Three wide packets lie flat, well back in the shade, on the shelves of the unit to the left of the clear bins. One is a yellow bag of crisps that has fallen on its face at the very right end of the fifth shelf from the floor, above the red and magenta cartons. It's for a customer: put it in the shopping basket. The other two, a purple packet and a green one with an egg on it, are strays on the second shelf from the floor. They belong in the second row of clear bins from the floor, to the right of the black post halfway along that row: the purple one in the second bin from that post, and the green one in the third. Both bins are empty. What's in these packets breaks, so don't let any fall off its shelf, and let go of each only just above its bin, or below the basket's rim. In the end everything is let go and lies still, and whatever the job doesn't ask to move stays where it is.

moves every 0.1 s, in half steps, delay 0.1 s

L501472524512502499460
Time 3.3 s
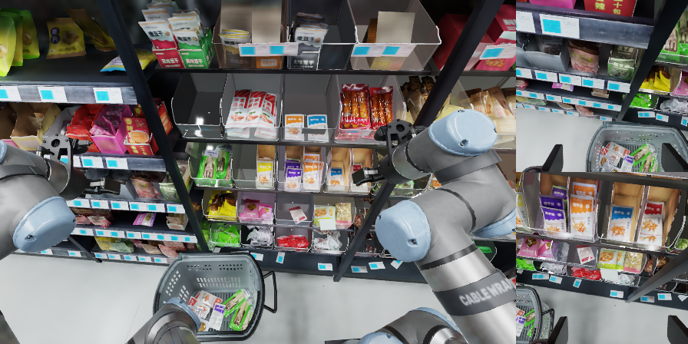C546 R577628359499588547600500504087 L391625356498586550600500504087

L501444550524504499460
L500408580540508500460
L501382604552510499490
L502364618560512499460
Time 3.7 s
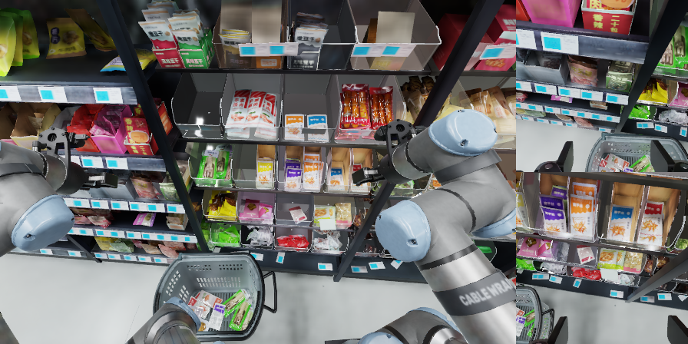C546 R577628359499588547600500504087 L392620361499582557600500503064

L501390594548510500463
L501384598550510499473
L503380604552512499473
L504368616556512499487
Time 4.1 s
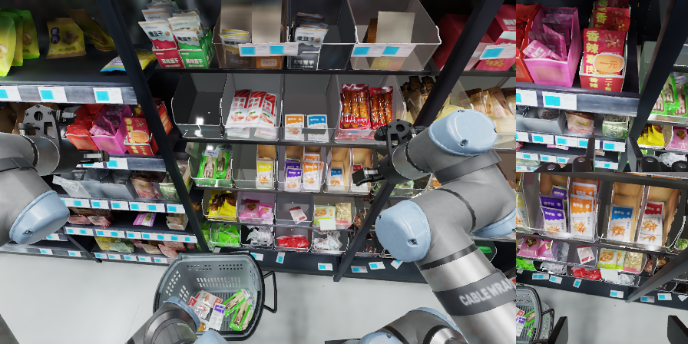C546 R577628359499588547600500504087 L391605373502567574600499498027

L507362630556512499500
L507392602542510498500
L508392608540508498500
L510394616534508498500
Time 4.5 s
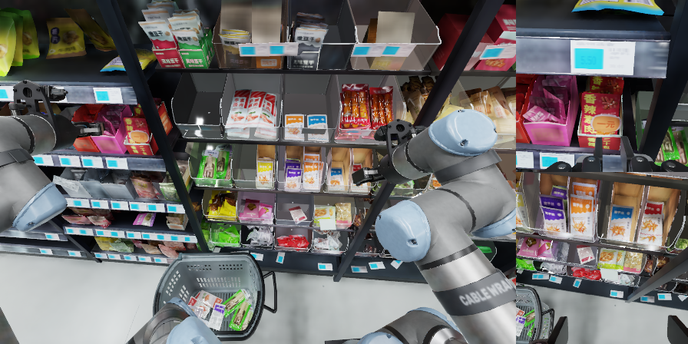C546 R577628359499588547600500504087 L392590388505550587600500494020

L511386632534508498500
L513382646532508498500
L512408616524506497500
L512408620522504497500
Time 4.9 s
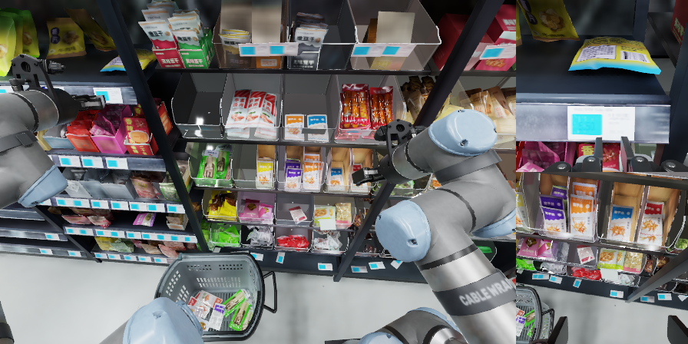C546 R577628359499588547600500504087 L393577402508537593600500491020

L512416612518504497500
L512416612518504497500
L508436586514502499500
L507456560510502499500
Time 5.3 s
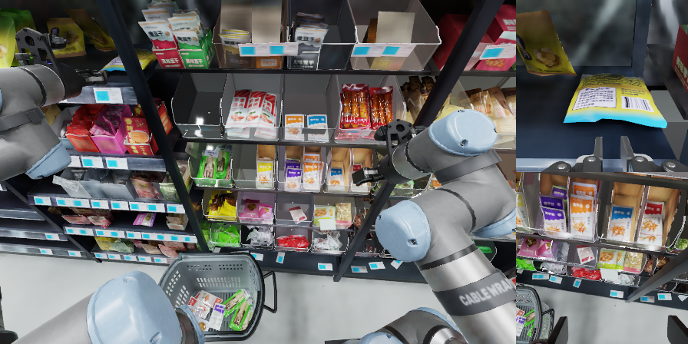C546 R577628359499588547600500504087 L394567416511529595599500489020

L504476534
L503488518
L500494508
L500496504
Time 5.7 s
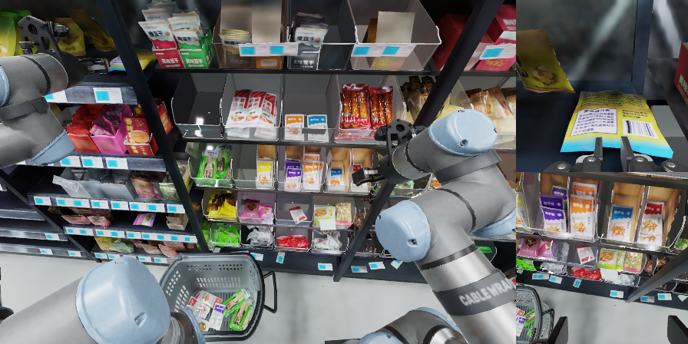C546 R577628359499588547600500504087 L394563422511526596599500488020

hold
hold
hold
hold
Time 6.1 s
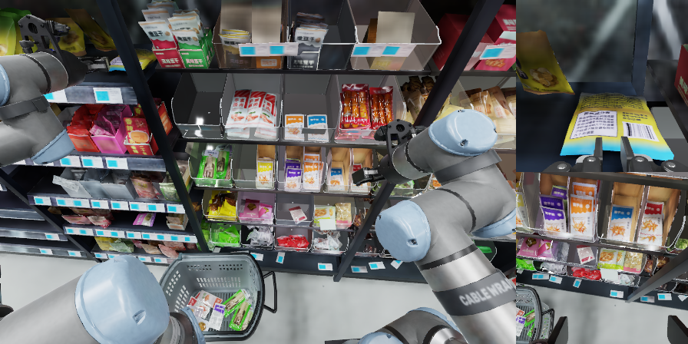C546 R577628359499588547600500504087 L394563422511526596599500488020

hold
L501498514
L503490556494500500500
L512482610490500501500
L522480657484500501500
L535484676484500501500
L538492658486500501500
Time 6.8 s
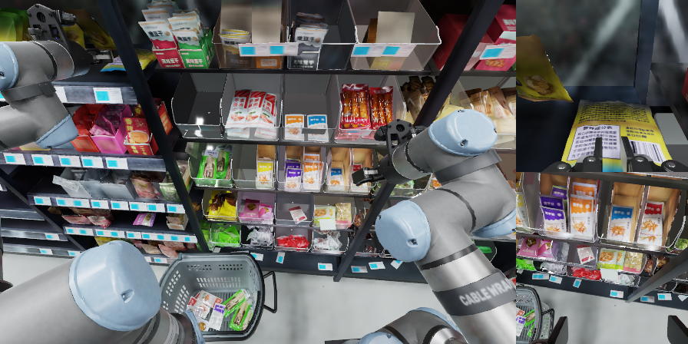C546 R577628359499588547600500504087 L395560433511529595599500488020

L532498613490500501500
L522502571494500500500
L512504537
L505504518
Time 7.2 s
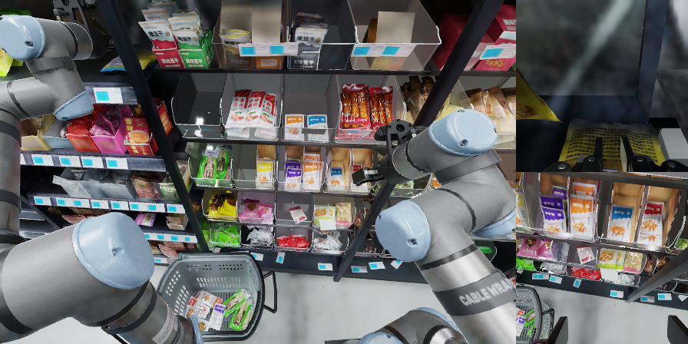C546 R577628359499588547600500504087 L399560448511533594599500488020

L502502508
L500502504
hold
hold
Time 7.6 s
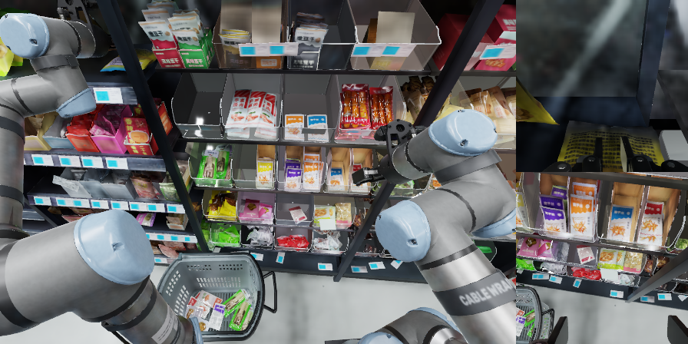C546 R577628359499588547600500504087 L399560450511534593599500488020

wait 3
L501500510
L503502522
L504502534
L506502542
L506502540
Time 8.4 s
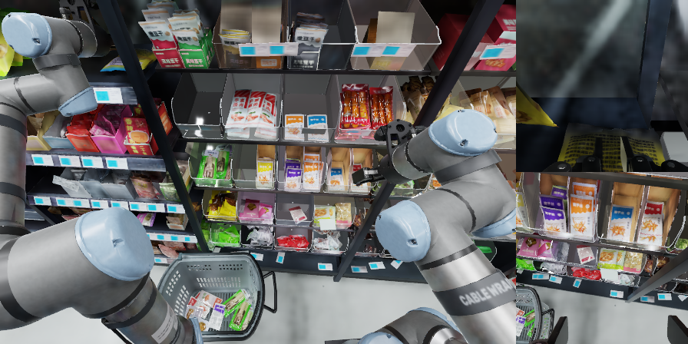C546 R577628359499588547600500504087 L400560452511534593599500488020

L506502542
L504502544
L504502546
L504504548
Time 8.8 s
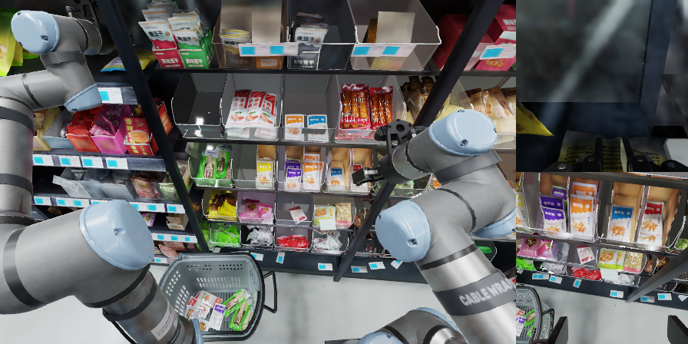C546 R577628359499588547600500504087 L400560457511534593599500488020

L506504542
L506514536
L505524528
L503534524
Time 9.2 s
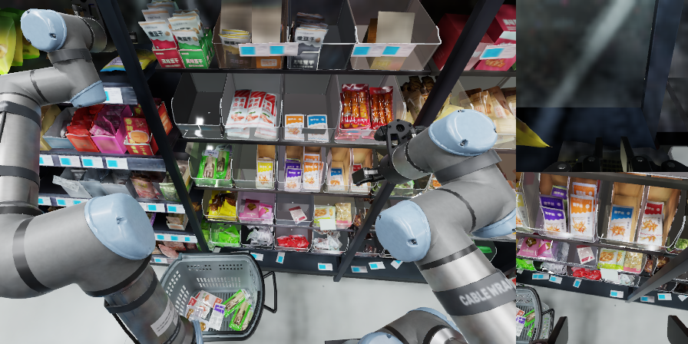C546 R577628359499588547600500504087 L401561462511534593599500488020

L503532518
L503532514
L503528512
L496520498
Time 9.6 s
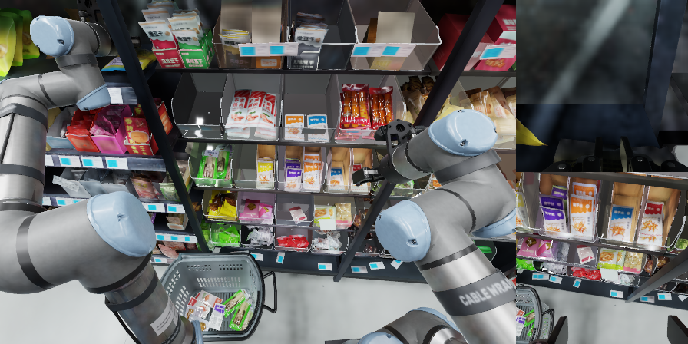C546 R577628359499588547600500504087 L401565464511534593599500488020

L491514484
L485510473
L480506463
L478504459
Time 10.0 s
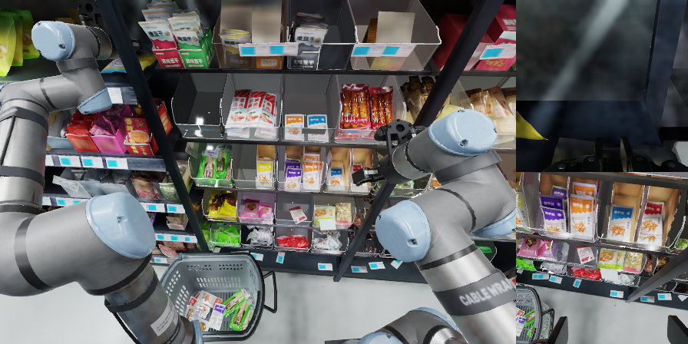C546 R577628359499588547600500504087 L401566463511534593599500488020

L476504457
L476504455
L480504461
L480504461
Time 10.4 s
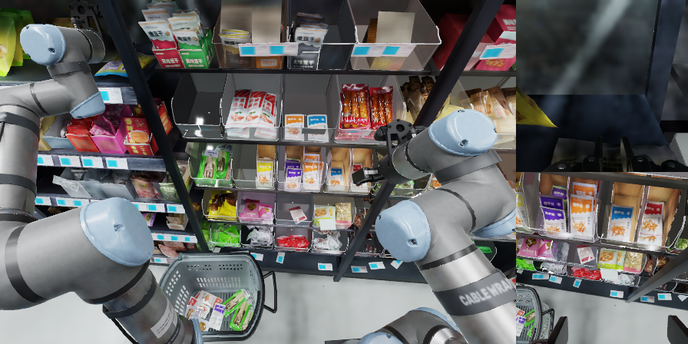C546 R577628359499588547600500504087 L398566458511534593599500488020

L480504461
L478504459
L478504457
L478504457
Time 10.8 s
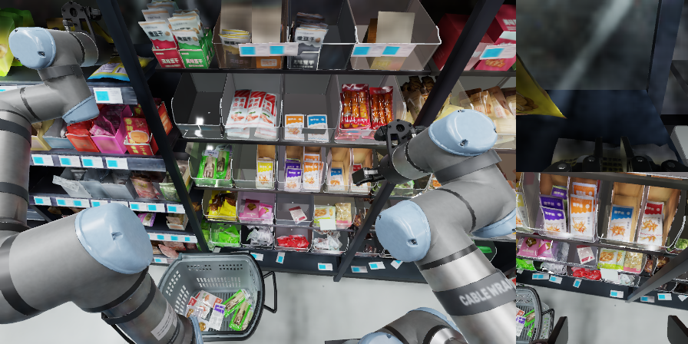C546 R577628359499588547600500504087 L396566453511534593599500488020

L478504455
L478504455
L480504461
L480502461
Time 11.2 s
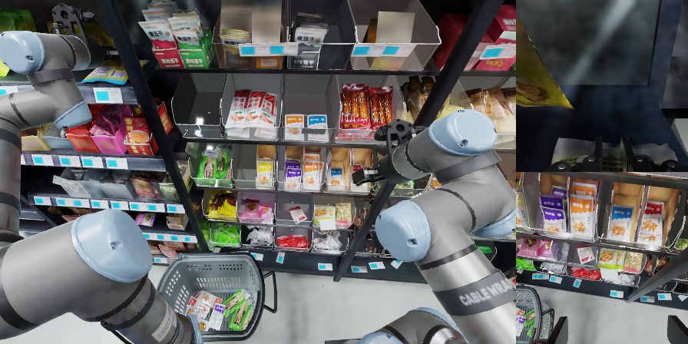C546 R577628359499588547600500504087 L393566448511534593599500488020

L480502461
L478502459
L478502457
L478502455
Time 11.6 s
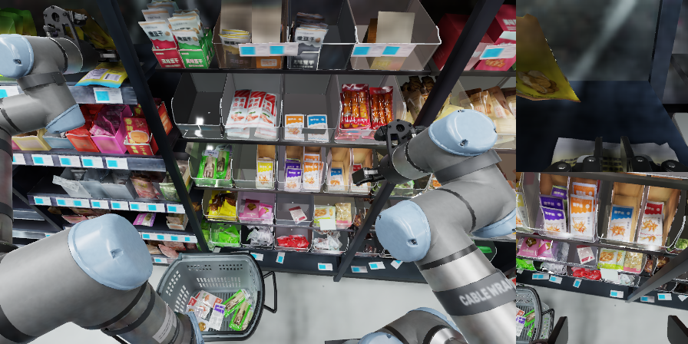C546 R577628359499588547600500504087 L391566444511534593599500488020

L478502455
L478502455
L480502461
L482502467
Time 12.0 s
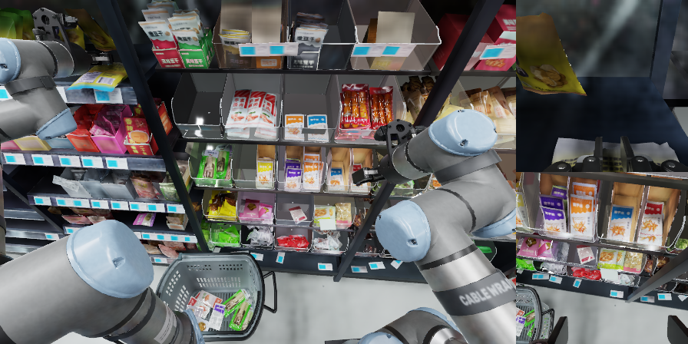C546 R577628359499588547600500504087 L388566438511534593599500488020

L484502471
L489502475
L491502478
L493502482
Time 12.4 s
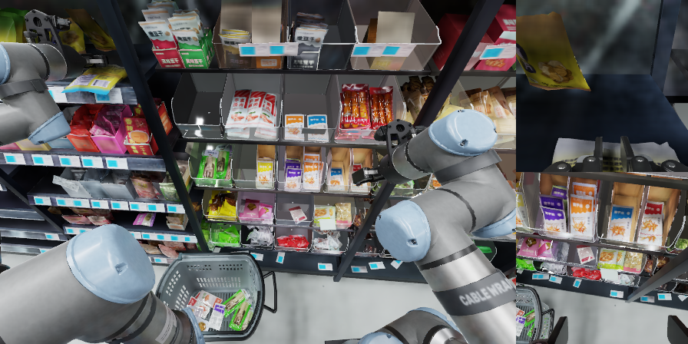C546 R577628359499588547600500504087 L386566435511534593599500488020

L493502486
L495470490
L496438494
L497440484499498490500
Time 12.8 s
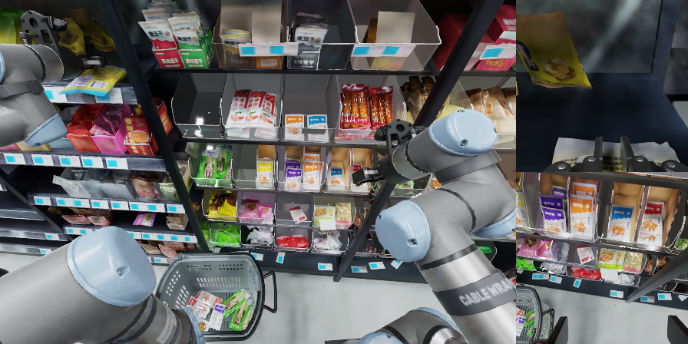C546 R577628359499588547600500504087 L385566433511534593599500488020

L497450474501496480500
L496470464502492470500
L496482466503494472500
L496490462502492470500
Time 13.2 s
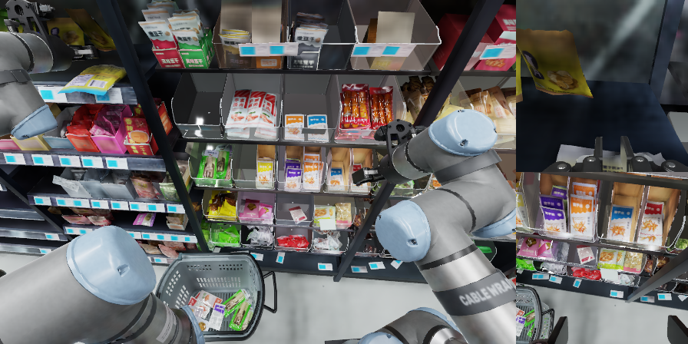C546 R577628359499588547600500504087 L385560431512533594599493490020

L496496460502492468500
L496498456502492464500
L496498462502492470500
L496498460502492468500
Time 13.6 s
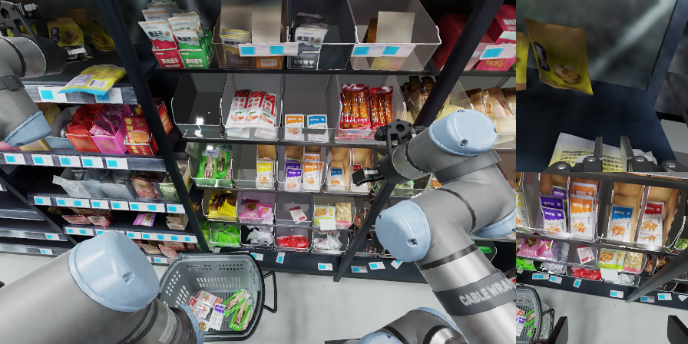C546 R577628359499588547600500504087 L384559426513531594598480493020

L496498458502492466500
L496498456504492464500
L498498462502492470500
L498500460502492468500
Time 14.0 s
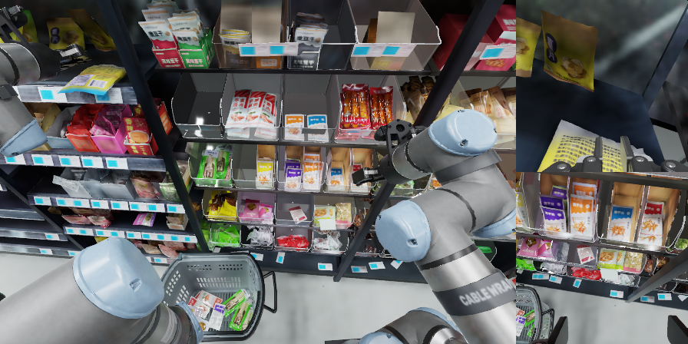C546 R577628359499588547600500504087 L384559421514528595594466496020

L498500458502492466500
L496500456504492464500
L496498462502492468500
L496498460504492468500
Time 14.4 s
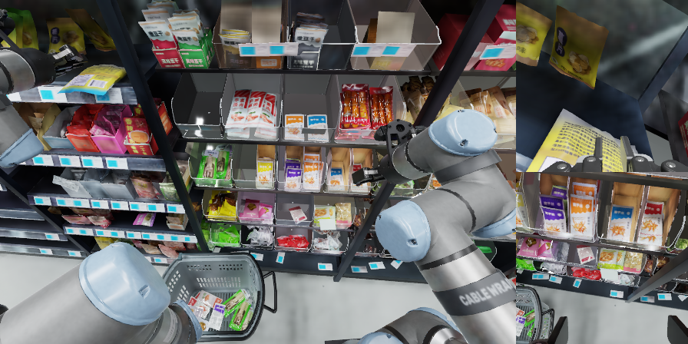C546 R577628359499588547600500504087 L383559416514525596588453499020

L496498458502492466500
L496500456504492464500
L496500462502492470500
L496500460502492468500
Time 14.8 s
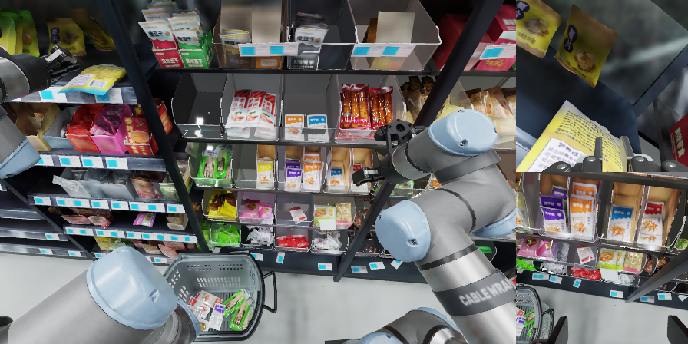C546 R577628359499588547600500504087 L382559412514522597581441501020

L496500458502492466500
L496500456504492464500
L498498462502492468500
L498498460502492468500
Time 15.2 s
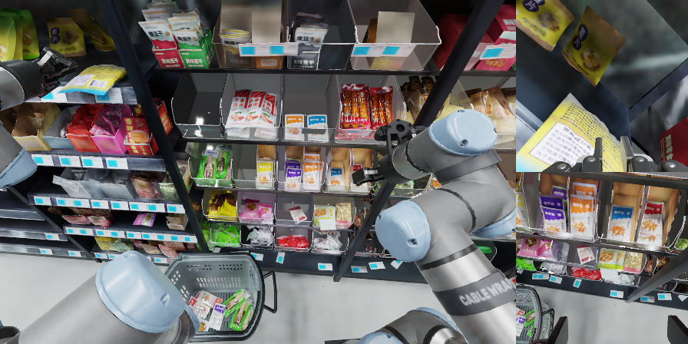C546 R577628359499588547600500504087 L382559407514519597571430503020

L496500460502492466500
L496500456504492464500
L496500462502492470500
L496508464504494462538
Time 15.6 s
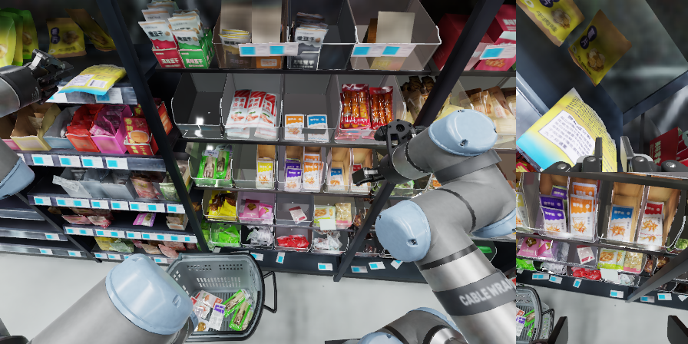C546 R577628359499588547600500504087 L381559402513516598561421505020

L496514466506494458538
L499516472506494462538
L499522480506496462538
L501526488508496464522
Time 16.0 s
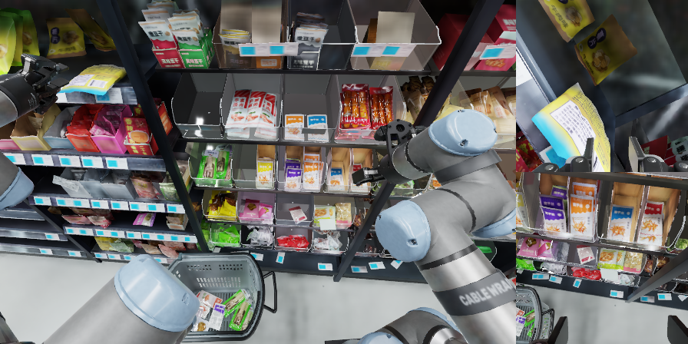C546 R577628359499588547600500504087 L381561398513512599547412505043

L502528494508498464507
L502528496508498468500
L500530498506500470500
L500528498507500472500
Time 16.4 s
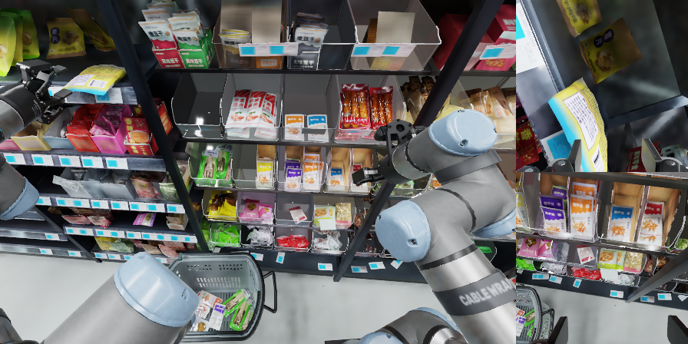C546 R577628359499588547600500504087 L381564397513507599533406502058

L500526500505500474500
L500524500505500476500
L500522500505500478500
L500520500505500480500
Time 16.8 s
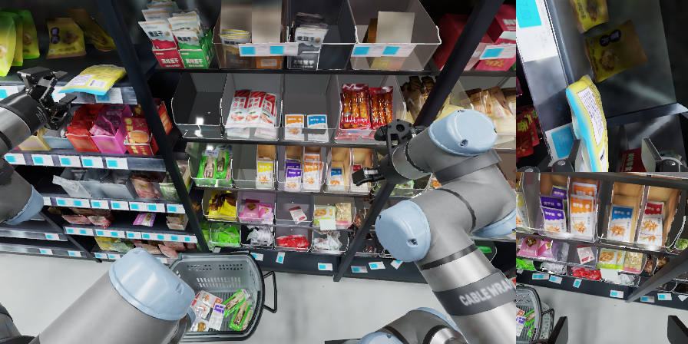C546 R577628359499588547600500504087 L381567397513503599522402500058

L500516500503498484500
L500514500503498486500
L500514500503498488500
L500512500503500488500
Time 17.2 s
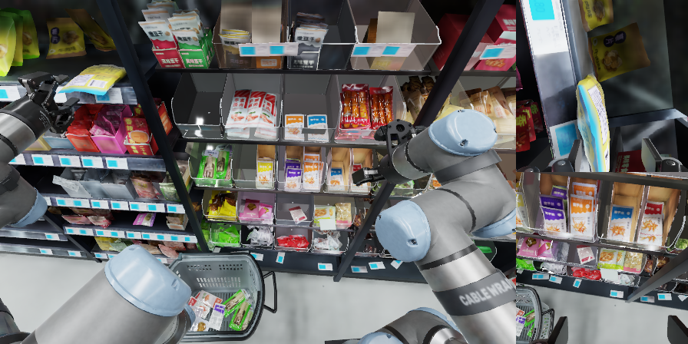C546 R577628359499588547600500504087 L381569397513500599515401498058

L500512500503500488500
L500512500503500490500
L502510500501500490500
L502510500501500490500
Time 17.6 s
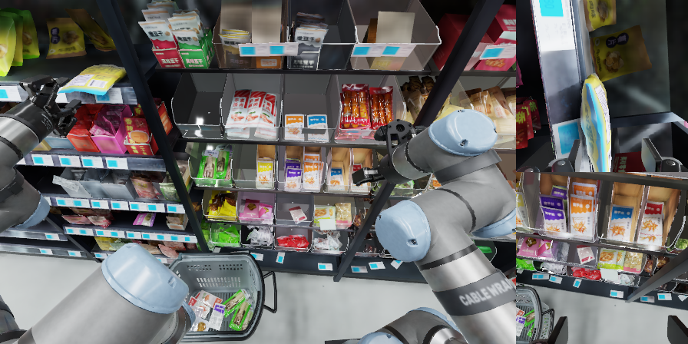C546 R577628359499588547600500504087 L381570397513498599510401497058

L500510500502500492500
L500508500502500492500
L500508500502500492500
L500508500502500492500
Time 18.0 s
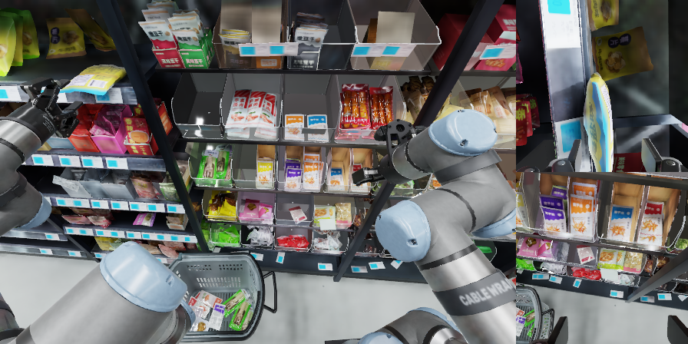C546 R577628359499588547600500504087 L381571397512497599506400496058

L500508500502500492500
L500510500502500492500
L500510500502500492500
L502508500502500492500
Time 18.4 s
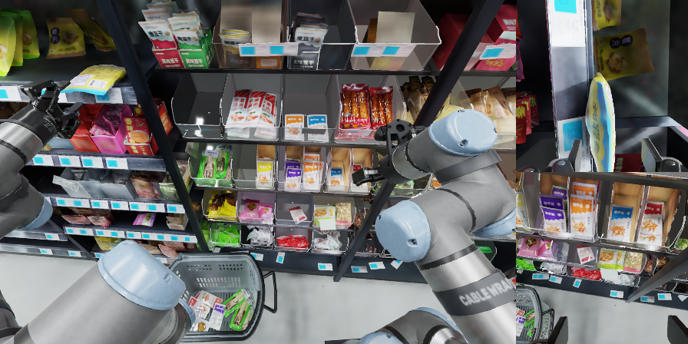C546 R577628359499588547600500504087 L381572397512496599503400496058

L502506500502500494500
L502504500
hold
hold
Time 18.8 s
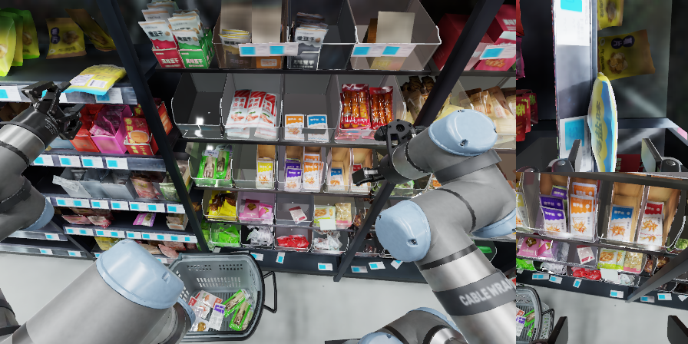C546 R577628359499588547600500504087 L381573397512495599500400495058

hold
hold
hold
hold
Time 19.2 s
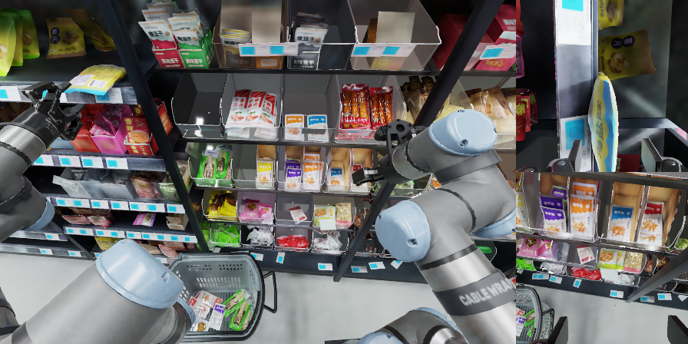C546 R577628359499588547600500504087 L381573397512495599499400495058

L501500512
L503500524
L504500534
L506498542
L506498546
L506498536
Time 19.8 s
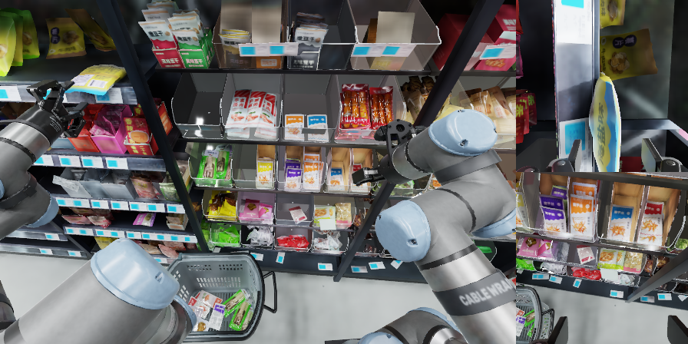C546 R577628359499588547600500504087 L381573401512495599499400495058

L506498538
L506498538
L506498540
L506498530500500500460
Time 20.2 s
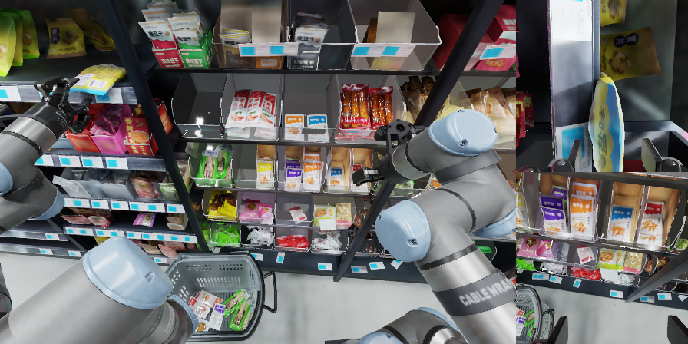C546 R577628359499588547600500504087 L382573405512495599499400495058

L503498520500500500460
L503498512500500500460
L500498506
L500498504500500500460
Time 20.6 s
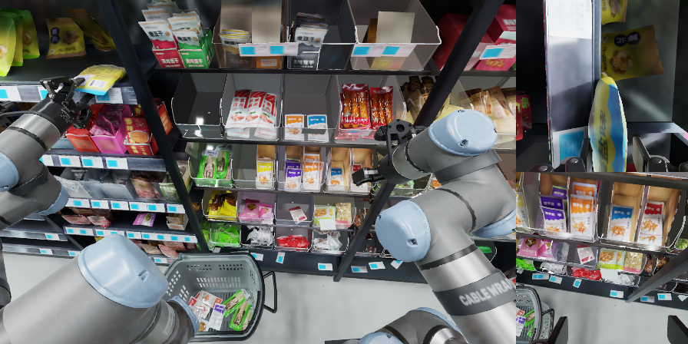C546 R577628359499588547600500504087 L383573408512495599499400495034

L500498502500500502473
L500498500500500500481
L500498500500500500482
L500500500500500500483
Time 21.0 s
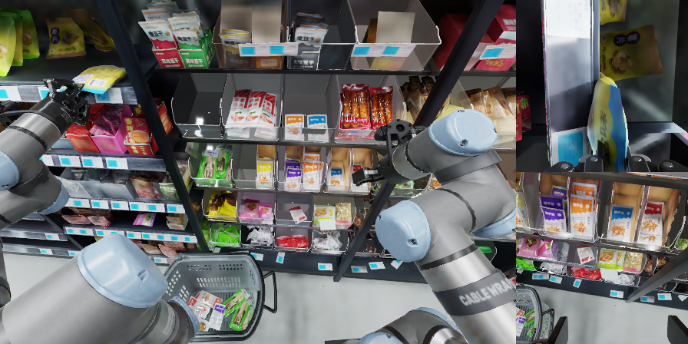C546 R577628359499588547600500504087 L383573409512495599499400495016

L500500500500500500484
L500500500500500500484
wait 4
L497472486498500500490
L495442472496498502490
L489426448482498505490
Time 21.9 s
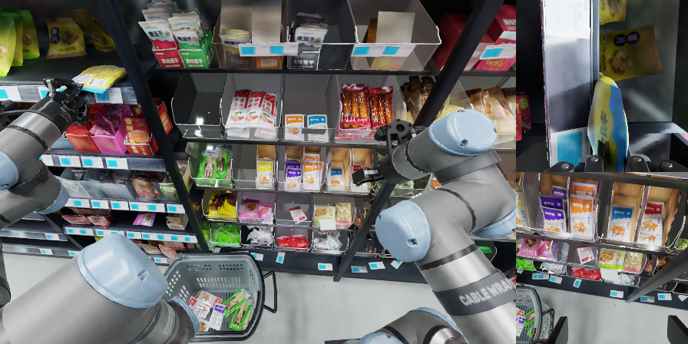C546 R577628359499588547600500504087 L383572408512495599499400495016

L486418429468496510490
L484422415457496512490
L481428407449494515490
L483432403445494517490
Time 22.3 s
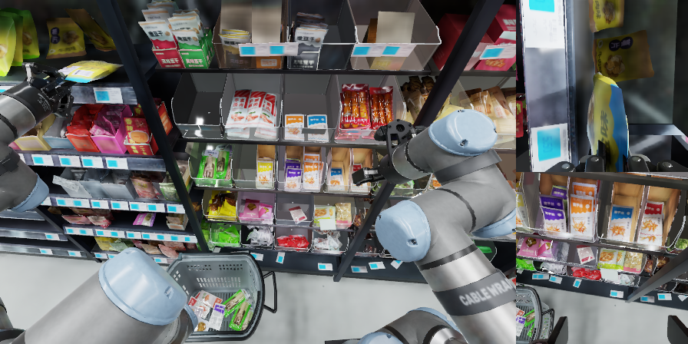C546 R577628359499588547600500504087 L380563401510507599502400507015

L483434401441494517490
L485436397439494517490
L482436393435494517490
L484434387433494517490
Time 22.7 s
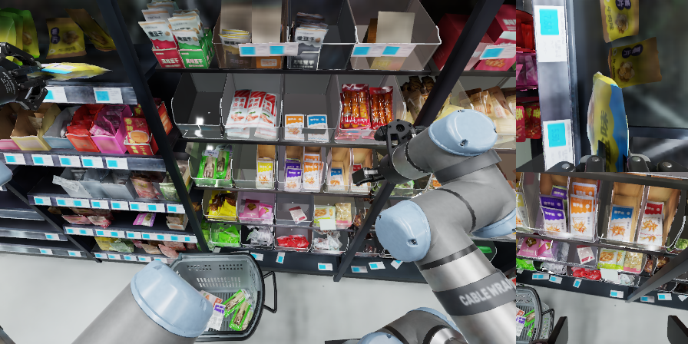C546 R577628359499588547600500504087 L377556392506528596508404528015

L484434385433494519490
L486440391437496517490
L489448400443496515490
L494464428458498510490
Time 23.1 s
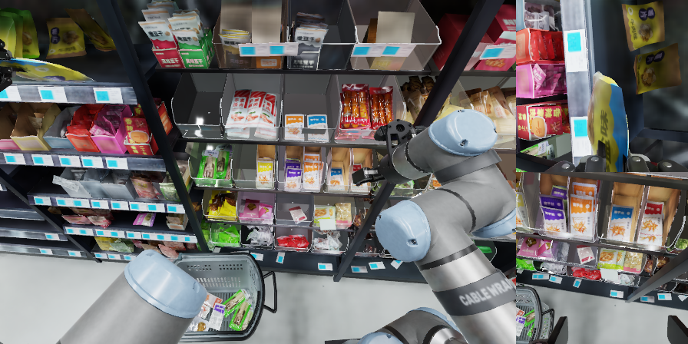C546 R577628359499588547600500504087 L374547378500555584514417554015

L498478452474498507490
L499488474486500505490
L499494486494500502490
L500498494
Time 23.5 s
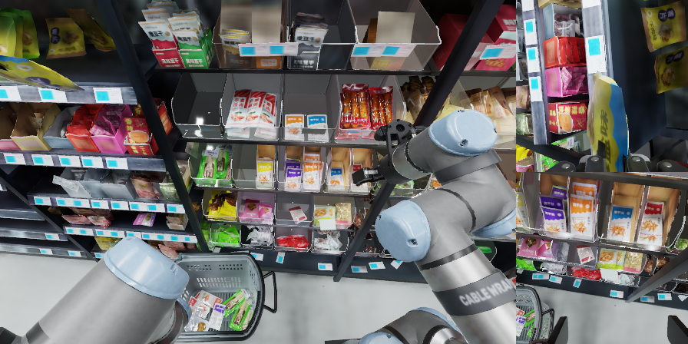C546 R577628359499588547600500504087 L374544373498564577516424563015

hold
hold
hold
hold
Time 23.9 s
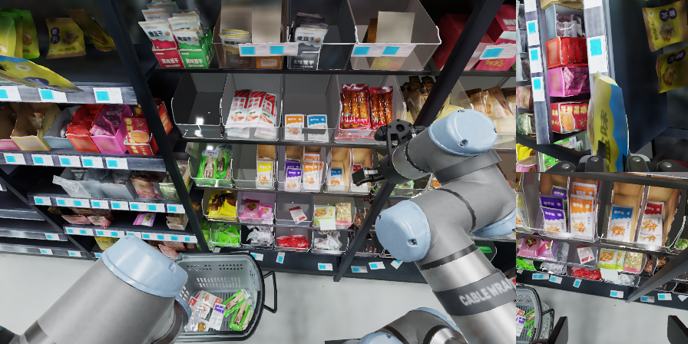C546 R577628359499588547600500504087 L374544372498564577516424563015

hold
L496506502
L486522507496504500490
L469550514494508502490
L451586523488514503490
L430628532484520505490
L416668536480526505490
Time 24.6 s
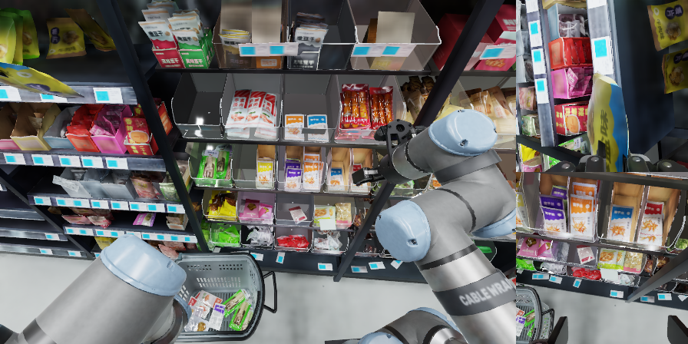C546 R577628359499588547600500504087 L371550374500566575518426565015

L408710539476534505490
L406748537474542505490
L429702528480534503490
L435728521480540503490
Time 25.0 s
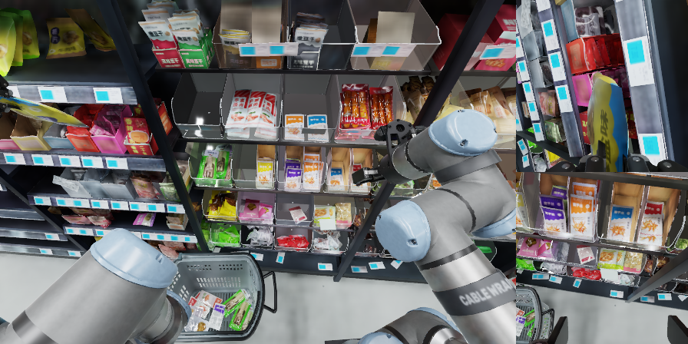C546 R577628359499588547600500504087 L360573378508573568528433568015

L445758513480544501490
L460710508484536501490
L470750500482544499490
L485782489484550497490
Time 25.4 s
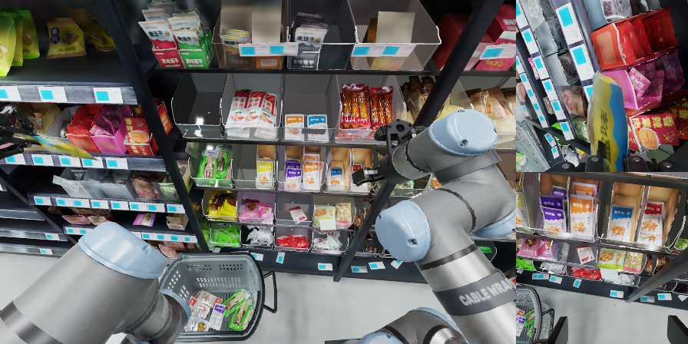C546 R577628359499588547600500504087 L353600380518578560540439568015

L493730488486542497490
L511764475488550493490
L534788458488556491490
L534734462491546490490
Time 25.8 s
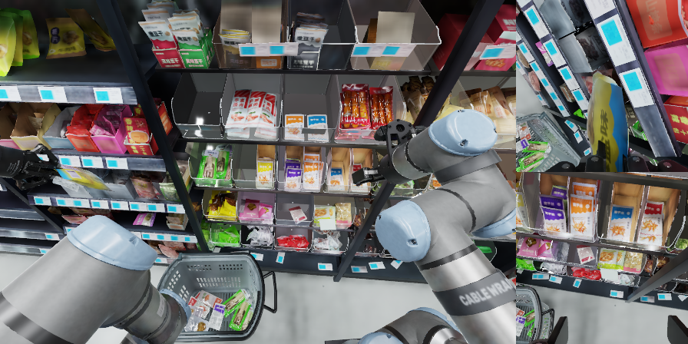C546 R577628359499588547600500504087 L351631379529581551552442563015

L559760447493554488490
L587772429495558484490
L575718440497548488490
L602732423499554484490
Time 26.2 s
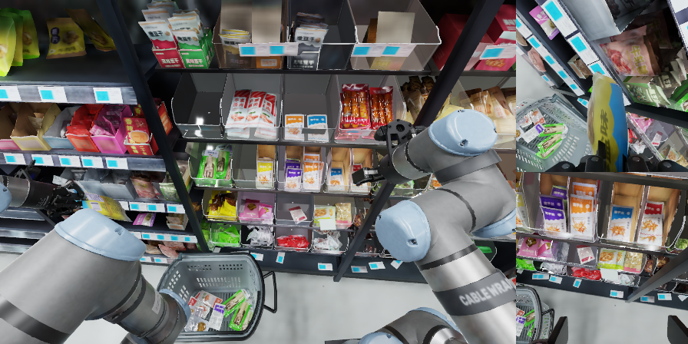C546 R577628359499588547600500504087 L357662373543581540562441552015

L627734405503556480490
L608684420503546484490
L633690405507550480490
L655684392509550476490
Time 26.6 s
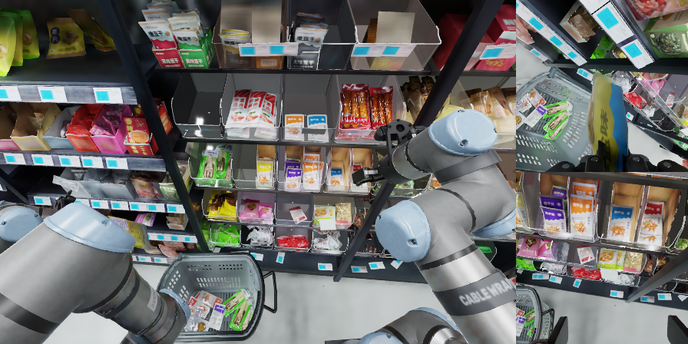C546 R577628359499588547600500504087 L370689363556577529568437537015

L628642413509540480490
L647640400511542477490
L659630394513542475490
L672622385515544473490
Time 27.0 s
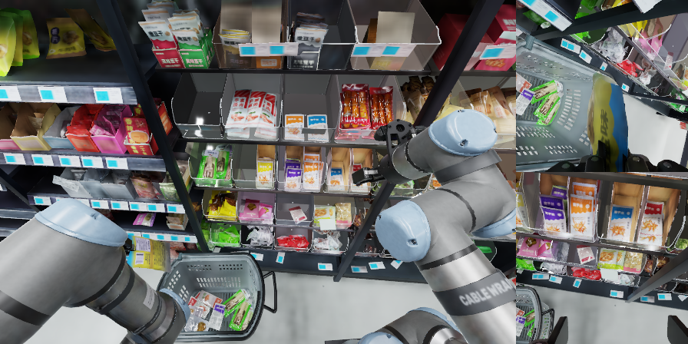C546 R577628359499588547600500504087 L387708352568571520567429522015

L678610381517544471490
L672590387517540471490
L653568400517534475490
L626548417513526479490
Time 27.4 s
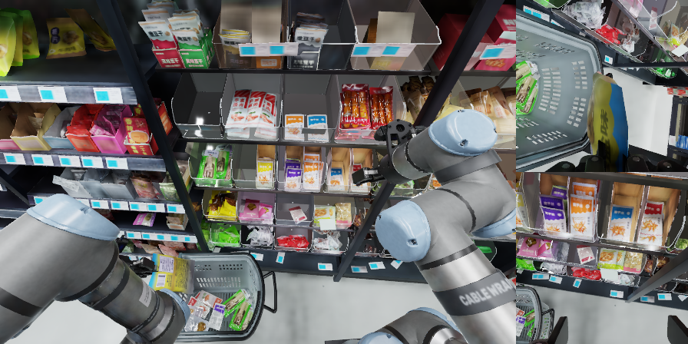C546 R577628359499588547600500504087 L407722338578561511561421505015

L593532439511518485490
L560518461507512490490
L535510476504506494490
L517506487
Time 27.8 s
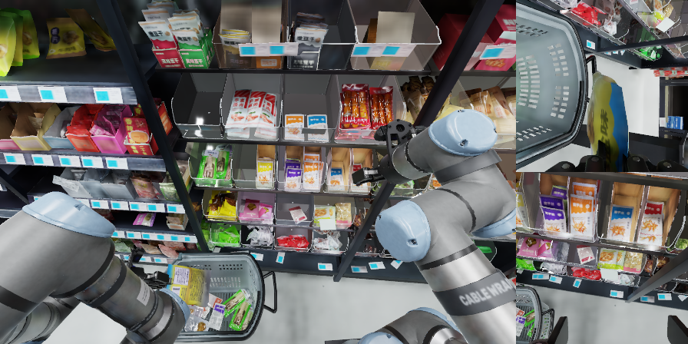C546 R577628359499588547600500504087 L420727330583555507556417496015

L508502494
L504502498
hold
hold
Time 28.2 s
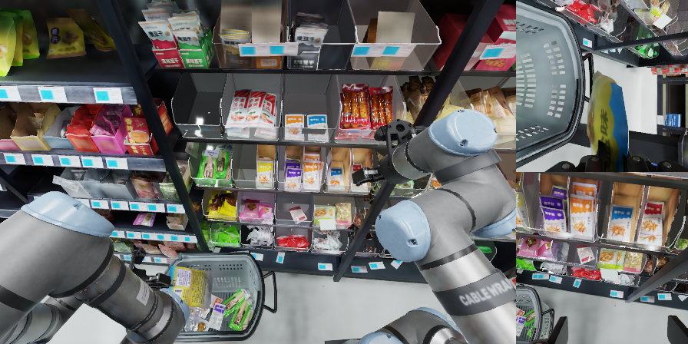C546 R577628359499588547600500504087 L421727329584554506555416495015

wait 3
L498504500500502502490
L494516504502508504490
L486534509504516508490
L477558515507528514490
L469586524511540517490
L466616532515550523490
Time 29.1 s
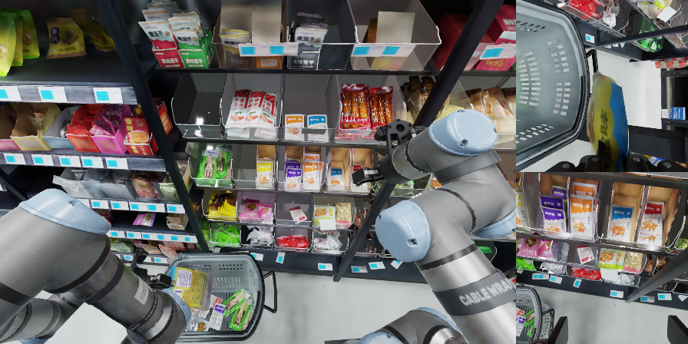C546 R577628359499588547600500504087 L420731330582557502557418491015

L466646544517560527490
L471678554522570531490
L479706563524576533490
L494732570528582535490
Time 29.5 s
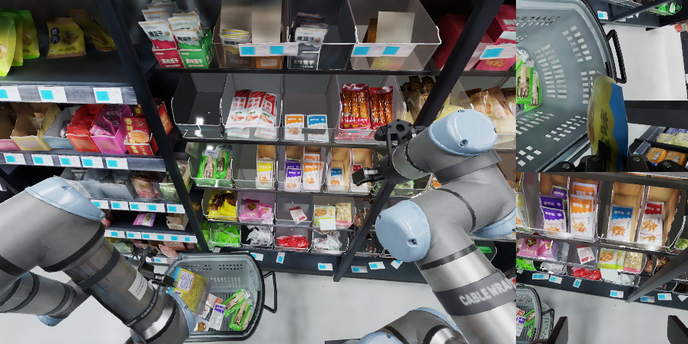C546 R577628359499588547600500504087 L416747335575565487560426471015

L510754574530586535490
L515700555523568527490
L529710553523570525490
L544722544525572525490
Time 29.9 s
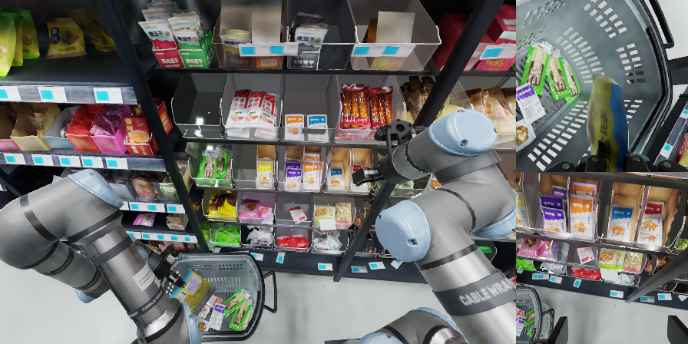C546 R577628359499588547600500504087 L416775343558577473556438444015

L560744539529576527490
L551696527523560521490
L563702517525562521490
L570704504525562521490
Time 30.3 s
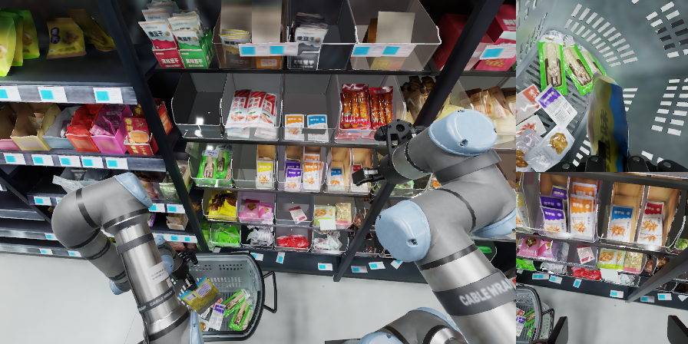C546 R577628359499588547600500504087 L422801348541585467542450424015

L578712492527566521490
L581710478527566521490
L578696468525562519490
L570670462523554515490
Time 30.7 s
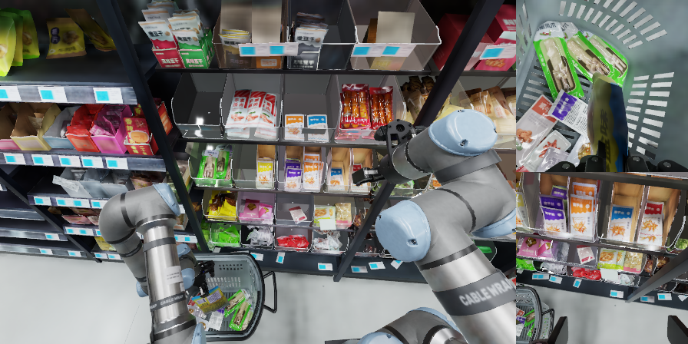C546 R577628359499588547600500504087 L432829347523592468521464409015

L558636463519544513490
L541598470514532509490
L525562479508520506490
L513536487506510504490
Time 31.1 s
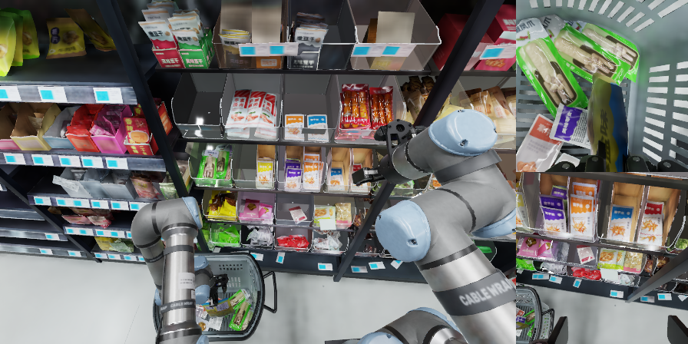C546 R577628359499588547600500504087 L438843343514595472507471405015

L506518494502506502490
L502508498
hold
hold
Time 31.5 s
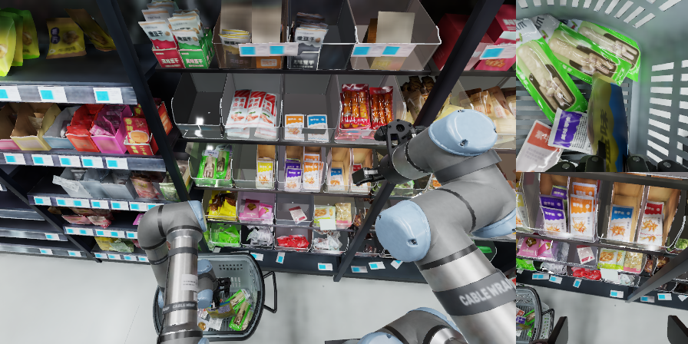C546 R577628359499588547600500504087 L439846342512596473504472404015

hold
L500500500500500500535
L500500500500500500535
L500500500500500500535
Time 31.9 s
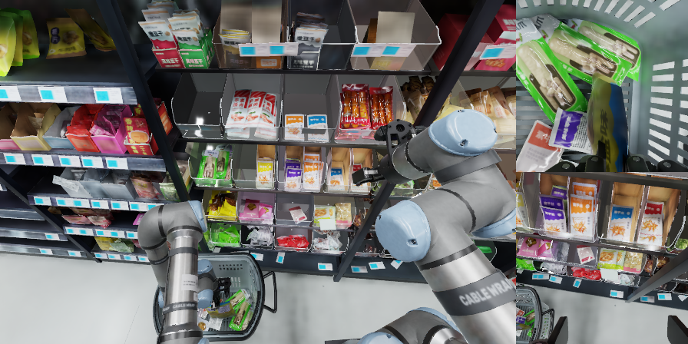C546 R577628359499588547600500504087 L439846342511596473504472404015

L500500500500500500535
L500500500500500500524
L500500500500500500509
hold
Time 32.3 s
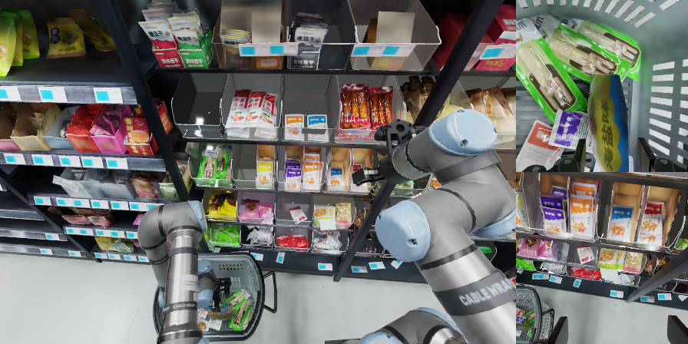C546 R577628359499588547600500504087 L439846342511596473504472404050

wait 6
L494464504500496500500
L488428507502494498500
L477380511502488498500
L469346516502482498500
L457330516502470498465
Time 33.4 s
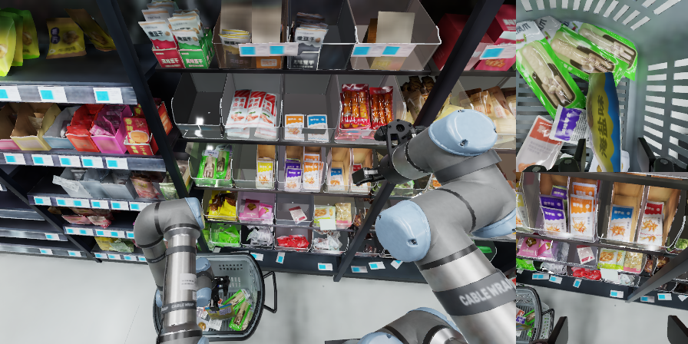C546 R577628359499588547600500504087 L438839343512596473506472404050

L447324513504458496465
L456366508504464498465
L454380504504456496490
L450392503504450496481
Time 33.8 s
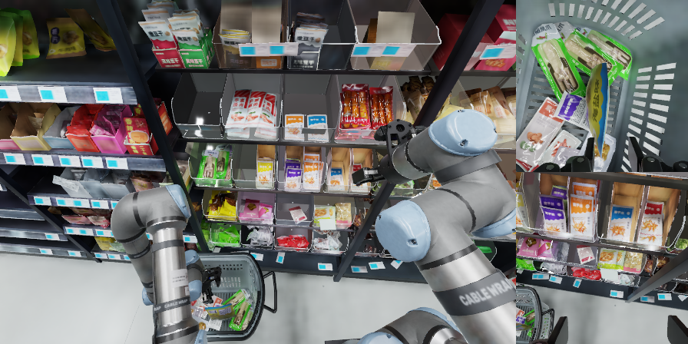C546 R577628359499588547600500504087 L433820344517596476519473405027

L444392503504442496500
L440388503504436496500
L436386503504432496500
L436384503504430496500
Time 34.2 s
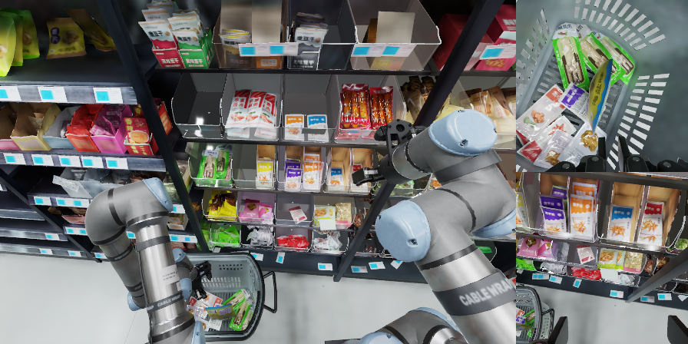C546 R577628359499588547600500504087 L426807344523596482539474412015

L434384503504430496500
L434384501504430496500
L434384501504430496500
L434386501504430496500
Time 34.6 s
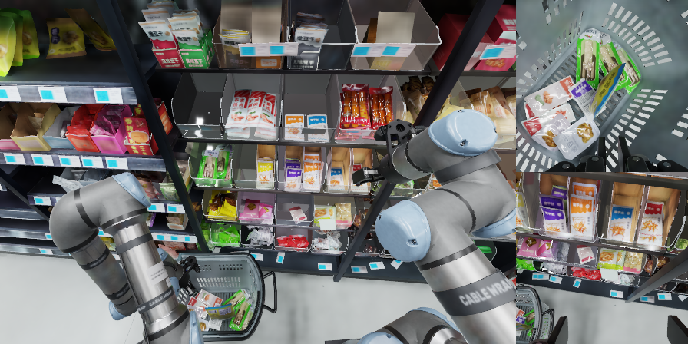C546 R577628359499588547600500504087 L418793344529595491563474426015

L440394501504436496500
L444404501504442496500
L460430500502458496500
L474454499502472498500
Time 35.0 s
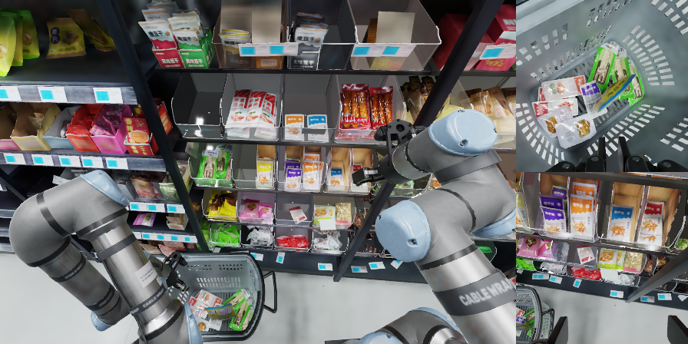C546 R577628359499588547600500504087 L411780345532595501580474445015

L486474501500484498500
L494486500500492500500
L496492500
L498496500
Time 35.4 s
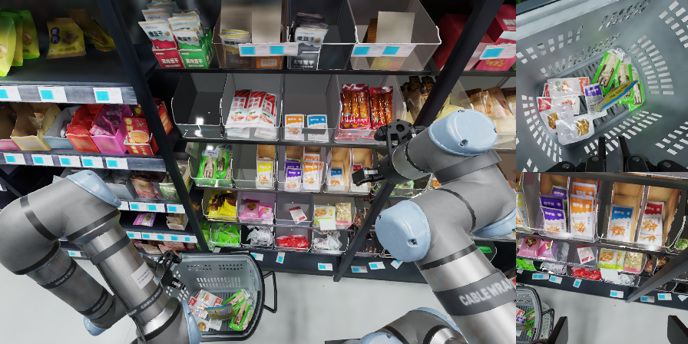C546 R577628359499588547600500504087 L409776345532595504584473453015

hold
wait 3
L493502512504498500500
L472506545512490501500
L439510595524478503500
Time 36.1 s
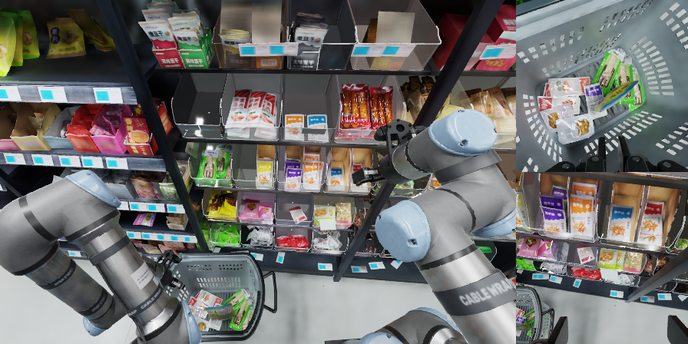C546 R577628359499588547600500504087 L408776345532595505585474453015

L398512649538464502500
L354510696554454503500
L374506663546460502500
L345498682554456501500
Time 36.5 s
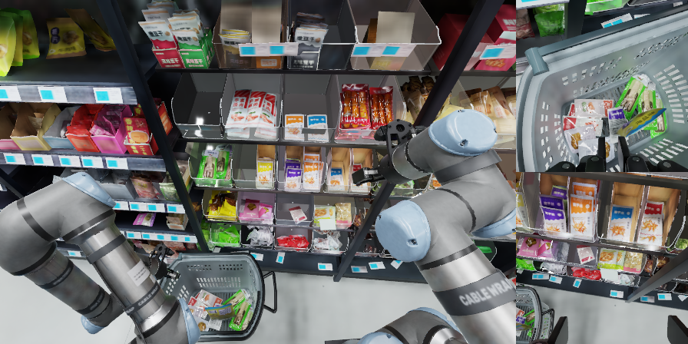C546 R577628359499588547600500504087 L398777360529593522590481461015

L317486690564454501500
L350486652552462501500
L326476657562460501500
L311466648568460503500
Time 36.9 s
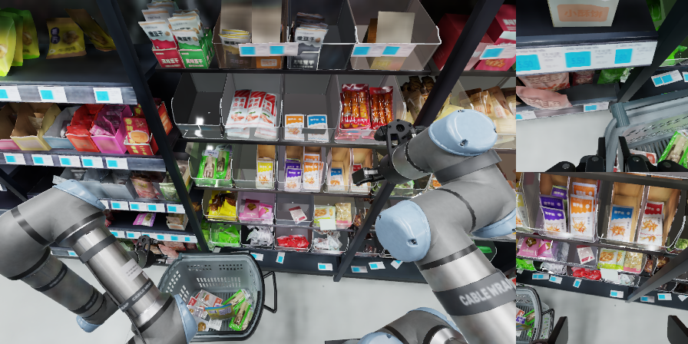C546 R577628359499588547600500504087 L378776382522585548596489475015

L297454639576460502500
L296448621580464504500
L312446592576472504500
L343452560568478505500
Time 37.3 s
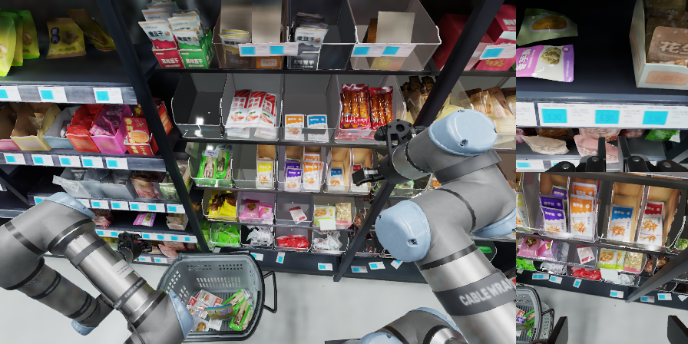C546 R577628359499588547600500504087 L355771399511567574599495489015

L378460536556486505500
L415472518540490504500
L448484509526496503500
L472492503514498501500
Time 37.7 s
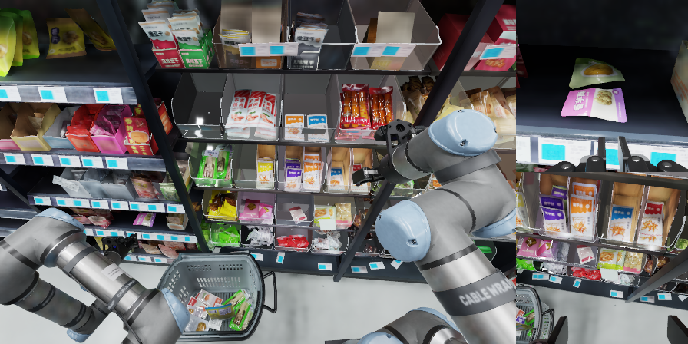C546 R577628359499588547600500504087 L338766405504547588600499496015

L486498501508500502500
L494500500
hold
hold
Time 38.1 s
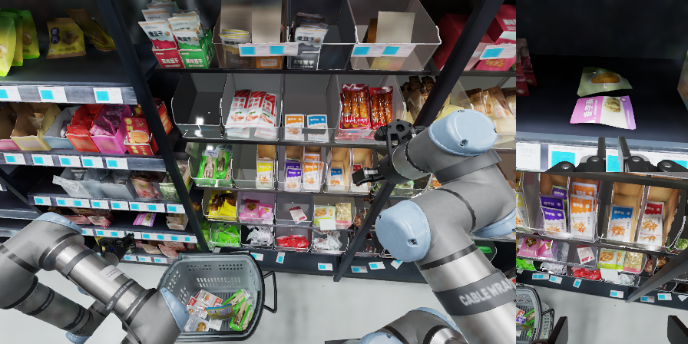C546 R577628359499588547600500504087 L336765406503542591600500497015

hold
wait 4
L497508514496500500500
L491528555490504501500
L485552607484508499500
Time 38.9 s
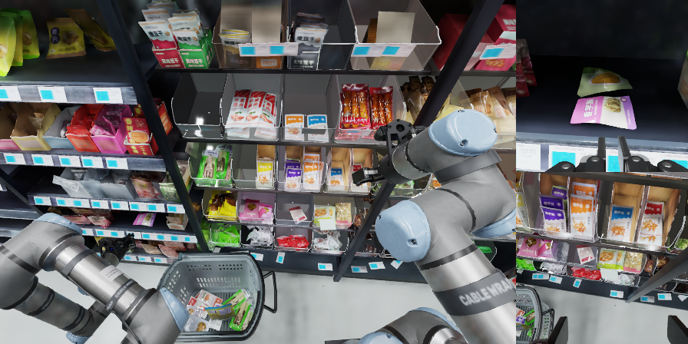C546 R577628359499588547600500504087 L336766406503542591600500497015

L486566657478514501500
L493566681474516501500
L500554662476514501500
L504536618482510503500
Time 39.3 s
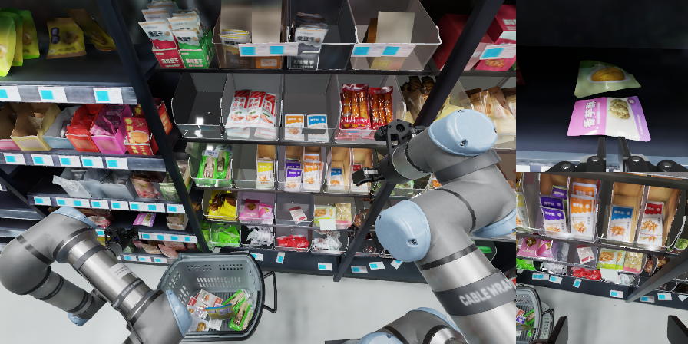C546 R577628359499588547600500504087 L334772422507549587600500492015

L506520574490506501500
L504510540494504500500
L503506520
L503502510
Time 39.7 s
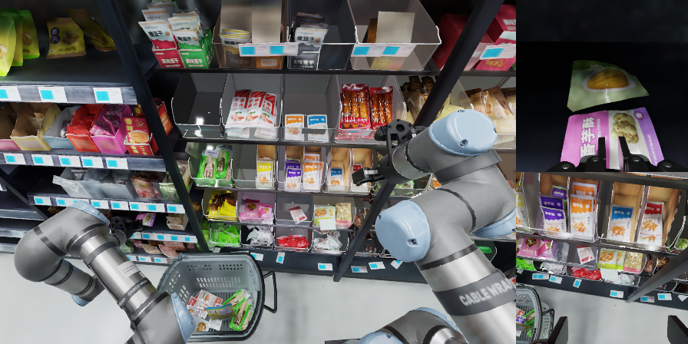C546 R577628359499588547600500504087 L334776433510554584599500489015

L502502504
hold
hold
hold
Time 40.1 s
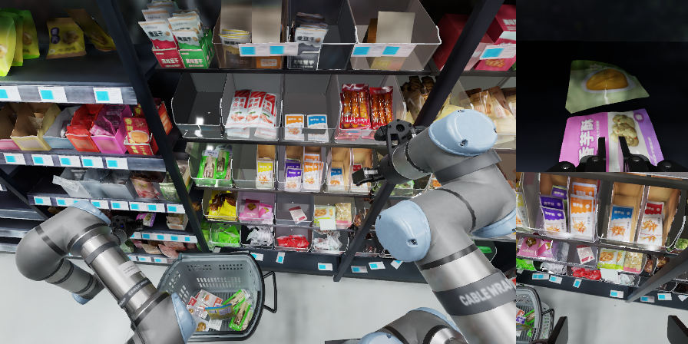C546 R577628359499588547600500504087 L334776434510555583599500488015

hold
L501500510
L503500522
L504502534
L506504542
L506504546
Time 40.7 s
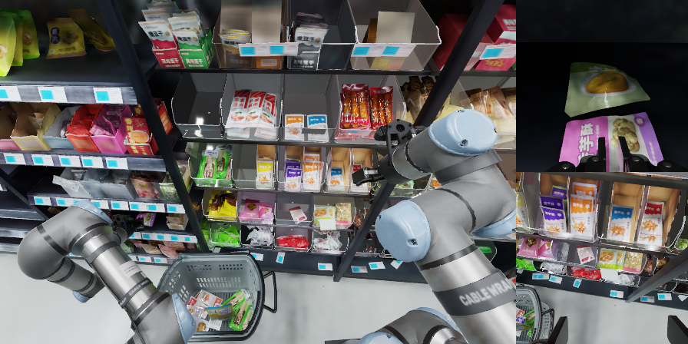C546 R577628359499588547600500504087 L335776436510555583599500488015

L506504542
L508504544
L508504544
L508504546
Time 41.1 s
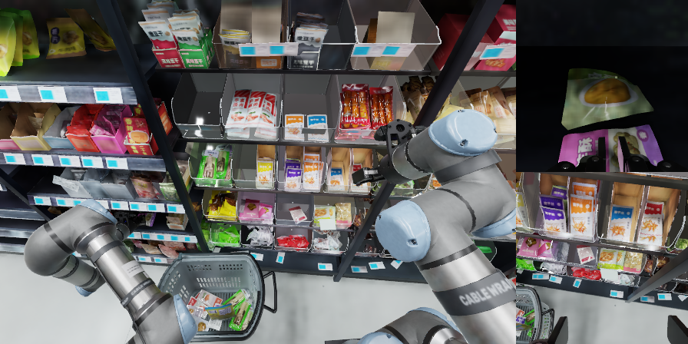C546 R577628359499588547600500504087 L335776441510555583599500488015

L508504548
L508504548
L506504542
L506512540
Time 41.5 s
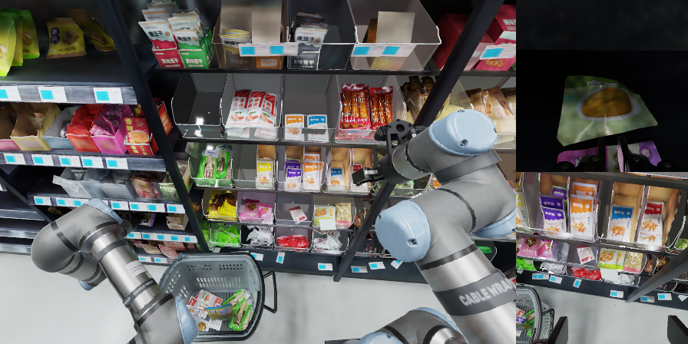C546 R577628359499588547600500504087 L336777447510555583599500488015

L506520536
L504526532
L503526526
L503524518
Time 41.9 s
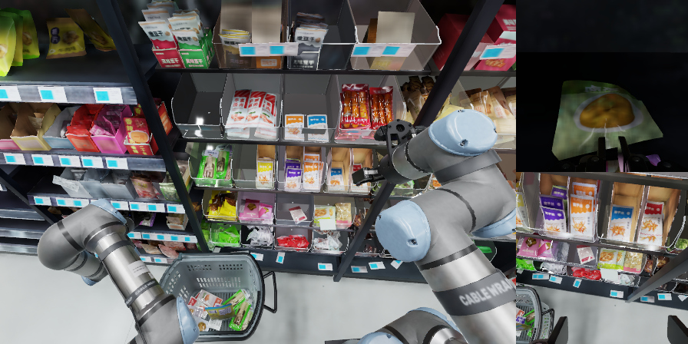C546 R577628359499588547600500504087 L337779451510555583599500488015

L503520510
L500516502
L499510488
L497506476
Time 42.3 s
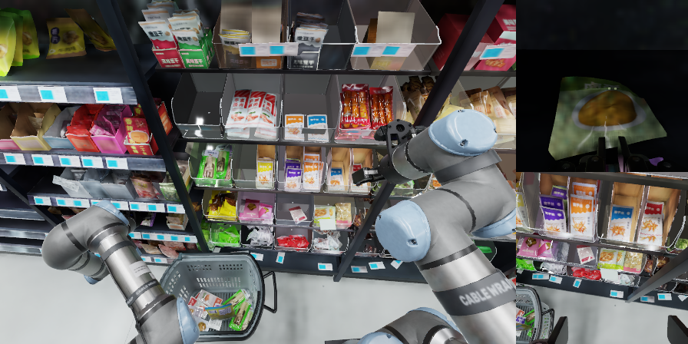C546 R577628359499588547600500504087 L337781453510555583599500488015

L494504466
L494502462
L492498462
L492496466
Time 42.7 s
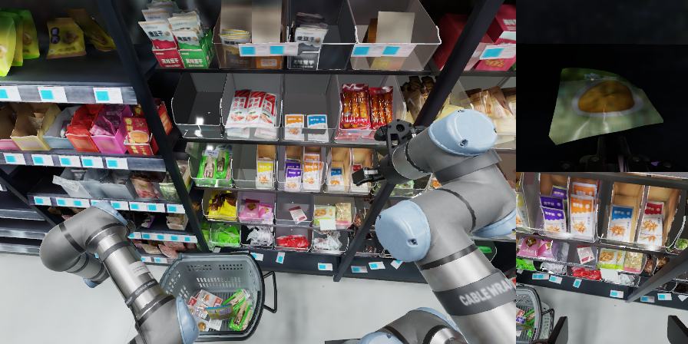C546 R577628359499588547600500504087 L337782449510555583599499488015

L492496470
L495496474
L495496476
L495496478
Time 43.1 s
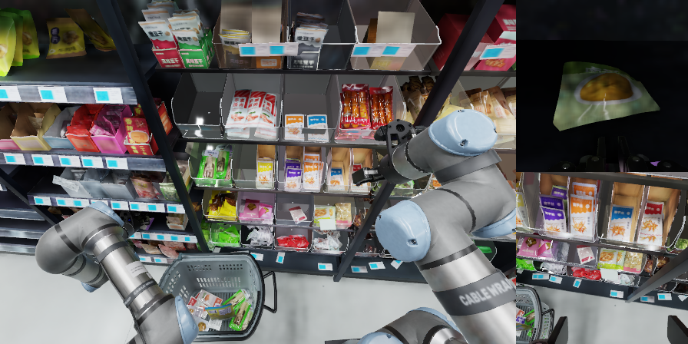C546 R577628359499588547600500504087 L337782446510555583599499488015

L495496478
L495496480
L495496482
L495494484
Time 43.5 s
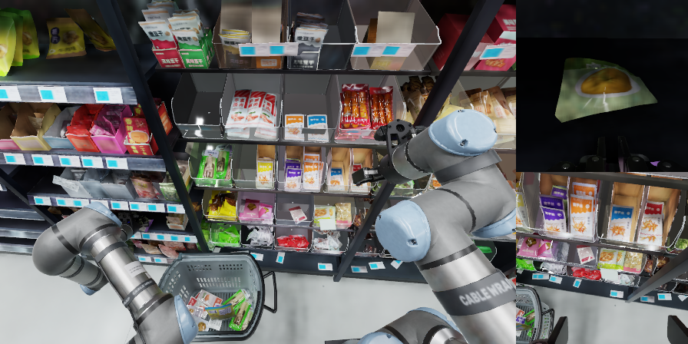C546 R577628359499588547600500504087 L336782443510555583599499488015

L495494486
L495494486
L495496488
L495496490
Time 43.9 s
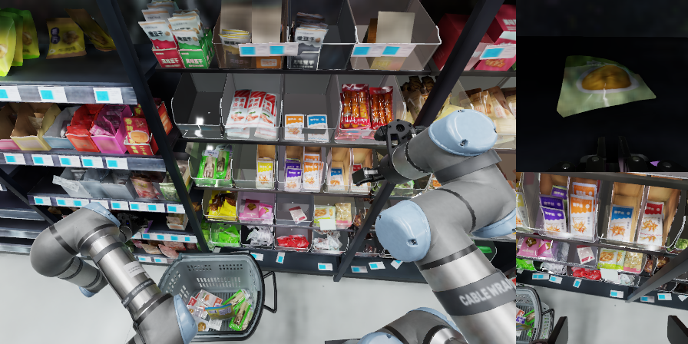C546 R577628359499588547600500504087 L336782441510555583599499488015

L495496490
L498496492
L498496492
L498496492
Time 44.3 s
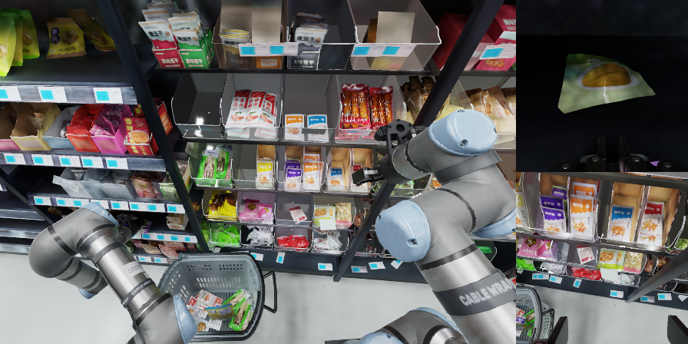C546 R577628359499588547600500504087 L336782440510555583599499488015

L498496492
L496496492
L496496492
L496496492
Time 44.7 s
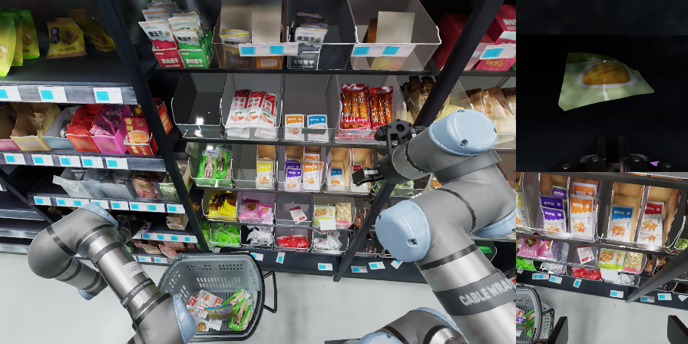C546 R577628359499588547600500504087 L336782439510555583599499488015

L496496492
L498496492
L498494494
L498494496
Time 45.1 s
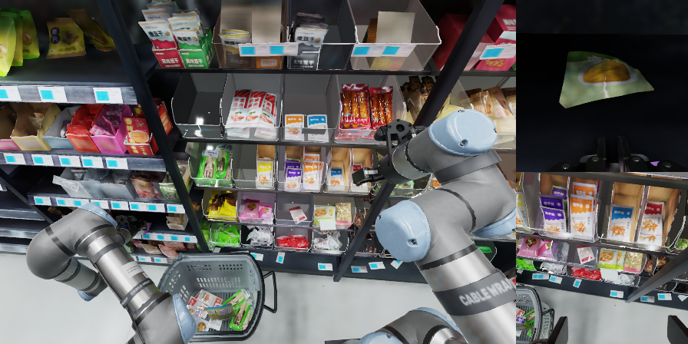C546 R577628359499588547600500504087 L335782438510555583599499488015

L498494498
L498496500
L498496500
L498496500
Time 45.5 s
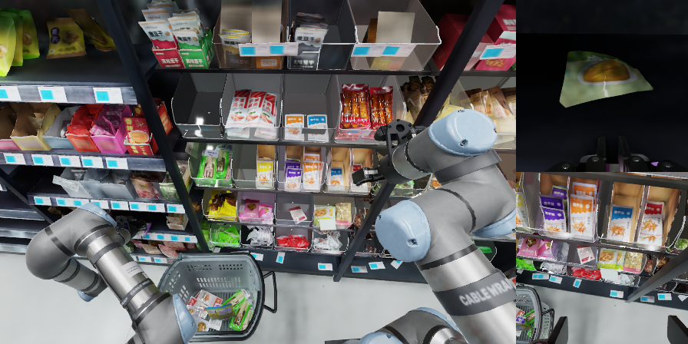C546 R577628359499588547600500504087 L335782438510555583599499488015

hold
hold
hold
hold
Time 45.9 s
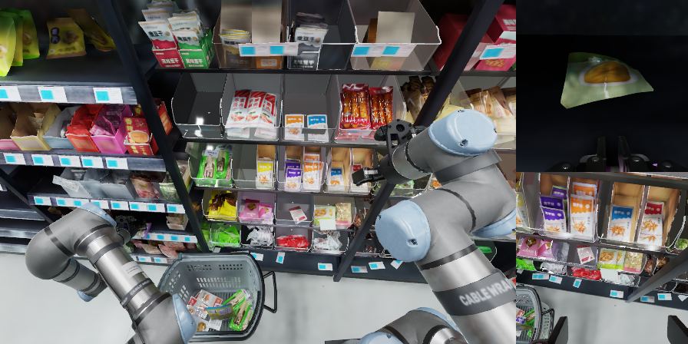C546 R577628359499588547600500504087 L335782438510555583599500488015

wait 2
L500502496
L499502490
L499502486
L497500484
L497500486
L497500488
L500472492
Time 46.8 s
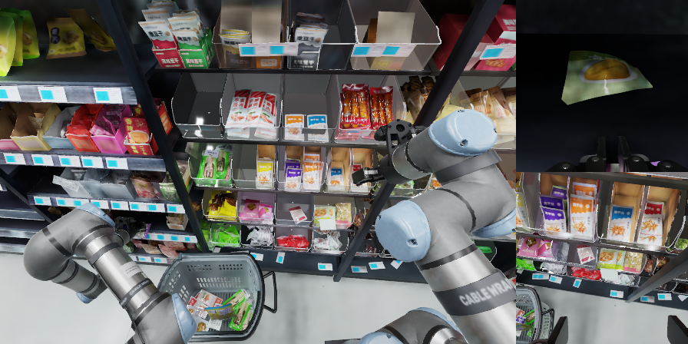C546 R577628359499588547600500504087 L335782436510555583599500488015

L500444494
L497444484503494488500
L497456474507488474500
L497474474509486474500
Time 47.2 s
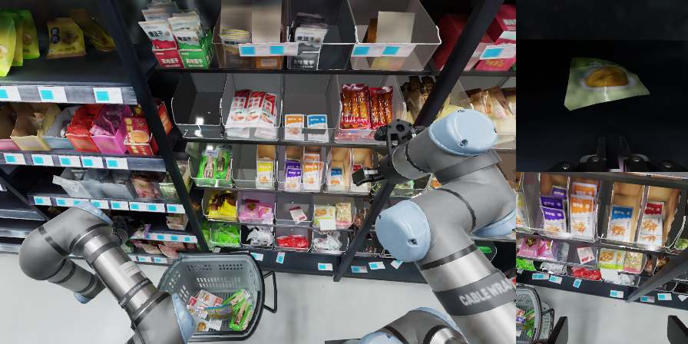C546 R577628359499588547600500504087 L335777435510554583599498489015

L494486468510484465500
L494494464512482459500
L496502468510484465500
L496504464510482459500
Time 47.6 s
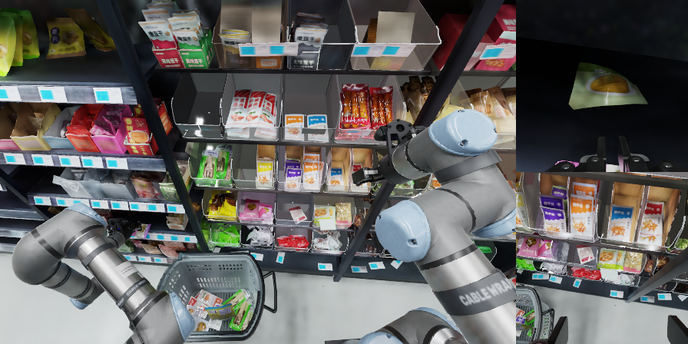C546 R577628359499588547600500504087 L334774431512549586599485495015

L494506460512480457500
L496506466510484463500
L494506462510482459500
L494506460512480457500
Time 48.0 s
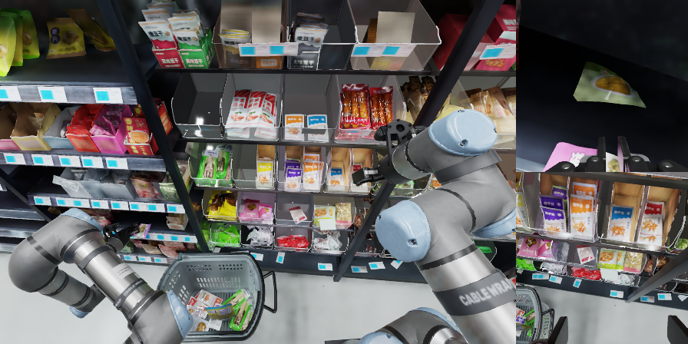C546 R577628359499588547600500504087 L333774427512543590595469501015

L496504468510484463500
L496504464510482459500
L494504462512480457500
L494504468510484463500
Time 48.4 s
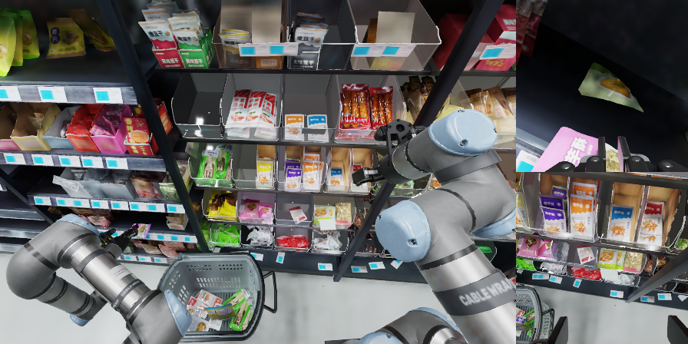C546 R577628359499588547600500504087 L332774423512537592589454507015

L494504464510482461500
L494504462512482457500
L496504466510484463500
L494504464510482461500
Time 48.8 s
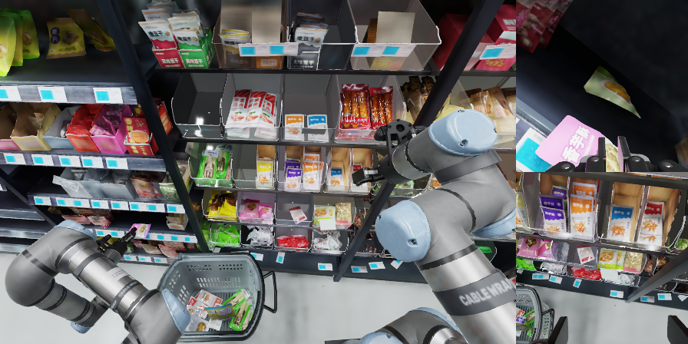C546 R577628359499588547600500504087 L331774418510530595578438511015

L494504464510482461500
L494504466510484463500
L494506466510484461500
L496508468510484461500
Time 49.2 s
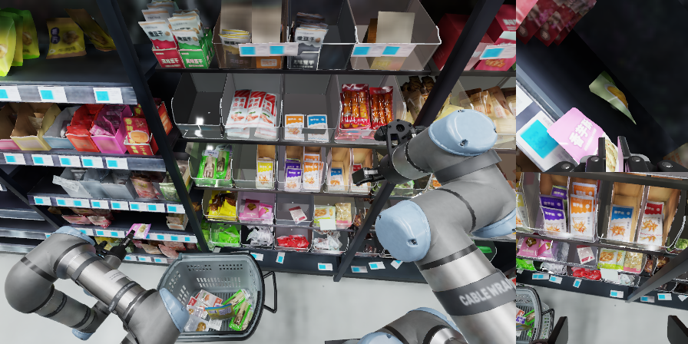C546 R577628359499588547600500504087 L330774415508525597568428513015

L496508470510486461500
L497514478510488457533
L499518484510490455533
L499520490508492460533
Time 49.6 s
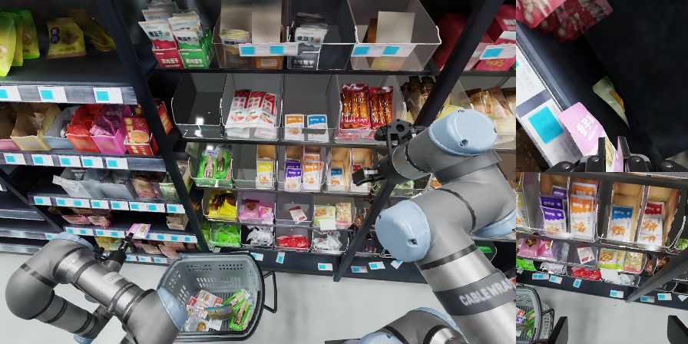C546 R577628359499588547600500504087 L330775411505519598554417513015

L502520494508494460532
L502520496508496462517
L502520498508496464500
L502520498506498468500
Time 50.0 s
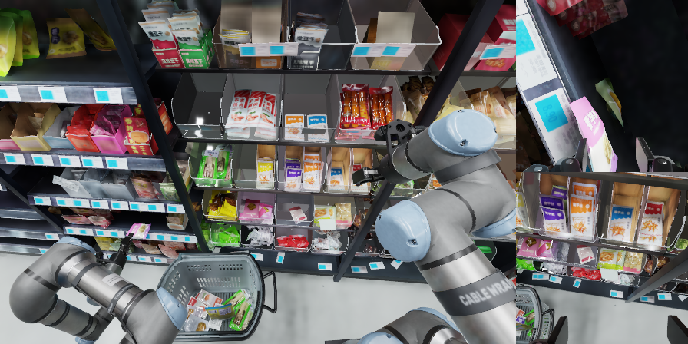C546 R577628359499588547600500504087 L330776411506515599539409511048

L502518500506498470500
L502518500507498472500
L502516500505498474500
L502516500505498476500
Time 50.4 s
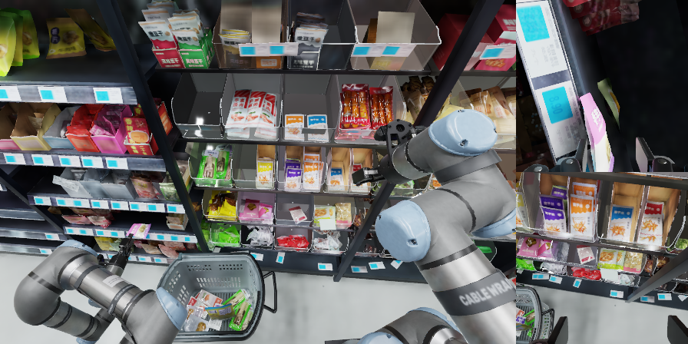C546 R577628359499588547600500504087 L330778411506511599527404509048

L502514498505498480500
L502514498503498482500
L502512498503498484500
L502512498503498484500
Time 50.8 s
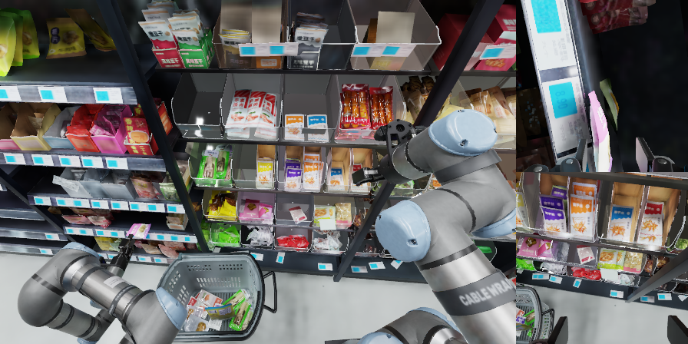C546 R577628359499588547600500504087 L330780411506509599518402507048

L502510500503500484500
L502510500503500484500
L502512500503500484500
L502512500503498484500
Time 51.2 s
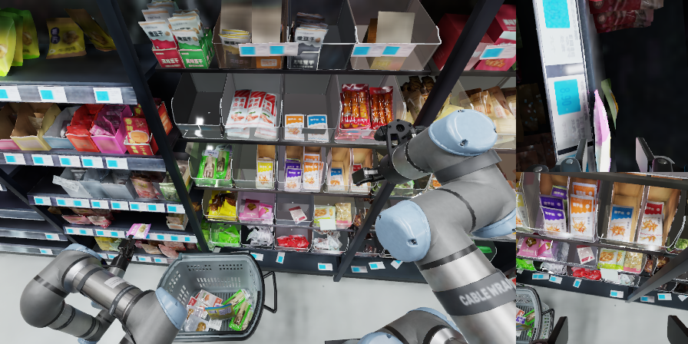C546 R577628359499588547600500504087 L330780411506507600512401506048

L502512498503498484500
L502512498503498484500
L502512498503498484500
L500510500501498488500
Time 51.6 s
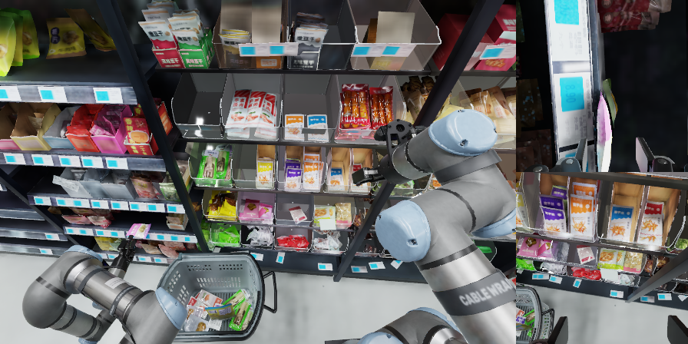C546 R577628359499588547600500504087 L330781410506505600505400505048

L500508500502500492500
L500506500
L502506500
L502504500
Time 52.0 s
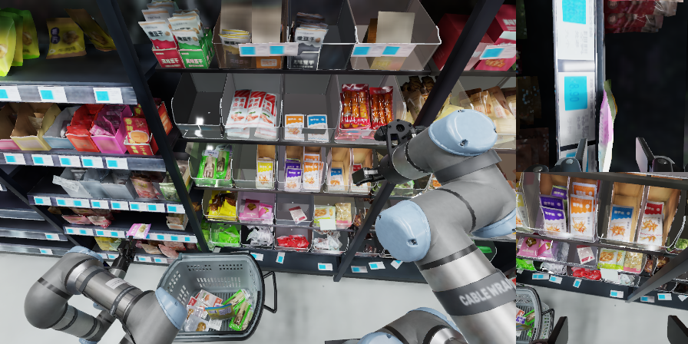C546 R577628359499588547600500504087 L330782411506504600501400504048

L502504498
hold
hold
hold
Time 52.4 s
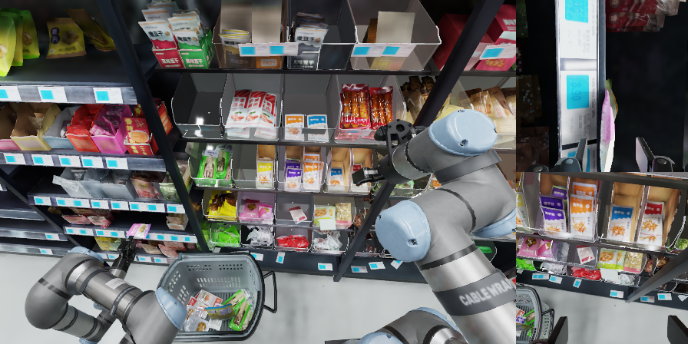C546 R577628359499588547600500504087 L330782410506504600501400504048

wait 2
L503500512
L505502524
L508502536
L508504534
L510504536
L510504536
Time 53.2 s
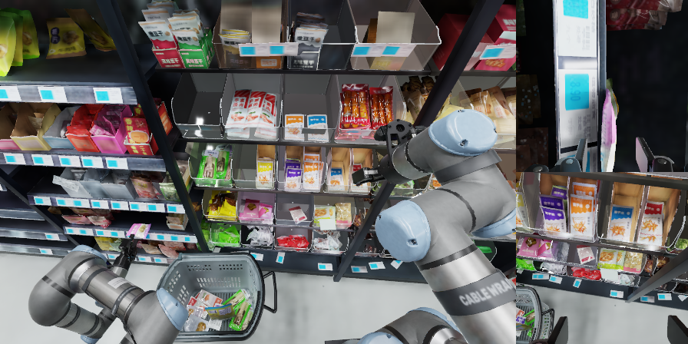C546 R577628359499588547600500504087 L331783413506504600501400504048

L508504530500500498460
L505502522500500498460
L503502512500500498460
L502500508
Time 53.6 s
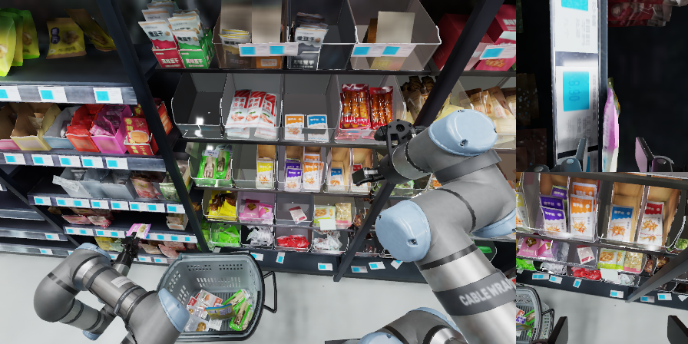C546 R577628359499588547600500504087 L332783417506504600501400504040

L500500504500500500468
L500500502500500500483
L500500502500500500491
L500500500500500500492
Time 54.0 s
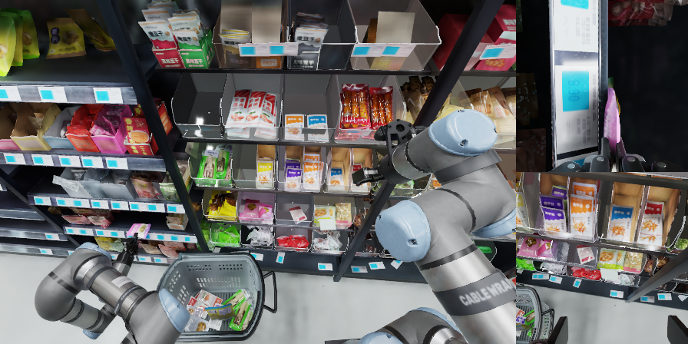C546 R577628359499588547600500504087 L332783417506504600501400504007

L500500500500500500493
L500500500500500500495
L500500500500500500495
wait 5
L497470484496500500496
L494440470
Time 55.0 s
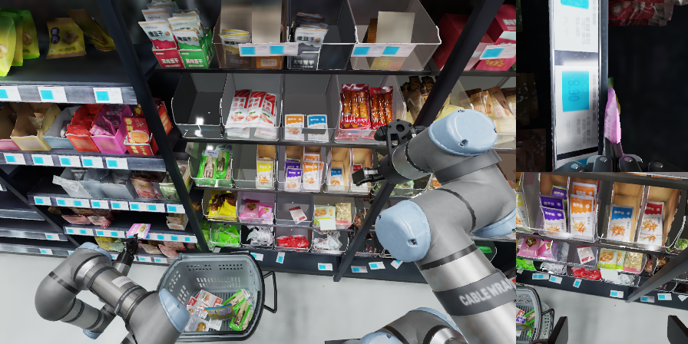C546 R577628359499588547600500504087 L332783418506504600500400504004

L487418445480502503496
L480404425466504504496
L477404411452508506496
L477406401444510507496
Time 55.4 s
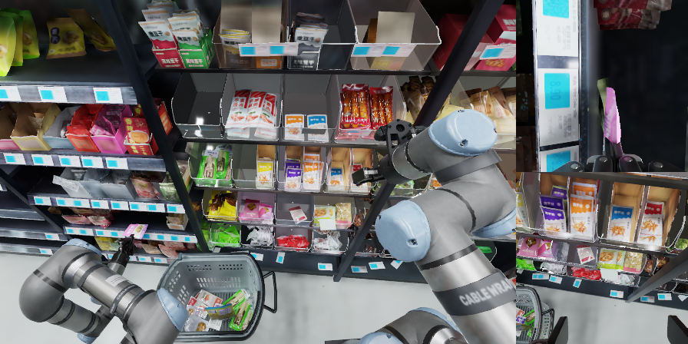C546 R577628359499588547600500504087 L330775412507511599501401511004

L479408395440510507496
L482412391438512507496
L484414389436512505496
L484416387436512505496
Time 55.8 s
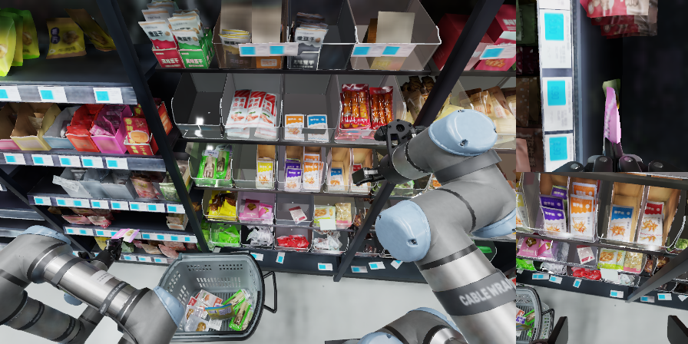C546 R577628359499588547600500504087 L326764401509535593505406535004

L489424394440512505496
L489430404446510505496
L494448430460508504496
L498466454474506503496
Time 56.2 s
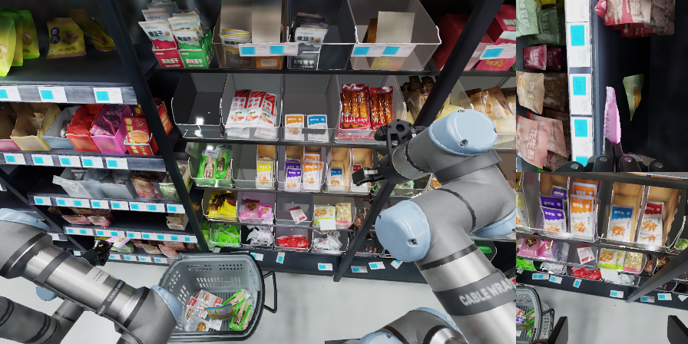C546 R577628359499588547600500504087 L323755389512558581508418557004

L499480472486504503496
L499488486494502500496
L500494492
L500496496
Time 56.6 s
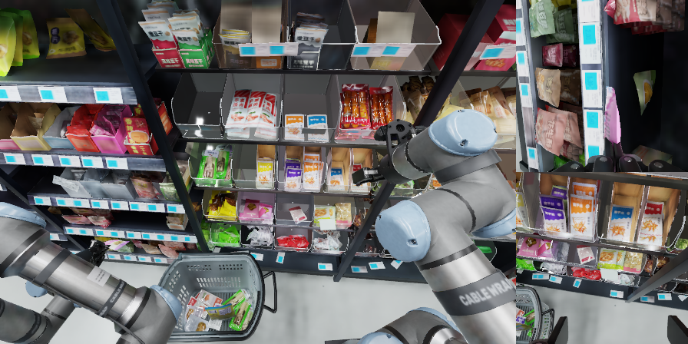C546 R577628359499588547600500504087 L323752384513564576510423563004

hold
hold
hold
hold
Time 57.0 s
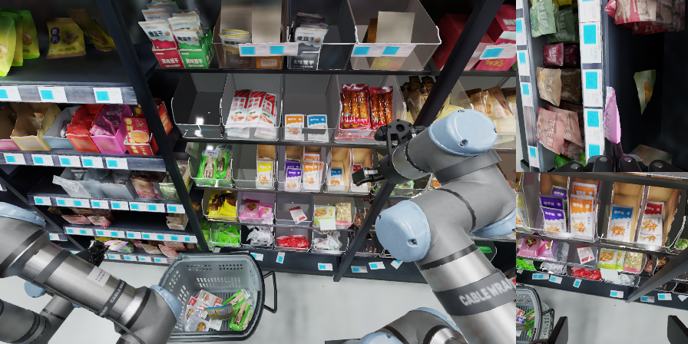C546 R577628359499588547600500504087 L323752384513564575510423564004

hold
L518502503498500496496
L572508504495502480496
L654516500488504457496
L750518491478506429496
L722514491479504437496
L787510471470506419496
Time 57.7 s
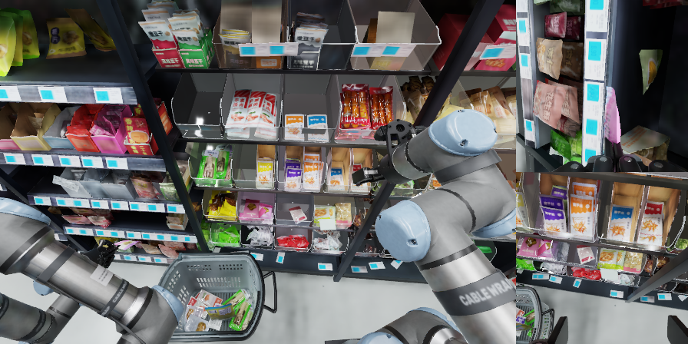C546 R577628359499588547600500504087 L338753384524565573500425567004

L719504473475504439496
L784496447464506422496
L720494455471504439496
L785482425460506422496
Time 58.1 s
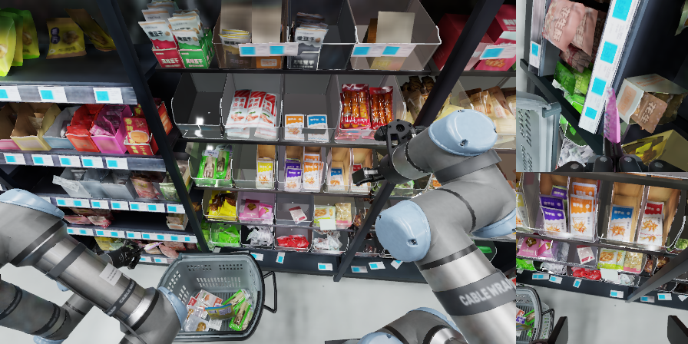C546 R577628359499588547600500504087 L369754381544562564480437575004

L719484439467504442496
L772470408454504428496
L706474425465504446496
L745460399455506434496
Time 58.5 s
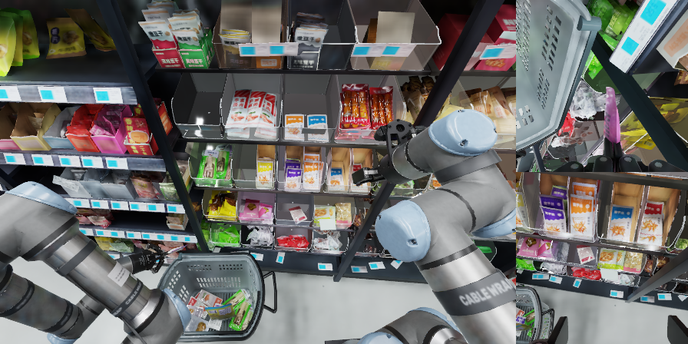C546 R577628359499588547600500504087 L399752373562556554466456584004

L754448381448506433496
L703456401457504446496
L689454400457504448496
L644462419466504462496
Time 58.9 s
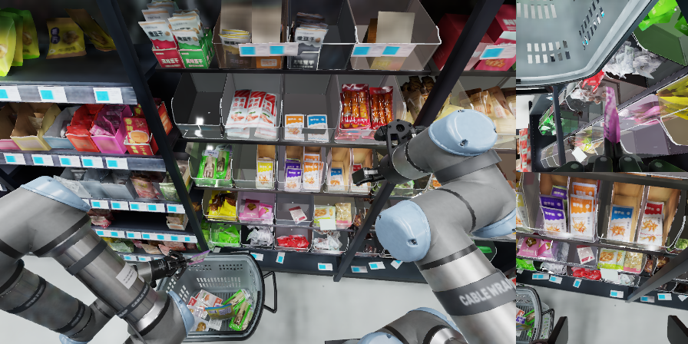C546 R577628359499588547600500504087 L427747361577547543460482590004

L599472441475504473496
L562482463485502483496
L533490478491502490496
L517494489496500496496
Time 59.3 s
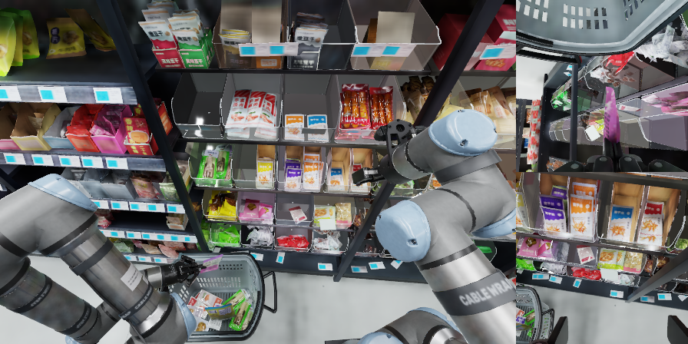C546 R577628359499588547600500504087 L440743353583541537460498592004

L510498495
L506498498
hold
hold
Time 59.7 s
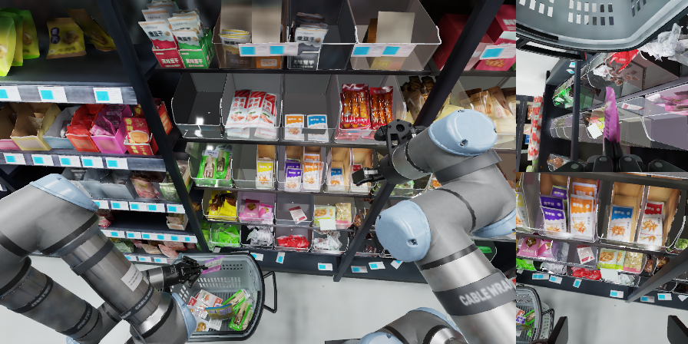C546 R577628359499588547600500504087 L442743352584541537460500592004

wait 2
R496502504
R485508513498502504500
R465516528496506508500
R440528545495510514500
R413542563491516520500
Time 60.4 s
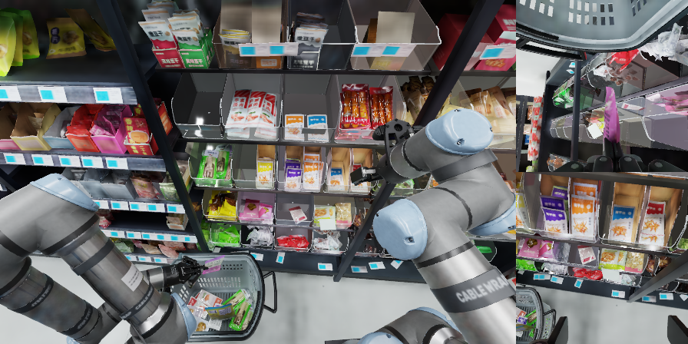C546 R575629360498589546600501503087 L442743352584541537460500592004

R388558578489520527500
R362576589486524533500
R337592596482528537500
R313610598476532539500
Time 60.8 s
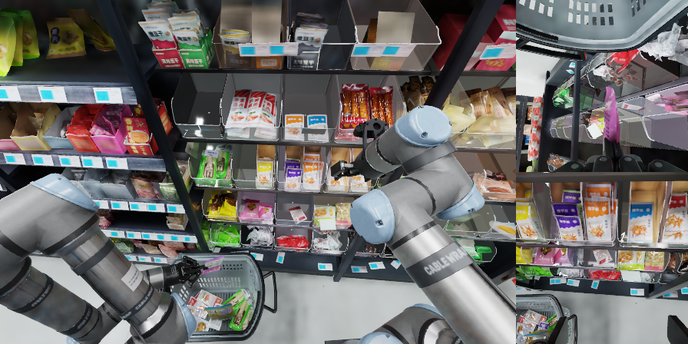C546 R563635369492590543599511495087 L442743352584541537460500592004

R292626593472536539500
R335602569478530531500
R325616559474532531500
R312630550470534532500
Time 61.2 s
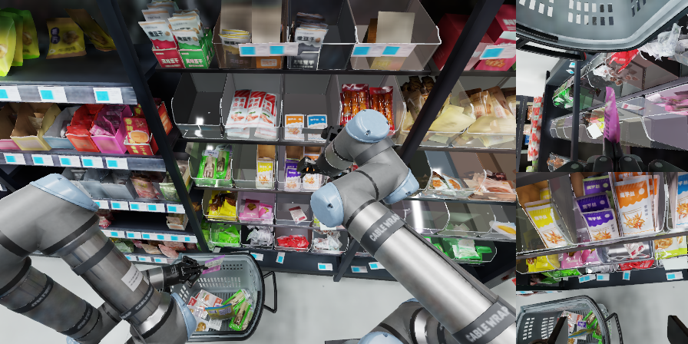C546 R540648380483592536595525480087 L442743352584541537460500592004

R286654541464540534500
R327628527469532526500
R315644516465536526500
R308658500463538526500
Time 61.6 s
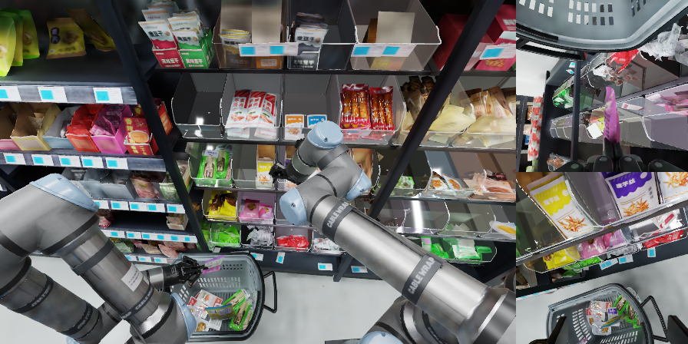C546 R515666386475593526586534461087 L442743352584541537460500592004

R289680485457542526500
R333646483465534520500
R330658467461536518500
R331666451459538516500
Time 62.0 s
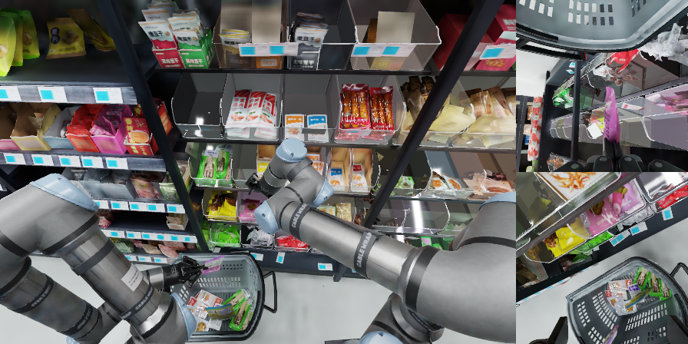C546 R495683385469594516576535445087 L442743352584541537460500592004

R324684433453540514500
R363648443462532510500
R368652431460532508500
R376654420460534506500
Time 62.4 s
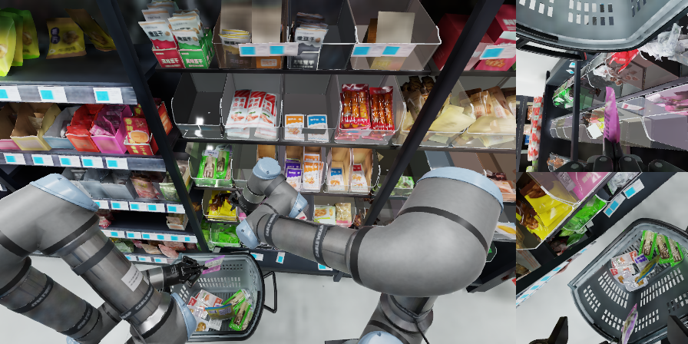C546 R476702379465594505564528428087 L442743352584541537460500592004

R377662408458534504500
R385664400458536502500
R397656397460534500500
R415640402464530498500
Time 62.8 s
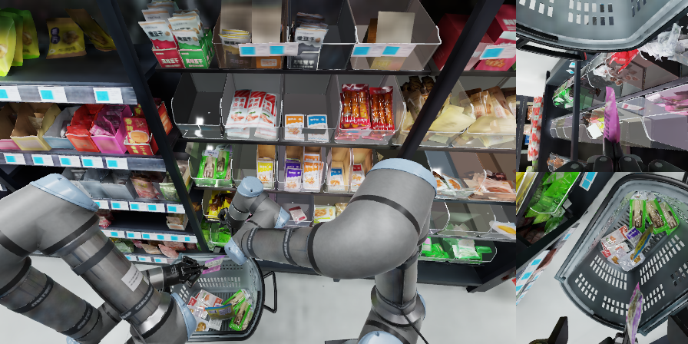C546 R461721369463593495552516416087 L442743352584541537460500592004

R431620413468526498500
R448596427474520497500
R465568446482514497500
R478544465488510499500
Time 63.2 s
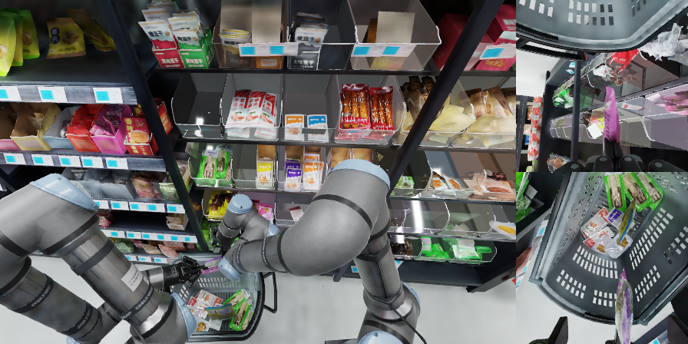C546 R452736359463592486542504410087 L442743352584541537460500592004

R489526479492506498500
R493514488
R498508494
R498504496
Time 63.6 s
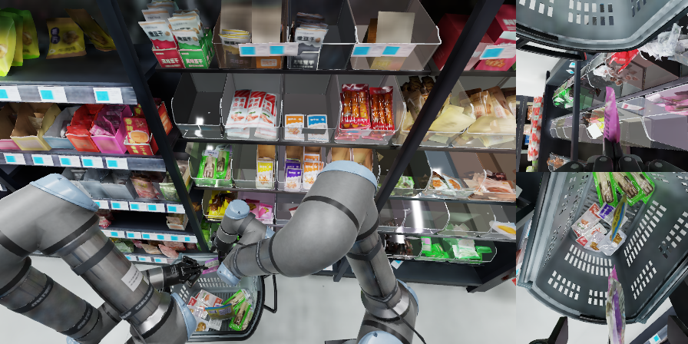C546 R450739355463591484540500408087 L442743352584541537460500592004

hold
hold
hold
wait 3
R500500500502500500460
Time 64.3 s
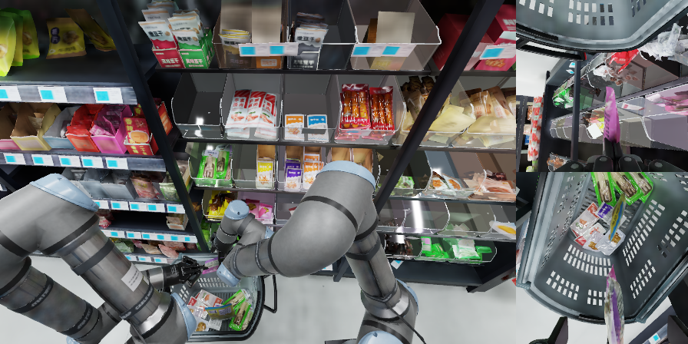C546 R450740355463591483539499408087 L442743352584541537460500592004

R502500500502500500460
R502500500502500500460
hold
R502500500500500500460
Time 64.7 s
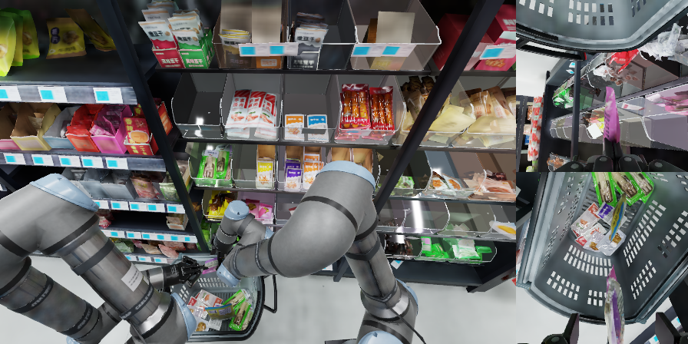C546 R450740355463591484539500408062 L442743352584541537460500592004

R500498500500500500460
R500498502500500500460
R500498502500500500460
R500498500500500500468
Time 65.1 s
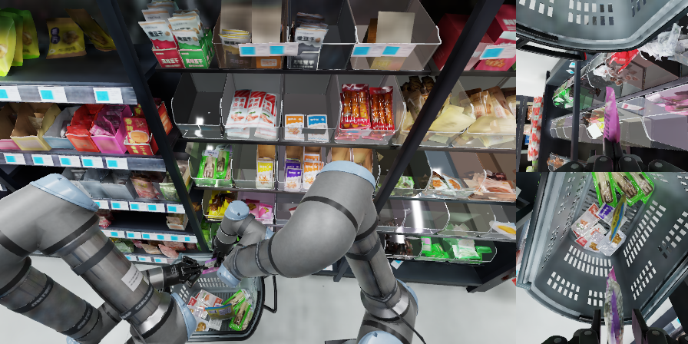C546 R450740355463592484539500408023 L442743352584541537460500592004

R500500500500500500484
R500500500498500500491
R500500500498500500492
R498500500498500500493
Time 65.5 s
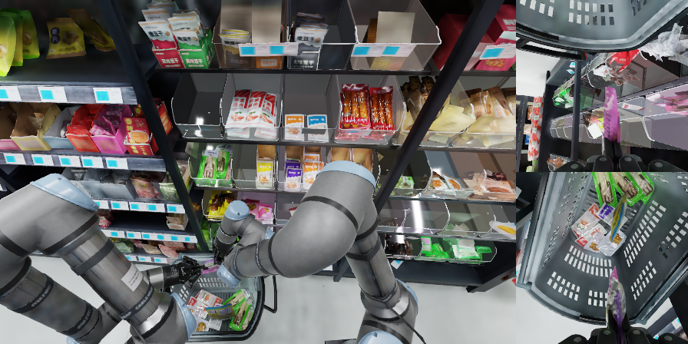C546 R450740355463592484539500408007 L442743352584541536460500592004

R498500500500500500493
hold
hold
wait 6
L500500500500500500536
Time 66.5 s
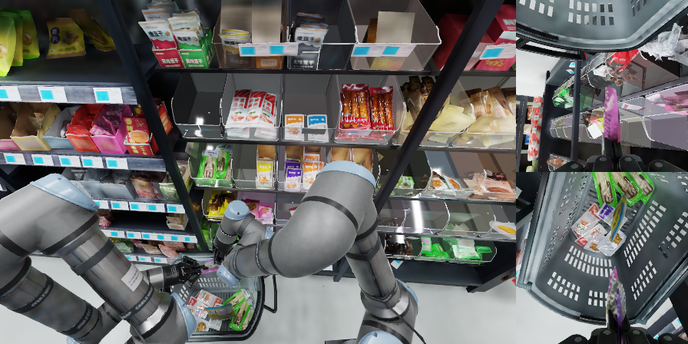C546 R450740355463592484539500408006 L442743352584541537460500592004

L500500500500500500536
L500500500500500498536
L500500498500500498536
L500500498500500498522
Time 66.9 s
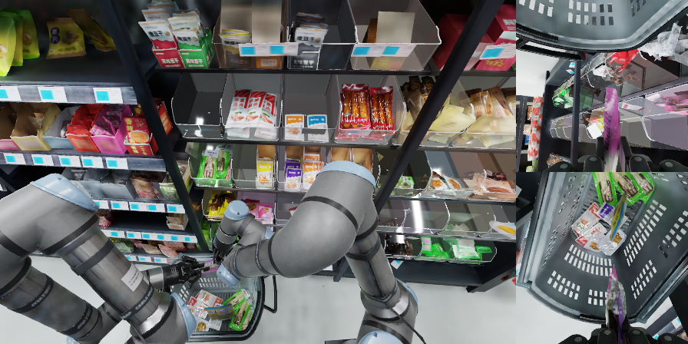C546 R449740355463591484539500408006 L442743352584541537460500592025

L500500500500500500507
hold
hold
hold
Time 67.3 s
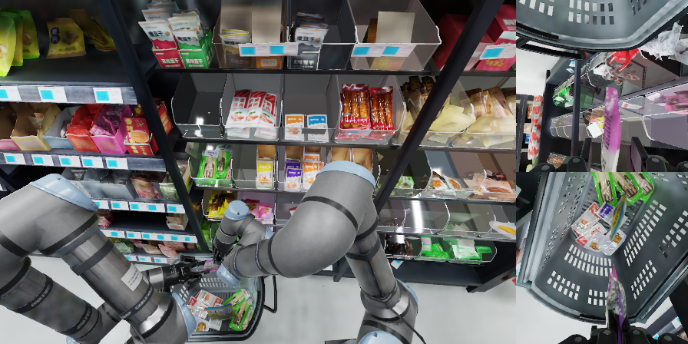C546 R449740355463591484539500408006 L442743352584540537460500592040

hold
hold
hold
hold
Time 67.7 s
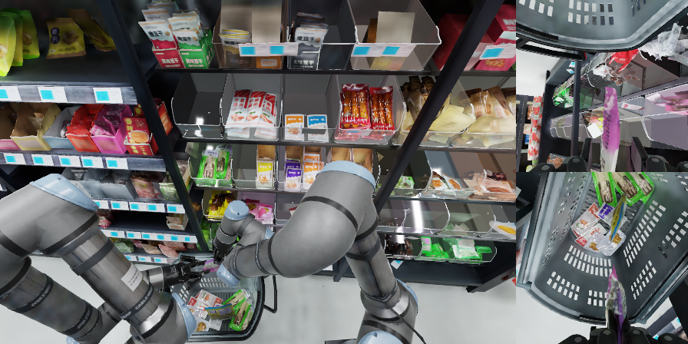C546 R450740355463592484539500408006 L442743352584541537460500592040

L482480491514508505500
L463458482529514513500
L447440475541522518500
L434426471551524521500
L432424471555528523475
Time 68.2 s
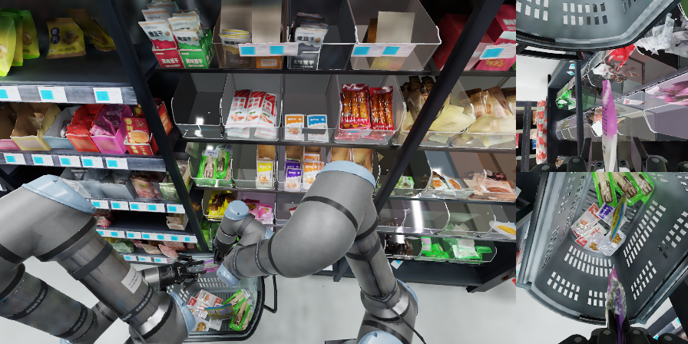C546 R450740355463592484539500408006 L439739350584541536465489593040

L436426471557528523475
L453444478543522518475
L469462486531514512490
L482478491516508507491
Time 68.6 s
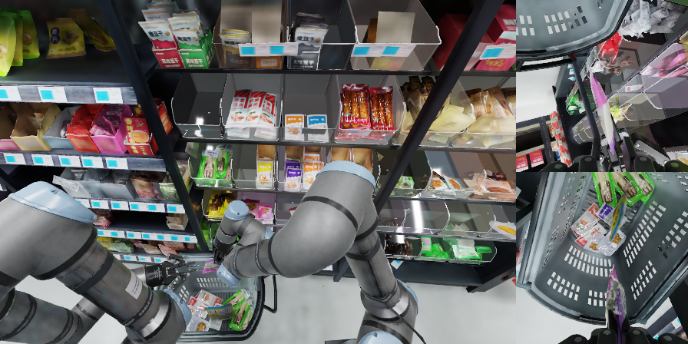C546 R450740355463592484539500408006 L431731347584541536477466591019

L490490495508504504500
L494496498
hold
hold
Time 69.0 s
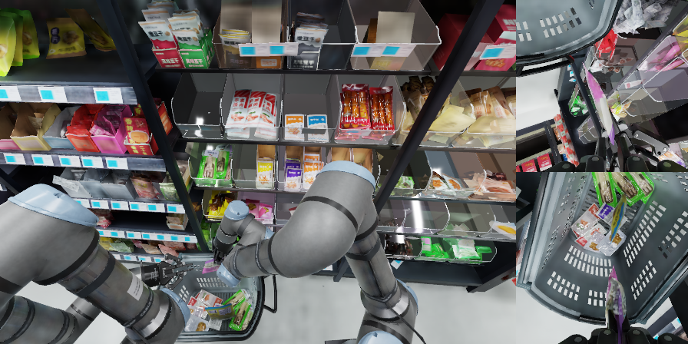C546 R450740355463592484539500408006 L430729346584541536480461590015

hold
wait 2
R506500504
R523502517498504502494
R552506537498508502494
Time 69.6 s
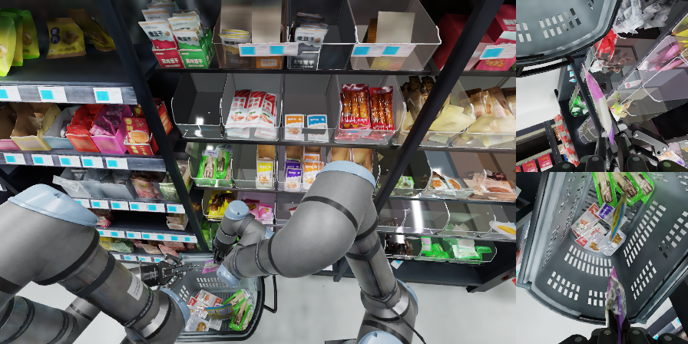C546 R450740355463592484539500408006 L429729346584541536480461590015

R587510562496514504494
R626514584494520506494
R663516602494528508494
R702518612493534512494
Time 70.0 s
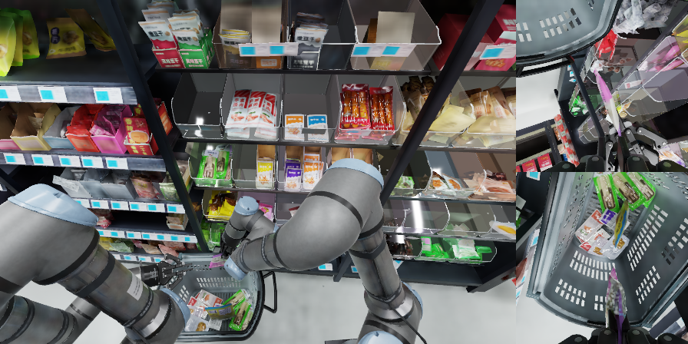C546 R459741362460591485534499406006 L429729346584541536480461590015

R738518614493540514494
R693514586495532512494
R716514579497534512494
R740514570497538514494
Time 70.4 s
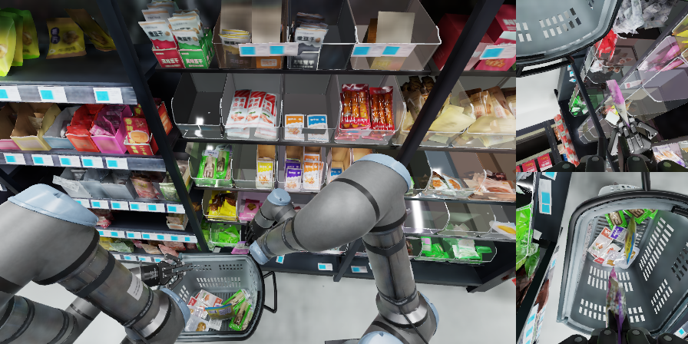C546 R483742375454588489521498402006 L429729346584541536480461590015

R695512550499532512494
R728510542499538514494
R754510529501542518494
R707506517501534514494
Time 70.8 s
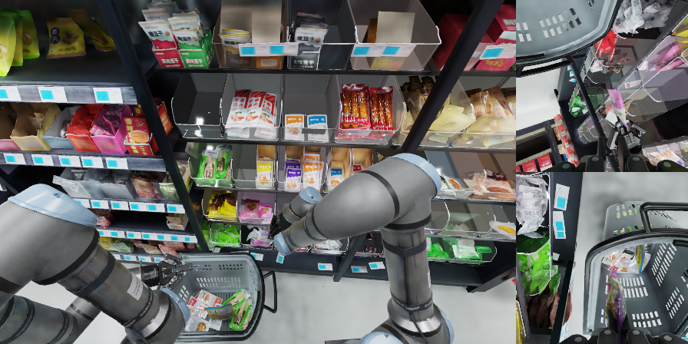C546 R509744383448585495506498400006 L429729346584541536480461590015

R737506504503540518494
R754502485505546518494
R705502483505538516494
R724498464507544516494
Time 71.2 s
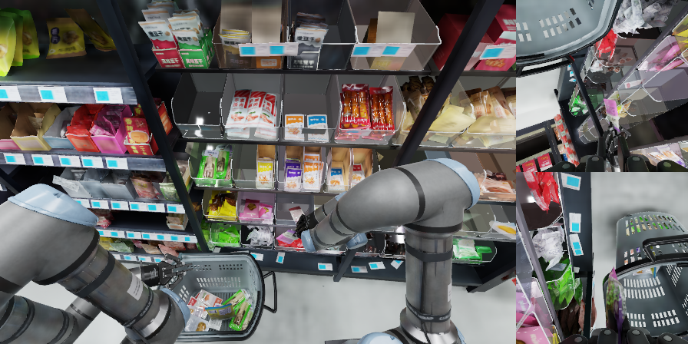C546 R542744384441581507487499401006 L430729346584541536480461590015

R735496444509548518494
R754492421511552519494
R701494430509542516494
R698490414513544515494
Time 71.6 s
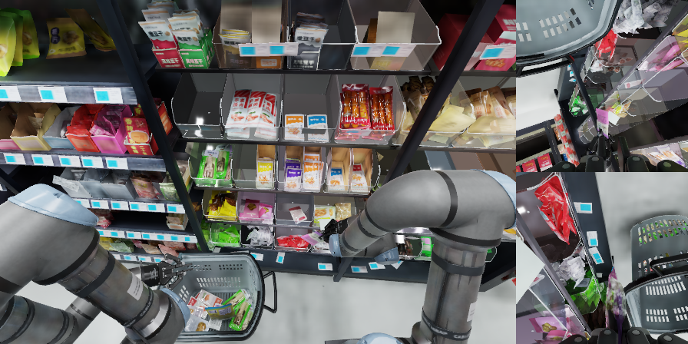C546 R566744379438576520470501404006 L430729346584541536480461590015

R687488402515546513494
R688484386517550513494
R684480374519552513494
R668478369519550511494
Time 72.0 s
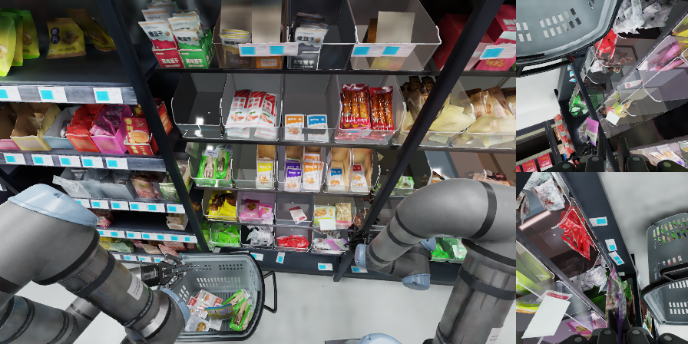C546 R589742368439571536453504412006 L430729346584541536480461590015

R646478372518546509494
R620480382516542507494
R595482397514536505494
R572486414512530503494
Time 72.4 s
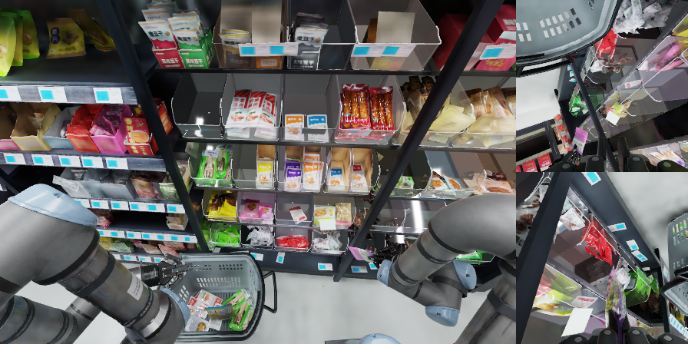C546 R608739353445565553436508424006 L430729346584541536480461590015

R549488437508522502494
R530492458506514502494
R517496477504508502494
R507498488
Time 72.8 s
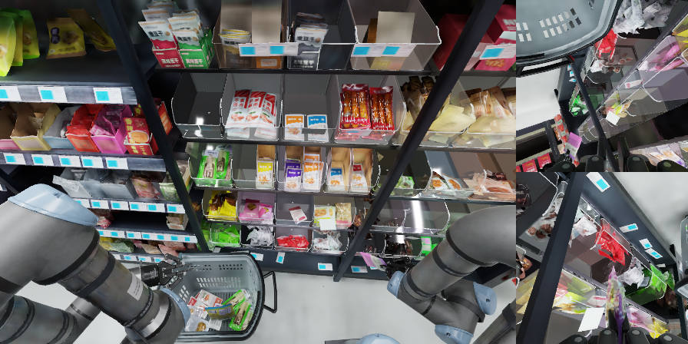C546 R615738345451562561428511431006 L430729346584541536480461590015

R504500494
R500500496
hold
hold
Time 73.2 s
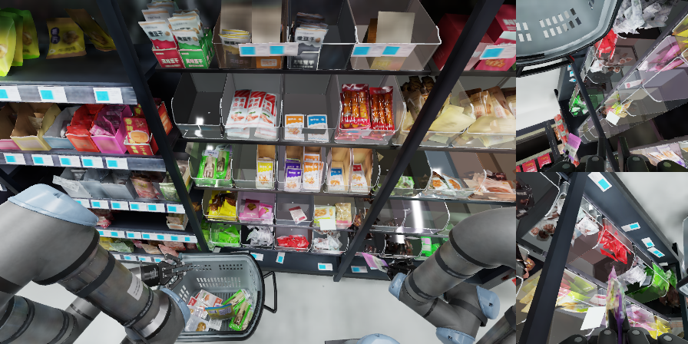C546 R616738344451561562427511432006 L430729346584541536480461590015

R518504509502498492494
R570512536506494468494
R644518577513492435494
R728512620521490401494
R702506608518492413494
R753482631521492395494
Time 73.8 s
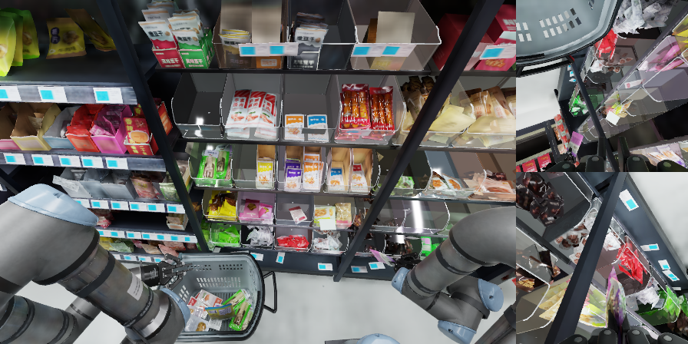C546 R630740351464568564434530431006 L430729346584541536480461590015

R691480600514496421494
R734452616517498405494
R755426623517500397494
R707434600514502415494
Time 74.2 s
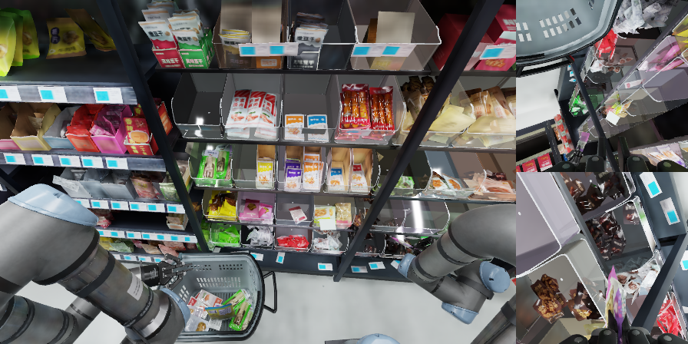C546 R657738365489572569453557433006 L430729346584541536480461590015

R701420594514504417494
R658428572511506435494
R611444550508504454494
R570462532505504472494
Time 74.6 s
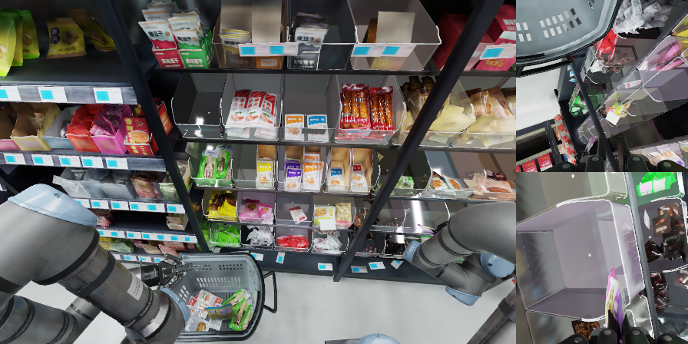C546 R682729376515567573475573437006 L429729346584541536480461590015

R537478518501502484494
R519488511502500492494
R508494506
R504496506
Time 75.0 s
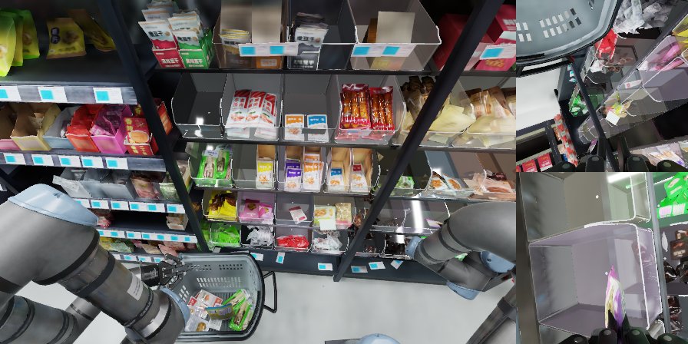C546 R688726379522565573481576438006 L429729346584541536480461590015

R502498504
hold
hold
hold
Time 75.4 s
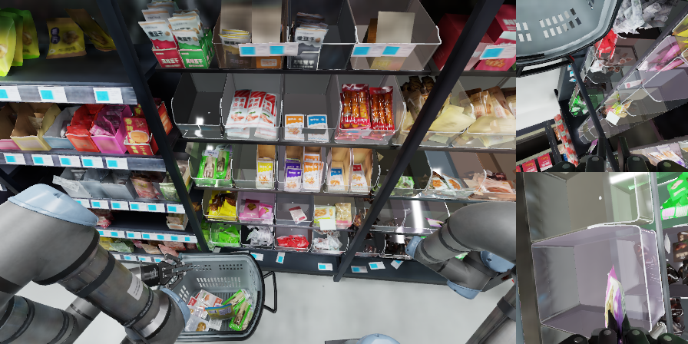C546 R689726379522564574482577438006 L429729346584541536480461590015

hold
R505512516
R517540559498496502494
R534580618498492502494
R543624672498490502494
R543656704500486500494
R530630665500490500494
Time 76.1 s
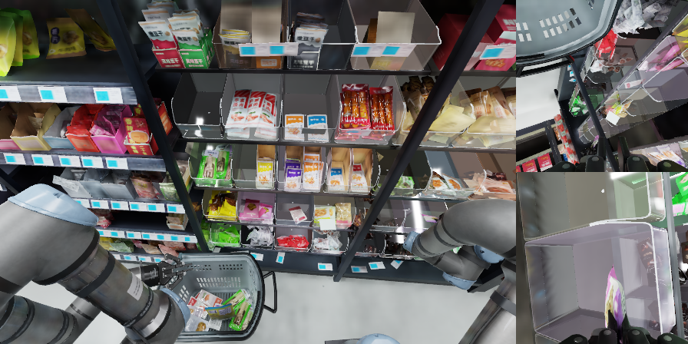C546 R692733392520565574483576438006 L429729346584541536480461590015

R520632653500490500494
R512608618500492500494
R506578582
R503550552
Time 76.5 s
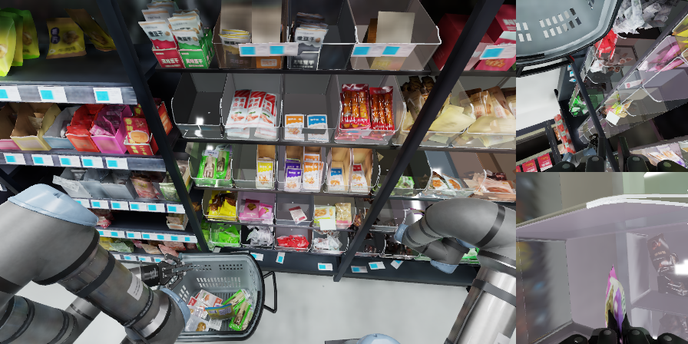C546 R695749411516564575486577437006 L429729346584541536480461590015

R501528528
R501514512
R500508506
hold
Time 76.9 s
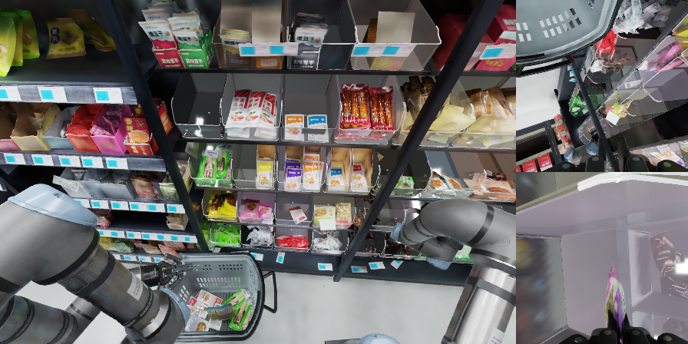C546 R696754416516564575487577437006 L429729346584541536480461590015

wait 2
R500498496
R500496498
R500496498
R500496498
R500496498
R502496500
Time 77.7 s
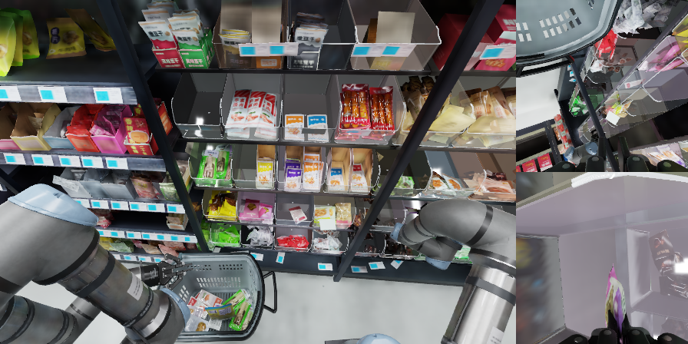C546 R695754416515565575487576437006 L429729346584541536480461590015

hold
hold
R502500500500500500530
R500500500500500500530
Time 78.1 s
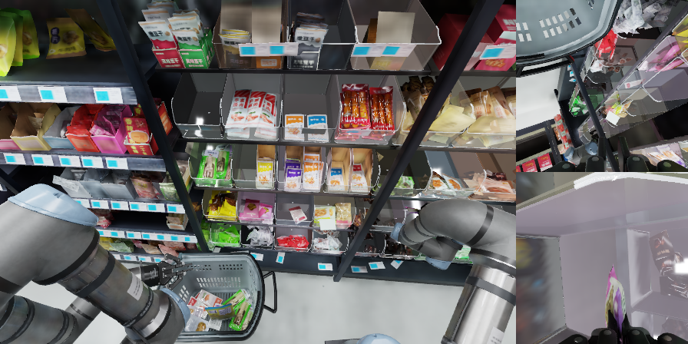C546 R695754416515565575487576437006 L429729346584541536480461590015

R500500502500500500530
R500500502500500500530
R500500502500500500516
hold
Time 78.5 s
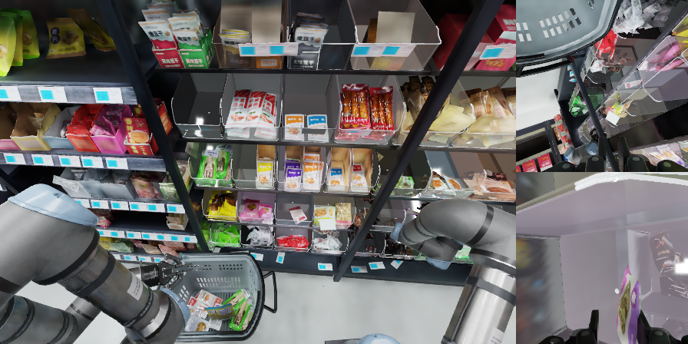C546 R696754416516564575487576437036 L429729346584541536480461590015

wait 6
R495478474
R491456450
R488424417
R486400393
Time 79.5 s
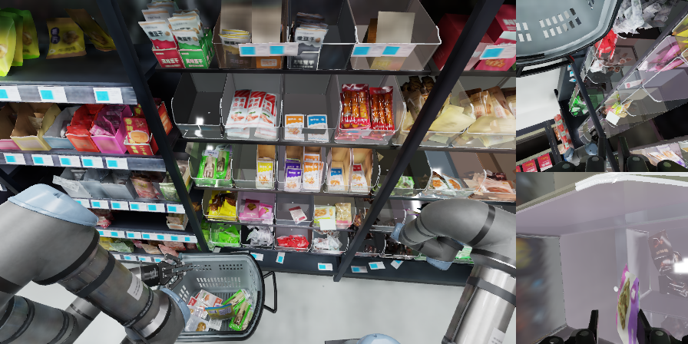C546 R695752414515565575487576437036 L429729346584541536480461590015

R482386375500502500500
R479380363500506500500
R482408393500506500540
R478410389500508500540
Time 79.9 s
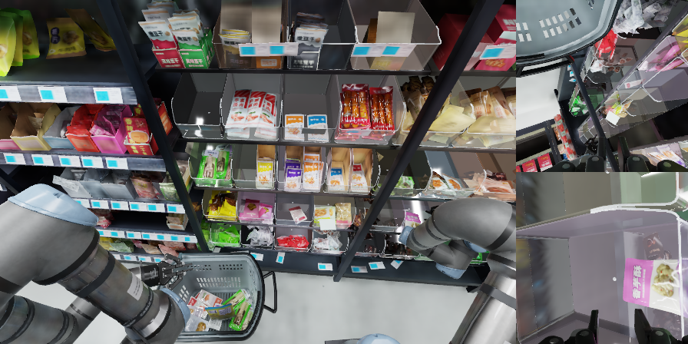C546 R693740400516565574486576437036 L429729346584541536480461590015

R476410385500510498540
R476412383502512498540
R476414385502514498532
R484436413502510500516
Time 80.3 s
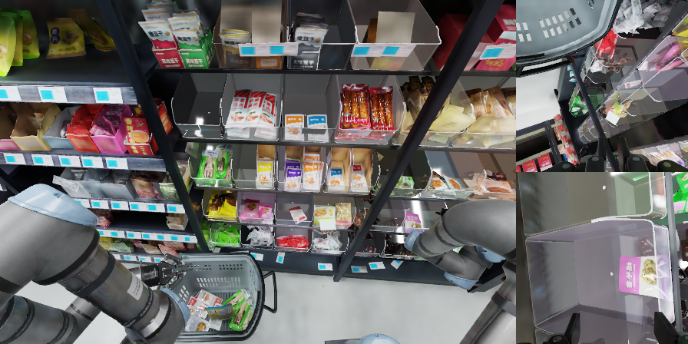C546 R690729387519565574484576437072 L429729346584541536480461590015

R489458440500508500509
R494476466500504500508
R497488482
R499494490
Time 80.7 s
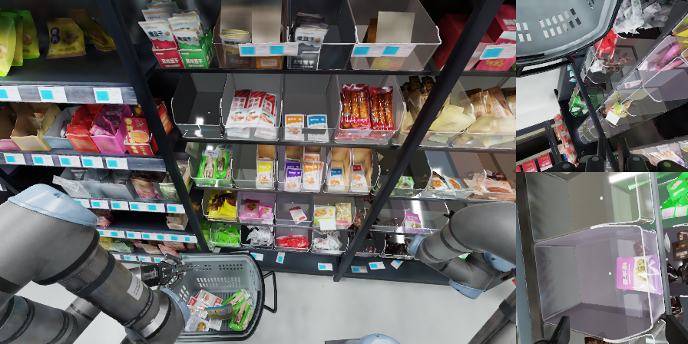C546 R688723378522565573482576438084 L429729346584541536480461590015

R500496494
R500498496
hold
hold
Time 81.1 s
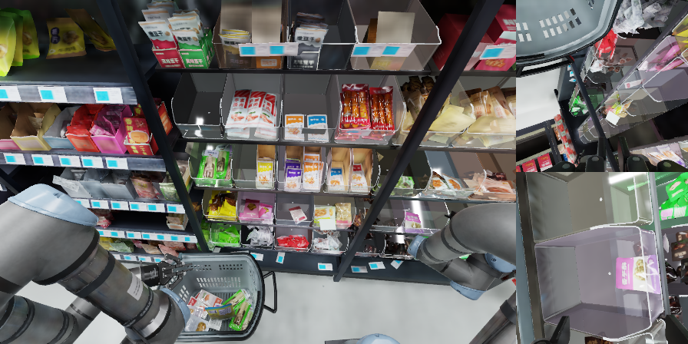C546 R688722377522565573481576438084 L429729346584541536480461590015

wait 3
L498502502
L488506507504500506500
L471514518510502509500
L451524531517502517500
L430534544523504525500
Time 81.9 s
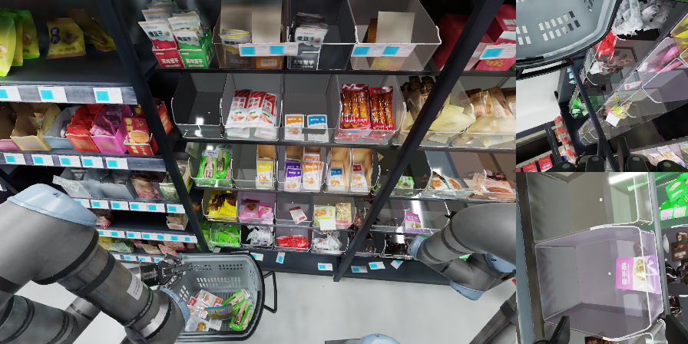C546 R688722377522565573481576438084 L428730348583542537482458589015

L409544557528504533500
L387554568534506540500
L368560581541506548500
L352566590545508554500
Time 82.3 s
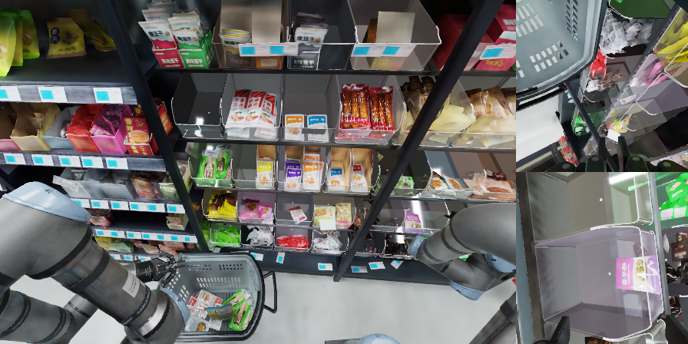C546 R688722377522565573481576438084 L418734353578547540489447584015

L339570598549510560500
L327572605553512565500
L317572611556514571500
L314570614558516575500
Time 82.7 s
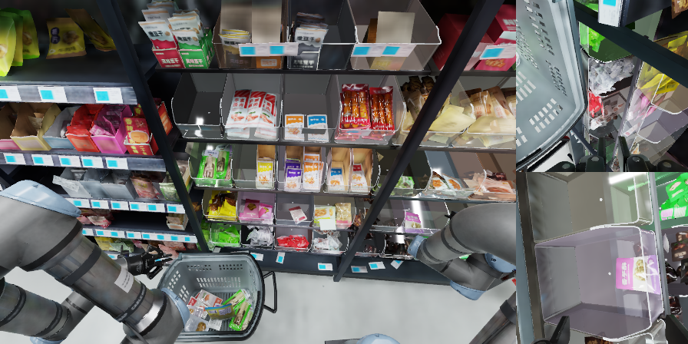C546 R688722377522565573481576438084 L399743365567556548507431572015

L310568616558518579500
L312564614558518581500
L315560612558520583500
L323556607556520585500
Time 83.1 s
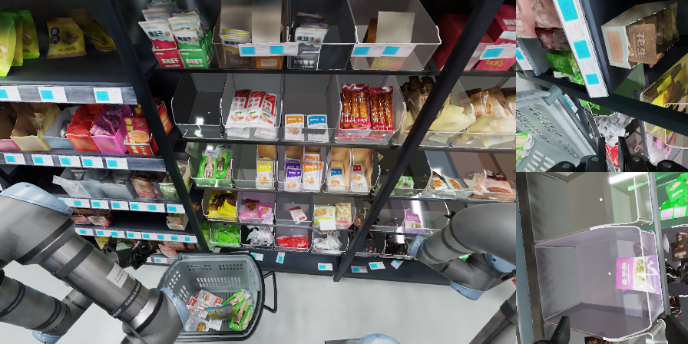C546 R688722377522565573481576438084 L376751379552563558535422552015

L333550603557520587500
L345546594555520587500
L358540587553520587500
L374536577550520586500
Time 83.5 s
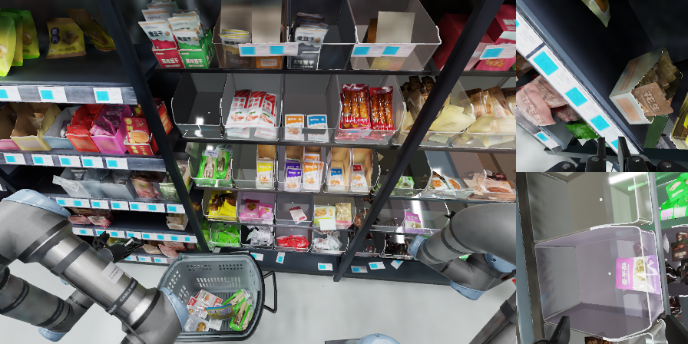C546 R688722377522565573481576438084 L356758391534563570566431530015

L391532568546520584500
L407528559544518582500
L422524550540518578500
L436522541536516574500
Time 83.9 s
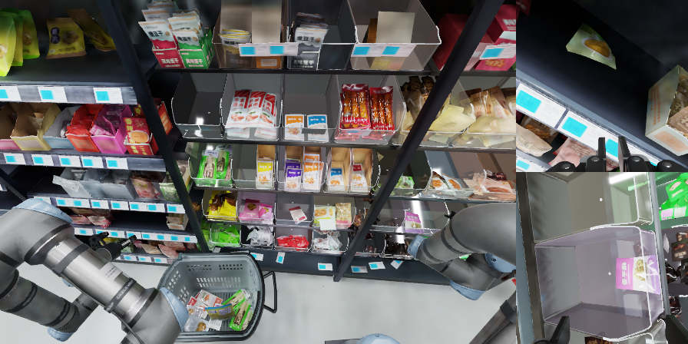C546 R688722377522565573481576438084 L341762400519557580588454512015

L450518533534514568500
L463516524529512561500
L473514519525510553500
L481512513520510545500
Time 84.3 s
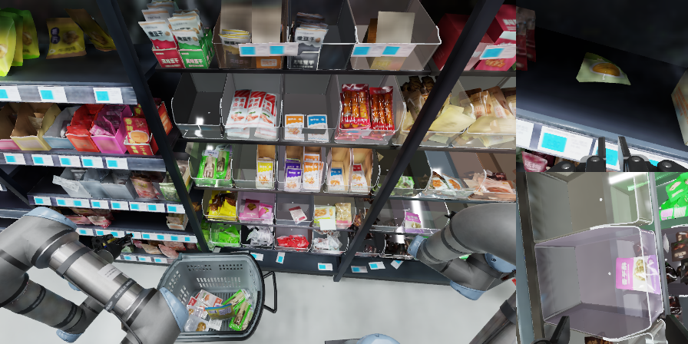C546 R688722377522565573481576438084 L335764405508549587598481502015

L486510509516508535500
L492506506511506525500
L496504504507504516500
L498502502505502510500
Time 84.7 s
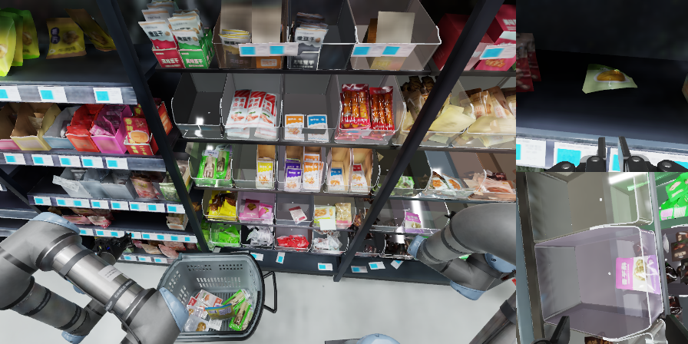C546 R688722377522565573481576438084 L333765406504544590600497497015

hold
hold
hold
hold
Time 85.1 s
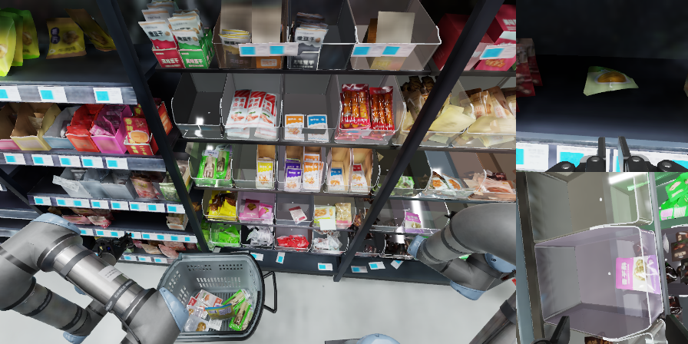C546 R688722377522565573481576438084 L332765406503542591600500497015

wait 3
L499506512
L492520546498502500500
L489538597
L490552655496504500500
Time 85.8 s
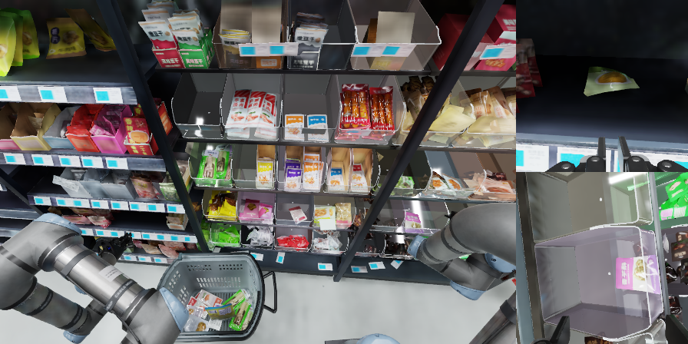C546 R688722377522565573481576438084 L332766408503542591600500497015

L499556706496506500500
L514550744496508500500
L518536697498506500500
L532524699
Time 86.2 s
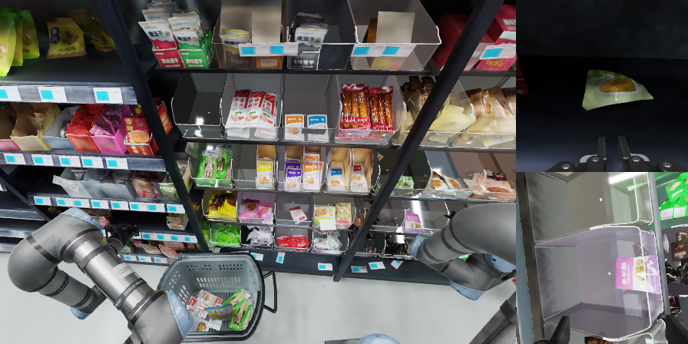C546 R688722377522565573481576438084 L331773430505544590600500494015

L539512678500504498500
L540506650
L531502607
L521502565
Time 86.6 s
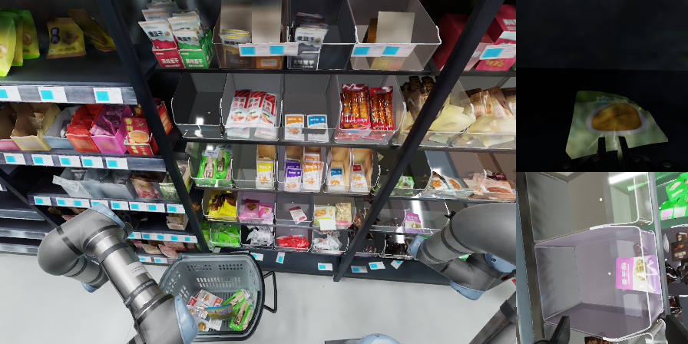C546 R688722377522565573481576438084 L335775451507544590600500492015

L512502535
L507502518
L504502508
L502500504
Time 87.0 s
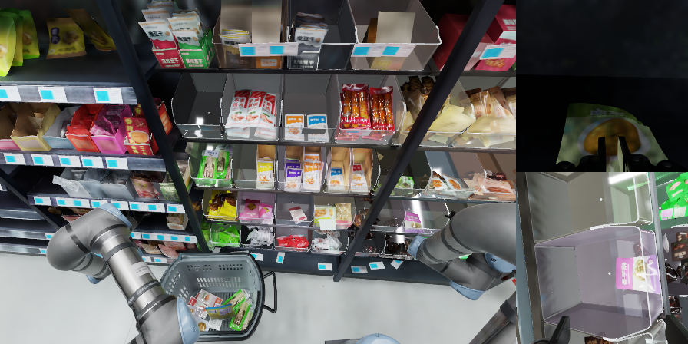C546 R688722377522565573481576438084 L337775457507544590600500492015

hold
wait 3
L501500510
L501500522
L502500534
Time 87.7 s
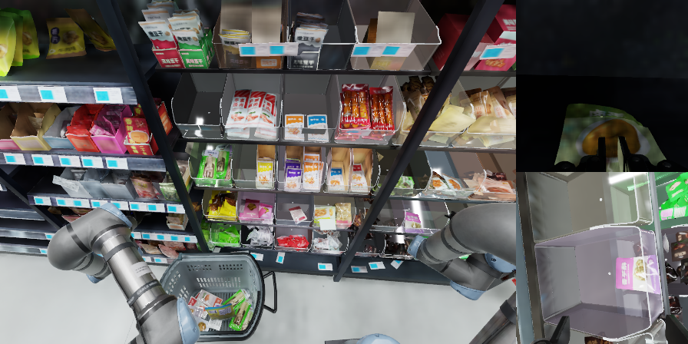C546 R688722377522565573481576438084 L337775458507544590600500492015

L502502542
L502502546
L504504548
L505504550
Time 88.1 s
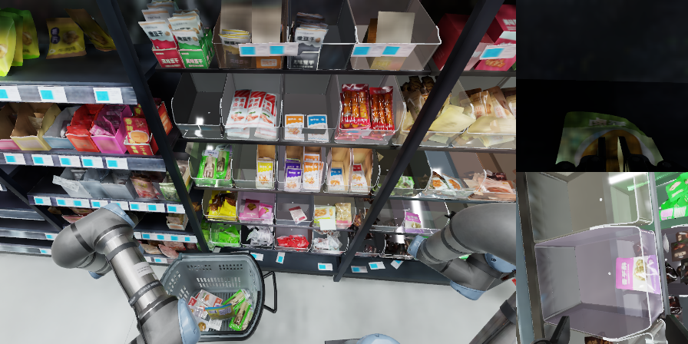C546 R688722377522565573481576438084 L337775463507544590600500492015

L505504550
L504502540
L502502540
L502502540
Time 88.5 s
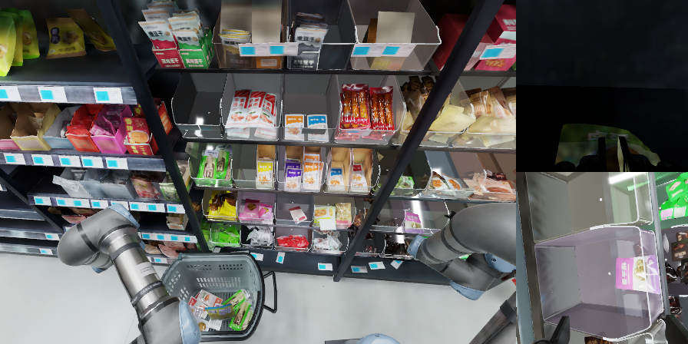C546 R688722377522565573481576438084 L338775468507544590600500492015

L502502544
L502502546
L504502548
L504502548
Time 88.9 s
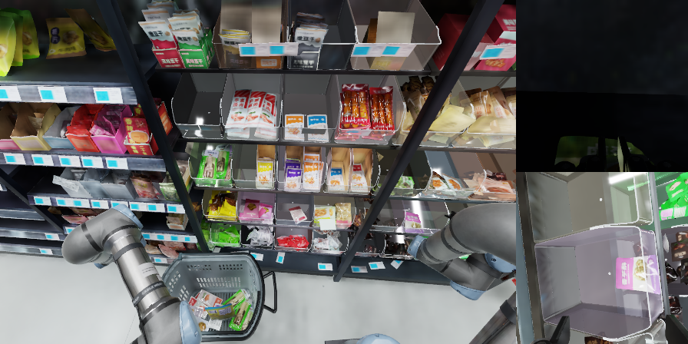C546 R688722377522565573481576438084 L338775474507544590600500492015

L504502548
L505502550
L502502540
L502514532
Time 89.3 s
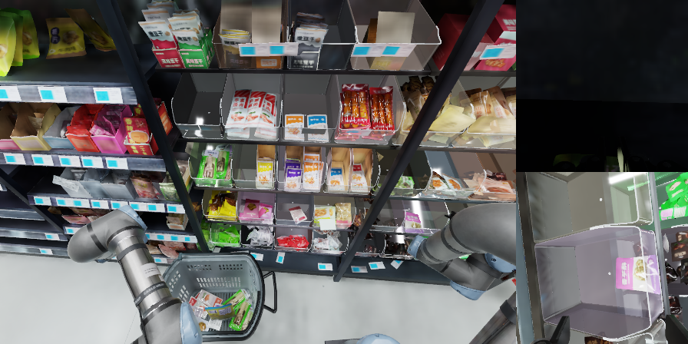C546 R688722377522565573481576438084 L338775479507544590600500492015

L501524526
L501534522
L501534518
L501532514
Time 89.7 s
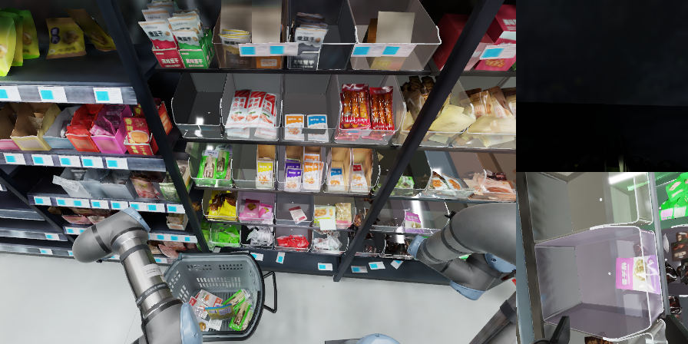C546 R688722377522565573481576438084 L339778483507544590600500492015

L498522498
L497514482
L494508468
L494504458
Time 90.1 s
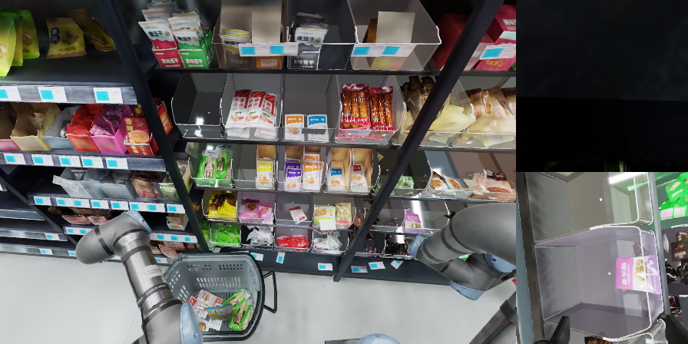C546 R688722377522565573481576438084 L339781483507544590600500492015

L492502452
L491500450
L492498452
L492498452
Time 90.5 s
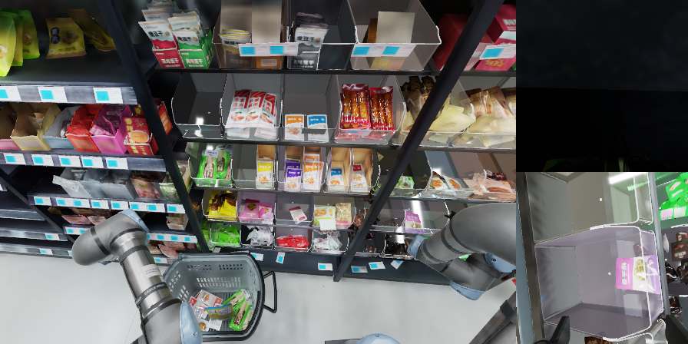C546 R688722377522565573481576438084 L338781478507544590600499492015

L492498452
L490498452
L490498452
L489496450
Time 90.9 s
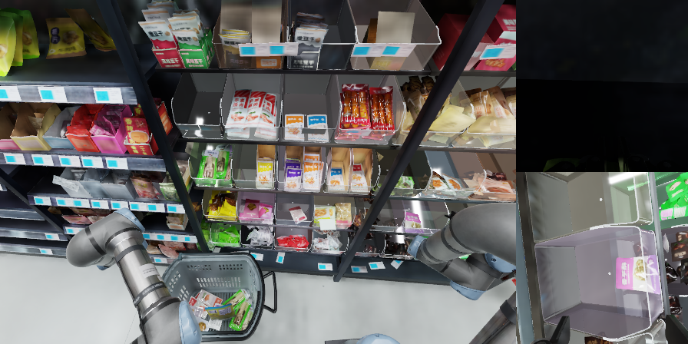C546 R688722377522565573481576438084 L337781472507544590600499492015

L491496450
L492496452
L492496452
L492496452
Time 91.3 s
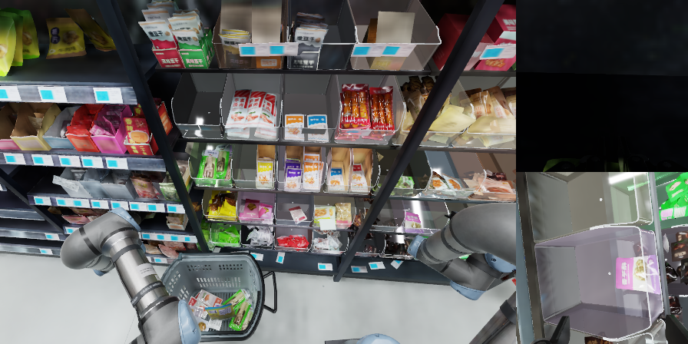C546 R688722377522565573481576438084 L336781467507544589600499492015

L492496452
L490496452
L490496452
L490496454
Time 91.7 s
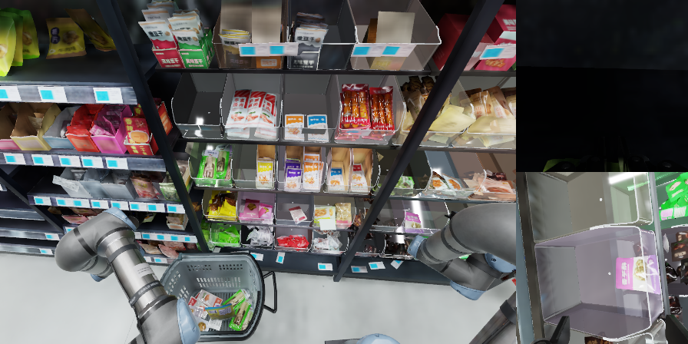C546 R688722377522565573481576438084 L335781461507544589600499492015

L492496456
L494496464
L494496468
L494496470
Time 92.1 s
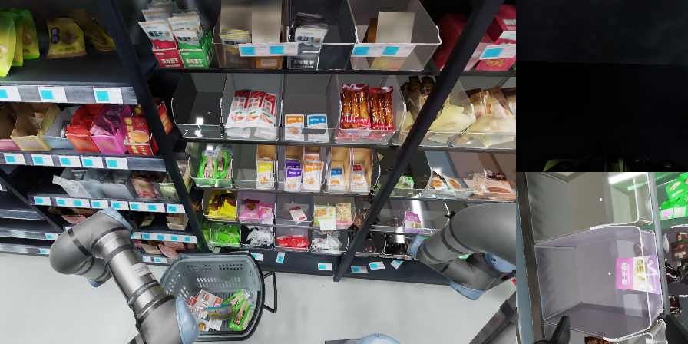C546 R688722377522565573481576438084 L335781456507544589600499492015

L492498470
L493496472
L493496474
L495496476
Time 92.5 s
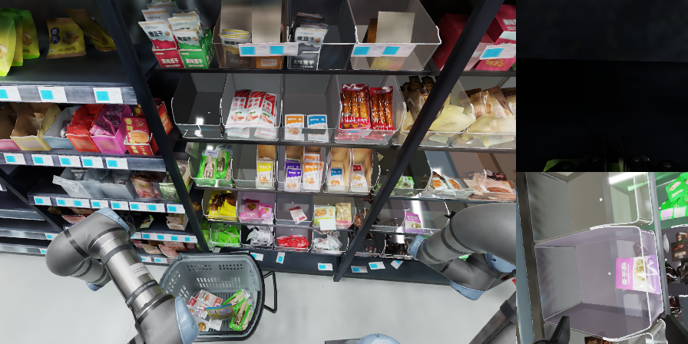C546 R688722377522565573481576438084 L334781452507544589600499492015

L495496478
L495496480
L495496482
L495496484
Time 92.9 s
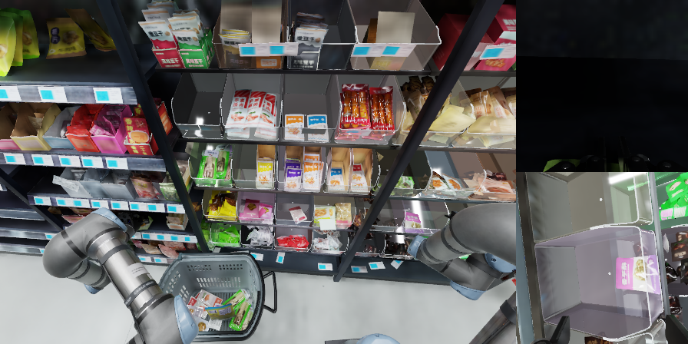C546 R688722377522565573481576438084 L334781450507544589600499492015

L495496486
L495496486
L497496488
L497496488
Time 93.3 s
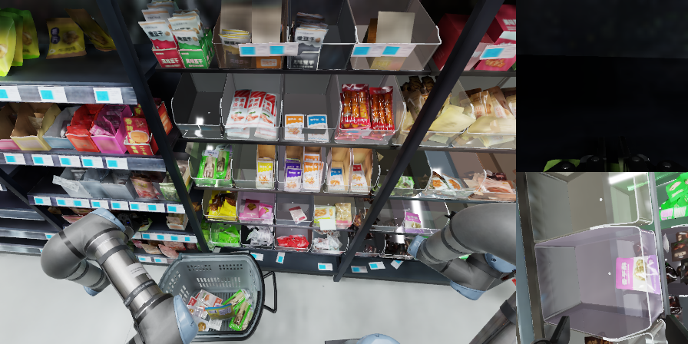C546 R688722377522565573481576438084 L334781448507544589600499492015

L497496490
L497496490
L496496492
L496496492
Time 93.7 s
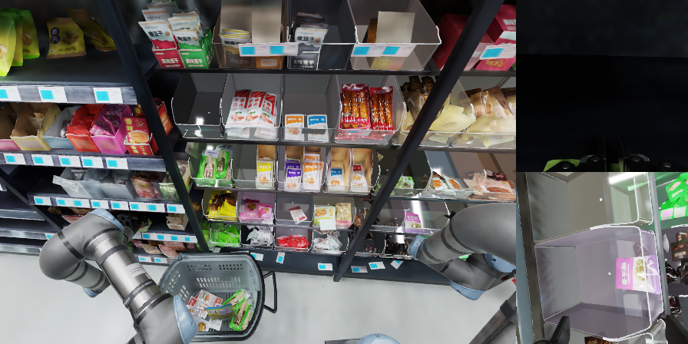C546 R688722377522565573481576438084 L333781447507544589600499492015

L496496492
L496496492
L496496492
L497496490
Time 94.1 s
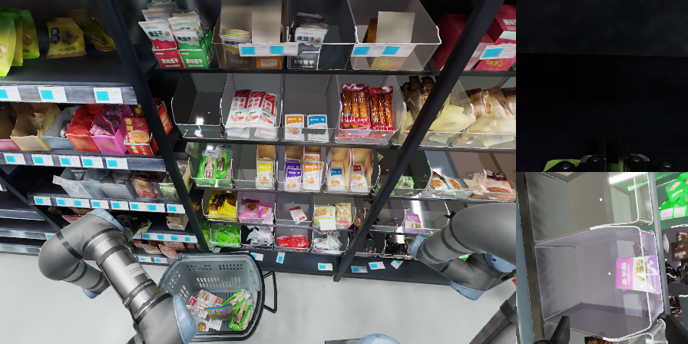C546 R688722377522565573481576438084 L333781446507544589600499492015

L497496490
L498496492
L498496494
L498496498
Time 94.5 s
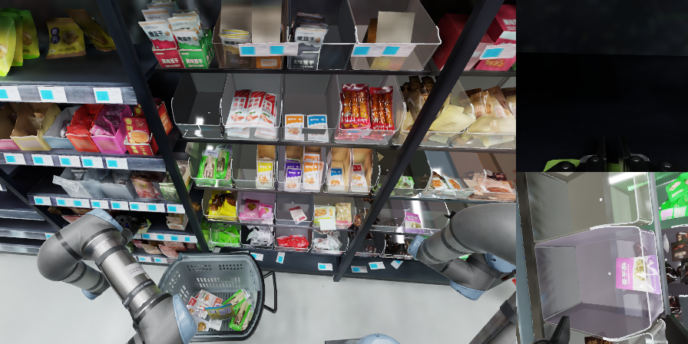C546 R688722377522565573481576438084 L333781445507544589600499492015

L498496498
L498496500
hold
hold
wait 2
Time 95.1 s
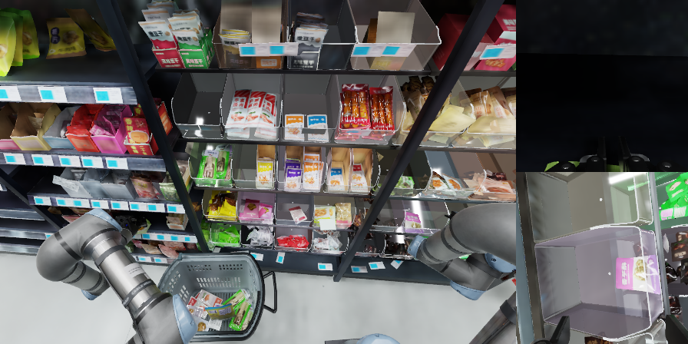C546 R688722377522565573481576438084 L333781444507544590600500492015

hold
hold
hold
hold
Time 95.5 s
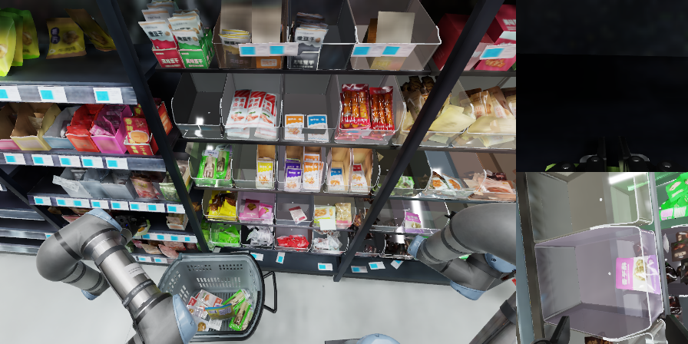C546 R688722377522565573481576438084 L333781444507544590600500492015

L500502494
L497502486
L497502480
L497502478
L497500480
L499500484
L499470488
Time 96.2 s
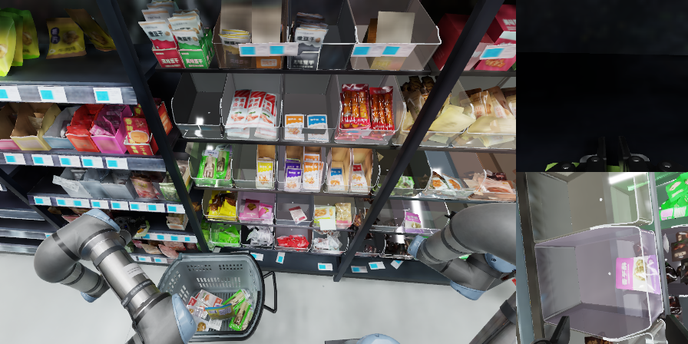C546 R688722377522565573481576438084 L332781442507544590600500492015

L500440492
L499442484502496492500
L499454474503494482500
L496474464505490472500
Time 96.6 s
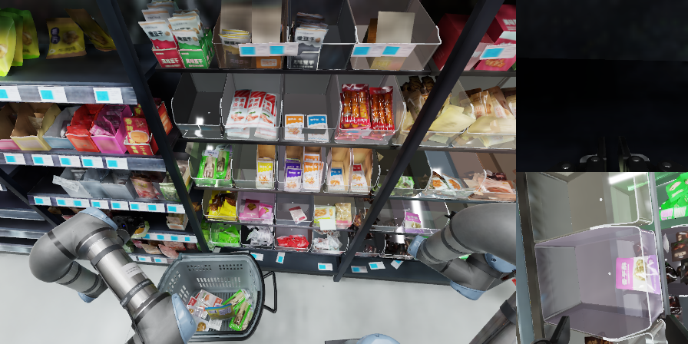C546 R688722377522565573481576438084 L332776441507543590600499492015

L496486456506488466500
L496494454506486462500
L496498452506486462500
L497504450506486460500
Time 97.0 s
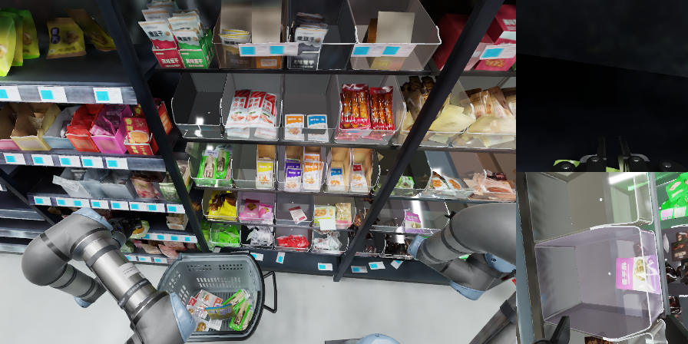C546 R688722377522565573481576438084 L332773436508540591599486497015

L497506450506486460500
L497506450506486460500
L497506450508486460500
L499504448508486460500
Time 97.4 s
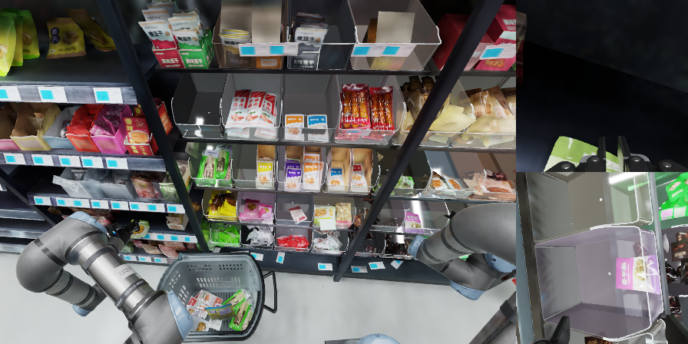C546 R688722377522565573481576438084 L331773431509536593595470502015

L499504450508486460500
L499504448506486460500
L497506448506486460500
L497506450506486460500
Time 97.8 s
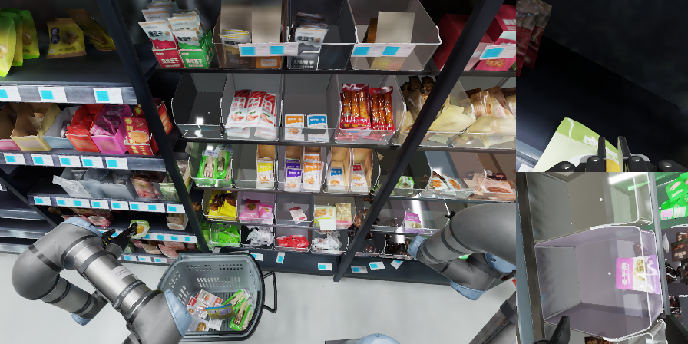C546 R688722377522565573481576438084 L331773425509531594589455506015

L497506450506486460500
L497506450508484458500
L497504450508486460500
L497504450508484460500
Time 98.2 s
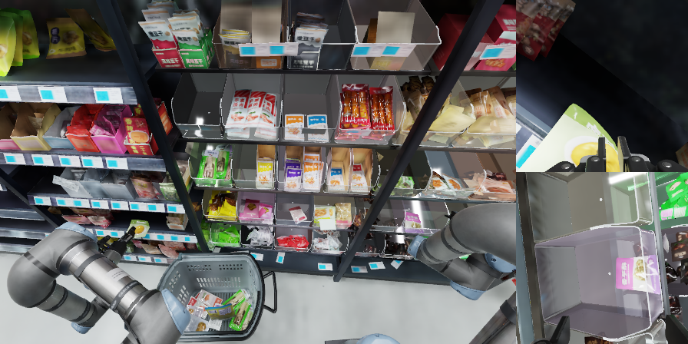C546 R688722377522565573481576438084 L330773419509527596580440510015

L497504450506486460500
L498504452506486462500
L500506462504490468500
L500506464504490468500
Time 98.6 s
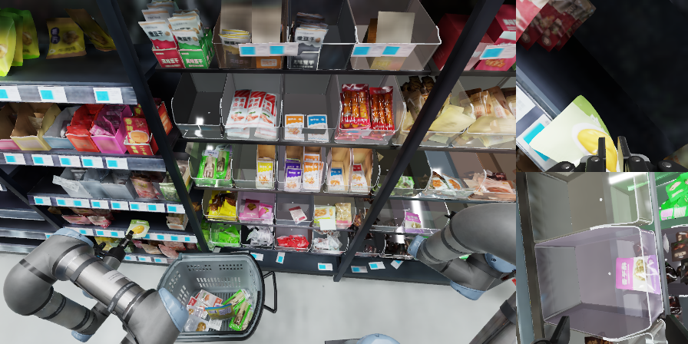C546 R688722377522565573481576438084 L329773413507523597568428512015

L500508468504490468500
L500508468506490466500
L501508474505492472500
L501512480506494468537
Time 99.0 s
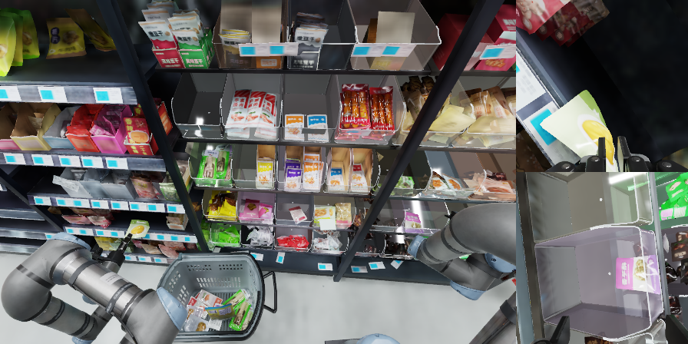C546 R688722377522565573481576438084 L329773409506520598557419513015

L501516488506494464537
L502520492508496464537
L502520494508496462536
L502522496508496464521
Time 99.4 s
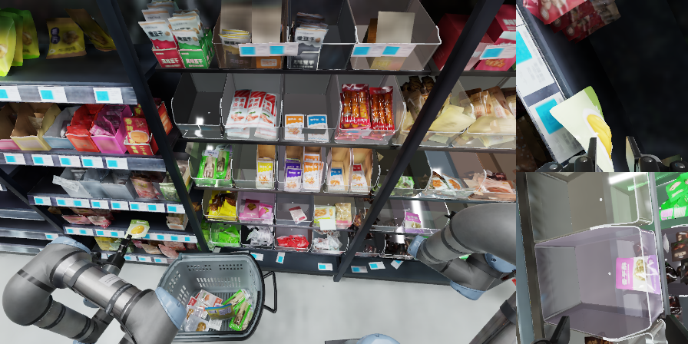C546 R688722377522565573481576438084 L329775408506516599545412512038

L502520498506496466506
L502520498506498468500
L502518498506498470500
L502516498505498474500
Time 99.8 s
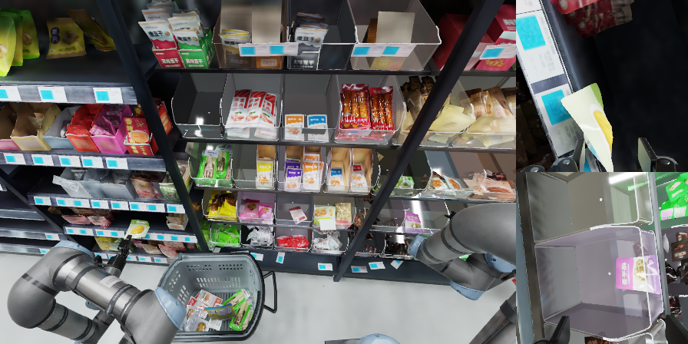C546 R688722377522565573481576438084 L329777408506512599532406510052

L502516498505498476500
L502514498505498478500
L502514498505498480500
L502512498503498480500
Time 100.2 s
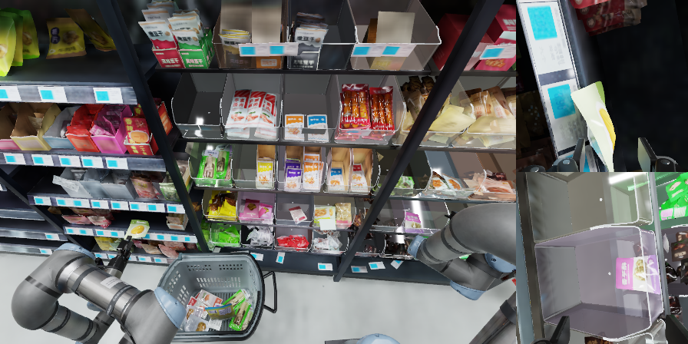C546 R688722377522565573481576438085 L329778408507509599522403508052

L502510498503498484500
L502510498503500484500
L502510498503500484500
L502512498503500484500
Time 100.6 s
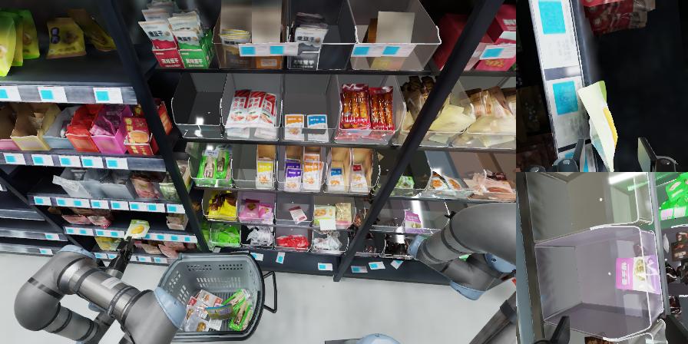C546 R688722377522565573481576438085 L329779408507507600515401506052

L502512498503498484500
L502512500503498484500
L502512500503498484500
L502512500503498484500
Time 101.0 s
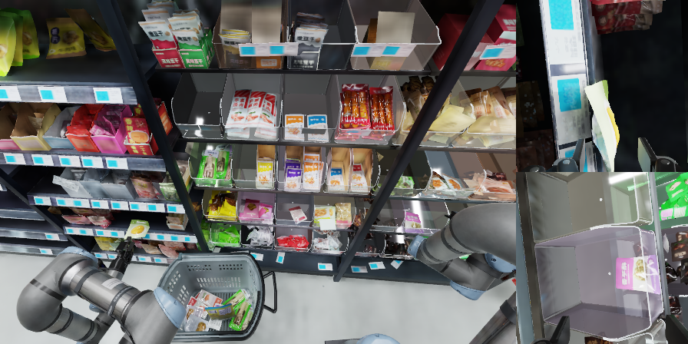C546 R688722377522565573481576438085 L329780408507505600508400505052

L502510500503498484500
L502508498501500488500
L502508498502500492500
L502506498
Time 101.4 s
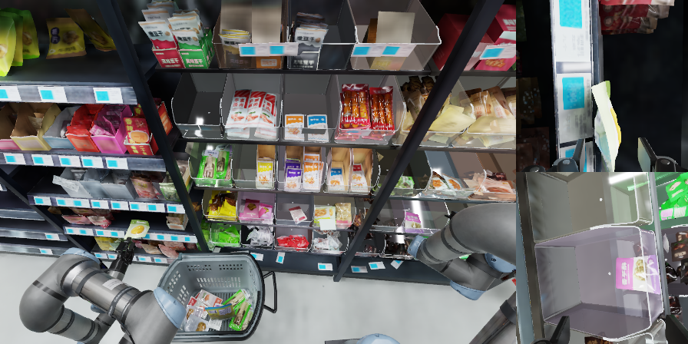C546 R688722377522565573481576438085 L329781408506504600502400503051

L502506498
L502504498
hold
hold
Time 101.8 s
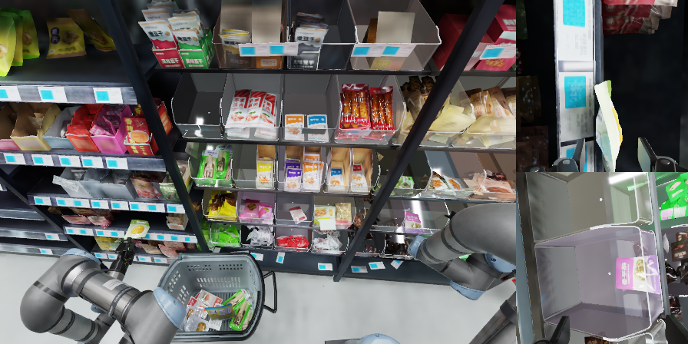C546 R688722377522565573481576438085 L329781407507503600501400503051

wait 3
L503500512
L505500524
L508502536
L510502544
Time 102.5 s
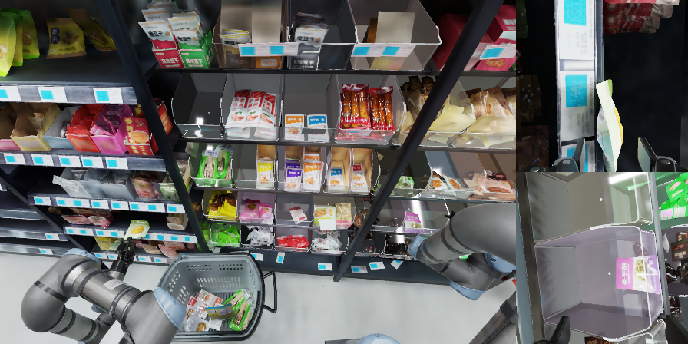C546 R688722377522565573481576438085 L330782408507503600501400503051

L508502538
L510502540
L510502542
L508502536
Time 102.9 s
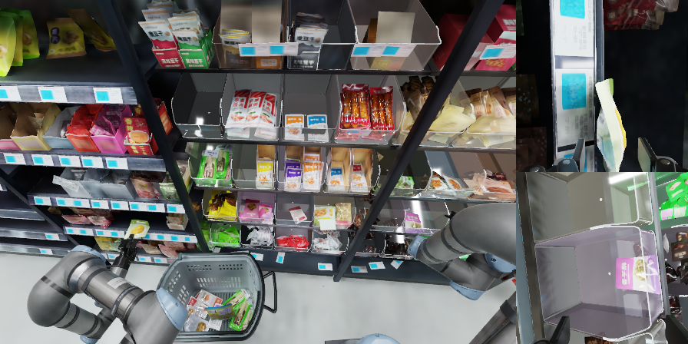C546 R688722377522565573481576438085 L331782413507503600501400503051

L505502528500500500460
L503502518500500500460
L503502510500500500460
L500500506
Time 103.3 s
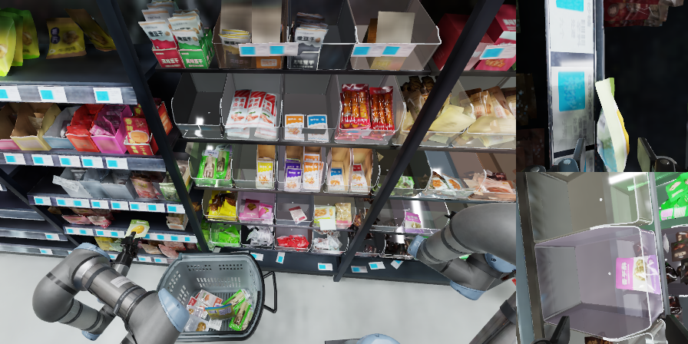C546 R688722377522565573481576438085 L332782417507503600501400503036

L500500504500500498464
L500500502498500498479
L500500500500500500488
L500500500500500500488
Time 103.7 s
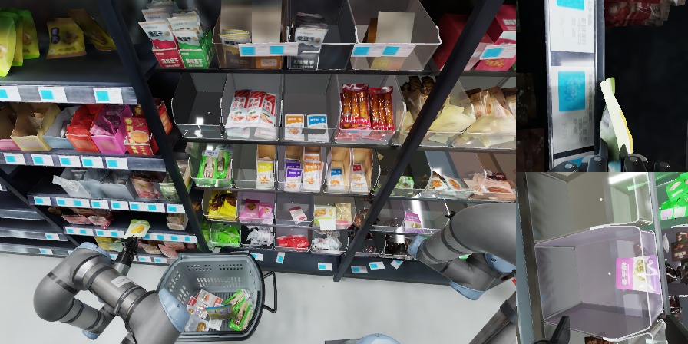C546 R688722377522565573481576438085 L332782417507503600501400503009

L500498500500500500493
L500498500500500500493
L500498500500500500493
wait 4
L497468484498500500493
L494438470494500500493
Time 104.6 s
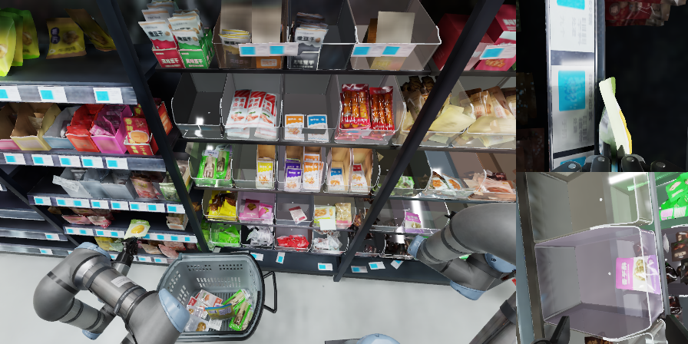C546 R688722377522565573481576438085 L332782417507503600500400503007

L487420445478502503493
L482410425464504504493
L477412411452508504493
L479416401444510505493
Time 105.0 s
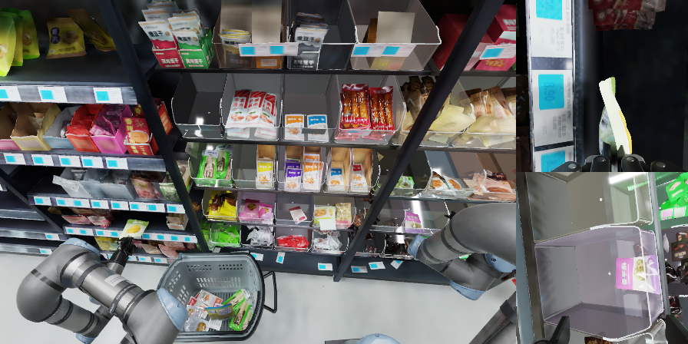C546 R688722377522565573481576438085 L330774412507511599502401511007

L481418397440510505493
L482422393436512505493
L484424391436512505493
L486426391434512505493
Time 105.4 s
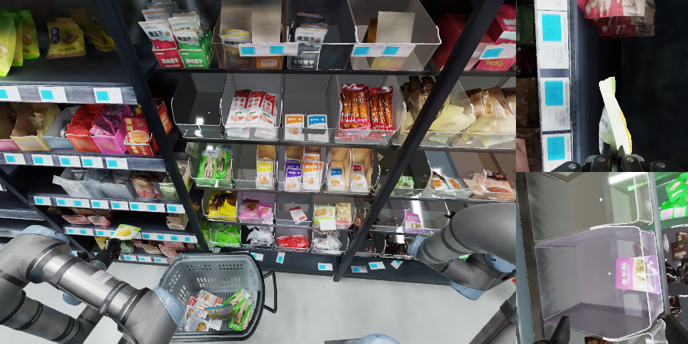C546 R688722377522565573481576438085 L325763401509535593505406535007

L491432396440512505493
L491438406446510505493
L496456430460508504493
L500472454474504501493
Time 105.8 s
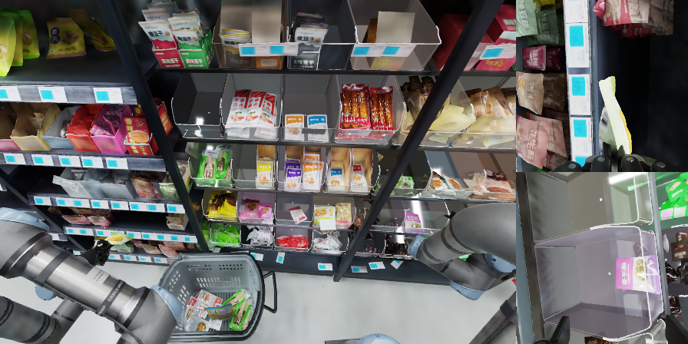C546 R688722377522565573481576438085 L323755389512558581509418557007

L501486474486502501493
L501494486492502500493
L500498492
hold
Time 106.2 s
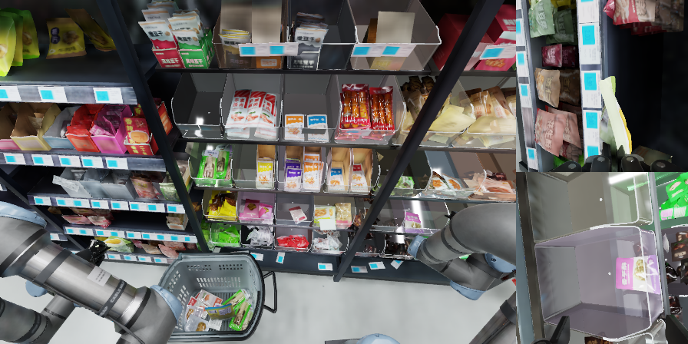C546 R688722377522565573481576438085 L323752385513564576510423563007

hold
hold
hold
hold
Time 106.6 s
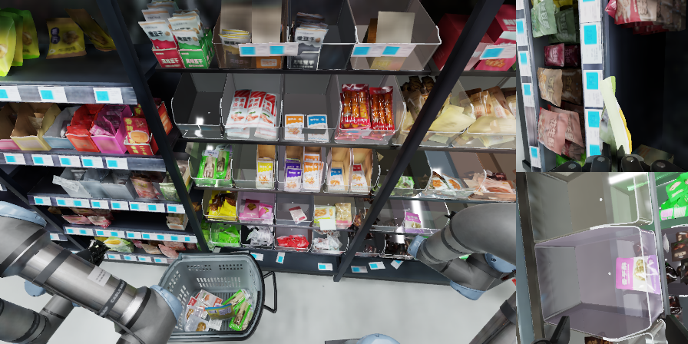C546 R688722377522565573481576438085 L323752384513565575511424564007

hold
L520502503500500494493
L574510504495500478493
L654516500488502455493
L750520489478504429493
L722514489481504437493
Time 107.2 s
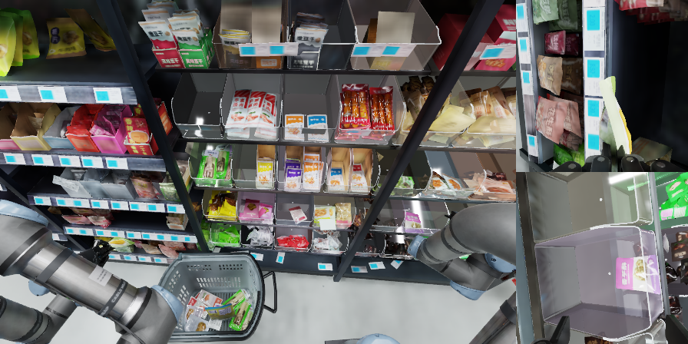C546 R688722377522565573481576438085 L331753384519565574504425566007

L787510469472506419493
L719504473477504439493
L784496447466506422493
L718494455471504441493
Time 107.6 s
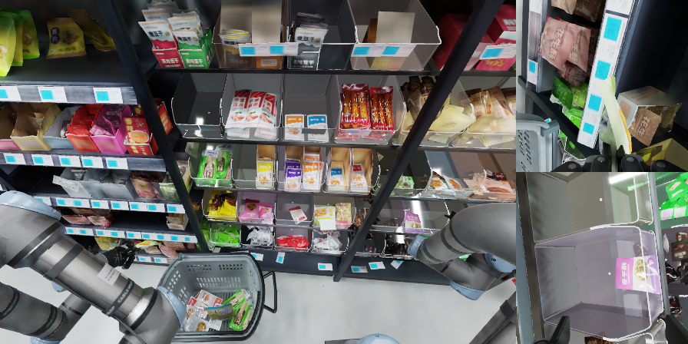C546 R688722377522565573481576438085 L361755382539563567484433573007

L783480425460506424493
L717482439467504442493
L772468408456506428493
L706472425465504444493
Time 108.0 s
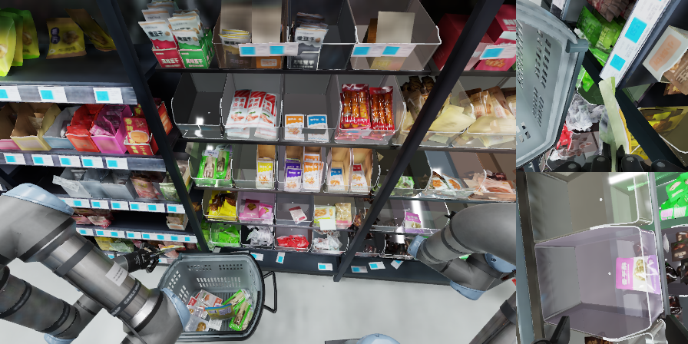C546 R688722377522565573481576438085 L391753375558558557469451582007

L745458397455504434493
L754448381448506433493
L703456401457504446493
L689452400457504450493
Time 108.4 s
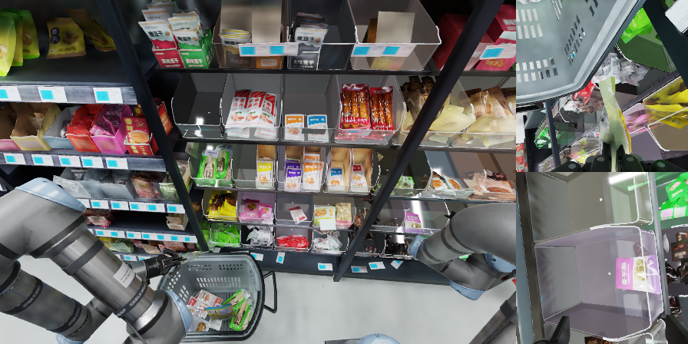C546 R688722377522565573481576438085 L420749363574550546461476589007

L644460419466504462493
L599470443477502473493
L562480463485502483493
L533490480491502490493
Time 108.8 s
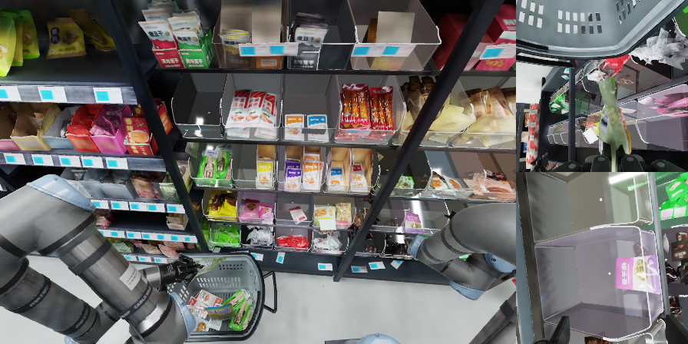C546 R688722377522565573481576438085 L439744353582542538460496592007

L517494489496500496493
L510498495
L506498498
hold
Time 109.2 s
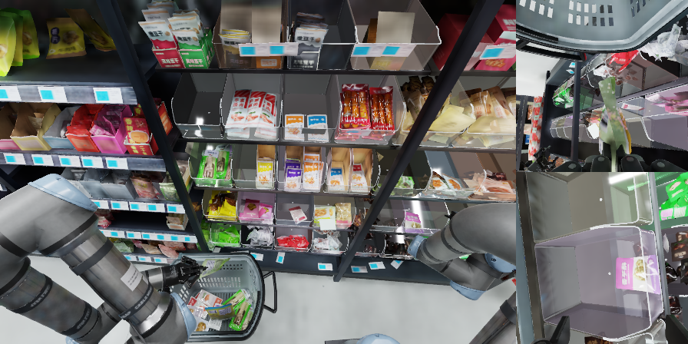C546 R688722377522565573481576438085 L442743352584541537460500592007

hold
hold
hold
hold
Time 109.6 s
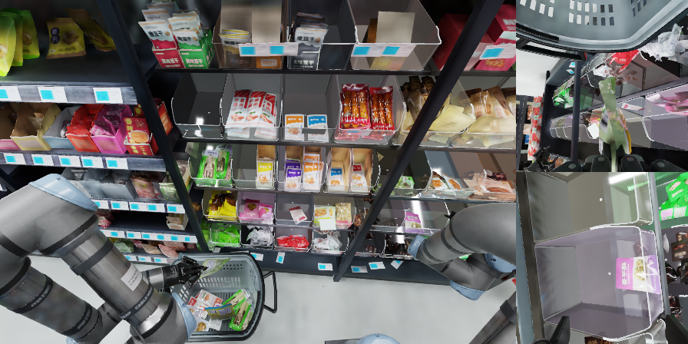C546 R688722377522565573481576438085 L442743352584541537460500592007

R482512493498500508500
R429540474495496528500
R351574442491494561500
R267600404487494595500
R295584412488496583500
R246578385483500603500
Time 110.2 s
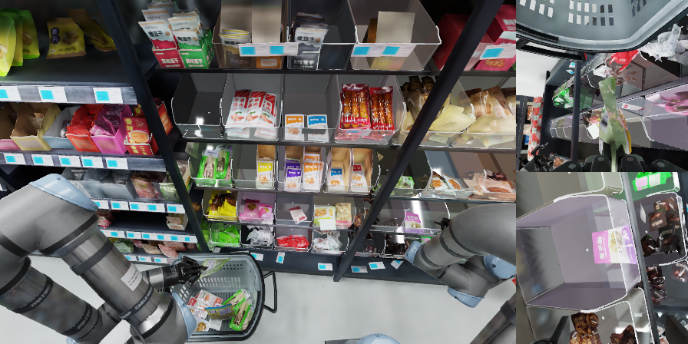C546 R673730372506570571468569435085 L442743352584541537460500592007

R309550412486502579500
R268540390481504595500
R249522377477508605500
R297512398482508587500
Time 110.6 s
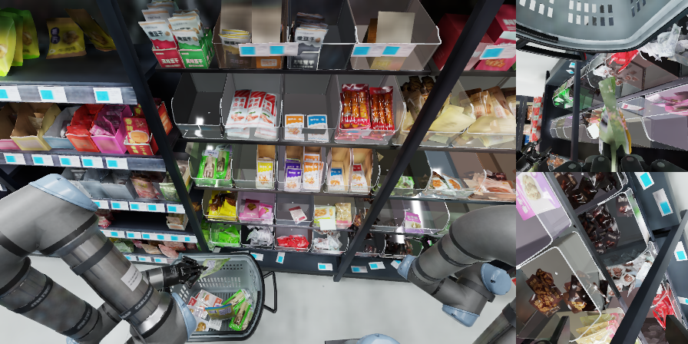C546 R646738359479571567445548432085 L442743352584541537460500592007

R303496400480510585500
R346488420485508567500
R393488443488506549500
R432490463494504530500
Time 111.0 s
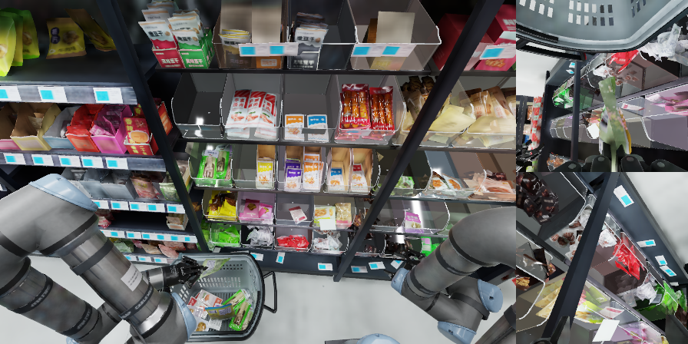C546 R622739347457565563430520431085 L442743352584541537460500592007

R465494480495502516500
R484498491498502508500
R492498496
R496500498
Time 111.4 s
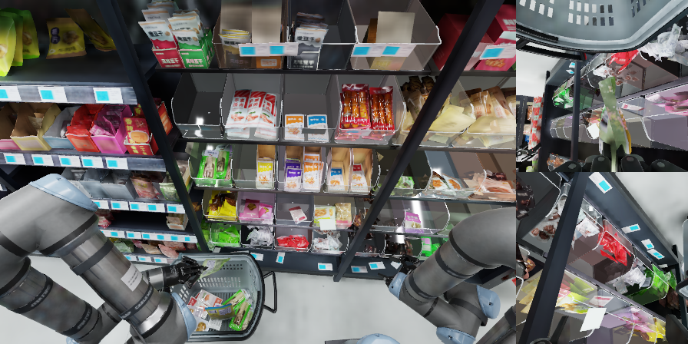C546 R616738344451562562428511432085 L442743352584541537460500592007

hold
hold
hold
R498502504498498500500
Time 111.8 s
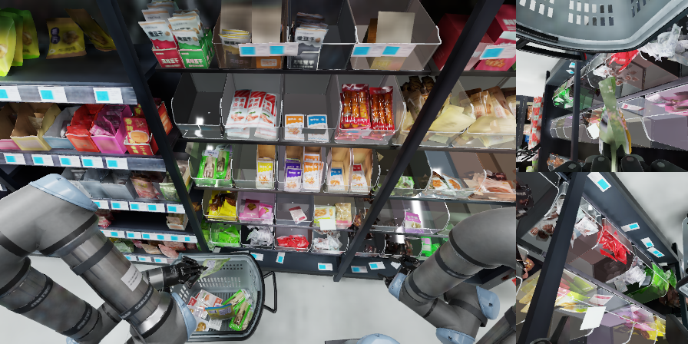C546 R616738344451561562428511432085 L442743352584541537460500592007

R491504514498494500500
R478506531494488498500
R461510552492482496500
R440512573490474497500
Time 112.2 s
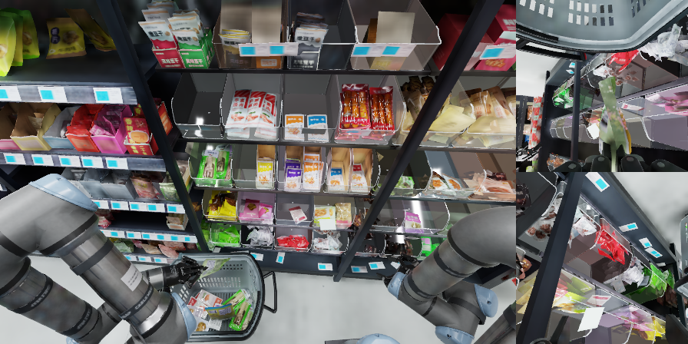C546 R614738345450562560429510430085 L442743352584541537460500592007

R417516592486468495500
R391518608484462493500
R364520621482456491500
R334520629481450489500
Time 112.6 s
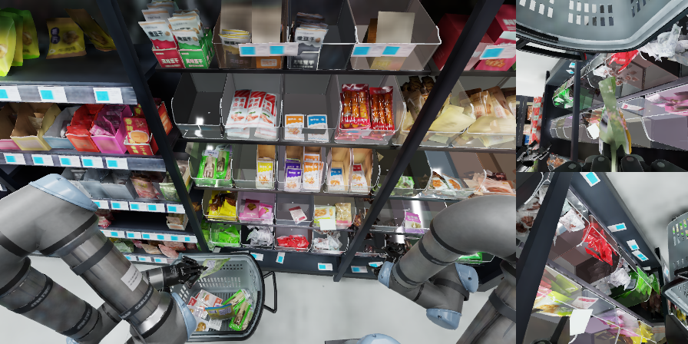C546 R605740355444566550438507422085 L442743352584541537460500592007

R307518632481446487500
R276518630481442483500
R321512597485454487500
R298510588487454485500
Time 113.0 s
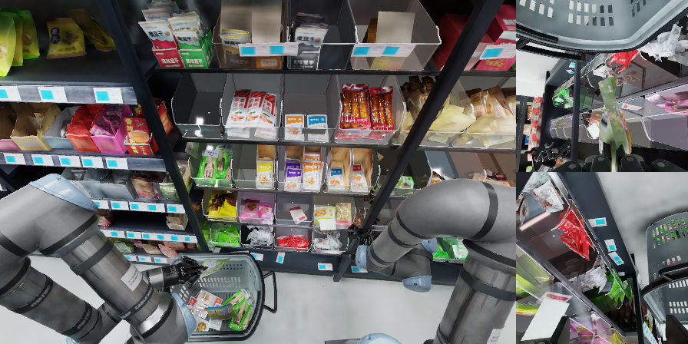C546 R584743371438572531457502410085 L442743352584541537460500592007

R274506578489452483500
R233504570489446479500
R282502551493456482500
R258500536493454482500
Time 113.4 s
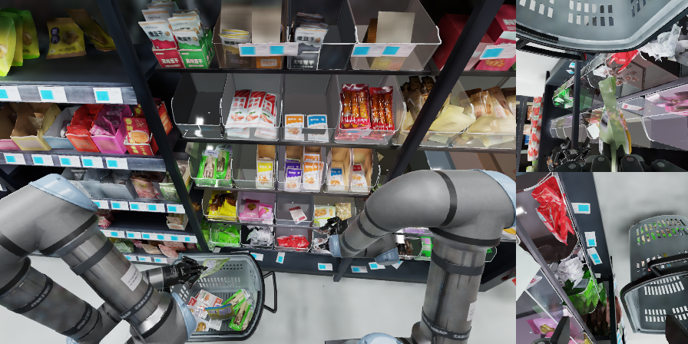C546 R558744381439578515476500403085 L442743352584541537460500592007

R237496518495452480500
R288496509497462484500
R261492492497458482500
R242490471499456482500
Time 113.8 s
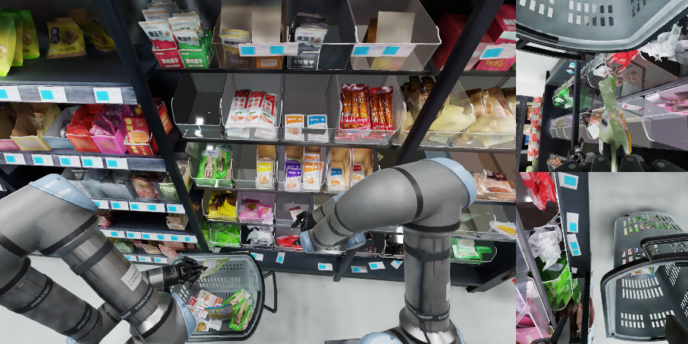C546 R529745384443582502494498400085 L442743352584541537460500592007

R292490473501464486500
R271488454501462486500
R262486434503460486500
R247482413505458484500
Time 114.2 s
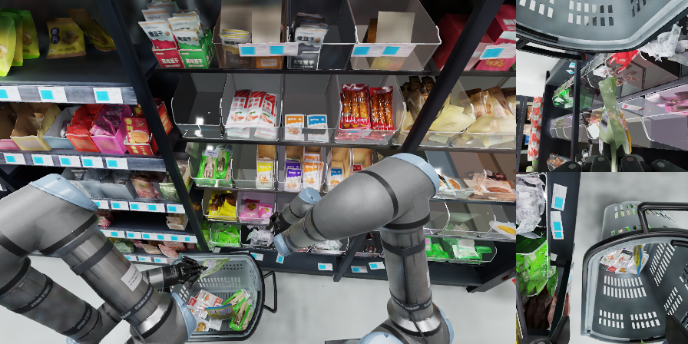C546 R499744380450586492512497401085 L442743352584541537460500592007

R300484424505466488500
R303482412505468488500
R317482405505470490500
R323480399505470490500
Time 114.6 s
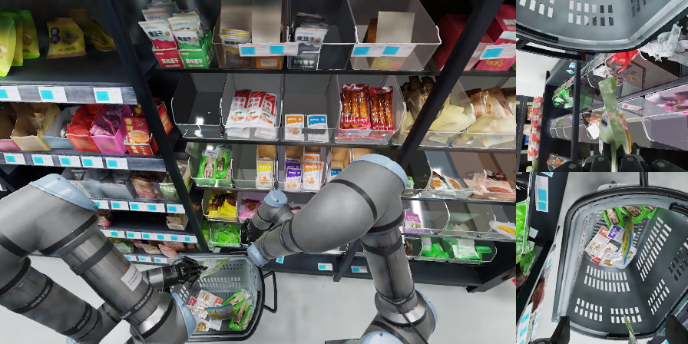C546 R476743371456589487525498403085 L442743352584541537460500592007

R337480400506472492500
R363482411506476494500
R398486431506482496500
R434490453504488498500
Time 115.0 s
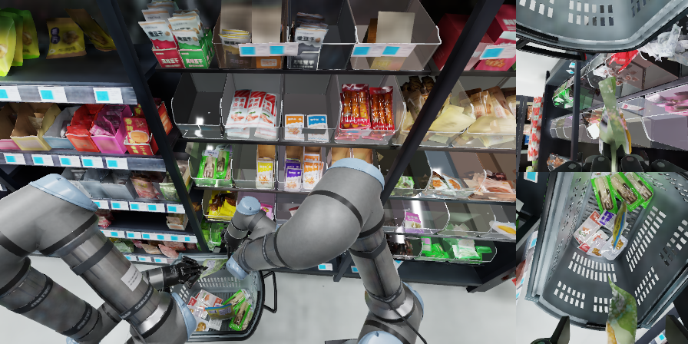C546 R456741359461591484536499407085 L442743352584541537460500592007

R461492474502494498500
R479494487
R490494495
R494494498
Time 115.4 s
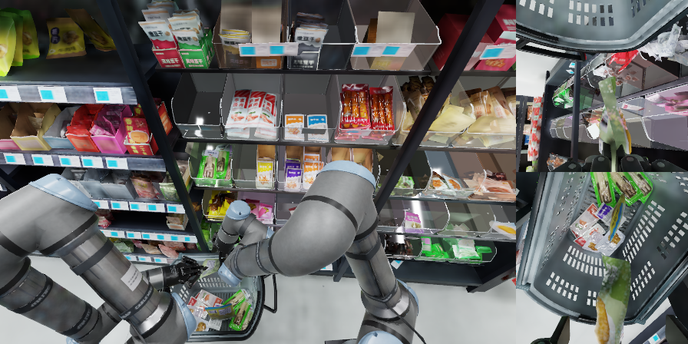C546 R450740355463591483539499408085 L442743352584541537460500592007

R496494498
R496494500
R498496500
hold
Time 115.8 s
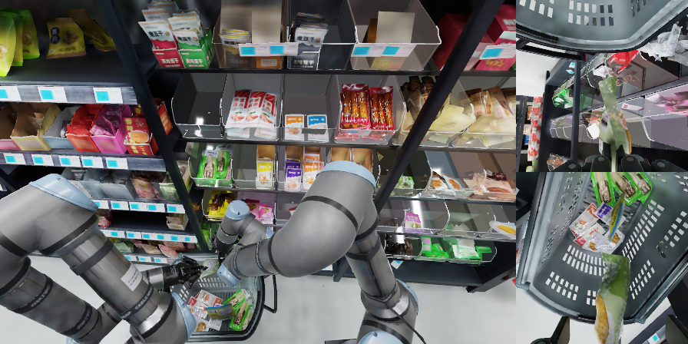C546 R450740355463591483539499408085 L442743352584541537460500592007

hold
hold
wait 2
R500502500500500500460
R500502500500500500460
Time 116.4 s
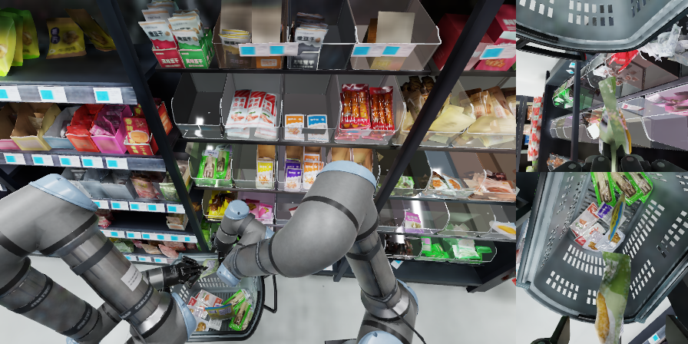C546 R450740355463591483539499408085 L442743352584541537460500592007

R500502500500500500460
hold
R502502500500500500460
R502502500500500500460
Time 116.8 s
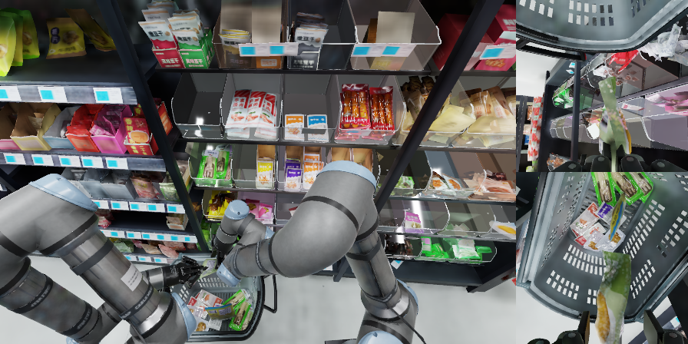C546 R450740355463591483539499408048 L442743352584541537460500592007

R502502500500500500460
R502502500500500500460
R502500500500500500471
R500500498500500500486
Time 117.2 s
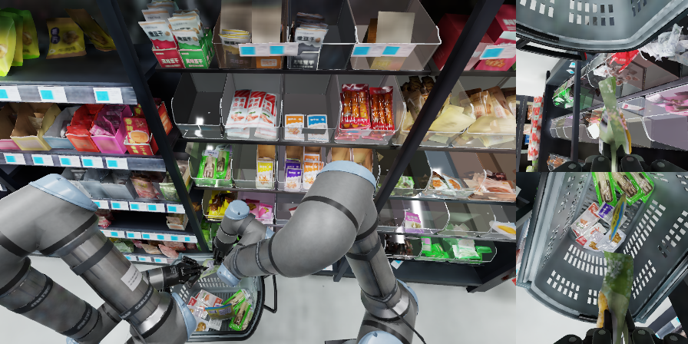C546 R450740355463591484539500408011 L442743351584541537460500592007

R500500498500500500492
R500500498500500500492
R500500498500500500492
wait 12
L496500502500500500533
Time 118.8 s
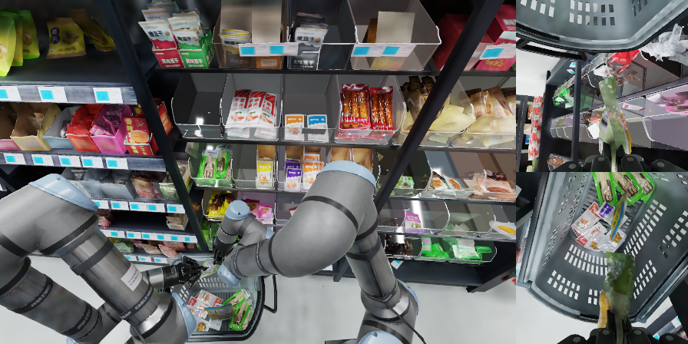C546 R450740355462591484539500408008 L442743351584541536460500592007

L496500502500500500533
L498500502500500500533
L498500502500500500533
L498500500500500500520
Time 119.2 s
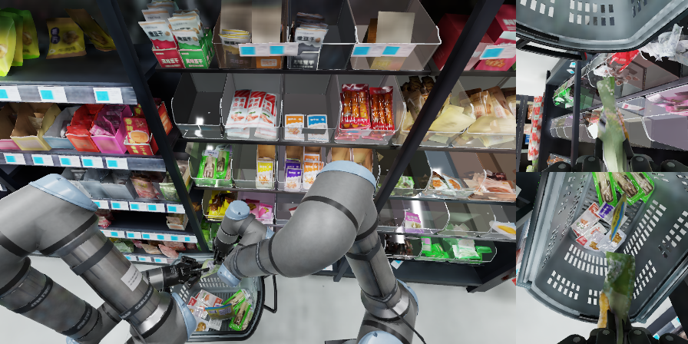C546 R450740355462591484539500408008 L442743352584541536460500592027

L498500500500500500505
hold
hold
hold
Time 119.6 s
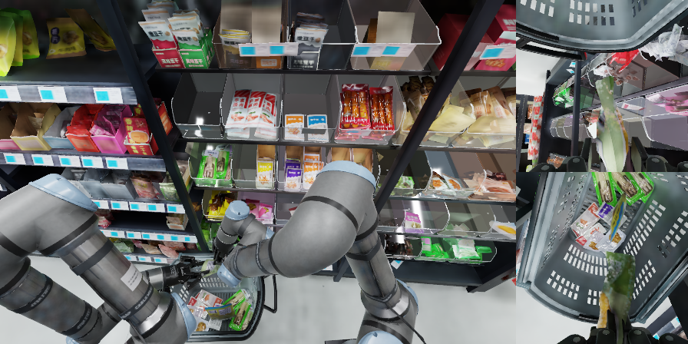C546 R450740355463591484539500408008 L442743352584541536460500592040

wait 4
L484480493
L465458484
L447438477
L434426471
L434424471500500500475
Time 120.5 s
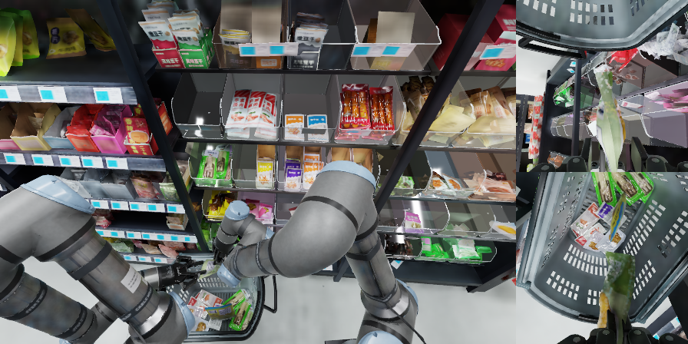C546 R450740355463591484539500408008 L438739350584541536460500592040

L436426471500500500475
L455444478500500500475
L471462485
L484480491500500500491
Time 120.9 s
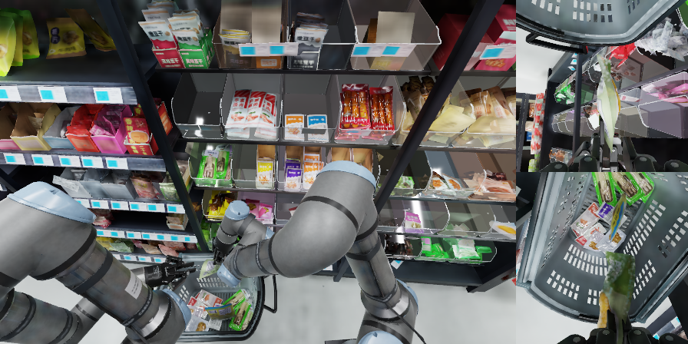C546 R450740355463591484539500408008 L431731347584541536460500592019

L492490496
L496496498
hold
hold
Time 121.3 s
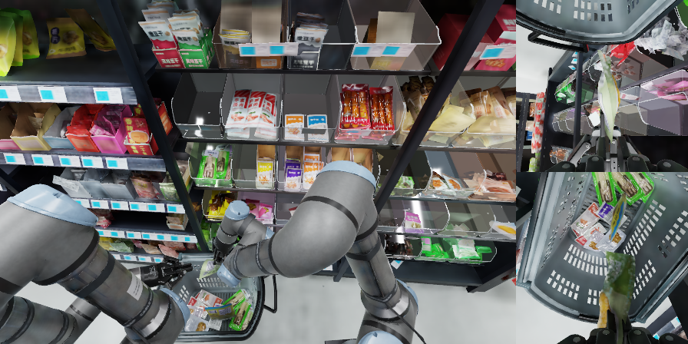C546 R450740355463591484539500408008 L429729346584541536460500592015

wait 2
R506502504
R523504517498504500492
R552506537498508502492
R587510560496514504492
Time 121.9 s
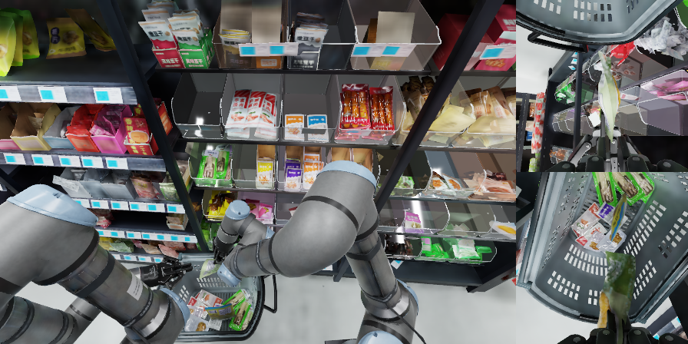C546 R450740356462591484539500408008 L429729346584541536460500592015

R626514582494520506492
R663516600494528508492
R702518610493534510492
R738520614493540512492
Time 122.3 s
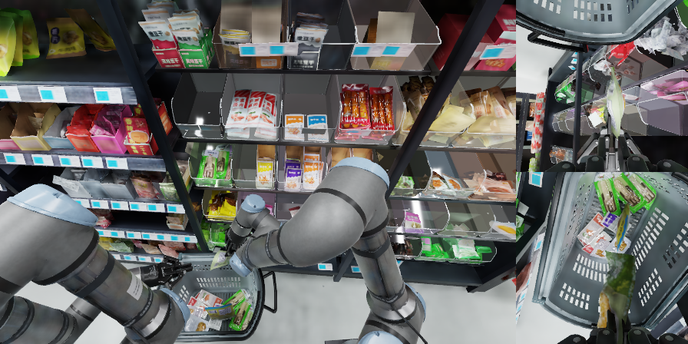C546 R464741365459590486532499405008 L429729346584541536460500592015

R693516584495532510492
R714516579495536512492
R740516568497538516492
R695514550497532512492
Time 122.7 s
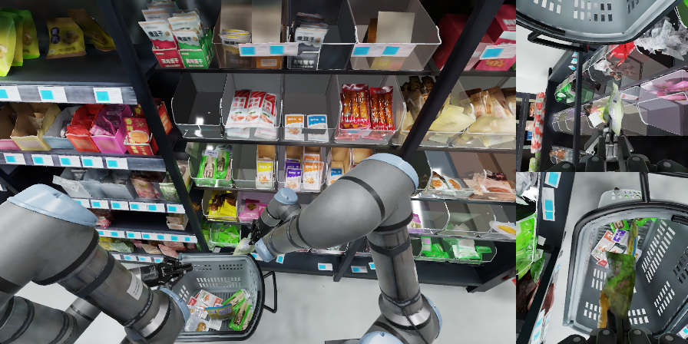C546 R489742377453587490517498402008 L429729346584541536460500592015

R728512542499538516492
R754510529499542518492
R707508517501534514492
R735506504501540516492
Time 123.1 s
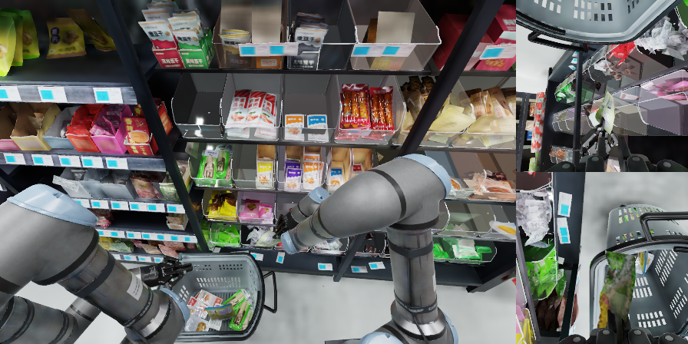C546 R517744384446584498502498400008 L429729346584541536460500592015

R754504485505546518492
R703504482503538516492
R724502462507544518492
R735498442509546518492
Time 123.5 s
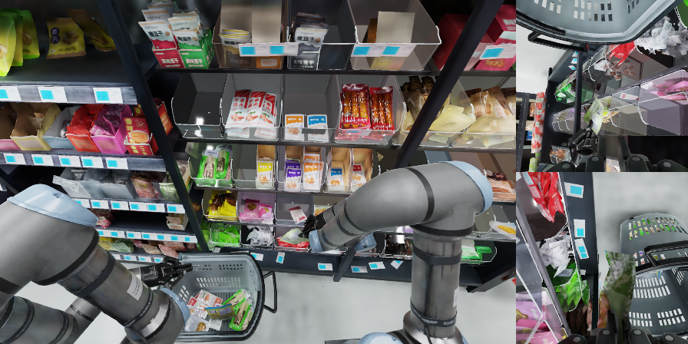C546 R545744384441580509485499401008 L429729346584541536460500592015

R754494421511552519492
R701494430511542515492
R696492414513544515492
R687488400515546513492
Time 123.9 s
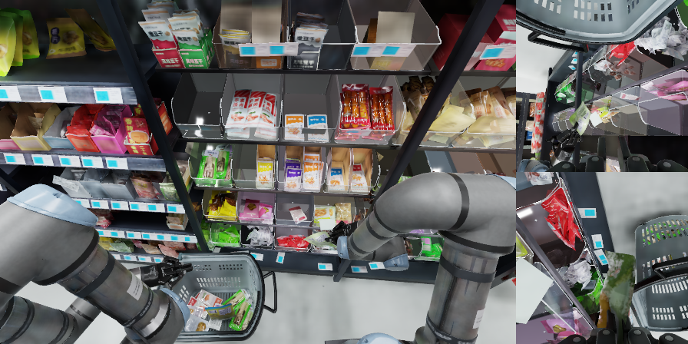C546 R572743377438575524466502406008 L429729346584541536460500592015

R688486384517550513492
R684482372517552513492
R668480369519550511492
R644480372518546509492
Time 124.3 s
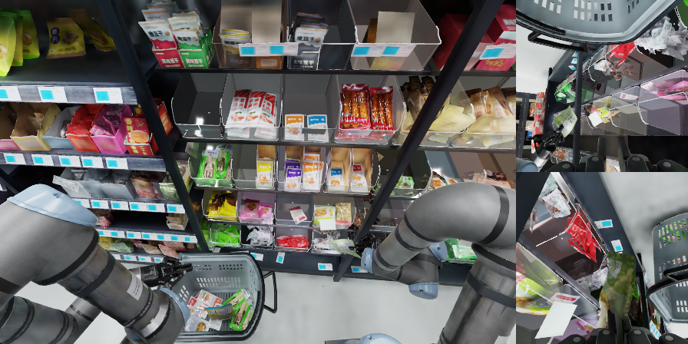C546 R595741364441569541448506415008 L429729346584541536460500592015

R620480382516542507492
R595482395514536507492
R572486414512530505492
R549490437508522504492
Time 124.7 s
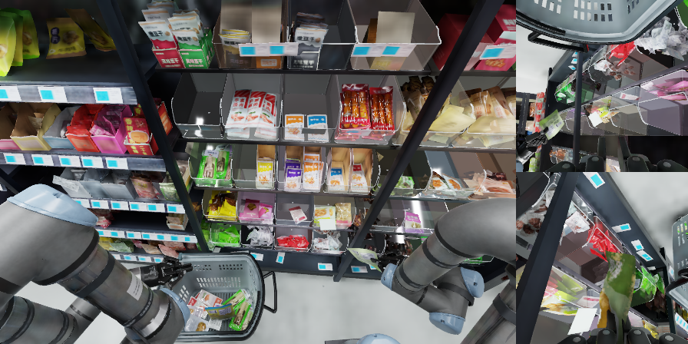C546 R611739350447564556433509426008 L429729346584541536460500592015

R528494461506514502492
R515498477502508502492
R505500488
R502500492
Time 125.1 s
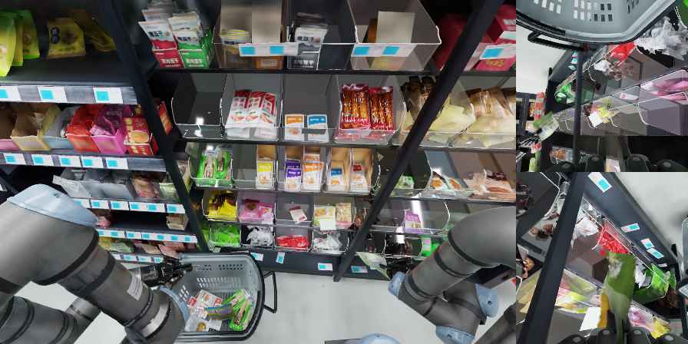C546 R616738345451562561428511432008 L429729346584541536460500592015

R500502496
R498502496
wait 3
R510502505502500498492
R545506524505498488492
R597512549511498475492
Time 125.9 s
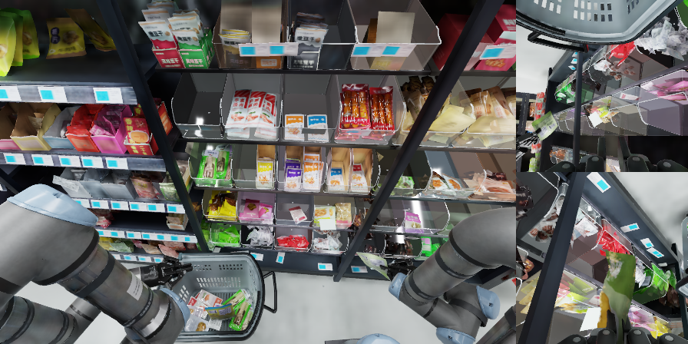C546 R616738344451562562427511432008 L429729346584541536460500592015

R660516576516498459492
R721518601519496443492
R691514584516498451492
R733508594517498441492
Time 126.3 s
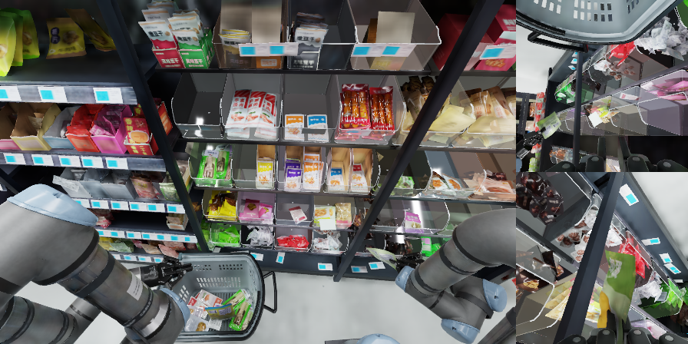C546 R632740352460564565431525432008 L429729346584541536460500592015

R773498596519498433492
R726494577513498445492
R766484580515498435492
R699484556510500451492
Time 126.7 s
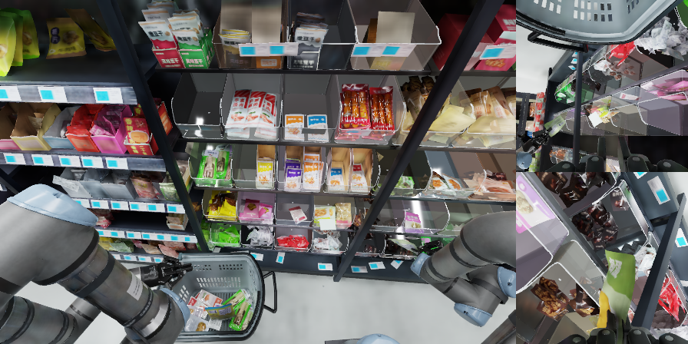C546 R661740363475568569440545434008 L429729346584541536460500592015

R741472558509500439492
R777456554509502431492
R728462540507502444492
R750448535505502438492
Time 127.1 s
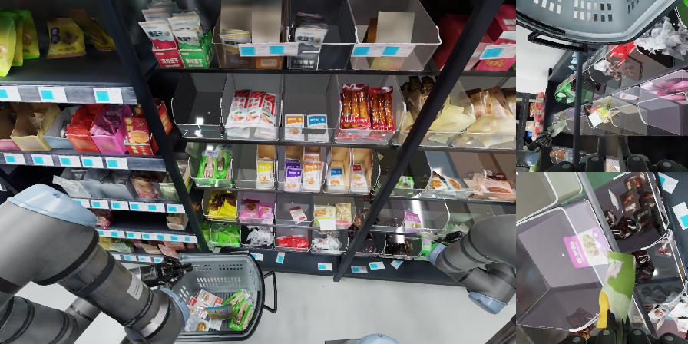C546 R689738370492569572453561436008 L429729346584541536460500592015

R752440523505502438492
R697450516502502452492
R693444508502502452492
R668448503500504458492
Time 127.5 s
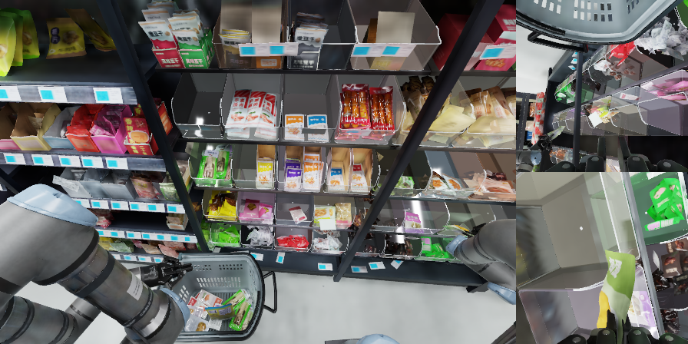C546 R720732373510567573470572438008 L429729346584541536460500592015

R638452503500504464492
R596466501501502474492
R560478499499502484492
R532488500500500492492
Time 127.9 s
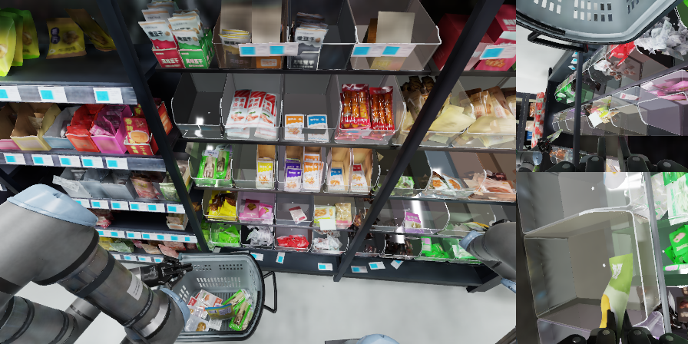C546 R734727374520565573479576438008 L429729346584541536460500592015

R516492501
R508496500
R506496500
R504498500
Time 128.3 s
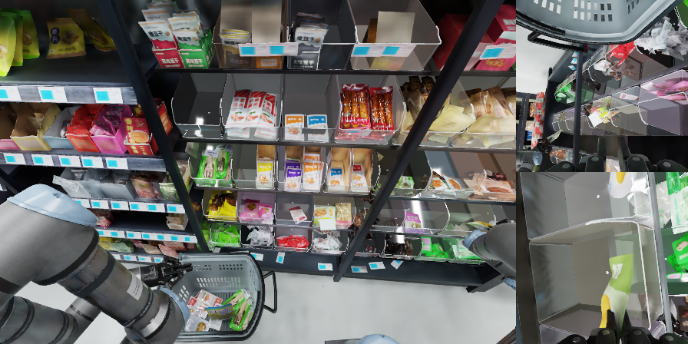C546 R737726374521565573481576438008 L429729346584541536460500592015

hold
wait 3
R505510518
R521540561500496500492
R536582618500492500492
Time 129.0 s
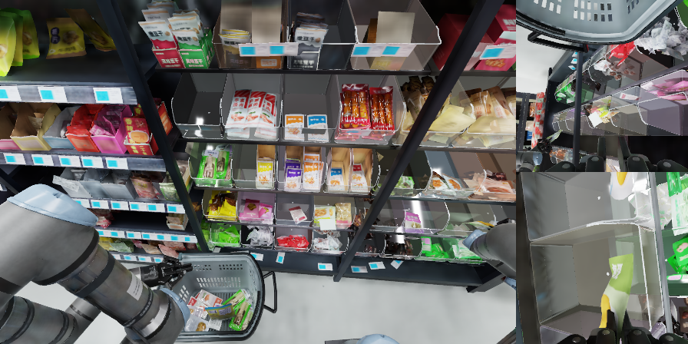C546 R738726374522565573481576438008 L429729346584541536460500592015

R545624674500488500492
R543656706500486500492
R529628667500490500492
R516626657500490500492
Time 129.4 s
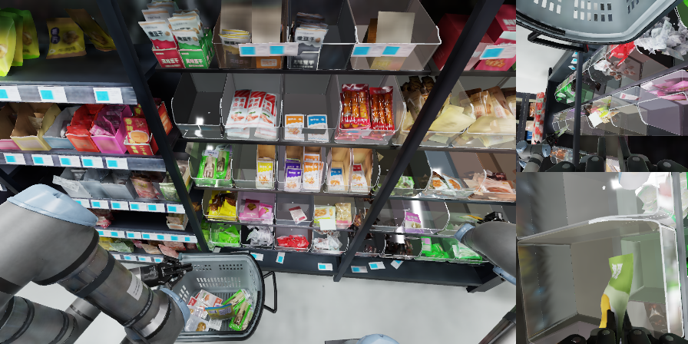C546 R743739391519565574484576437008 L429729346584541536460500592015

R504602622500492500492
R500574586500494500492
R499548554
R498526530
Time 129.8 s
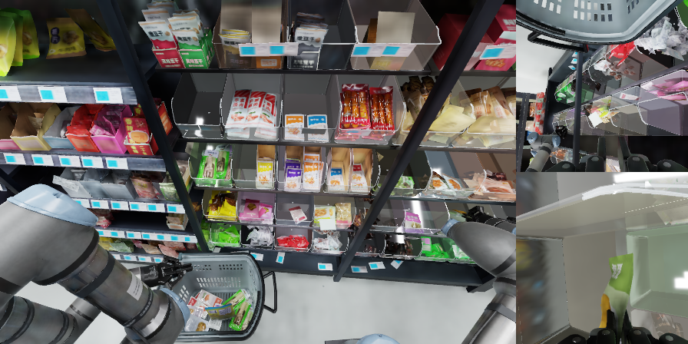C546 R745751407516565575486576437008 L429729346584541536460500592015

R499512514
R498506508
R498502504
hold
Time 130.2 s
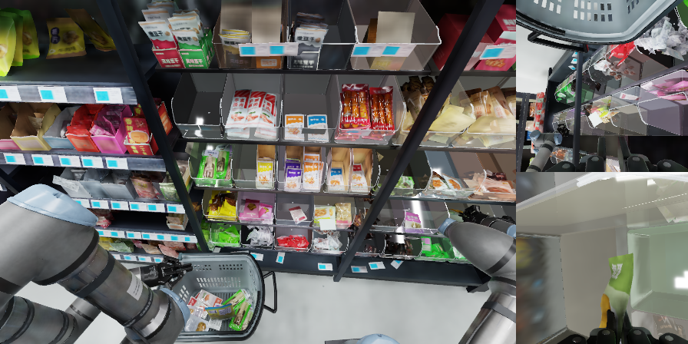C546 R745754410516565575487576437008 L429729346584541536460500592015

hold
hold
hold
hold
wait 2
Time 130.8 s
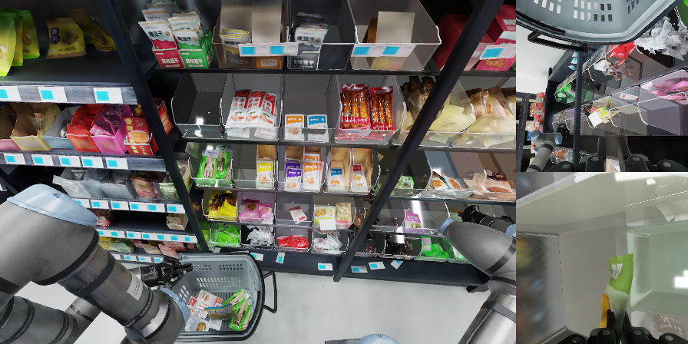C546 R744754410515565575487576437008 L429729346584541536460500592015

R502496500
R502496500
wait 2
R502498500500500500528
R500498500500500500528
R500500500500500500528
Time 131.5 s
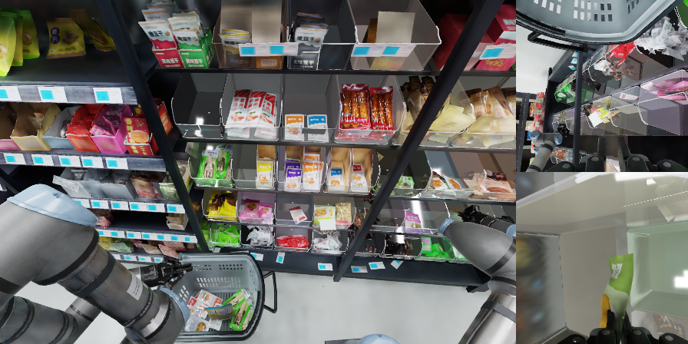C546 R744754410515565575487576437008 L429729346584541536460500592015

R500500500500500500528
R500500500500500500514
hold
hold
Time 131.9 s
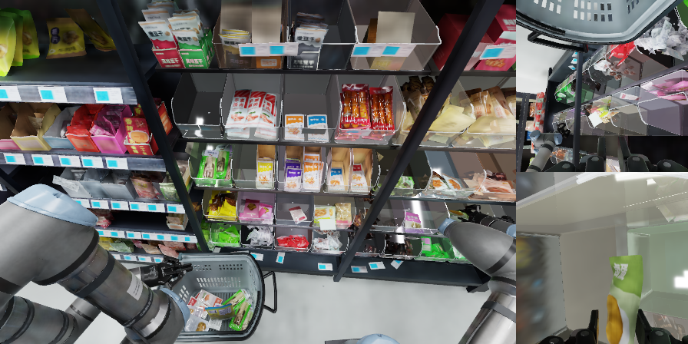C546 R744754410515565575487576437036 L429729346584541536460500592015

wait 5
R497478476
R494454452
R488426419
R483404395
R478392377500502500500
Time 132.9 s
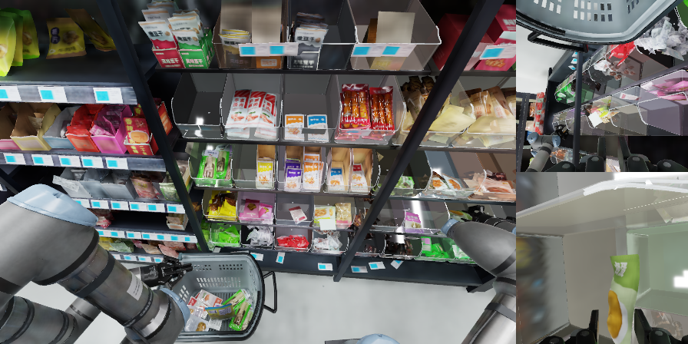C546 R744749405515565575487576437035 L429729346584541536460500592015

R475386365502506500500
R471386359502510500500
R476414391502508500500
R474416389500510500500
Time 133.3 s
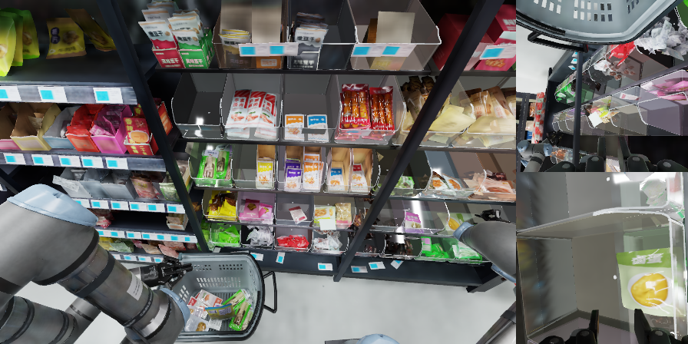C546 R741736390517564575485576437035 L429729346584541536460500592015

R477424397500510500500
R477426397500512500500
R482444421500510500500
R487464445500506500500
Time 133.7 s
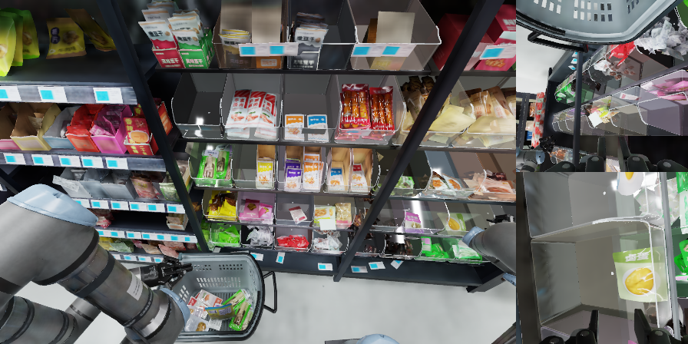C546 R739726377520564574483577438035 L429729346584541536460500592015

R492480468
R495492484
R498496492
R498498496
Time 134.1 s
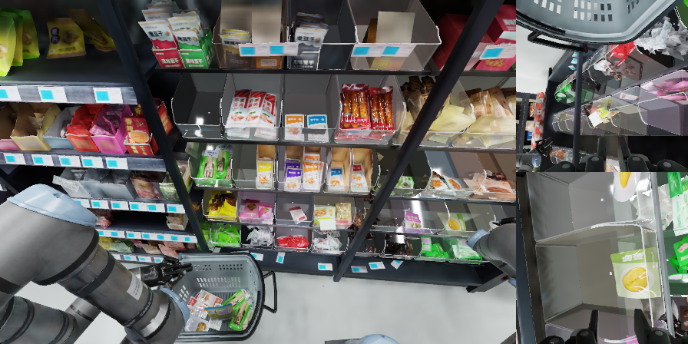C546 R738722372522564573481577438035 L429729346584541536460500592015

hold
hold
hold
hold
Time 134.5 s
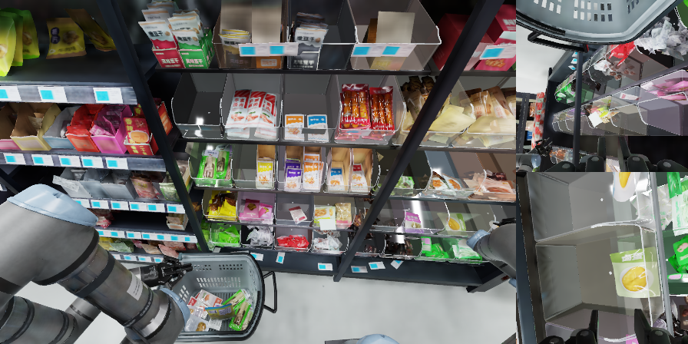C546 R737722371522564574481577438035 L429729346584541536460500592015

hold
hold
hold
hold
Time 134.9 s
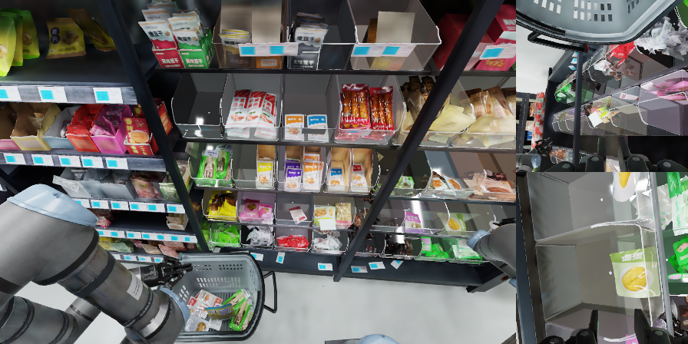C546 R737722371522564574481577438035 L429729346584541536460500592015

hold
hold
hold
hold
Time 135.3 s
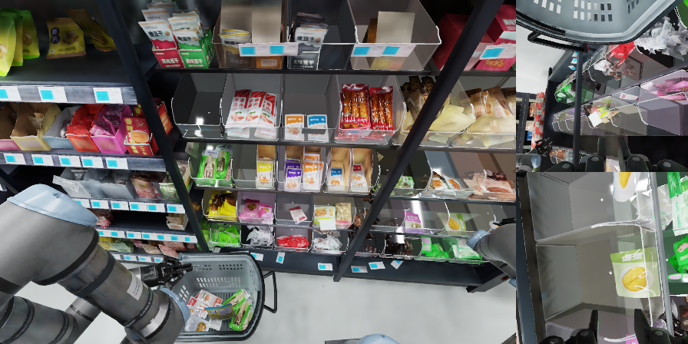C546 R737722371522564574481577438035 L429729346584541536460500592015

hold
hold
hold
hold
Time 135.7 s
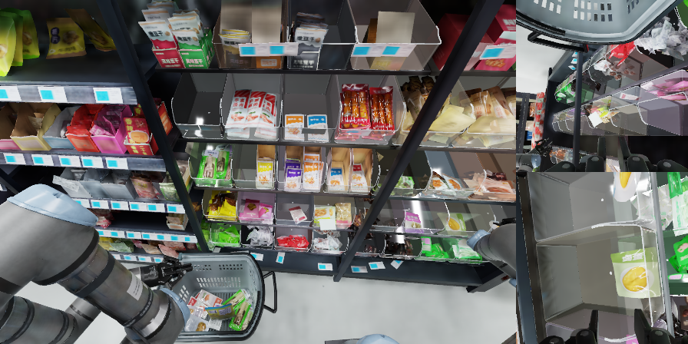C546 R737722372522564574482577438035 L429729346584541536460500592015

done
